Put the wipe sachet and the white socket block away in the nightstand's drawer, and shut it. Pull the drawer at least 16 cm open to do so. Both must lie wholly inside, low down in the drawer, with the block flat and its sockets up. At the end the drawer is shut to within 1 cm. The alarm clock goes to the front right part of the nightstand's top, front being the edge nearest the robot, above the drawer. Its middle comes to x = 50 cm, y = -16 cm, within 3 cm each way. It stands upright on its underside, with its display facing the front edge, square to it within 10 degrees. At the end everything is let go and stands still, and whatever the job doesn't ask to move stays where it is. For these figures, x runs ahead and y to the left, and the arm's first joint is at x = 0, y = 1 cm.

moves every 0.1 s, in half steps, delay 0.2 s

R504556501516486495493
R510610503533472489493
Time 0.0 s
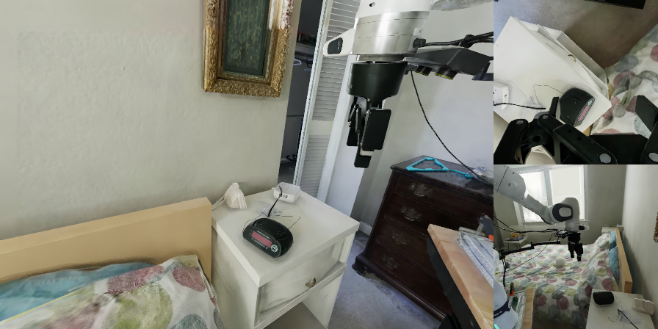C519 R555525343512598516474518405088e657417312

R513658500545462486487
R515684494551458485494
R510690493551456485488
R506688495548456486494
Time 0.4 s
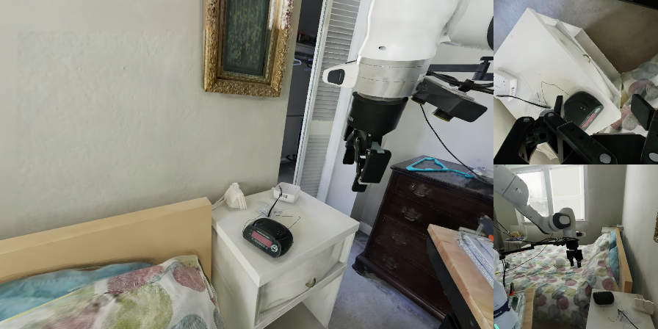C519 R556536344514594530486532406081e653417313

R502688494548458486486
R498688496548460486492
R496686502550466487487
R490682510553474489494
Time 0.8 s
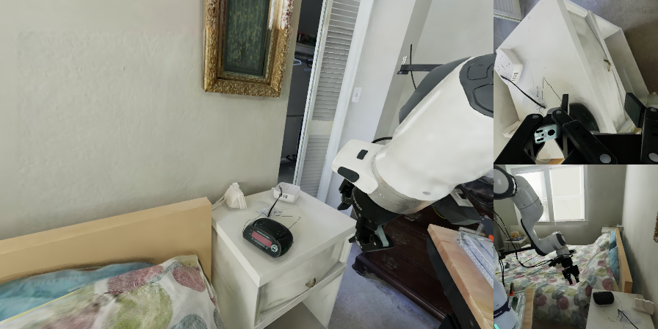C519 R561567344509579561515560421064e629424319

R483678522555486496487
R482678531557496500492
R480674540558510506488
R477670548560520510495
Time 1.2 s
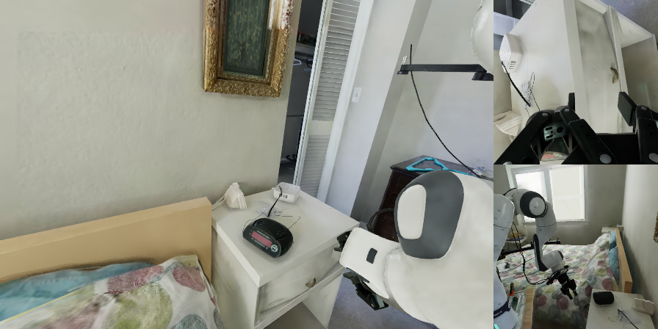C519 R563589344504563578528574439055e605440321

R477666555560526512489
R480666557561532515494
R485648554554532515492
R485632546546528515500
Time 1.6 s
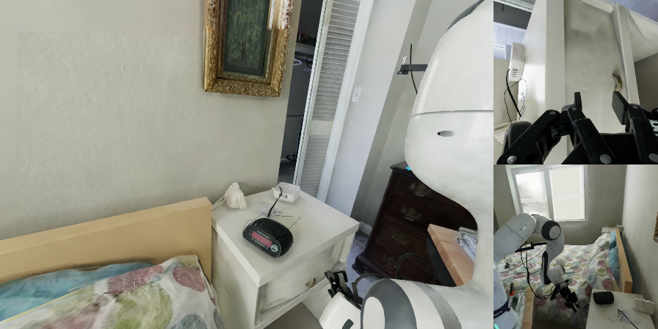C519 R563612350507540591523588460042e584471313

R486606539535522513500
R484586535527518510500
R485552524518512509500
R488524513514508505500
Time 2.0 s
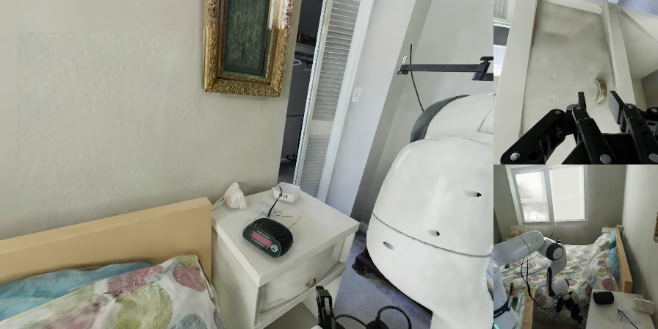C519 R562634359518519597513597479034e580506308

R490504503509506504500
R491494498508504503500
R492490497506504502500
R496490499507504500500
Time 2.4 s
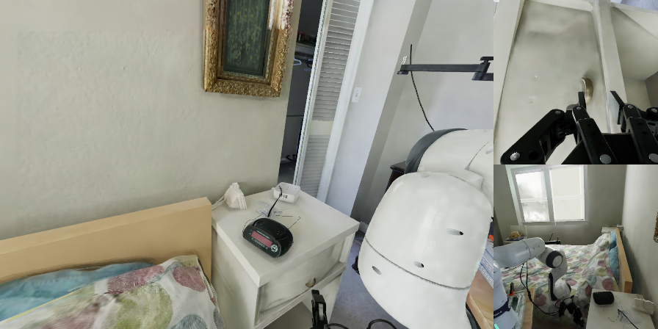C519 R562640361520515597510598483034e582516308

R500490500506504499500
R500490500506504499500
R500492500506502499500
R500492500506502499500
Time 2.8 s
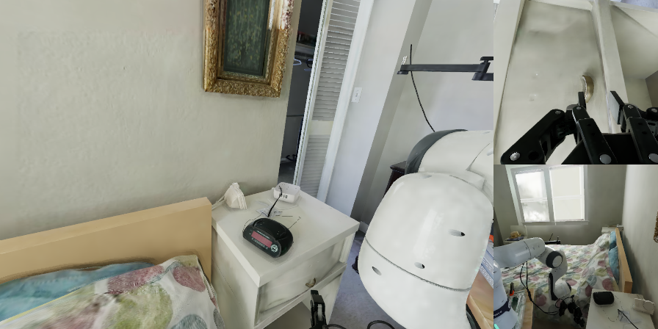C519 R561640361521515597509598483034e582516307

R500490500506502499500
R499490502506502499500
R499490502506502499500
R499490502506504499500
R499490502506504499500
R499490502506502499500
R500490503506502499500
R500492503506502499500
R506494522506502499500
R510498540
R514502555
R516506562
R513510552
R509508542
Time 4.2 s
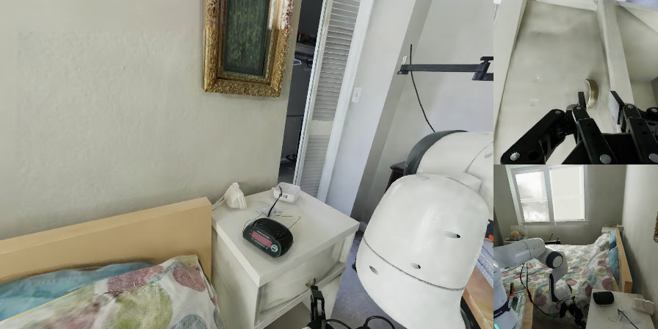C519 R562640365521512597510598485034e582517308

R503506530
R501504523
R500502517499498502467
R499502512499498502467
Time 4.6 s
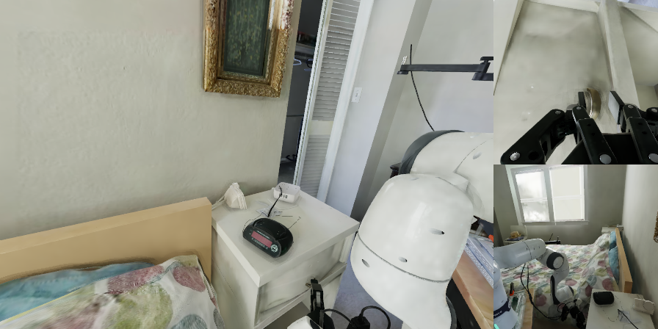C519 R564641371523512597510598486034e582518310

R498502509499498502470
R498502509499498502480
R498502509499498502488
R498502509499498502488
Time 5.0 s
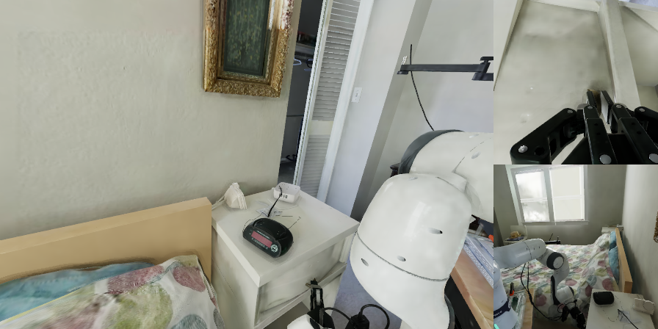C519 R564641372522512597510598486013e582518311

R498502509499498502488
R498502509
R498502509
R497502508
R498502509
R503502500
R509502492
R524502468
R538502446
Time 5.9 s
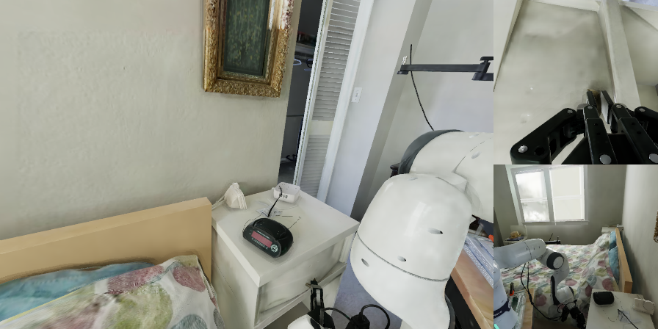C519 R564641372522511597510599486013e582518311

R552502424
R560502412
R561502411
R550502430497506498490
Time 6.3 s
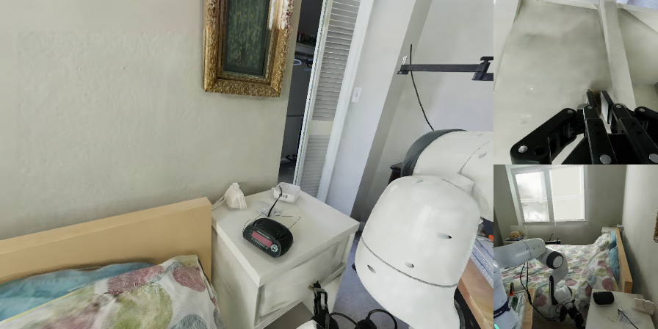C519 R566641368520511597509599487013e582517309

R542502439497506498490
R537502447497506498490e501492471
R534502451497506498490e503492472
R534502451497506498490
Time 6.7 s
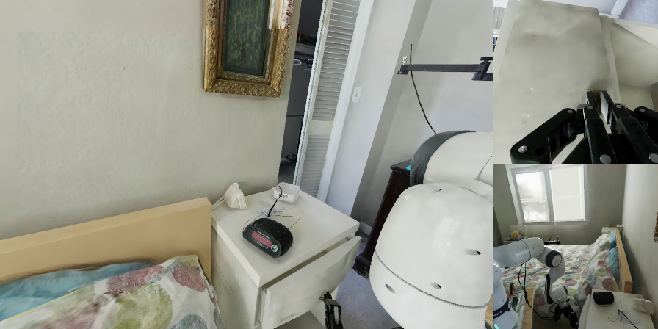C519 R571641361519511598509599487013e582517305

R532502454496506499490
R531502455496506499490
R530502460496506499490
R528502459496506499490
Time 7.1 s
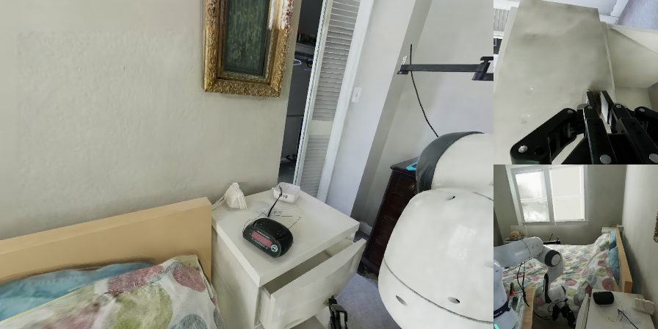C519 R574641357519511598509599487013e583517302

R529502461496506499490
R526502465497506498490
R524502468497508498490
R521502471497508498490
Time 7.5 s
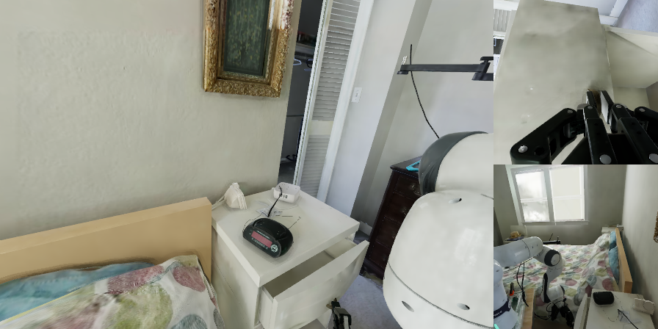C519 R575641355519511598509599487013e583516301

R521502471497508498490
R521502471497508498490
R521502471497508498490
R519502474497506498490
R513502482
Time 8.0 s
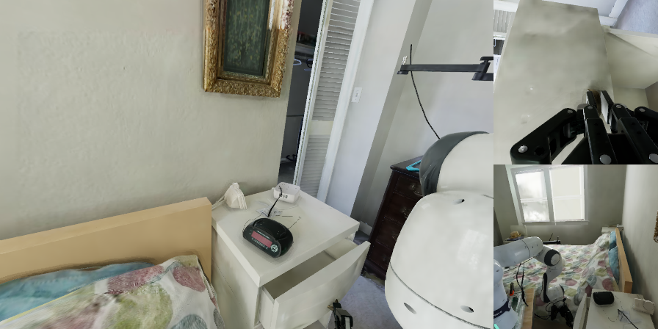C519 R576641354519511597509599487013e583516301

R510502490
R508502493
R506502495
R506502495
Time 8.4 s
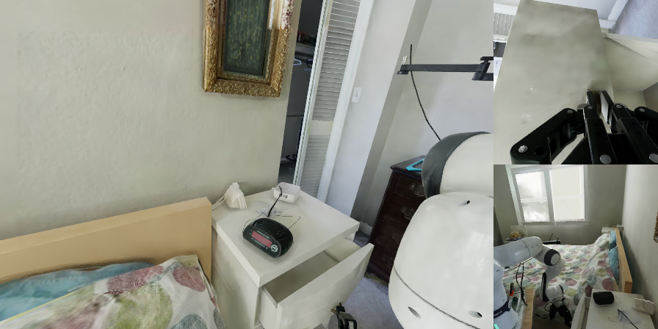C519 R577641352520512597509599486013e583516300

R506502495
R506502495
R506502495
R505502496
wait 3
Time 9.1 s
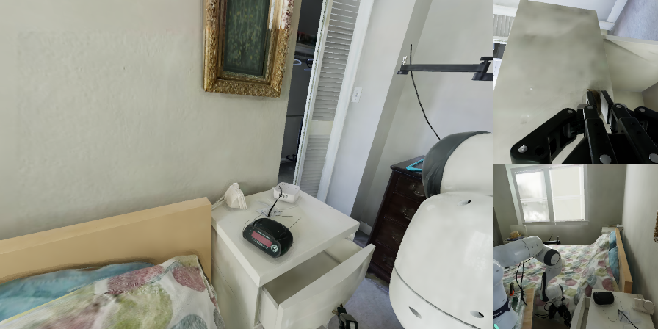C519 R577641351521512597509599485013e583516300

hold
R500500497500502500514
R497500490500502500512
R497496468500502500512
R487490453
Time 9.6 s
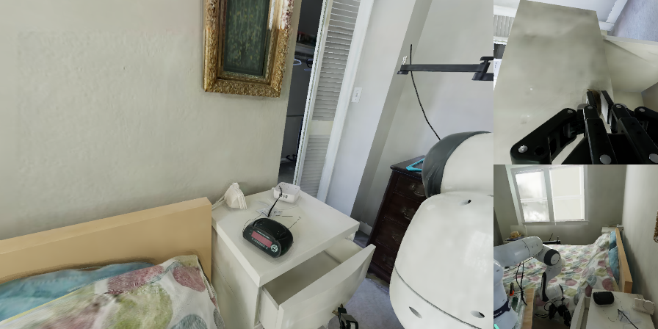C519 R578641351522513597509598485017e583516300

R479464462496502509500
R472438477489506519500
R469410495481512529500
R474392508474516535500e483318550
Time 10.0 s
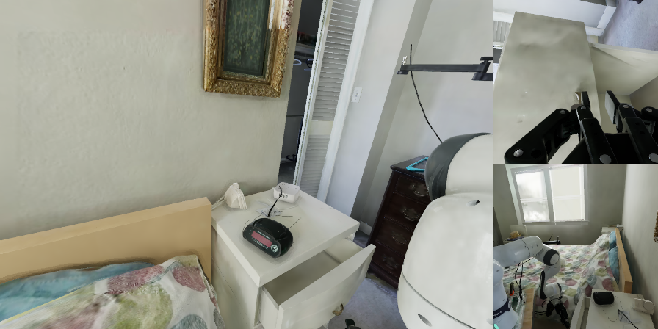C519 R580642342525518595508598480025e583513299

R483382520469520539500e494296565
R489376524466522539500
R498378526466520539500
R505384526466520539500
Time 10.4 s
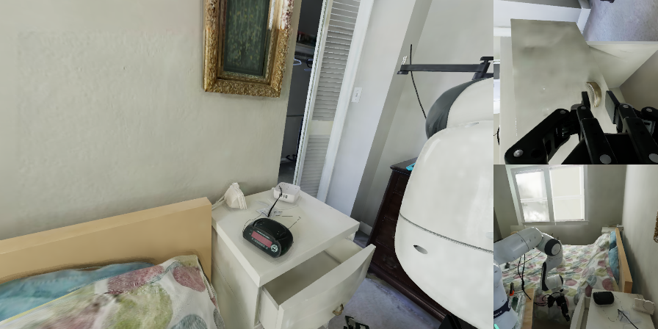C519 R575633339528536589491593465025e581495305

R509392529467520541500
R506398532469518539500
R505404536470516540500
R504410538470516540500
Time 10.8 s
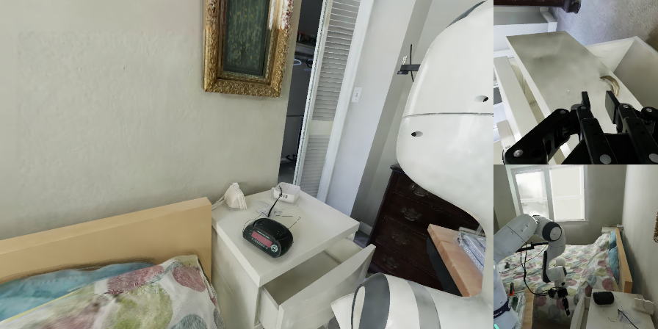C519 R575621340531558575469581451025e585470316

R505414541469516542500
R505414541469516542500
R504420545470518540500
R501424548470518540500
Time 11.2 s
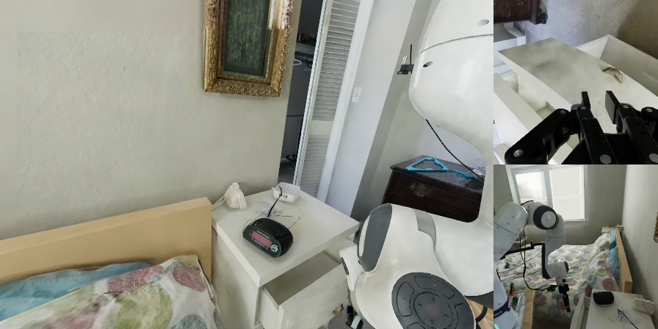C519 R575611342526577559448562441025e596452326

R496438559470518540500
R492450568469520539500
R486464579467520541500
R480476585467520541500
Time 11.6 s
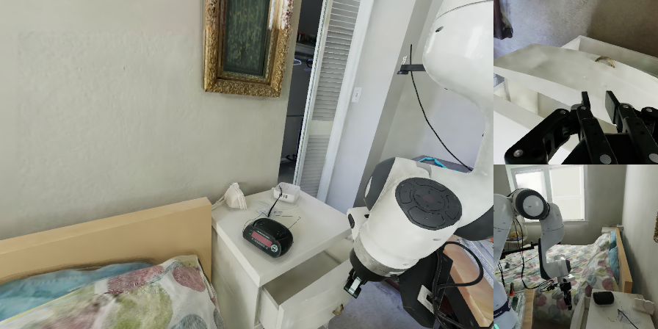C519 R574604346514590540432538438025e608440335

R478488586470520537500
R477494585469520535500
R472504579482514524500
R465516574491508516500
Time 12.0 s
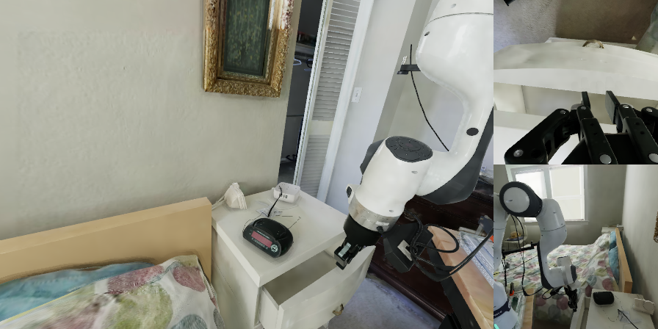C519 R571600356498598520419511442025e616437344

R472520551498502506500
R479522532
R489518522
R493512520
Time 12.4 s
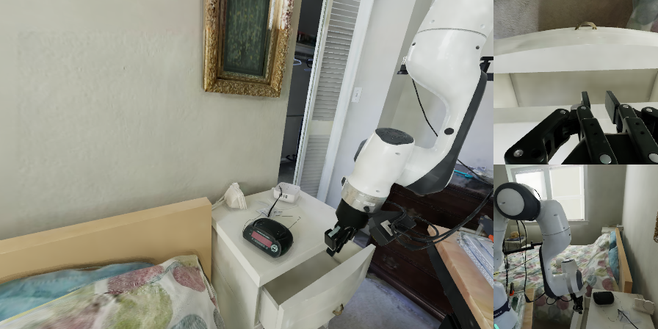C519 R567600363491599513415499447025e618438350

R495508521
R496506522
R497506520
R497508520
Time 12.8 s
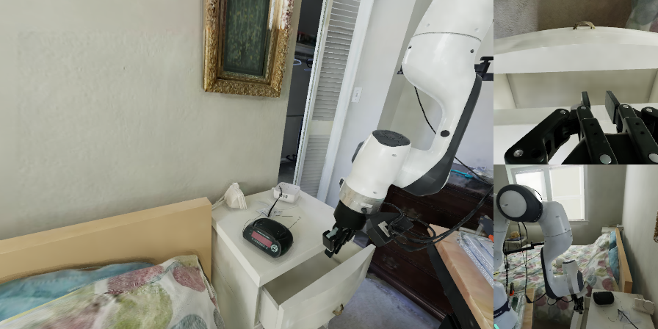C519 R566601363490599512415498447025e617440351

R497508520
R497508520
R497508520
R497508520
R497506520
R500506517
R500504510
R501502506
R500500503
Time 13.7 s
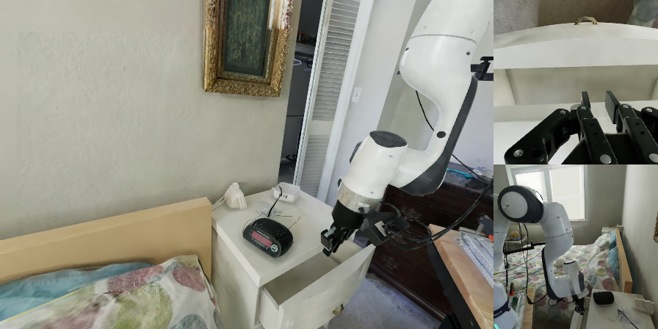C519 R566602365490599513416499446025e616440351

R502500504
R501498506
R501498506
R501498506
R502500504
R502500504
R502500504
R502500504
R501528506
R499558504
R498580503
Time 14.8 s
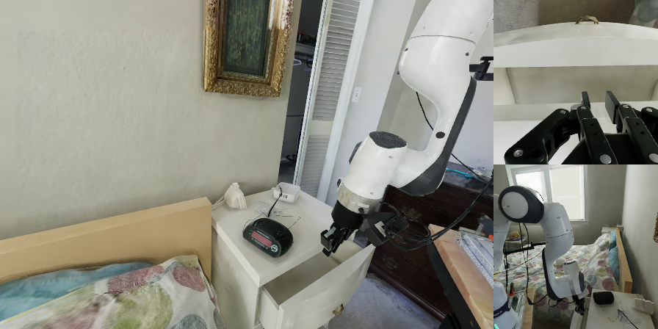C519 R566602366490599514416499445025e615441352

R495594504
R494584501
R493570500
R496544489
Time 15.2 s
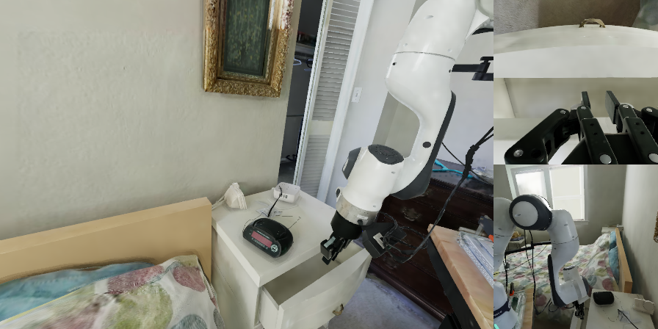C519 R567611366491599514417500444025e611448355

R500524480
R512508467
R522500457
R536496437
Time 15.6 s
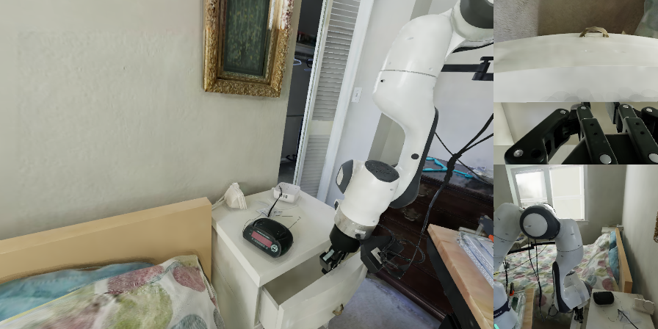C519 R568619364491599513417500444025e607454358

R552494417
R555492416
R560488412
R563484412
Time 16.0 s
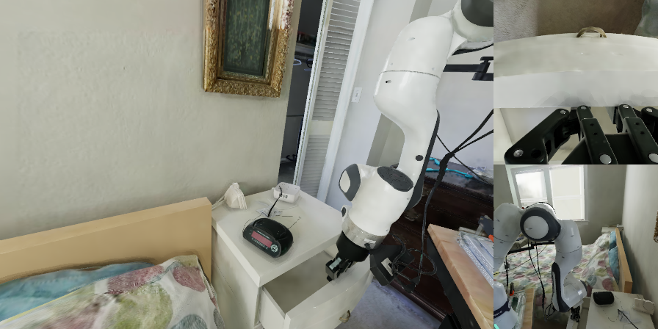C519 R571620358490599514417500445025e608454359

R557480423e533476512
R555478429e537478517
R553478435
R550478443
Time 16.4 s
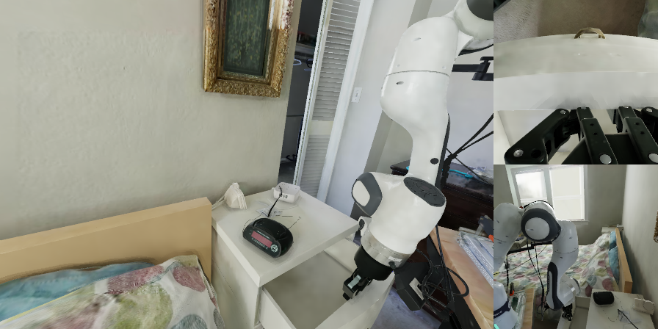C519 R578621346491599514417500445025e609454359

R547480447
R536480462e526486515
R526480475e526486515
R512470497
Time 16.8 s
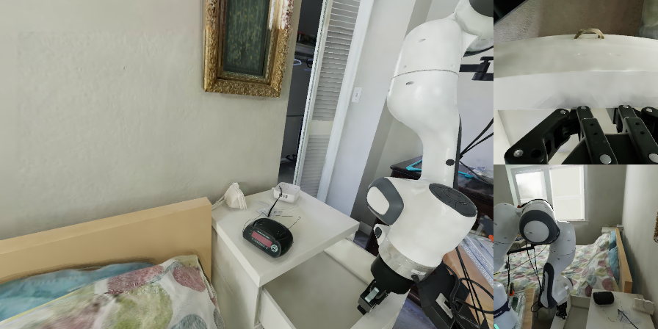C519 R583621339491599513416500445025e611453361

R506460509
R502432517498504499513
R499402524498510499513
R502372531497516500526e587384440
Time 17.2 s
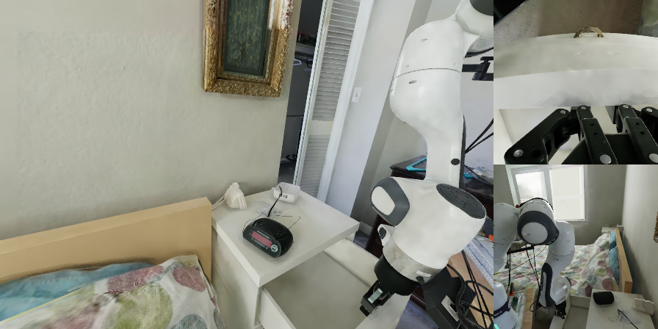C519 R583619338490599514416499446026e613452362

R508352533499520502516e600366415
R515342534500522503530
R522340531502522501521
R526340529502522501528
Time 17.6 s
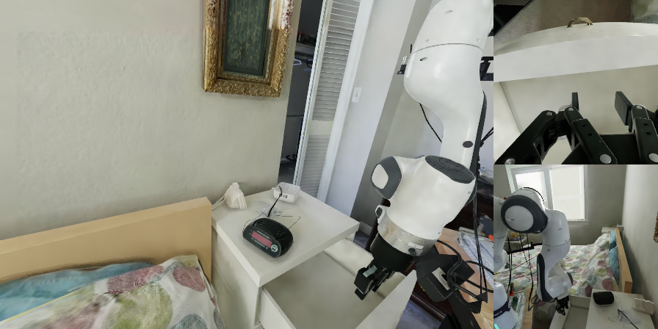C519 R580606341492599510411497455052e621441357

R529342529503524502518
R532380524506516502515e612410336
R537416520507508500507e585438372
R538446516508504499500
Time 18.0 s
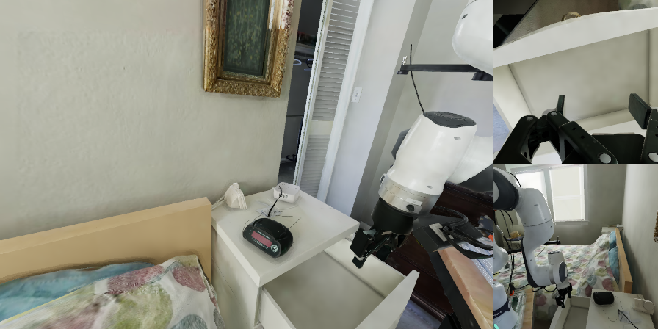C519 R579590344492599508406495465076e632428344

R536470509508500499500
R530484507
R525492506
R521494505
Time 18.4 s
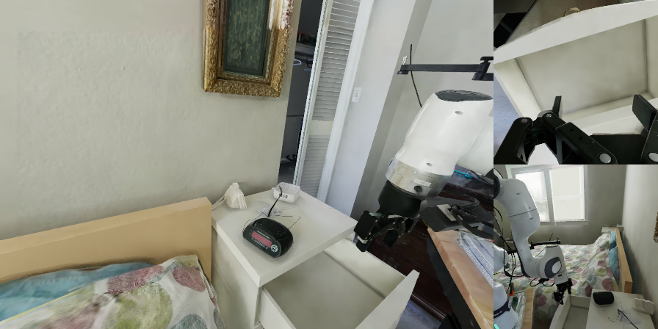C519 R580580346492599510405495470083e640421331

R519494504
R519494504
R518494506
R516494505
R516492505
R516494505
R516494505
R516492505
R516494505
R516494505
R514492508503500500500e514494485
R505492521502506501500e509496492
R489490539502516501500e503500500
R472490561500528500500e494504511
R457494585499540502500e484510525
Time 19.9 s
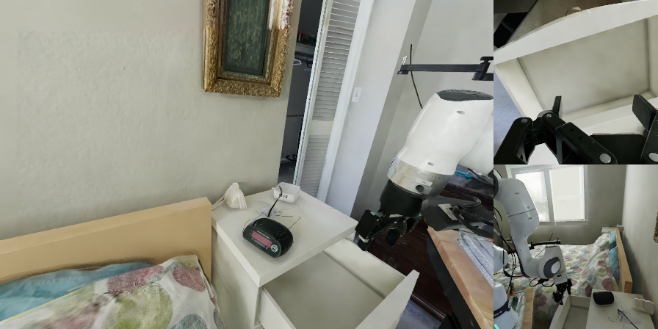C519 R581580347492599510404495471083e641421330

R451502603497548498500e470518540
R450514617495556494500e455526551
R452524629492562491500e442534559
R454532640490568490500e430542560
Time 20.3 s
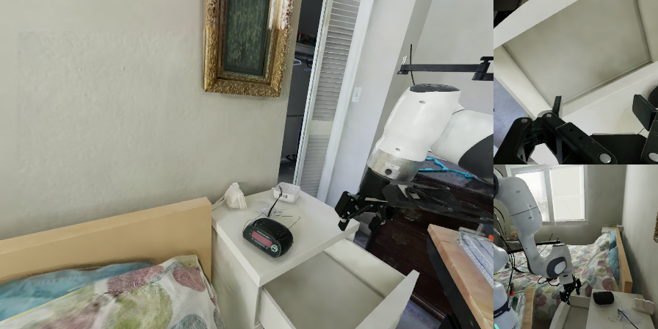C519 R573577359490599512401491493083e640422333

R460540647490572490500e422550559
R466544654490574490500e415556554
R472544656490574490500e408562546
R472540656492574491500e405566537
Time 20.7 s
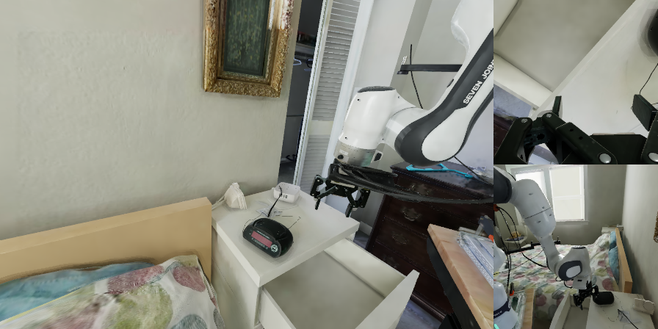C519 R566579381495599511405492530083e632426340

R468532653492572494500e404570526
R462522649495568496500e404572516
R454508640497562500500e406572505
R441496630499556504500e411572496
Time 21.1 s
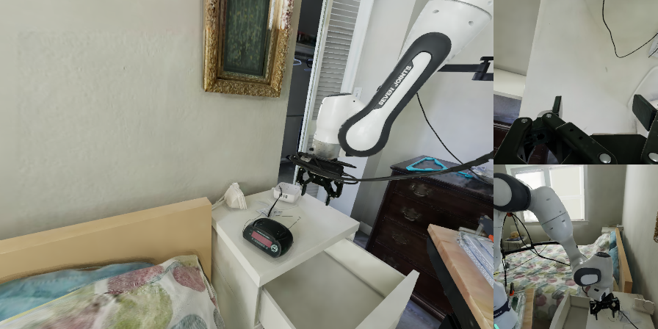C519 R563583406501600510425494566083e620435345

R430482618500548510500e415570487
R420470605502540514500e421568482
R412462589502532514500e429564478
R409458572504524515500e437560478
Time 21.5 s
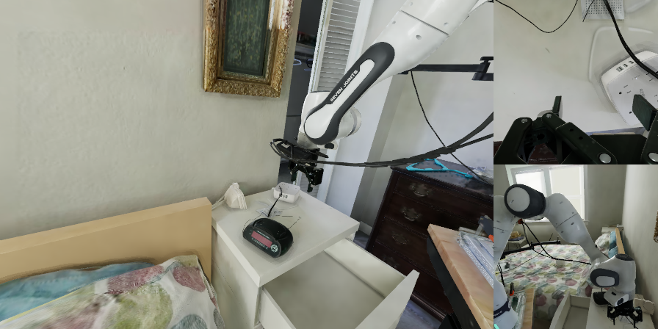C519 R557581425500599512446490584083e610442345

R411460556502518514500e445554479
R420464540500512513500e456548482
R435474527499508512500e465540487
R456486515497506508500e476530492
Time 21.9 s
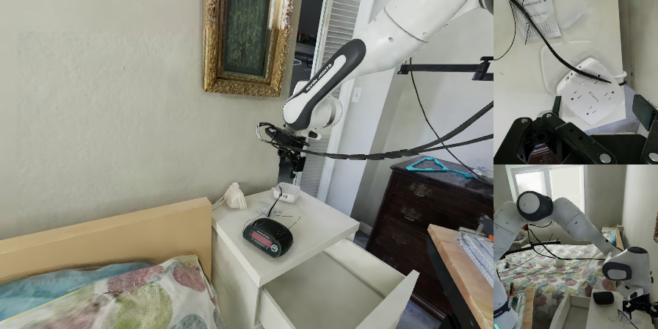C519 R542571439492598518463480591083e600450340

R478500506495502504500e484522498
R493508500492502501500
R501510496492500501500
R505510494492500501500
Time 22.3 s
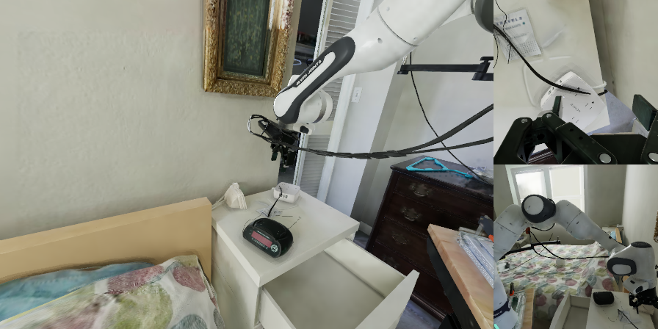C519 R534567442489597521466476591083e597454338

R503508492492500501500
R503508492492500501500
R504508491492500501500
R504508491492500501500
R504508491492500501500
R504510491492500501500
R504510491492500501500
R503508492492500501500
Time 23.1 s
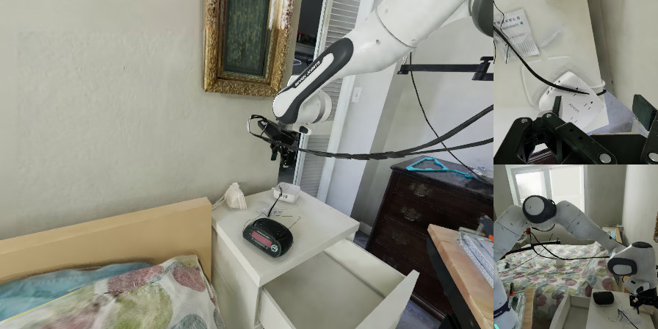C519 R534568443489597521466476591083e596454338

R502506494492500501500
R502504494494500501500
R502504494494498501500
R502506494494498501500
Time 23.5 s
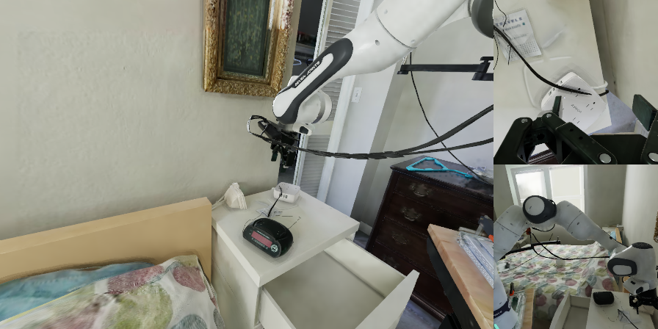C519 R535568442489597520467477591083e596454338

R502506494494498501500
R502506494494500501500
R502506494494500501500
R502506494494500501500
R502506494494500501500
R502506494494500501500
R501504496
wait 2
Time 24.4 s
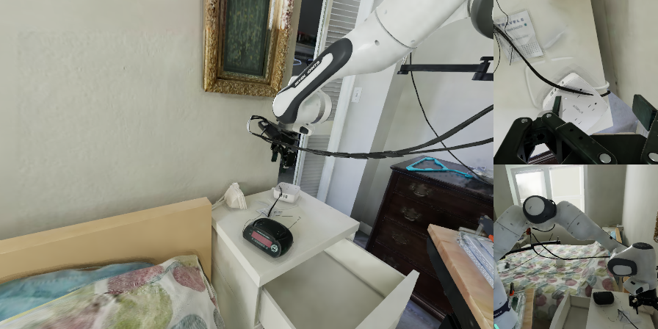C519 R535569442489598519467478592083e596455338

hold
hold
R502534501
R500568503
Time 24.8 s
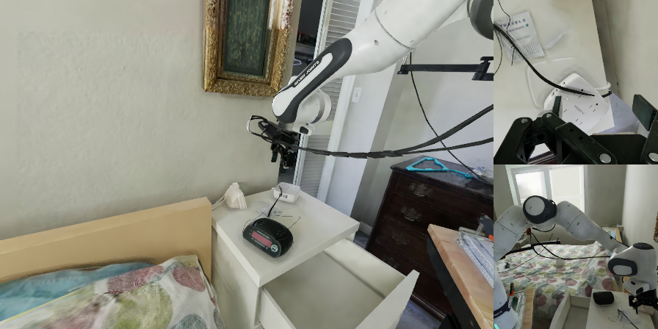C519 R535569442489598518467479592083e596455338

R499598504
R497614508
R493620512
R491618516
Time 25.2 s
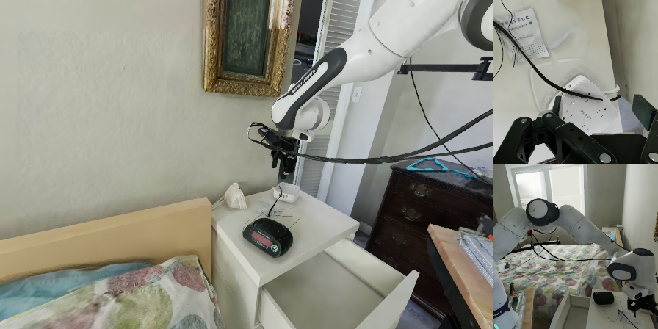C519 R536577440490598516466481592083e594459339

R489596514
R486574515505498504500
R489550514504498505500
R492534514504498505500
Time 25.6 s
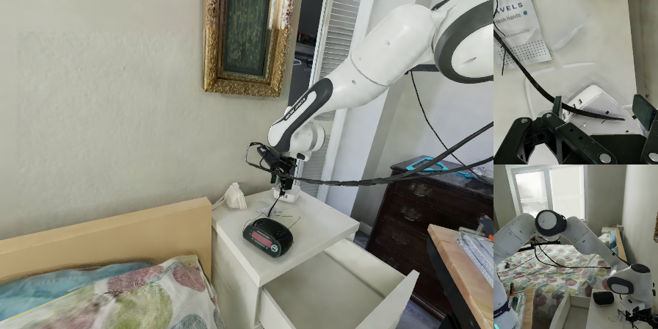C519 R537594441491598516466482592083e590468343

R507516518502504507500
R517506520502508507500
R529500521501520508500
R539498519500530510500
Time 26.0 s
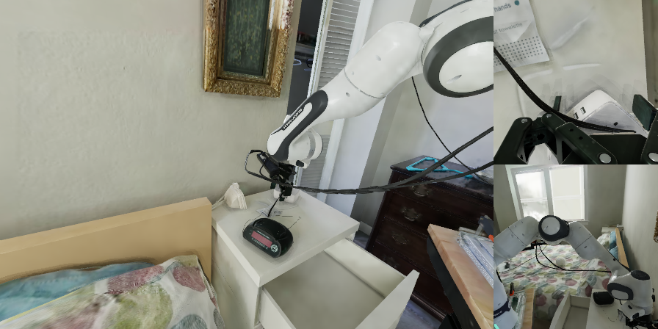C519 R538600442491598516466482592083e590473345

R550498510497540510500
R559498501496548509500
R568494493494552505500
R574488485492554504500
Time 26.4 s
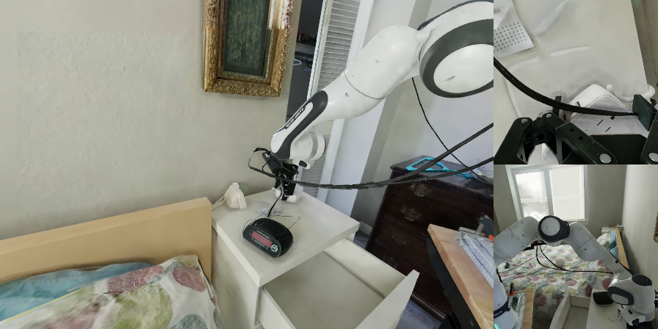C519 R542601445489598515479482596083e590473347

R579486474489554502500
R583484462486554502500
R587482450483550500500
R587482443481548499500
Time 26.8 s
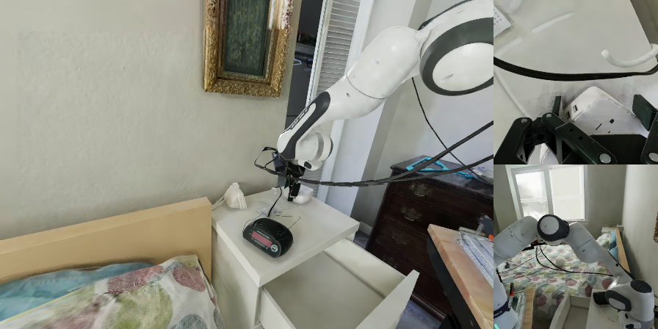C519 R552602447491599515502486599083e591471348

R588482438484542498500
R588482436487538498500
R576482437491530498500
R568482438493524500500
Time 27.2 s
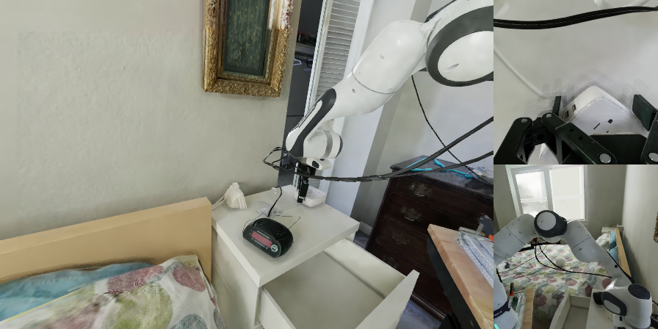C519 R564602443495599509522492597083e592468347

R559480444496518502500
R554480451498514503500
R540480463499510502500
R527482470502506501500
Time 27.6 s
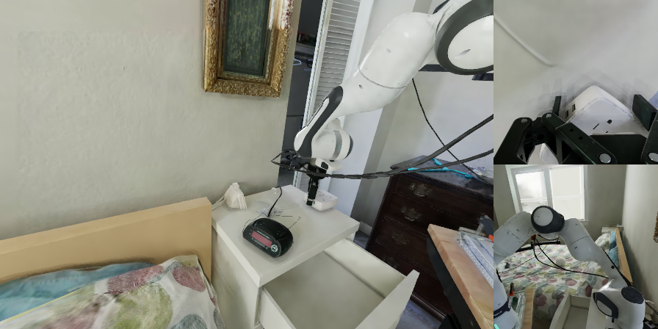C519 R573602438497600506531495595083e594464346

R517482478
R511484481
R498464486
R484446491
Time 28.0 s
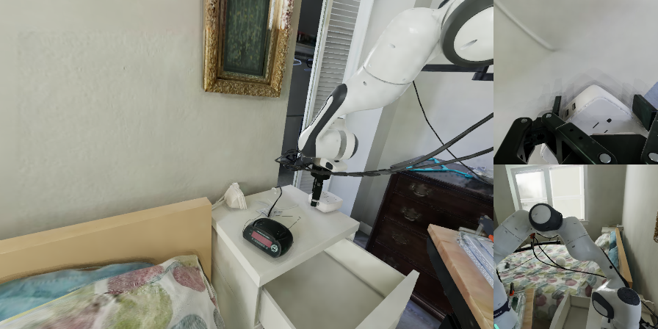C519 R576602436497600505533496594083e595461345

R486408495499502504500
R495380494495504504500
R521388495479510512500
R542406497467516521500
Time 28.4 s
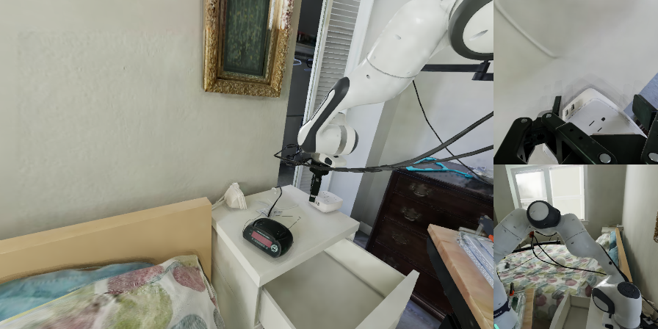C519 R573597437496600507532494594083e595459343

R566436502457518528500
R581456508451518533500
R580468512450516537500
R569476514450516540500
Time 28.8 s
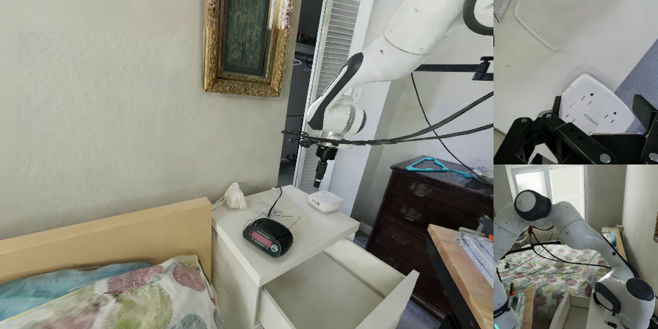C519 R578583438486599494538511592083e604450347

R557484510450516540500
R551490508451516539500
R548504509451516536500
R550516510451516536500
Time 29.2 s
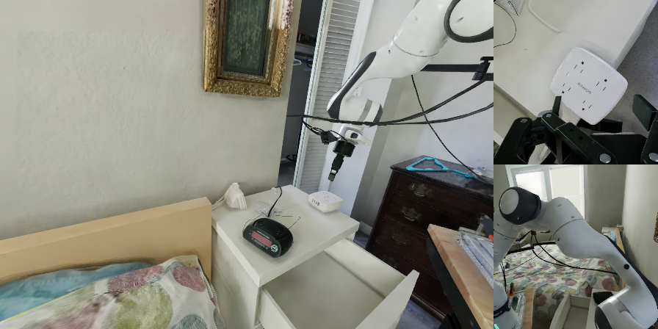C519 R591578440466590471541542581083e615450362

R546532509451514533500
R546540509451514533500
R540546507448514533500
R535550506448514533500
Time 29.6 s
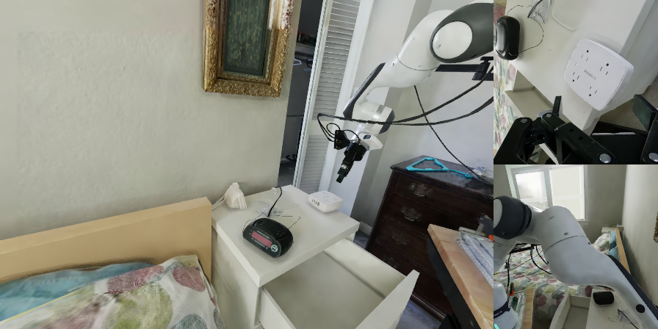C519 R599577441446572456537567564083e625457376

R528554503448514533500
R523556502446514532500
R514558501445512531500
R507558500443512530500
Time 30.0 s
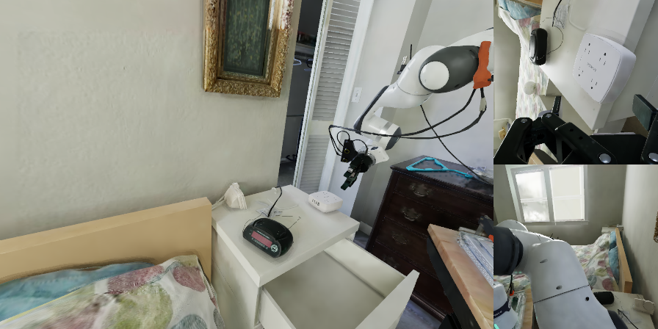C519 R605581441430547447525586544083e636472389

R500560500443512530500
R497560498442512532500
R489564492452508524500
R484570488461504519500
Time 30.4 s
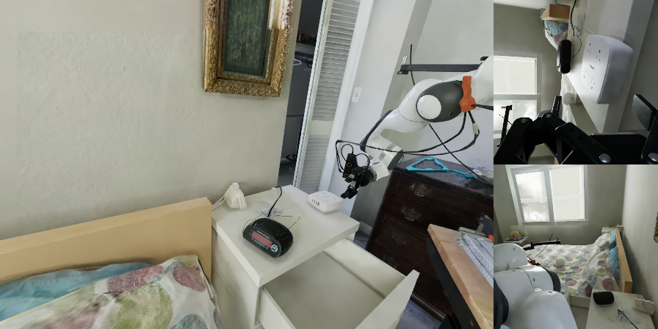C519 R606588440419519445510598520083e648491396

R486552492474500508500
R490532497483496502500
R494514501490494497500
R499502504491494496500
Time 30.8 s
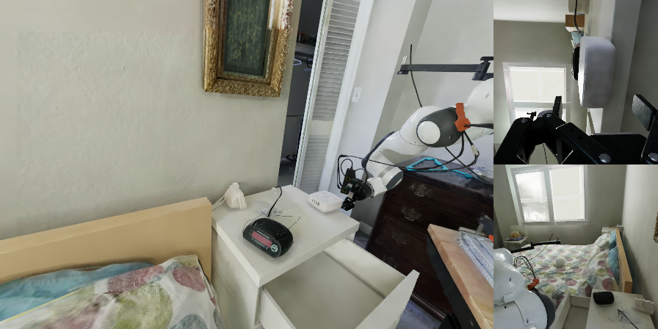C519 R604596438415502448499600505083e655508397

R502500504489496494500
R504504498489498494500
R506508495489498494500
R506510495488498496500
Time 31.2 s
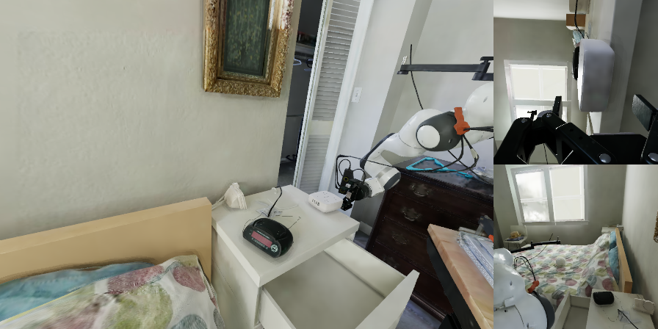C519 R603596439415501447498600505083e655511397

R506510495488498496500
R506510495489498494500
R505510494489498494500
R505510494489498494500
R505510494489498494500
R486510485489498494500
R469510477489498494500
R453510470491498496500
R439510465492498494500
R444510468493500492495
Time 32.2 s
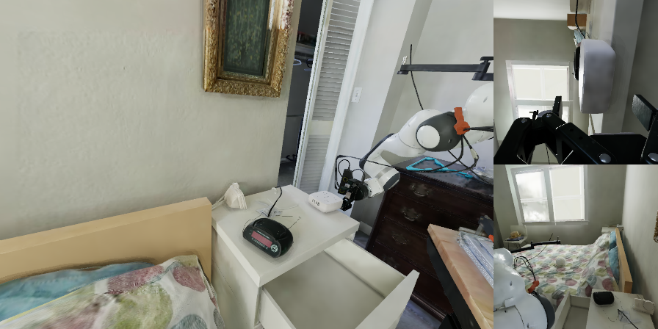C519 R602596438416500446498600503083e655511396

R453508473496502492495
R467504481496502492500
R476500485498504493500
R486500489499504494460
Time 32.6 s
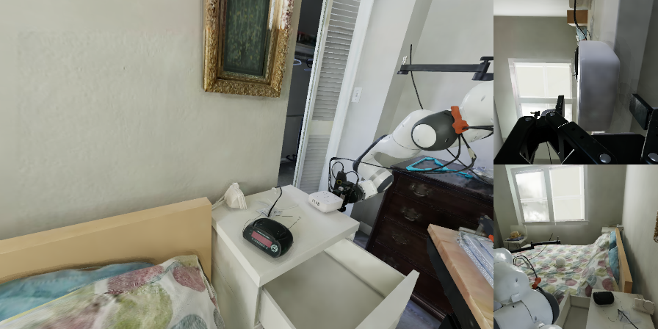C519 R594597434417498444497600501078e651511396

R490500493499504494460
R495502494499504494460
R495504494499504494460
R495504494499504494460
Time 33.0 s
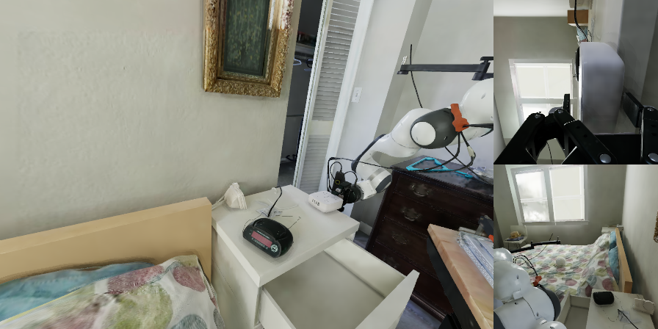C519 R592597433417498444498600500060e649509396

R494504495499504494460
R494504495500504493461
R494504495500504493461
R494504495500504493461
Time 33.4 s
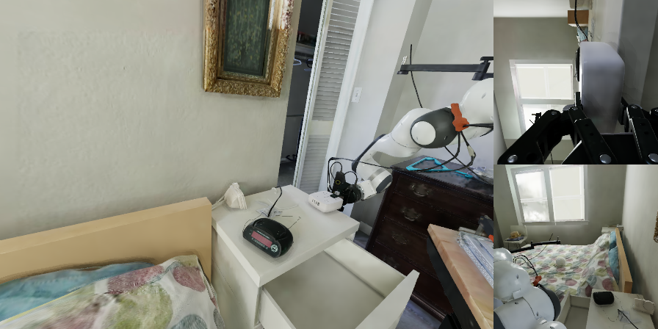C519 R592597433417498445498600500040e649509396

R494504495502502494490
R494504495501502496490
R496504495
R498506493
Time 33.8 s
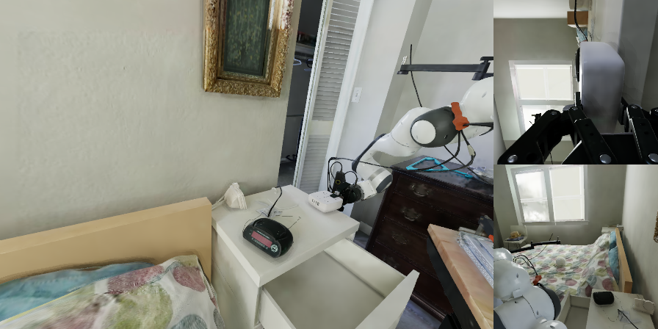C519 R592597433416498445498600500040e649508396

R499496494
R499486494
R502470491
R504454485
R505438479
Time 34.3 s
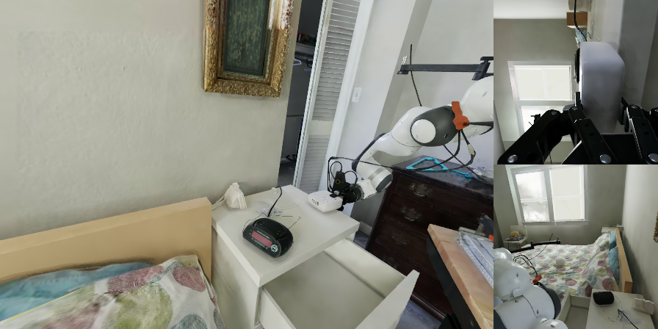C519 R592596433416499446499600500040e649507396

R507428473
R509444472
R510460473
R509476474
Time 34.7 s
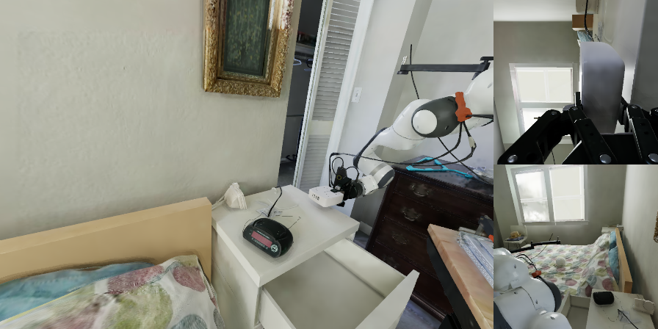C519 R592590433415499447498600500040e648501396

R509488477
R508494479
R509496482
R508494483
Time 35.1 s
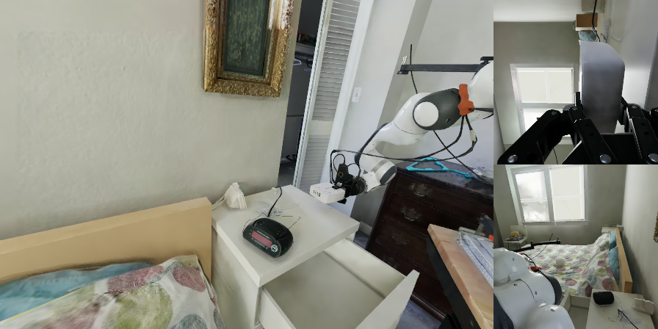C519 R592587432415499447499600500040e647496396

R506494485
R506494485
R506494485
R506494485
R506494485
R507492488
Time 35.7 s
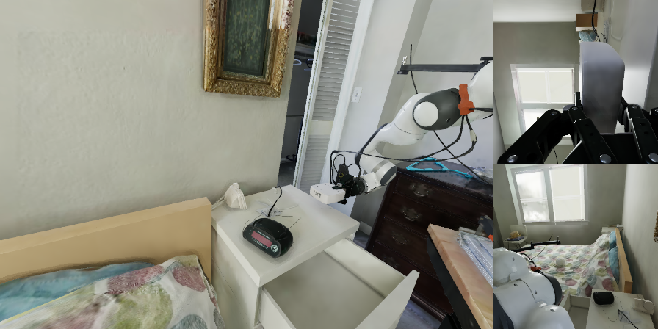C519 R592587432415499447499600500040e647496396

R504494491
R502494497
hold
hold
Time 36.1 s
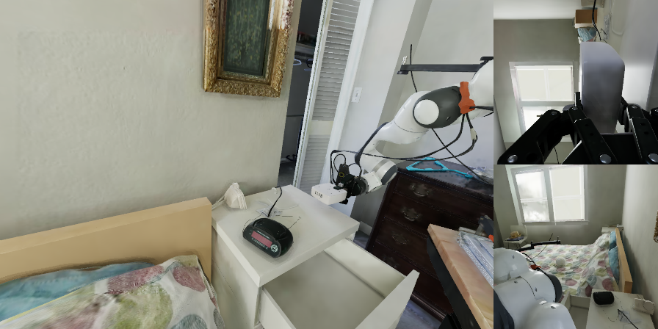C519 R593586430416499446499600500040e647495396

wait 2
R521496455502500494490
R538488411506500489490
R552480377507502488490
R555468359508502486490
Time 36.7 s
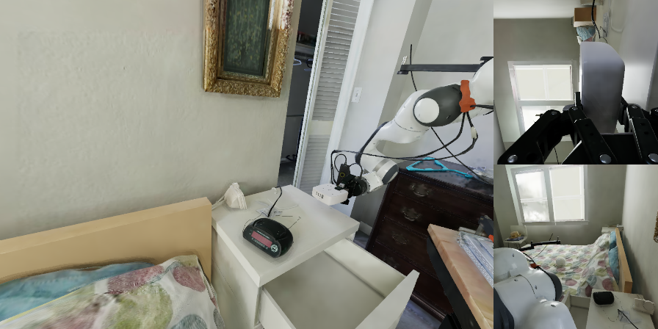C519 R594587428416501445501600501040e646492396

R547462353511504486490
R539462350511504486490
R515466349512504484490
R498470349513504482490
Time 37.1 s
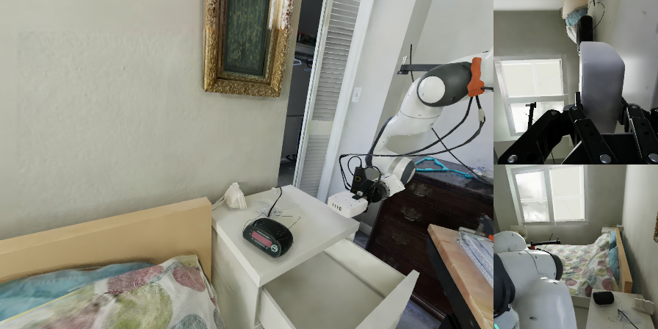C519 R603585408417509444508600505040e641477392

R469476350514504481490
R454480351513502480490
R438484359515504479490
R430486369515506479490
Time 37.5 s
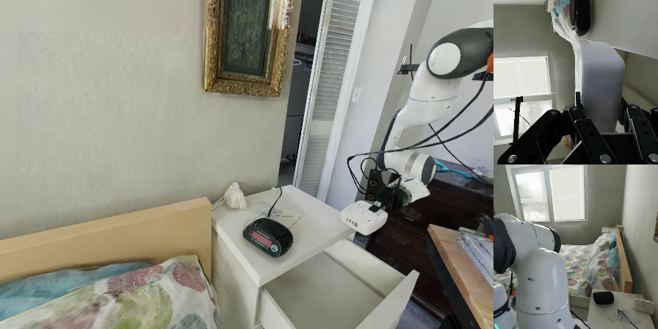C519 R604584385419520445517598511040e634462383

R419494380515508479490
R411498392515508479490
R396508405516506482490
R388516417516506482490
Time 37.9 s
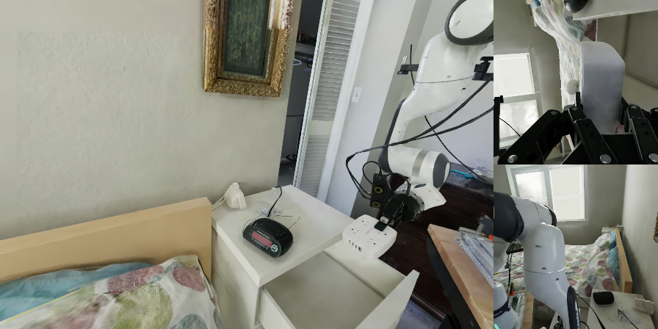C519 R594584363422532446527595517040e626449370

R380524426515506484490
R378530429513506482490
R390550443511506486490
R401568456507506488490
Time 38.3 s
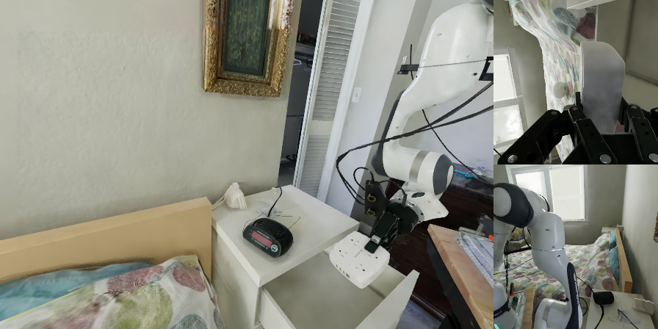C519 R580587348425542449535591524040e620442358

R419600478503508492490
R434634496501508496490
R452660511500508497490
R464676515498508499490
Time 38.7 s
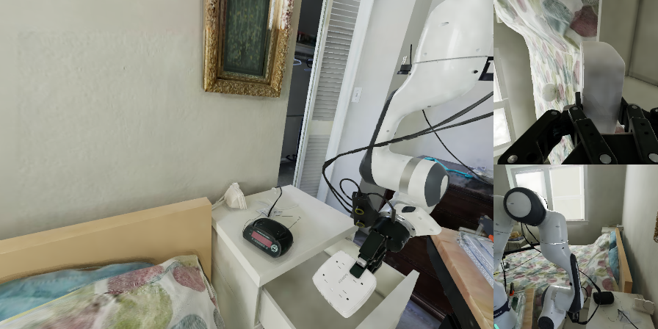C519 R566595335429550451541587529040e611445350

R472678517497506500490
R472670517498506503490
R471636516496508505490
R470602517497508508490
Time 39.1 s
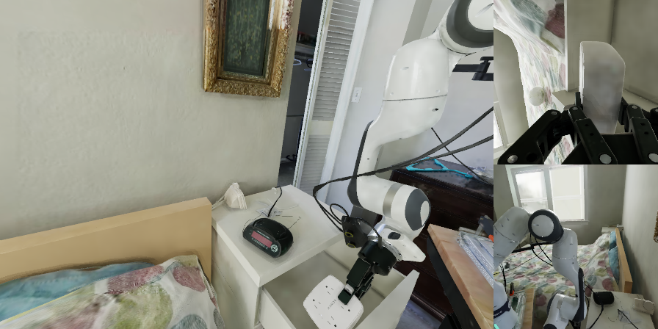C519 R564615335430553452544585530040e600462355

R468574516497508508490
R470556517497510508490
R470538517497510508490
R471526516497510508490
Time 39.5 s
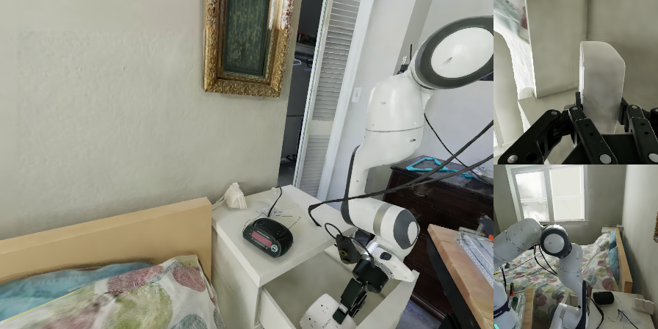C519 R565629335431554451544584530040e595476358

R472518514497510508490
R475514514497510508490
R476514512497510508490
R476514512497510508490
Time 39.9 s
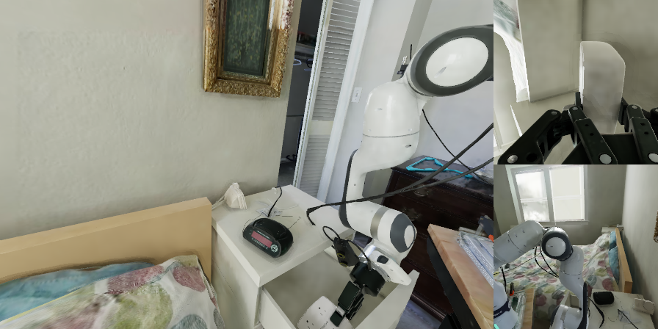C519 R564632335431554451544584531040e594479358

R476514512497510508490
R476514512497510508490
R476512512497510508490
R482512511495508506490
R490510507496506505490
R494508505
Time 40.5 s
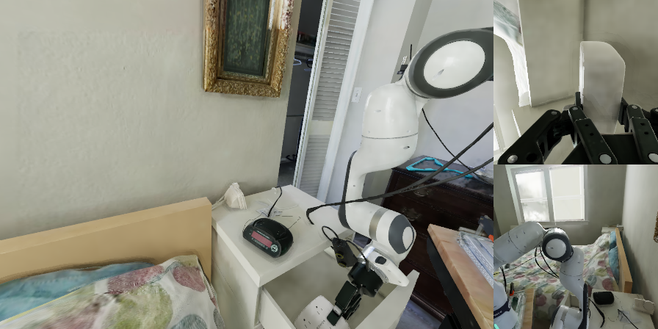C519 R562633336429552452543585529040e594480359

R493504502
R493502502
R492502501
R493502502
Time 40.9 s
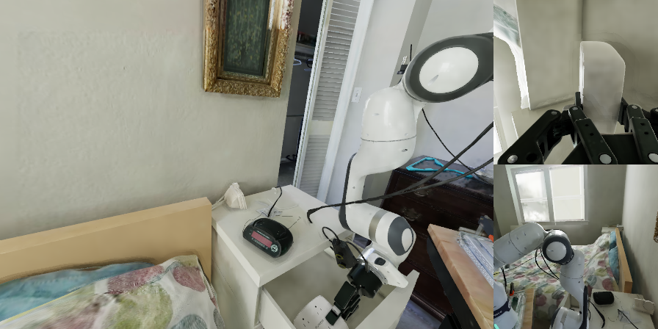C519 R561633337428551453543586528040e595482360

R494502501
R494502501
R494502501
R494502501
R494502501
R496502502
R496502502
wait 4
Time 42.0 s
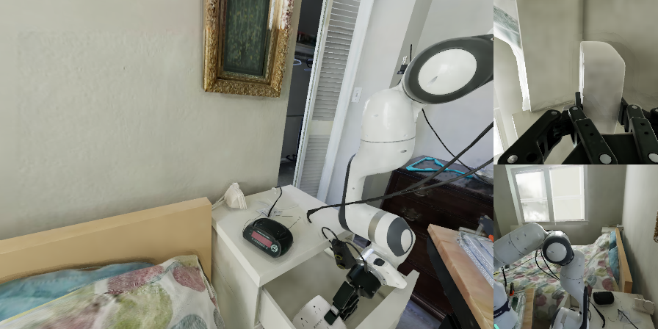C519 R561634337427550453542587527040e595482361

hold
R503500500
R504500501
R506500502501498498514
R508500503501498498511
R512498507502498497525
R520498513504498495519
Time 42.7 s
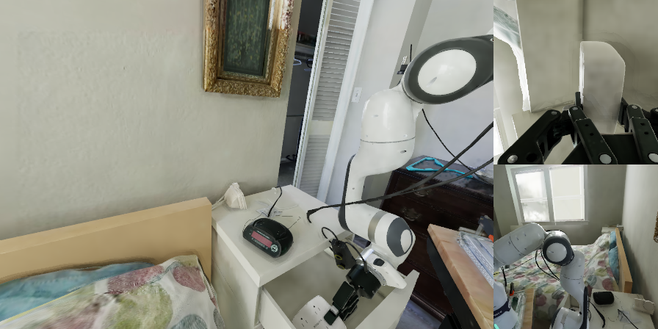C519 R561634337427550453542587527040e595482361

R533498519507498490516
R548496526509498484511
R556490529511498481500
R559484528514498478500
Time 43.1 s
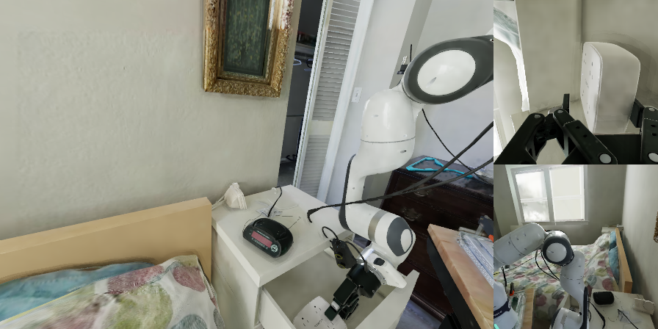C519 R562634338427551454543586527067e595482361

R546440522519496471500
R532400514521496465500
R518362509525496463500
R512338504525496459500
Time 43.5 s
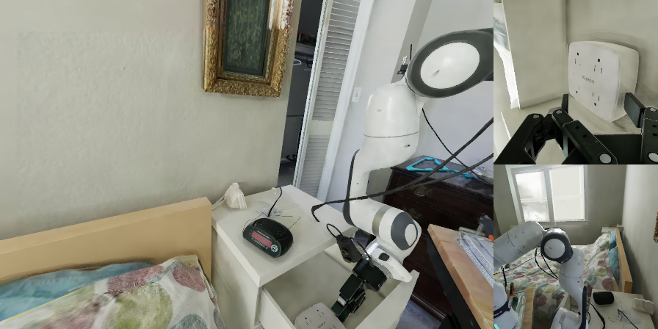C519 R568633342431559457549581532068e596476359

R509338502533486459500
R510346503540476460500
R512362504547462463500
R513378510552452464500
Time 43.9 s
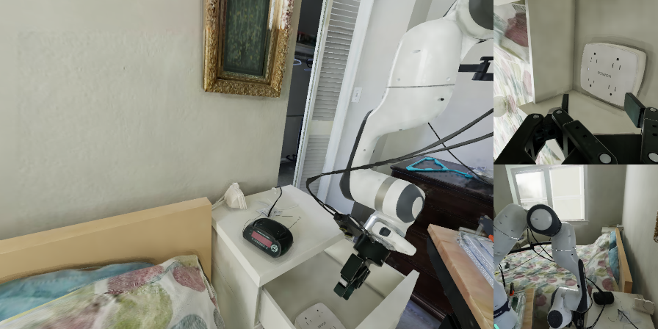C519 R567616344445575463559566546068e601453346

R509388514556446464493
R506394519558444466493
R503400520557446470490
R501422516544464481500
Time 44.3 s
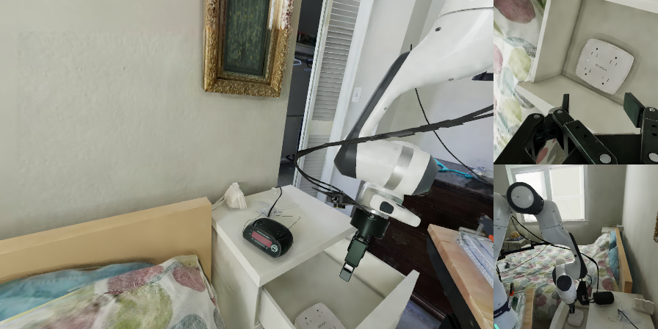C519 R567600344469591473552541575063e611436330

R501420516546464482500
R492422524546456482500
R477416531550444480500e567462443
R431426529541432485494e534480448
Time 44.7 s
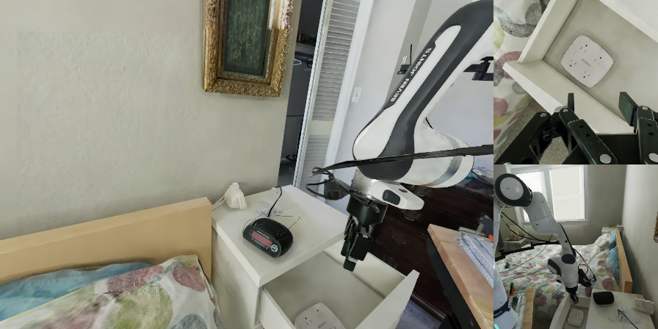C519 R566591345484598486536519591056e618430321

R389436525532420491494e502498457
R352458522519414494491
R329478530508414496500
R319498545505414494494
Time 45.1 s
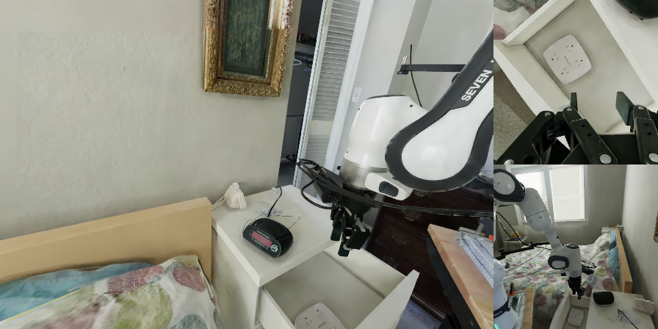C519 R559583349495600502500498600050e621428315

R317514551503412492500
R319522550502414491495
R319526543500416493500
R339524535501434496500
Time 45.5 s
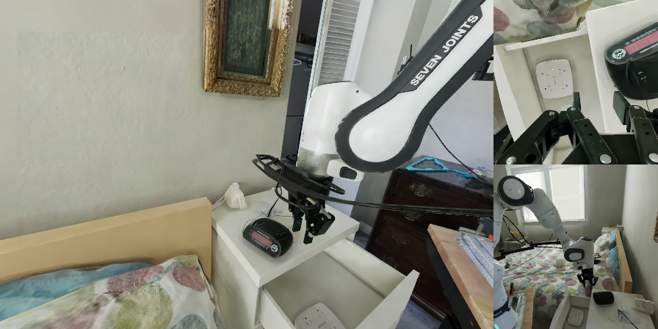C519 R539580352496600501463498593044e614432315

R360520528502448497500
R402514517503468500500
R436506510503480500500
R460500503503490500500
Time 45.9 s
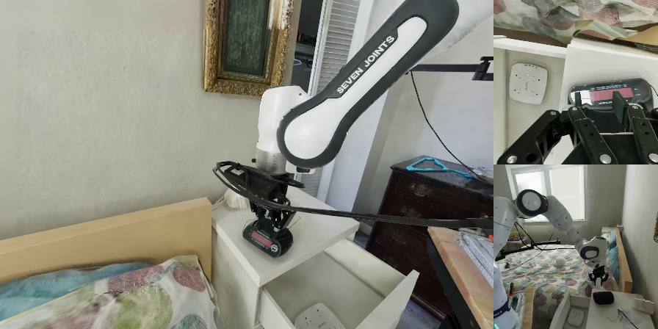C519 R517583358500600499431501572041e601444319

R472494501503494500500
R477490501
R477488501
R480490500
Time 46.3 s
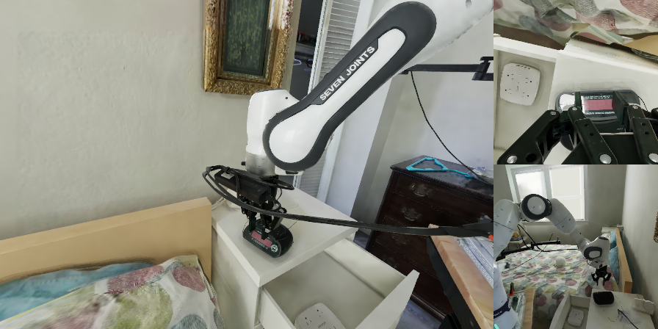C519 R513585359500600499428501569041e597448320

R480490500
R482490501
R482490501
R482492501
R482492501
R482490501
R482490501
R480490500
R480490500
R480524500
R483556500
R480574500
R475578504504496505500
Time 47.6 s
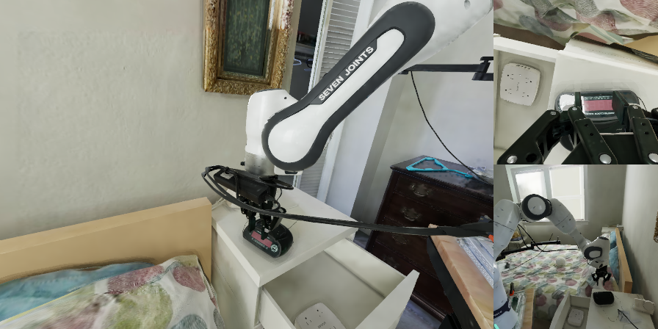C519 R513586359501600499427502569041e597449320

R469566505502498507500
R468550503502498507500
R473526513501498508500
R479508522503498510500
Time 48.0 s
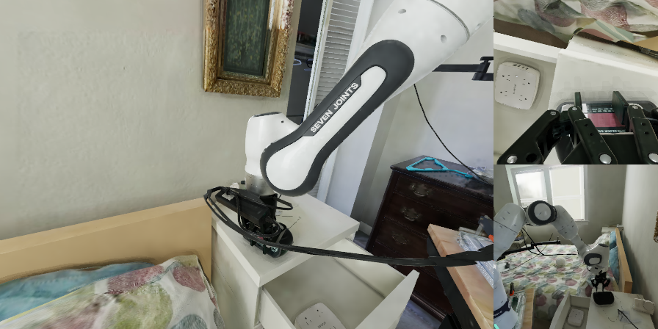C519 R515597359503600499427503568041e593455322

R491498526501486508500
R502496524501476508500
R512496521502464507500
R519494519502458507500
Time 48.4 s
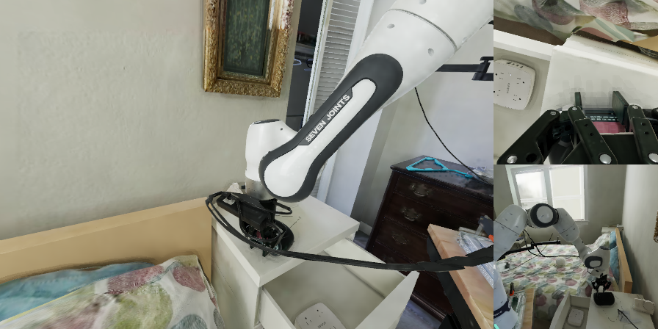C519 R515600361503600499426503567041e591457323

R522488517502452507500
R525482516502450507500
R532482521504450505500
R532482524504450505500
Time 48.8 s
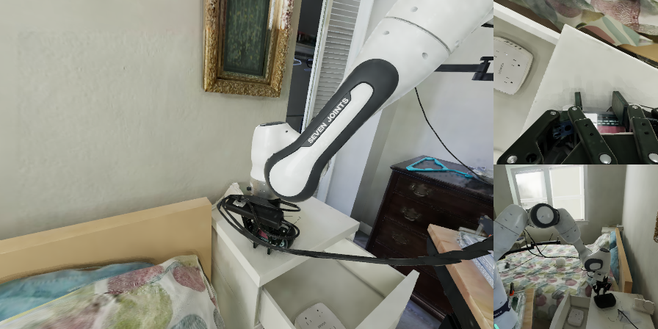C519 R518602364502600498413503549041e592456326

R531482525504450505500
R530482527504448505500
R527482530504448505500
R525482531504448505500
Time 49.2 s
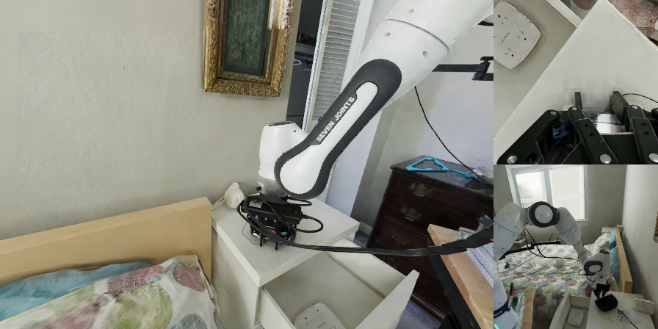C519 R523602368502600498404503527041e595454330

R522482534502450507500
R518482536502450507500
R511482526504464505500
R501482516504478505500
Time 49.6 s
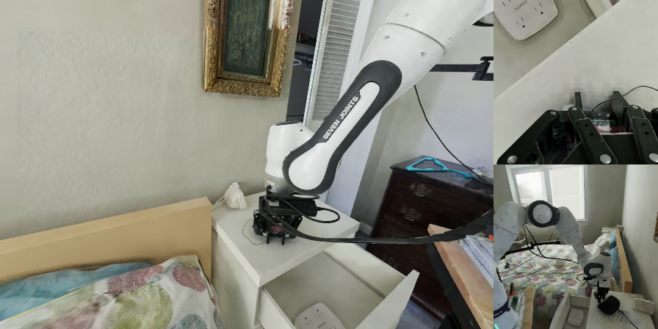C519 R528602372502600498400502502041e597452335

R495482504505488506500
R490482497505492506500
R491464486505494506500
R493448472505494506500
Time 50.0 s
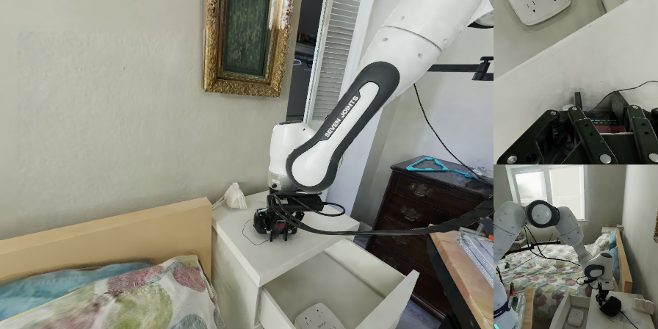C519 R530602375502600497400502491041e598452338

R490408473505492506500
R491374476505490506500
R480382487505468504500
R473402500503446502500
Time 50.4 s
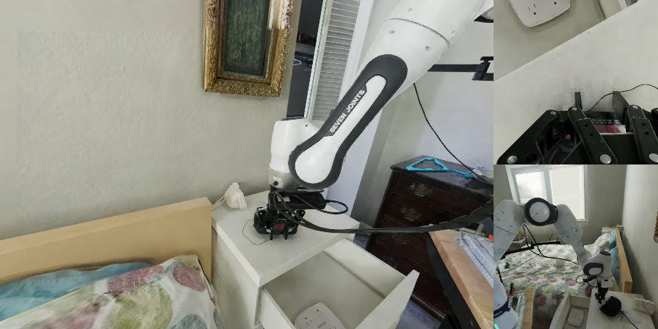C519 R529597373501600498401501489041e600449337

R463436510502426501500
R454466518502412501500
R444482526502406501500
R433490530502402501500
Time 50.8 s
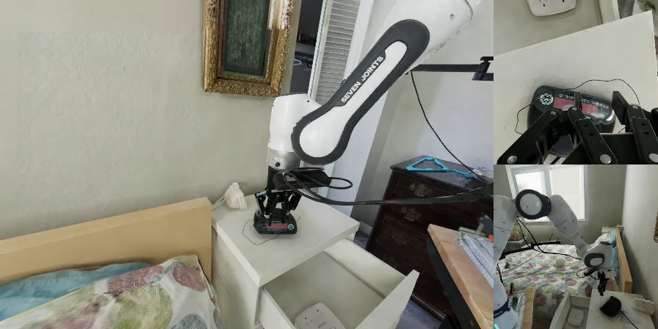C519 R526585373500600498407500463041e605443336

R426496532503400502500
R422500532503400502500
R420502530503400502500
R417502531502400501500
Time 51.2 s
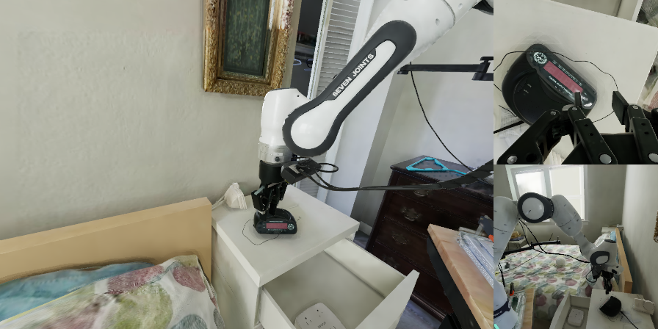C519 R520583377501600498436499423041e605445341

R413502533502402501500
R409500535503404502500e466564529
R428500526503434502500e471550519
R445502517503460502500
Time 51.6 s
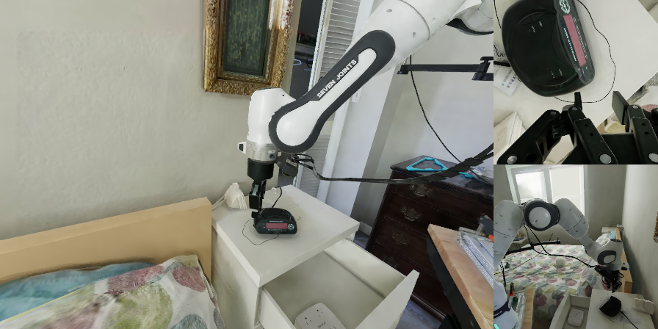C519 R511583381501600498481498402041e603451346

R462500507504480501500
R472498501504490501500
R476494502504494501500
R477494501503496502500
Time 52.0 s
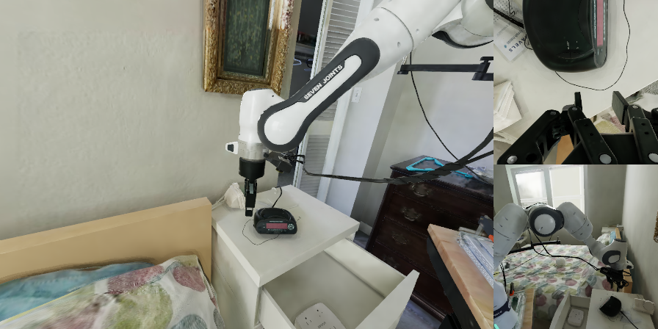C519 R506584383501600498502498400041e600455348

R477492501503496502500
R479494502
R479494502
R480494500
R478494499
R478494499
R478494499
R478494499
R480494500
R482494501
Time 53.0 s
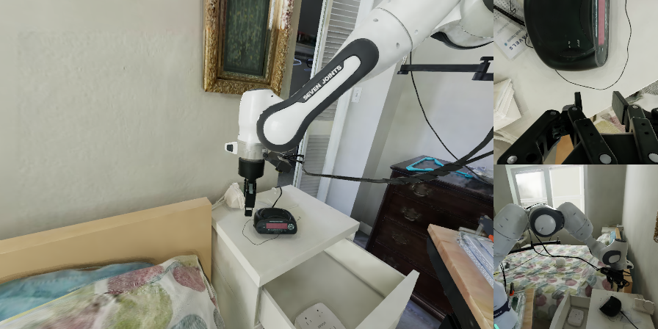C519 R506584383501600498503498400041e600456348

R487498500
R492500501
R494500501
R494500501
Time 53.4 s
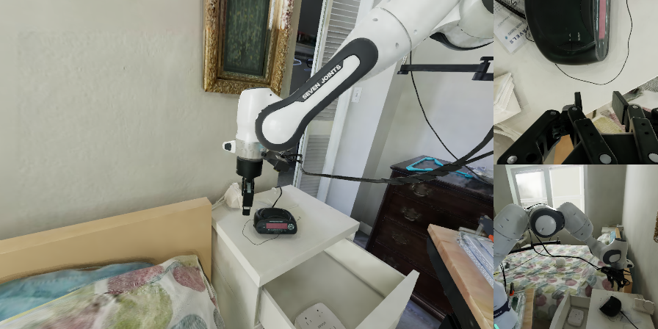C519 R504584383500600498504498400041e600456348

R494498501
R494498501
R494498501
R494498501
R494498501
R494498501
R496500499
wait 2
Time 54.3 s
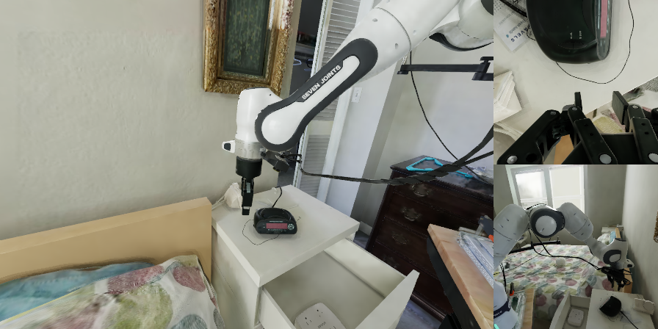C519 R504583384500600499504499400041e600456348

hold
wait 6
R507500520501484498500
R513500540501466498500
R511500538500468500500
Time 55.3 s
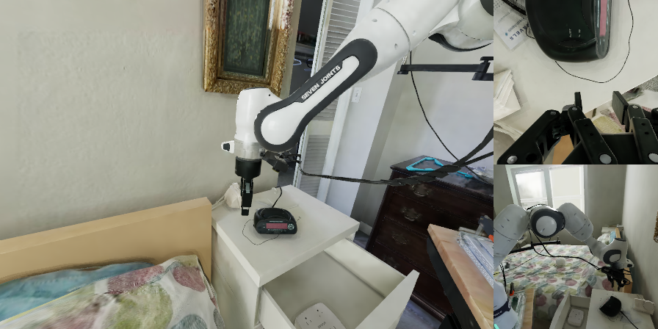C519 R503584383500600499505499400041e600456349

R509500529499478502500
R503500512496488502500
R498500499496492502500
R496500495496492502500
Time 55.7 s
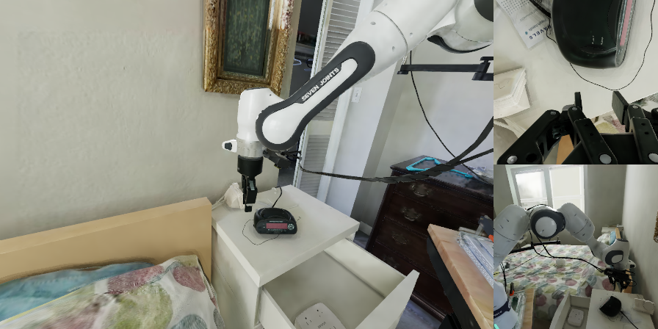C519 R505583388501600501516501401041e600457350

R496500495496494502500
R498500499497494500500
R498500499497494500500
R498500499499494502500
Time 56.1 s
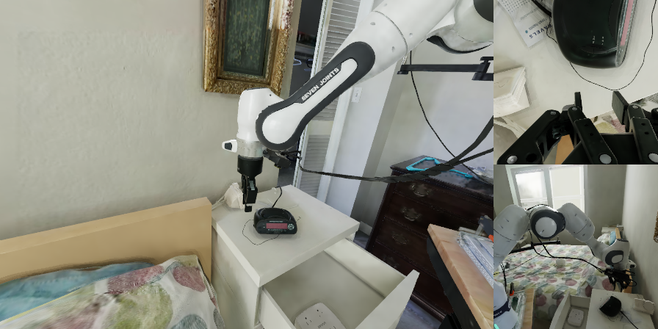C519 R505584388501600501517500401041e600457350

R498500499498494503500
R498500499498494503500
R498532499498494503500
R498564499498494503500
R497578500498494503500
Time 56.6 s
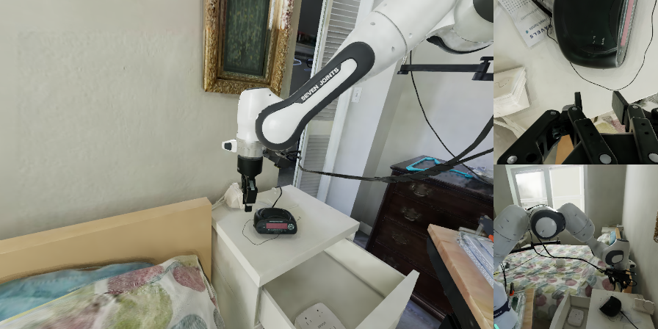C519 R505584388502600501517500401041e600458351

R493582502499494504500
R491566506499496504500
R490550510501496506500
R504528511501492506500
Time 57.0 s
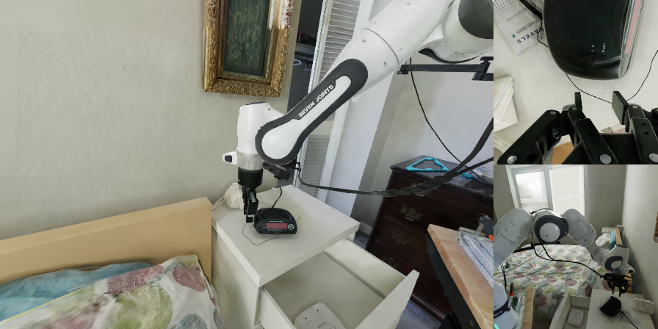C519 R507594387503600499518499402041e598462352

R520512513502490507500
R544502515500486507500
R566498514500482507500
R585492513501480506500
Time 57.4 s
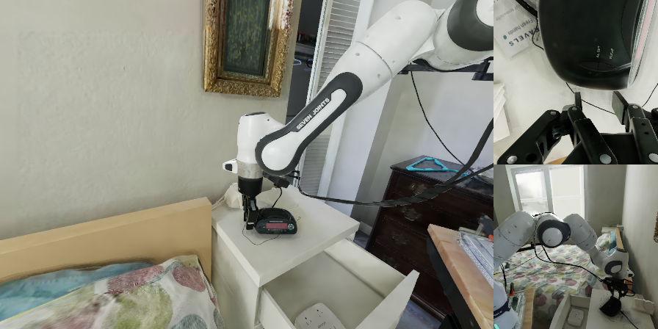C519 R508599388503600500519499402041e597465353

R596484509499478504500
R601480505499478504500
R602476503499478504500
R602476503499478504500
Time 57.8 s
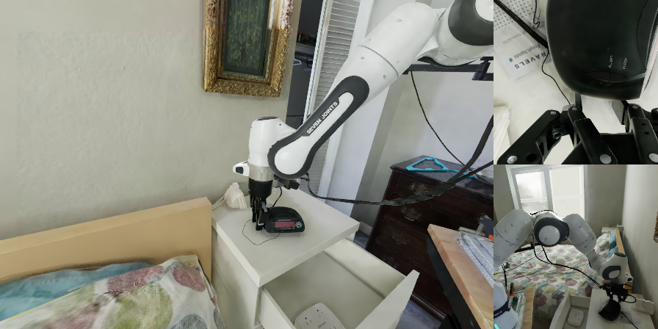C519 R516602391503600500526499403041e600462355

R602476503499476504500
R600478507499476504500
R598478508499478504500
R596478511498480506500
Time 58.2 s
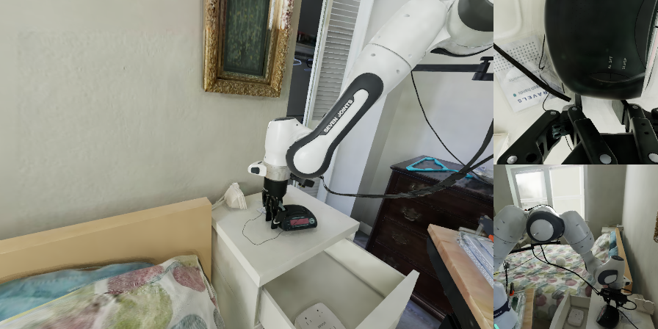C519 R529601394503600500535499406041e605456358

R595478513498480506500
R589478514498482506500
R585478513501484506500
R573478509501486506500
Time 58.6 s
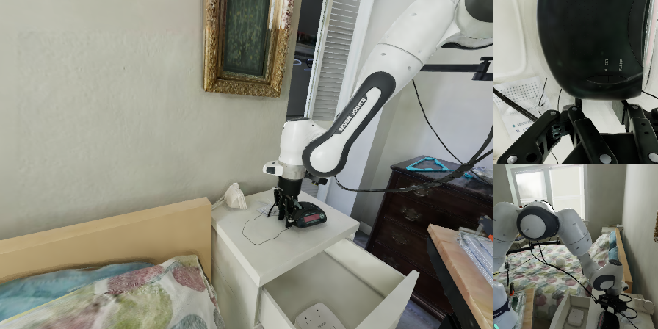C519 R541601397503600500542498409041e611452360

R562478506501488506500
R546478499501490506500
R531478495501492506500
R519478491501494506500
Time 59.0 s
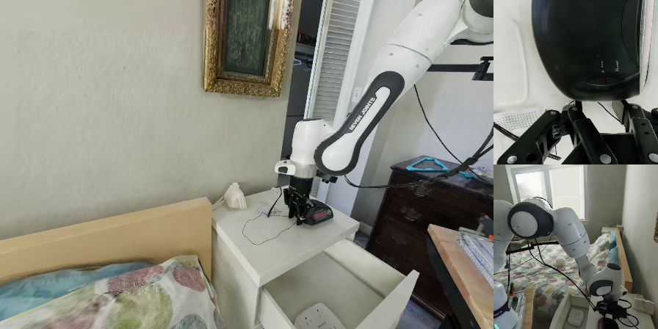C519 R550601401503600500546498411041e615450362

R514480491501494506500
R502460484501496506500
R489440477501496506500
R488406479501502506500
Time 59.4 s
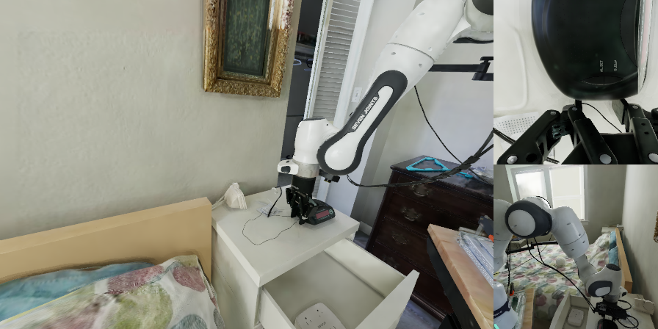C519 R551601401503600500546498411041e616448362

R493378480499510504500
R500390487499540502508
R503414492499566502508
R502446494499588502514
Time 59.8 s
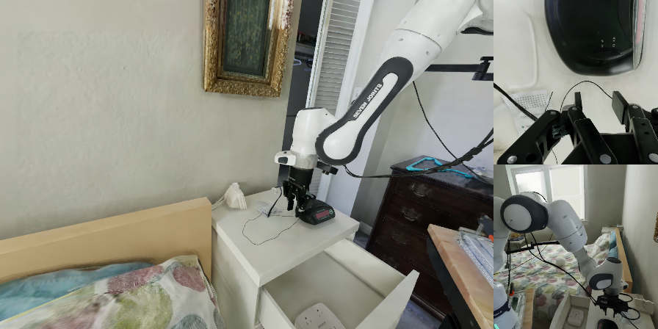C519 R546591400501600501544500410042e618445359

R498470496497598500507
R496482499497604500514
R488484506499606502507
R484482511499606502514
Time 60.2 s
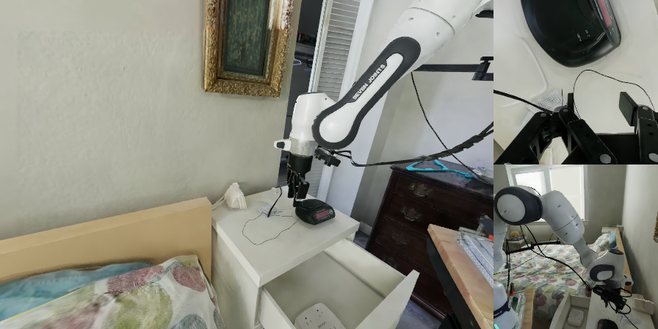C519 R545583401501600500510500401057e619440355

R482484511499606502507
R480486513499608502514
R479490515499608502510
R478496516497608500511
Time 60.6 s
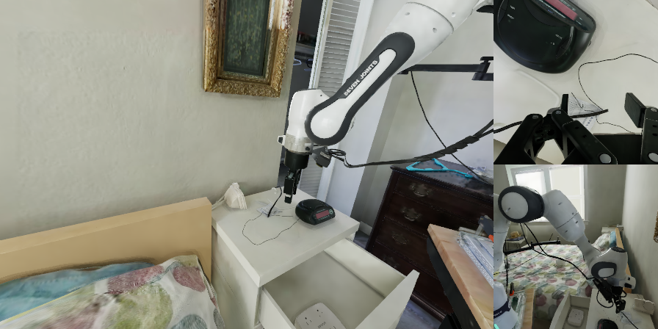C519 R542581403500600500452500412070e616440351

R478500516497608500500
R477502518497608500506
R477504518499608502500
R477504518499608502500e461524476
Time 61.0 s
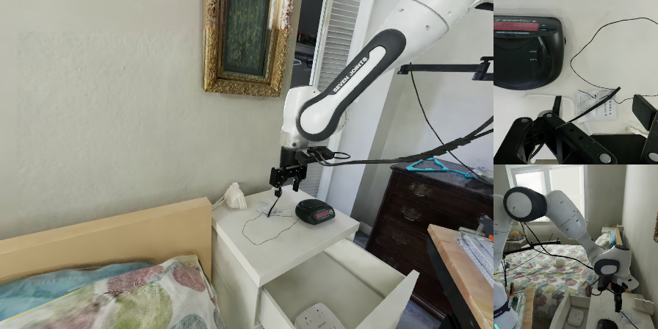C519 R538580405500600500413500450083e612442348

R477506518499608502500
R474510518497608500500
R473514520497608500500
R473524523499608502500
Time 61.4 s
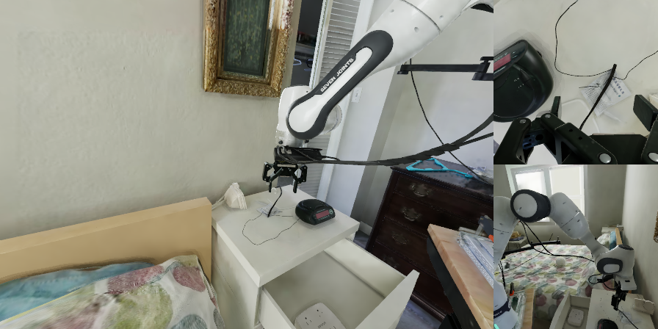C519 R535580407500600500400500503085e608445345

R473534527500608500500
R473542527500608500500
R470546527499608502500
R479534522499576502500
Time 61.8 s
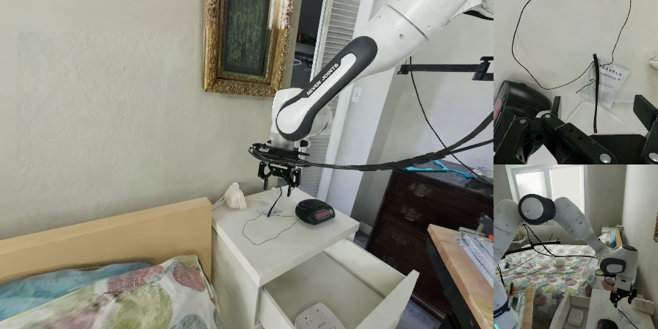C519 R531582410500600500416500554085e602449343

R487522518499546502500
R496510512497522500500
R501500508497512500500
R502498507496508502500
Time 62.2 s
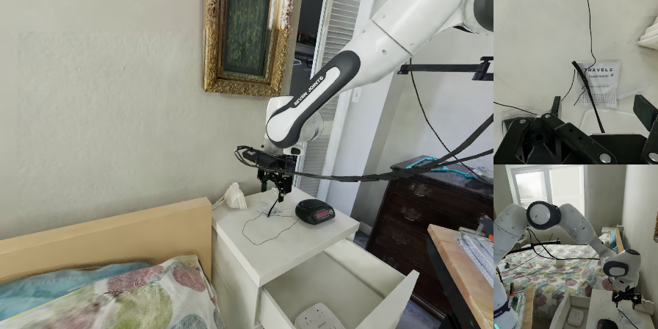C519 R527587412500600501440499580085e597455343

R504498505498508503500
R505500504498506503500
R505500504498506503500
R505500504499506502500
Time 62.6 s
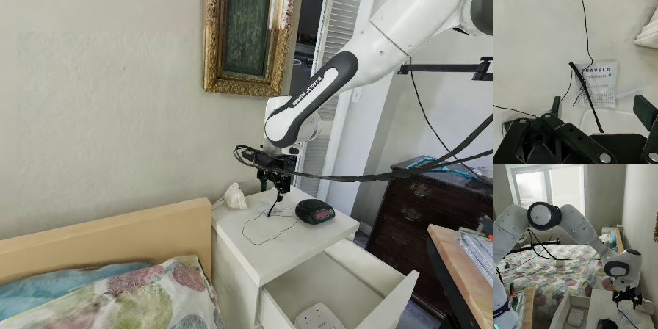C519 R527587412501600501442499581085e597456343

R505500504499506502500
R505500504499506502500
R506500505498506503500
R506500505498506503500
R506500505
R506502502
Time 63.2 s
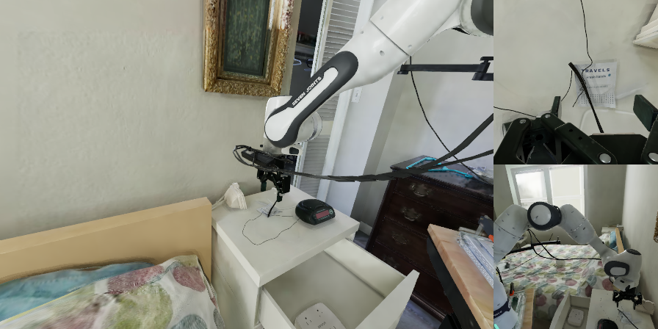C519 R527587412500600501442499582085e597456343

R506502502
R504502501
R501522508497498500500
R499544514497494500500
R496560519497492500500
R495570524498490503500
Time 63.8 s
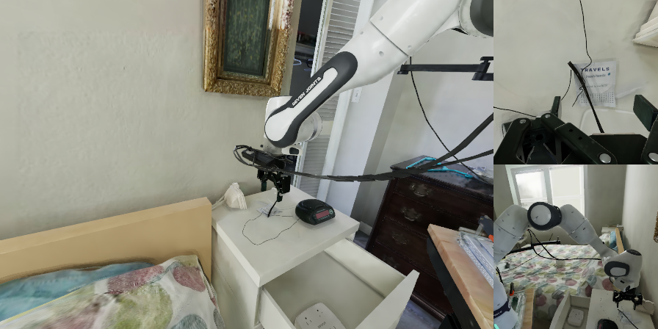C519 R527587413500600501443499582085e597456343

R493564520498492503500
R491556516498494506500
R488540513498496509500
R487528510498496509500
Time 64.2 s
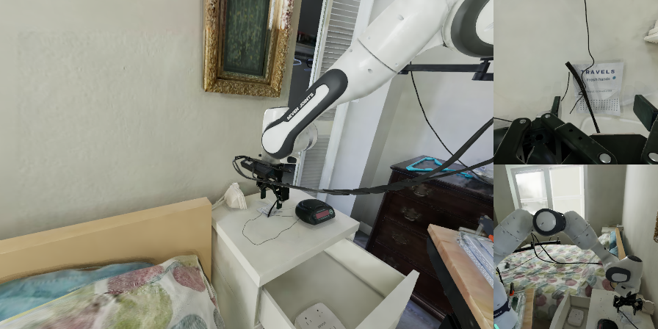C519 R528597414503600501441501581085e594463345

R488520509498496509500
R490516507498496509500
R491518508498496509500
R491518508498498509500
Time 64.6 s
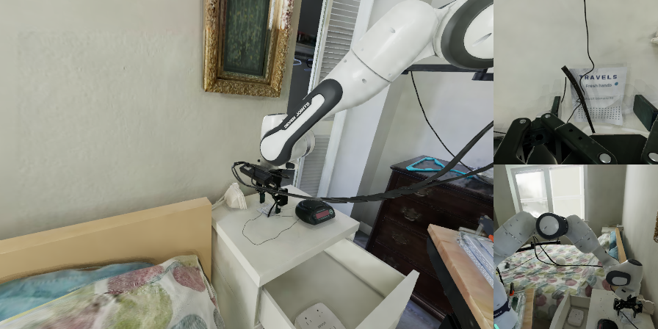C519 R527601415504600501441501580085e592467346

R494520508498498509500
R494520508497498508500
R494520508497498508500
R491520508498498509500
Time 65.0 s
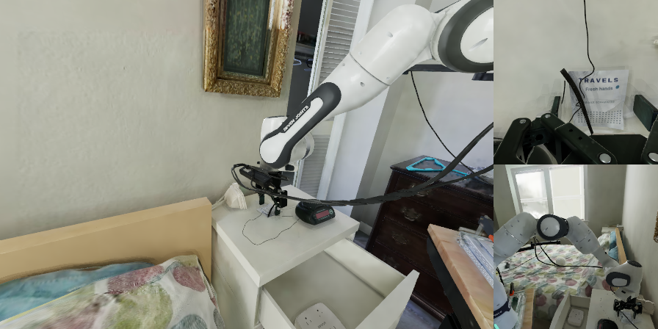C519 R527603415503600501441501580085e592468346

R491514508498496509500
R492510507498496509500
R494510505498496509500
R495510506497498508500
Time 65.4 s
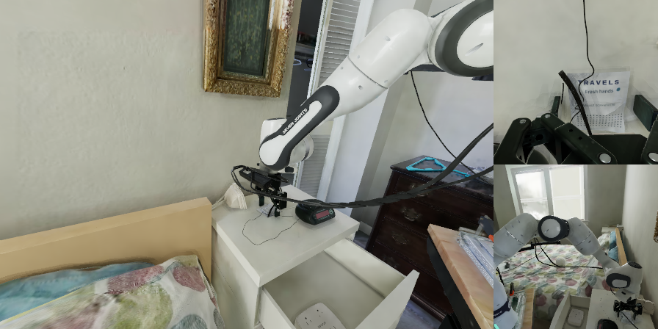C519 R527604415503600501441501580085e592469347

R495510506497498508500
R495510506497498508500
R496510505497498508500
R496510505497498508500
R496510505498498506500
R498510503498498506500
R499510502
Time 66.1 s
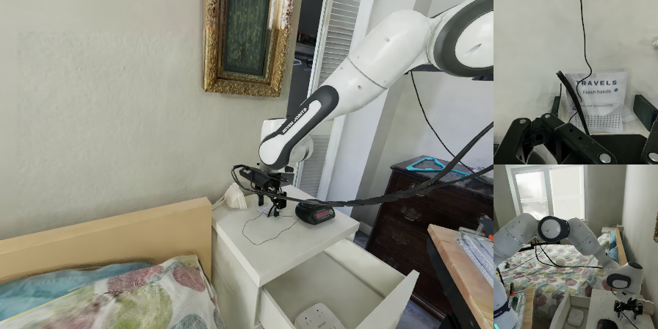C519 R526604415502600500440501580085e592469347

R499510502
R499510502
R499510502
R499510502
R502510501
R503510500
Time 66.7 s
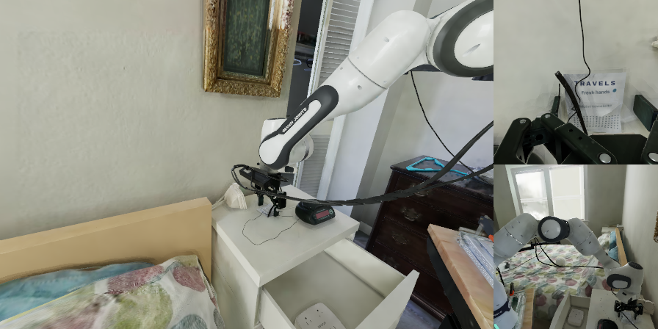C519 R526604416501600500440501580085e592469348

R504508498
R505508496
R505508496
R505504496
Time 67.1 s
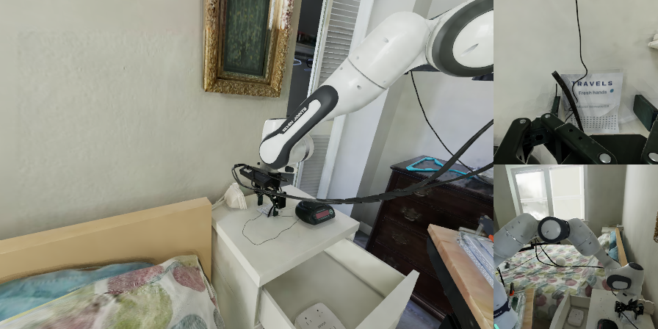C519 R526604416499600500440500580085e592469348

R505502496
R505498496500500500483
R505494496500500500483
R506496495500500500460
R513496490500500497460
R514498488498500496460
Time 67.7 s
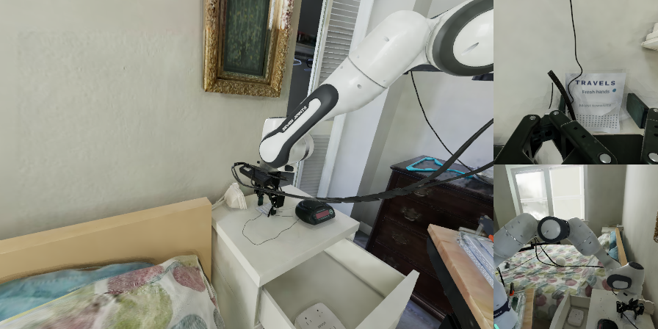C519 R525603417498600501440499580070e593469348

R517498488498500496460
R517498488498500496460
R517498488498500496460
R517498488
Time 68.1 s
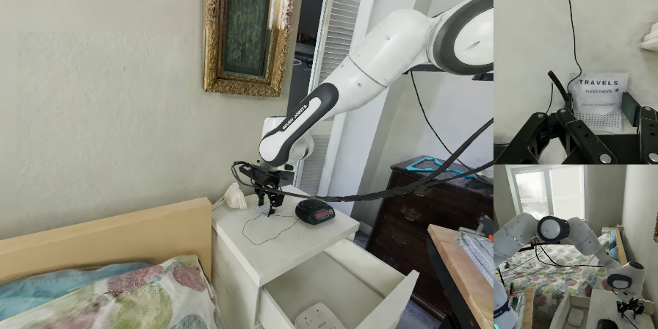C519 R524603417498600500440499580061e593469348

R517498488
R517498488
R517498488
R518486486
R519472481
R521456478
R523440475
R526418472
R528400469
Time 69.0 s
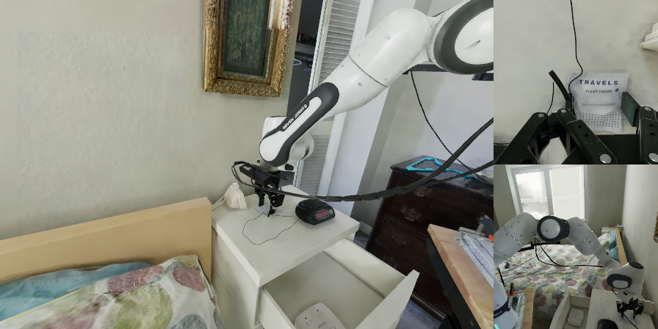C519 R525602417498600500440499580060e593468348

R534388468
R541384465499498494490
R540408470500500493490
R539436474499500492490
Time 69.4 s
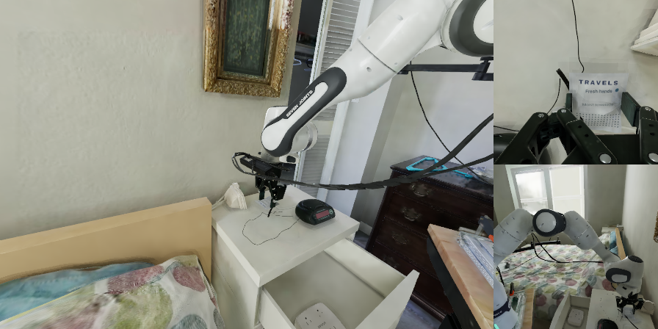C519 R524593415497600500440498580060e595461346

R538460479499500492490
R535474483499500492490
R531478488500500493490
R528476489500500493490
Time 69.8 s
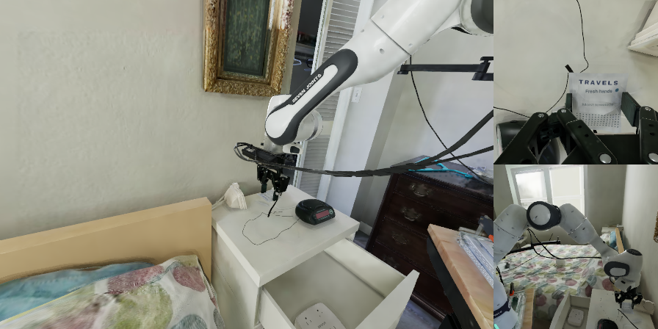C519 R525586413496600500439498579060e598456344

R524474491500500493490
R524472491500500493490
R523472492502500494490
R523472492502500494490
R523472492502500494490
R523472492502500494490
R523472492502500494490
R520474490
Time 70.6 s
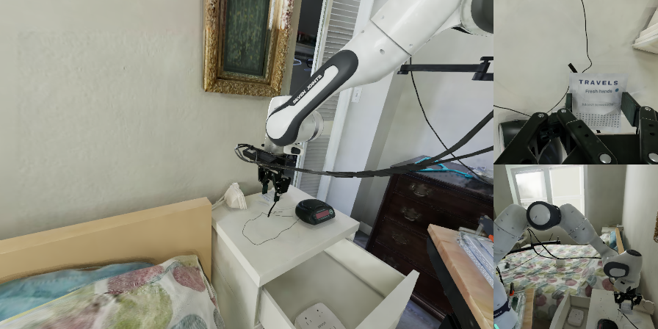C519 R526587412497600500439499579060e598455343

R516480489
R509488492
R505496496
hold
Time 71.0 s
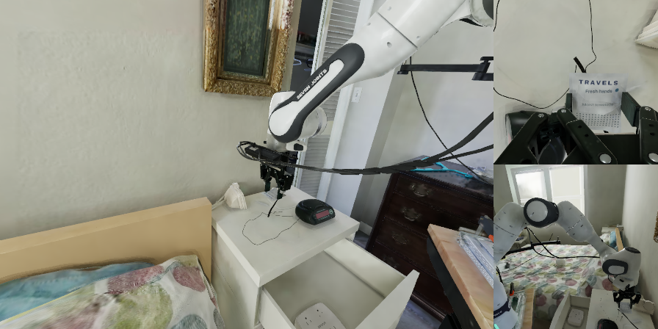C519 R529583412499600500438499579060e599453342

R500506503
R498506503
R495506504
R495504504
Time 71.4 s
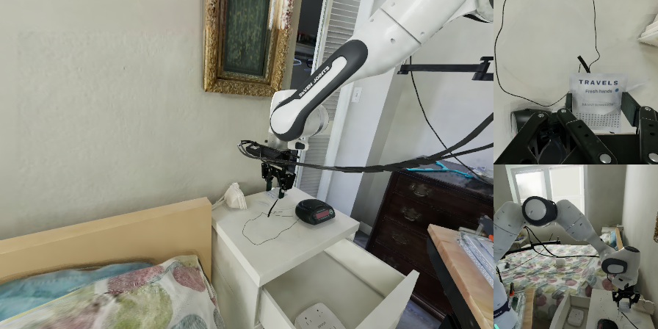C519 R530583411499600500439500579060e600451341

R494504505
R494504505
R494504505
R494504505
R531498475
R565494446500504500490
R597486420
R612478406502506501490
R619472399502506504490
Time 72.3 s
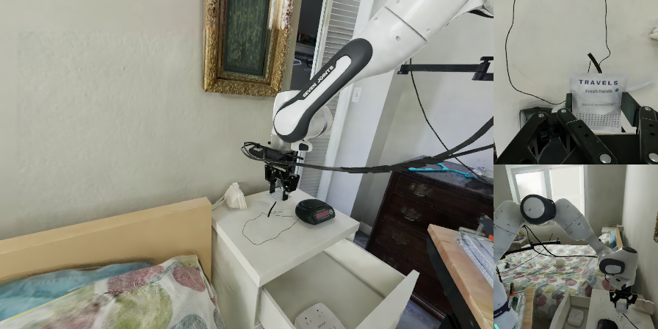C519 R534583407501600499440501580060e602448339

R622470396504506505490
R623476397505504506490
R623480397507504508490
R622486399506504509490
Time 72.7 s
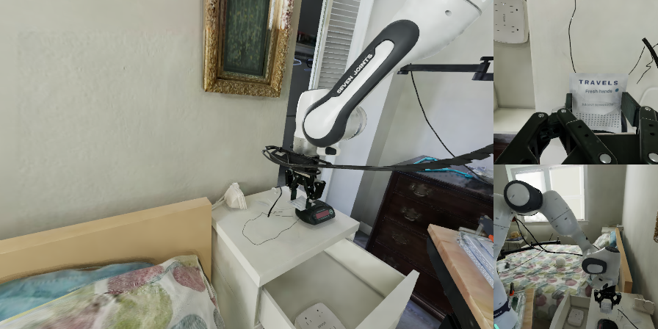C519 R551581393502600499442502581060e611437333

R620490402507504510490
R614496407509504512490
R607500413509504512490
R588520426509504512490
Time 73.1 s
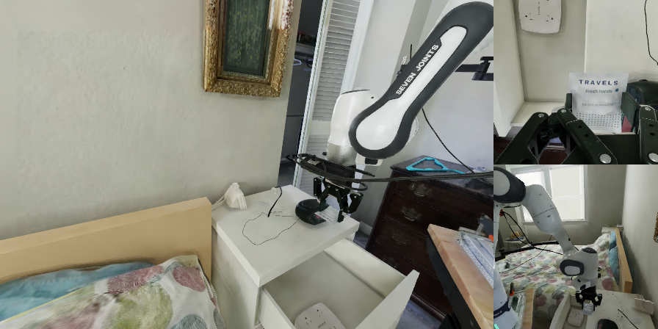C519 R570582377502600501443500582060e622428327

R572536439507504510490
R545568463507504510490
R525596486507502508490
R508628509506500505490e383598617
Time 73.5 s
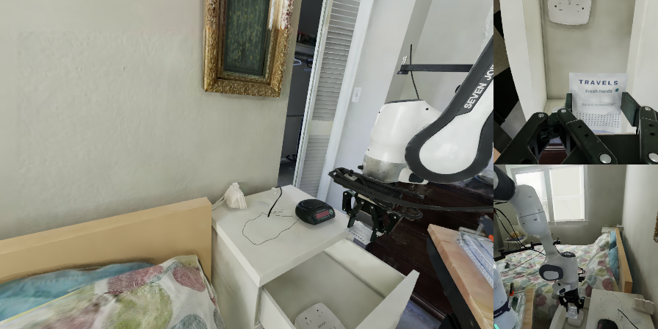C519 R585586364499600503445497584060e628425326

R502658521
R496676522
R486684519
R479684515e395692641
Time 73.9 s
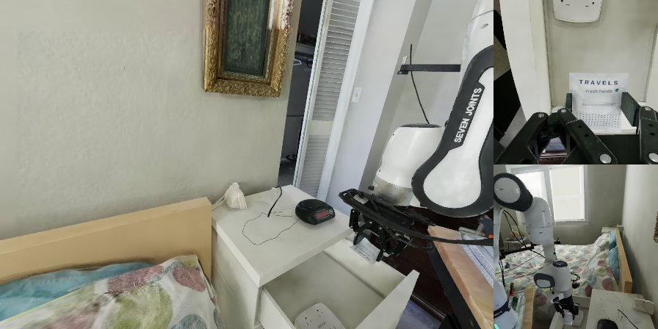C519 R590599361497600506446493584060e618433336

R478682513e415696624
R479678515
R481676516
R484644515
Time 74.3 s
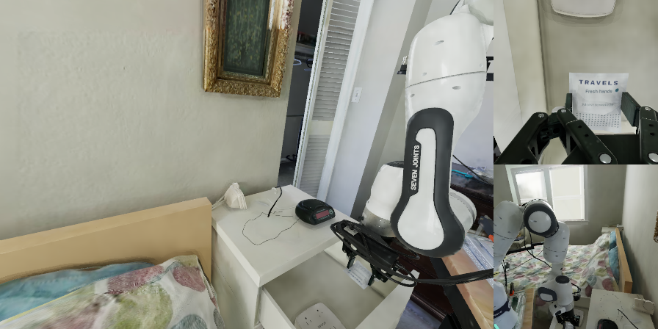C519 R590621361498600505446495584060e604454352

R483612512
R484584511504498505490
R485566514504498505490
R486548515504498505490
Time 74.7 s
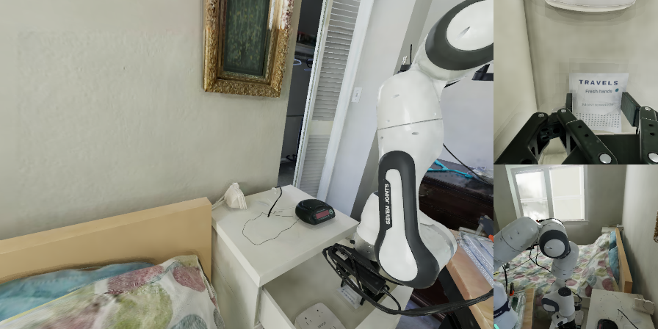C519 R589639361498600505446495584060e597473360

R489534514504498505490
R492524514504498505490
R493520512e500524510
R493518512e500522510
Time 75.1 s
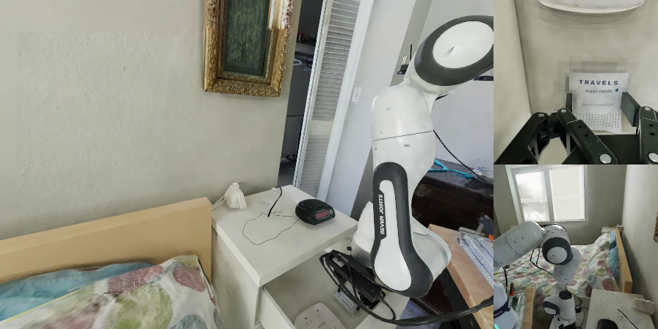C519 R588644362498600505447495584060e596479361

R496518512
R499516512
R498516509
R498516509
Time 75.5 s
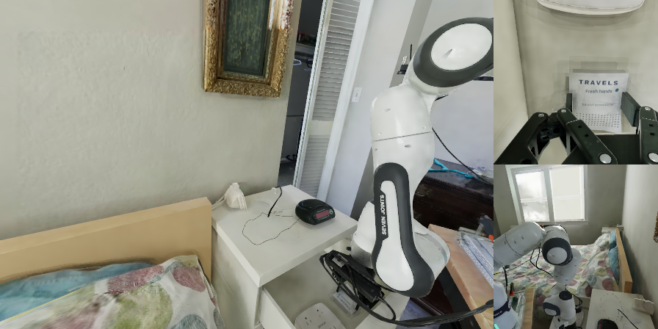C519 R588644362497600505445494583060e596479361

R498516509
R498516509
R498516509
R500514507
R498510506
R498504503
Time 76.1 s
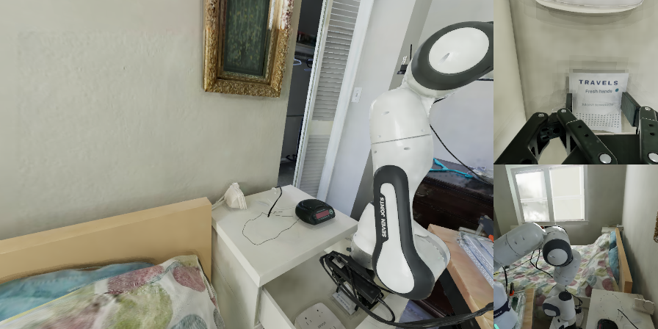C519 R588645363496600506445493584060e596481362

hold
R498496503
R499496502
R499496502
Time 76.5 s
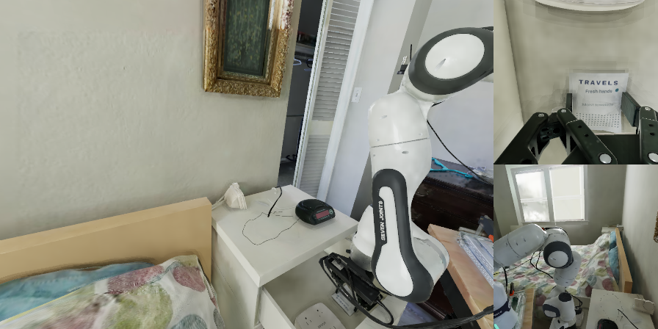C519 R588647363496600506446492584060e596482362

R499496502
R499496502
R499496502
R500496500
R500496500
R500496500
R498496499
R498496499
R500496497
R500494497
R500494497
R500490497498500499520
R500486497498500499520
R500440497498500499520
R500394497498500499513
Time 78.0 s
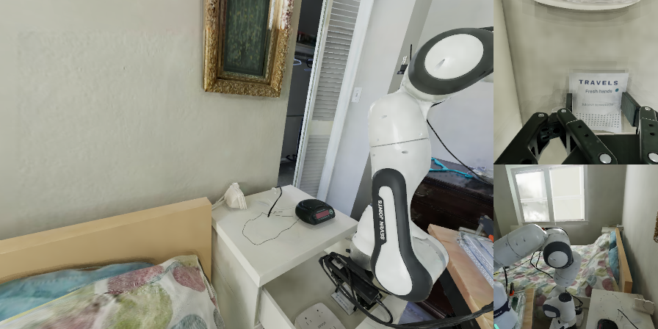C519 R588647363496600506446492584064e596481362

R501350496
R504322491
R510354483495500496491
R514352468492490494491
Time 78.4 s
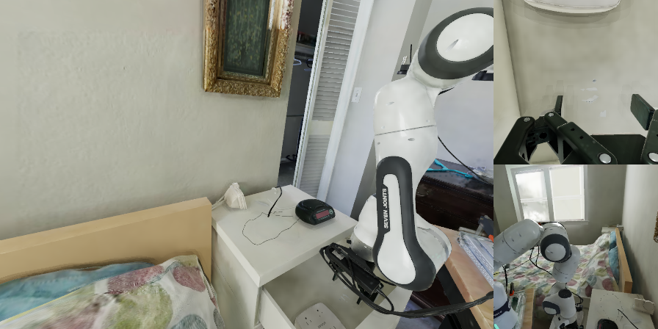C519 R586637366494600508446490584080e598473360

R516352455492478491493
R519344444490466490488
R518334441490456487488
R522352437490450490482
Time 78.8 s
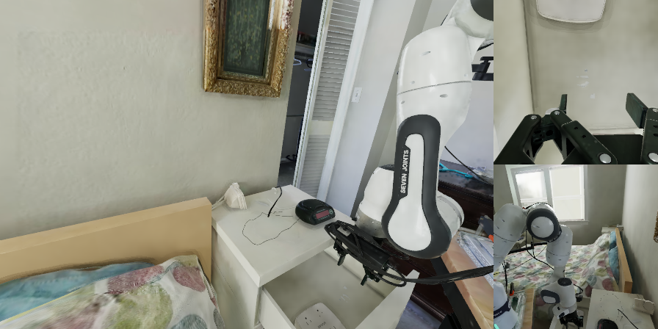C519 R585619364495600505442493581070e605453352

R524374431489448492492
R527416423489444494490
R533450425488442496500
R535474429490442497494
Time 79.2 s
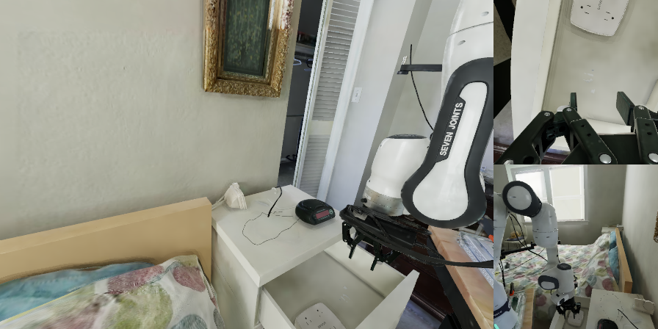C519 R585601356498600501425498566051e614435336

R534486431490442497500
R530490433490440497494
R525490436491440498500
R524488438490440500493
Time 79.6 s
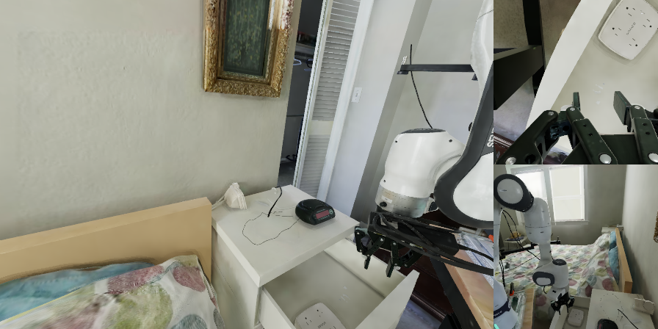C519 R589598346500600497410501543045e620430333

R521488438492440501500
R522488439492442501494
R523488442494442501500
R523488442494440501494
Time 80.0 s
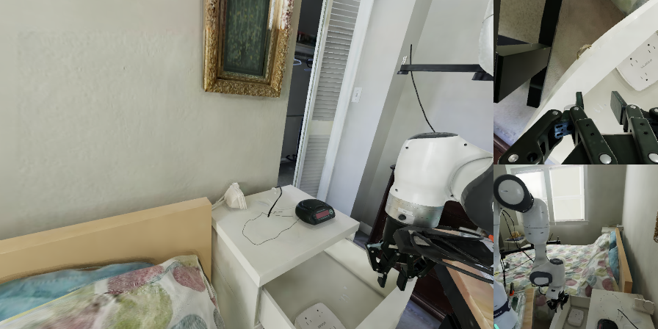C519 R591599336502600492401504515038e620430333

R523488442493440502500
R521490441493440502494
R520492443493440502500
R517522458495444504495
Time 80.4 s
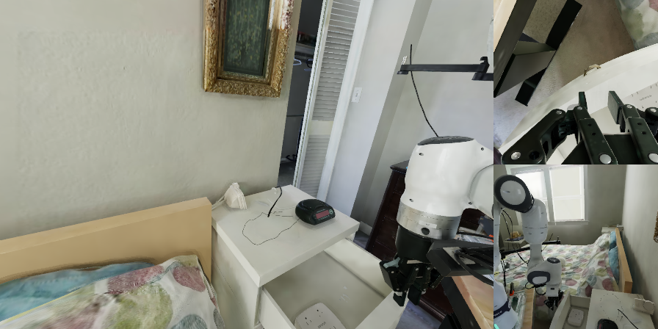C519 R594599327505599489401504487032e620430332

R514546471498448503500
R513550480499462502500
R511560488497470500500
R504562498497476500500
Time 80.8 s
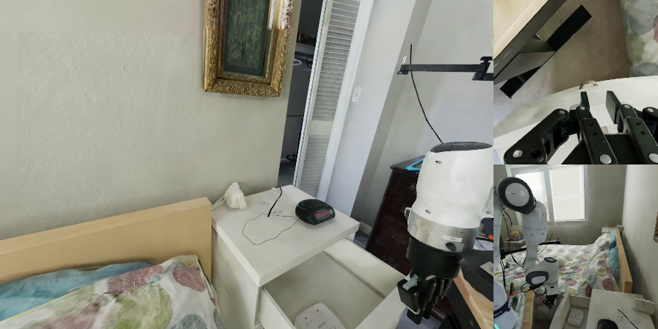C519 R595601321506599488407501463027e617432331

R499560504497480500500
R500554507500482500500
R499548504500484500500
R498540503500486500500
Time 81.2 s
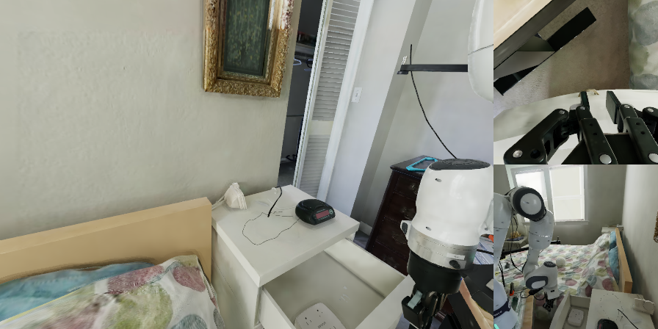C519 R596608319507599487411500454027e608439333

R499532502500486500500
R499528504500488500500
R498526506502488501500
R498526506502488501500
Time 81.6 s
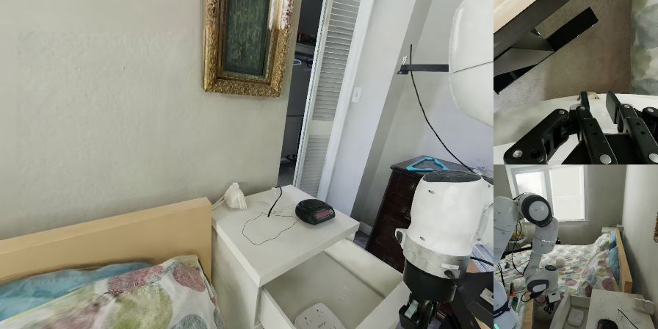C519 R596613319507599487413500451027e603445335

R499522504503488500500
R502516504503490500500
R499510504503492500500
R501506506502492501500
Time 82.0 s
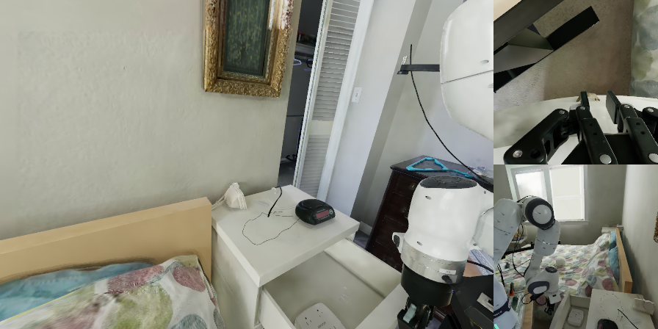C519 R596616319507599487414499448027e601448335

R501504506502494501500
R501504506500494500500
R502504507501494498500
R502504507501494498500
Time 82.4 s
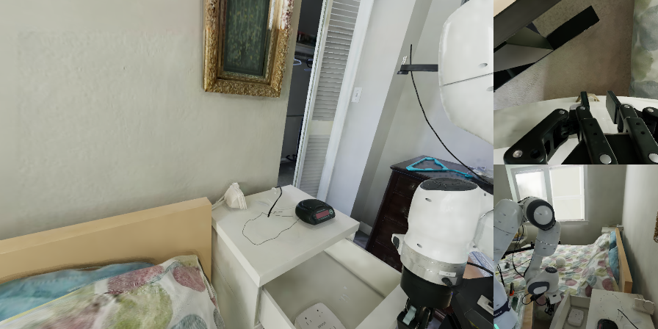C519 R596617319507599487415499448027e600448335

R502504507501494498500
R502504507501494498500
R504504505501494498500
R502502504
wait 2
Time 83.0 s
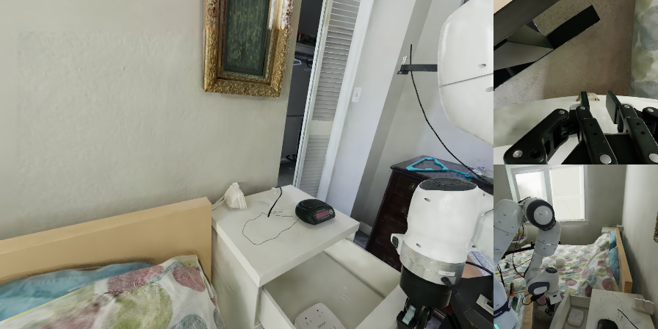C519 R596617320507599487415499447027e600449335

hold
R495502514
R487502528
R479502539
R475500544
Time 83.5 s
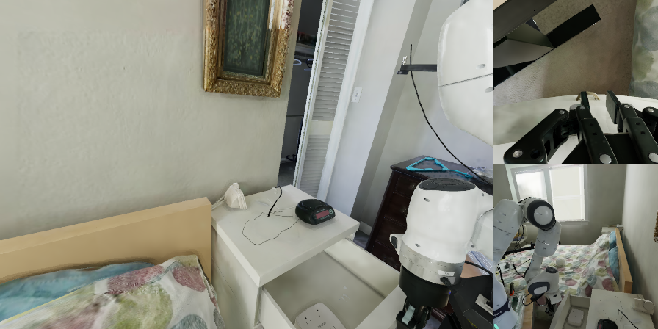C519 R595617320507599488416499446027e600449335

R464498558505500504500
R458496571510500507500
R458494566511500508500
R451494576514500511500
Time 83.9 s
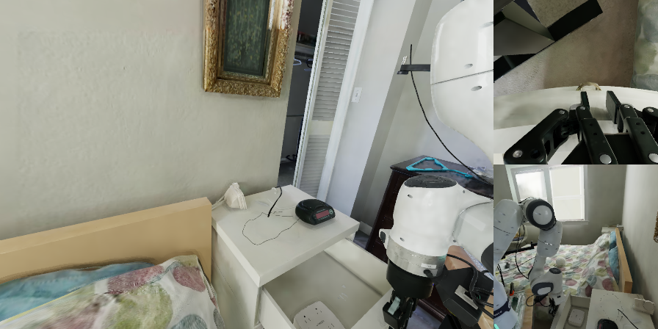C519 R592618325507599489416500446027e600449336

R448494581518500513500
R452494571518500513500
R446494577519500514500
R442496582521502515500
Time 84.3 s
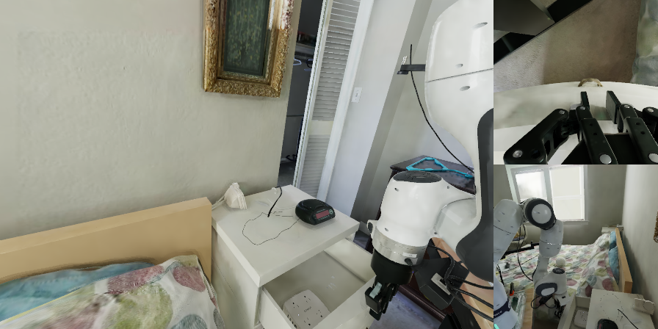C519 R586618336503600495416500445027e599449335

R448498573518502513500
R443498580519502514500
R440498585521502515500
R446498577519502514500
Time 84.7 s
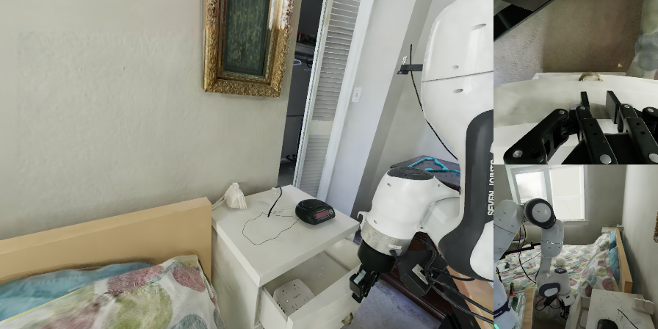C519 R580617345498600503416501445027e598450333

R442498582521502515500
R440498585522502517500
R446498577521500515500
R450498570516500512500
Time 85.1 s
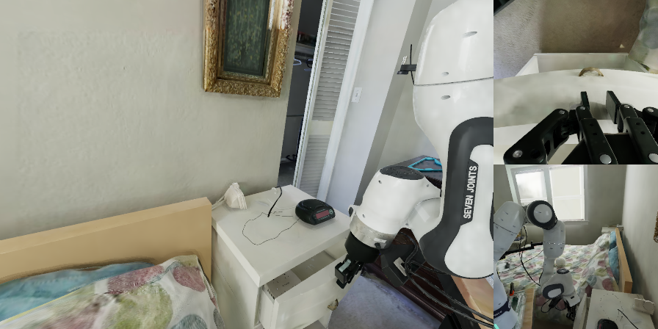C519 R574617355493599512416501445027e596452331

R456498562511500508500
R458498556507502508500
R459498555505502506500
R461498553
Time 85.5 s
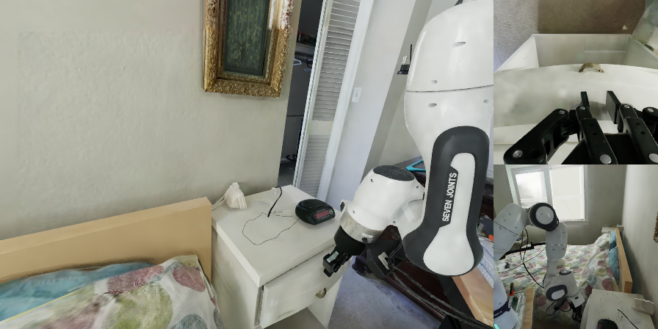C519 R568617364489598518417501445027e594455330

R462498554
R470498540
R479498529
R486498519
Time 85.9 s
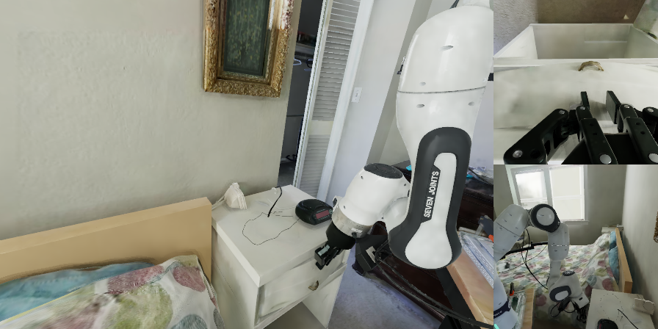C519 R564617369488597520416500445027e593456332

R492500511
R504490491
R517480470
R529466451
R540454435
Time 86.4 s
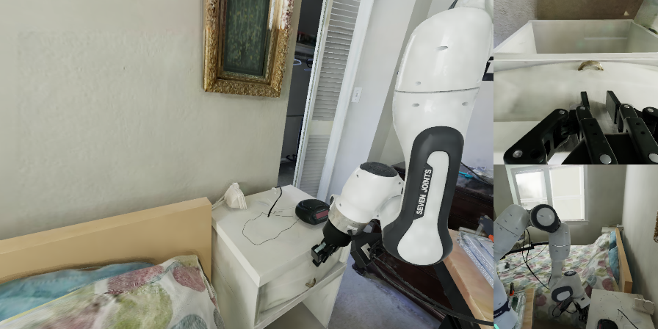C519 R563617371487597520416500445027e593456333

R539420437499502502529
R537390443499504502529
R533362452499506504540
R533346455498508503540
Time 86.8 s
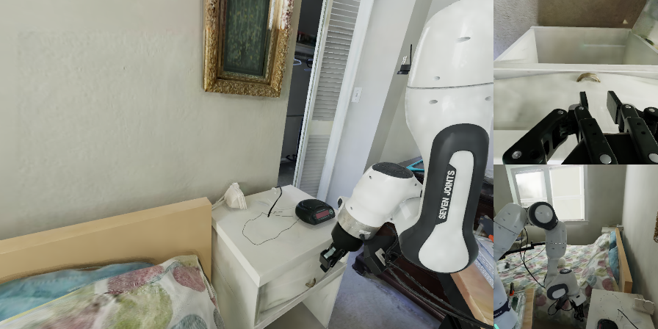C519 R567614364488597520418501443034e595452328

R531380461494506501540
R529418467493504500530
R525454476494504498520
R524476491497504498510
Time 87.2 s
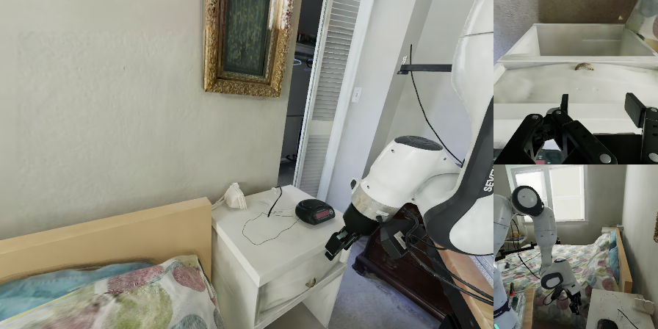C519 R568599361486597522417501444069e605440320

R519486494
R515490494
R513490492
R512490494
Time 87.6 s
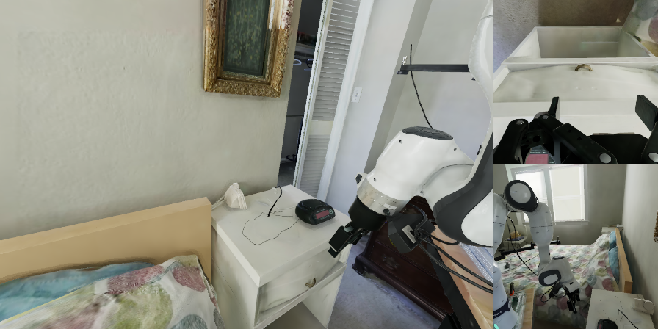C519 R570594359486597521416500445088e610435318

R512490494
R512490494
R512490494
R512490494
R509488494
R505488494
R502490494
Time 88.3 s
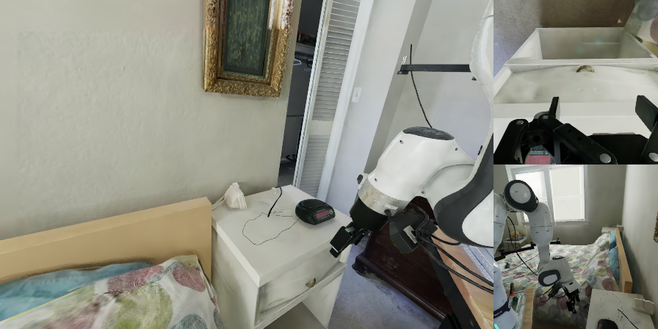C519 R571594359487597521416500446088e610435318

R501494496
R501496498
hold
hold
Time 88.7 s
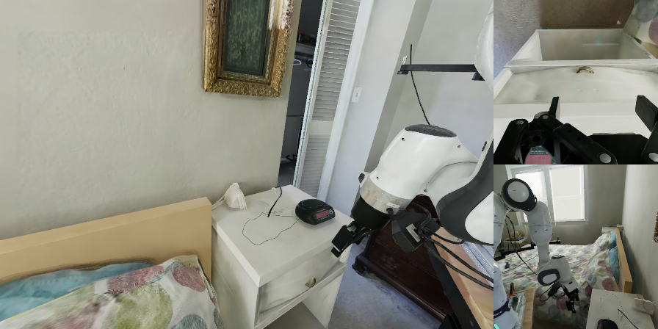C519 R571593358487597520416500446088e611434318

hold
hold
hold
hold
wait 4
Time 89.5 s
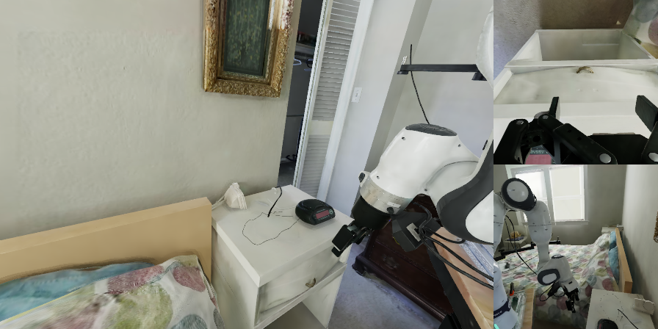C519 R571593358487597520416500446088e612434318

hold
hold
hold
hold
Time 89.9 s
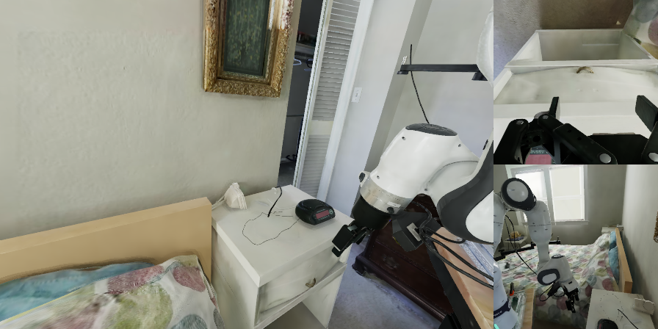C519 R571593358487597520416500446088e612433318

done
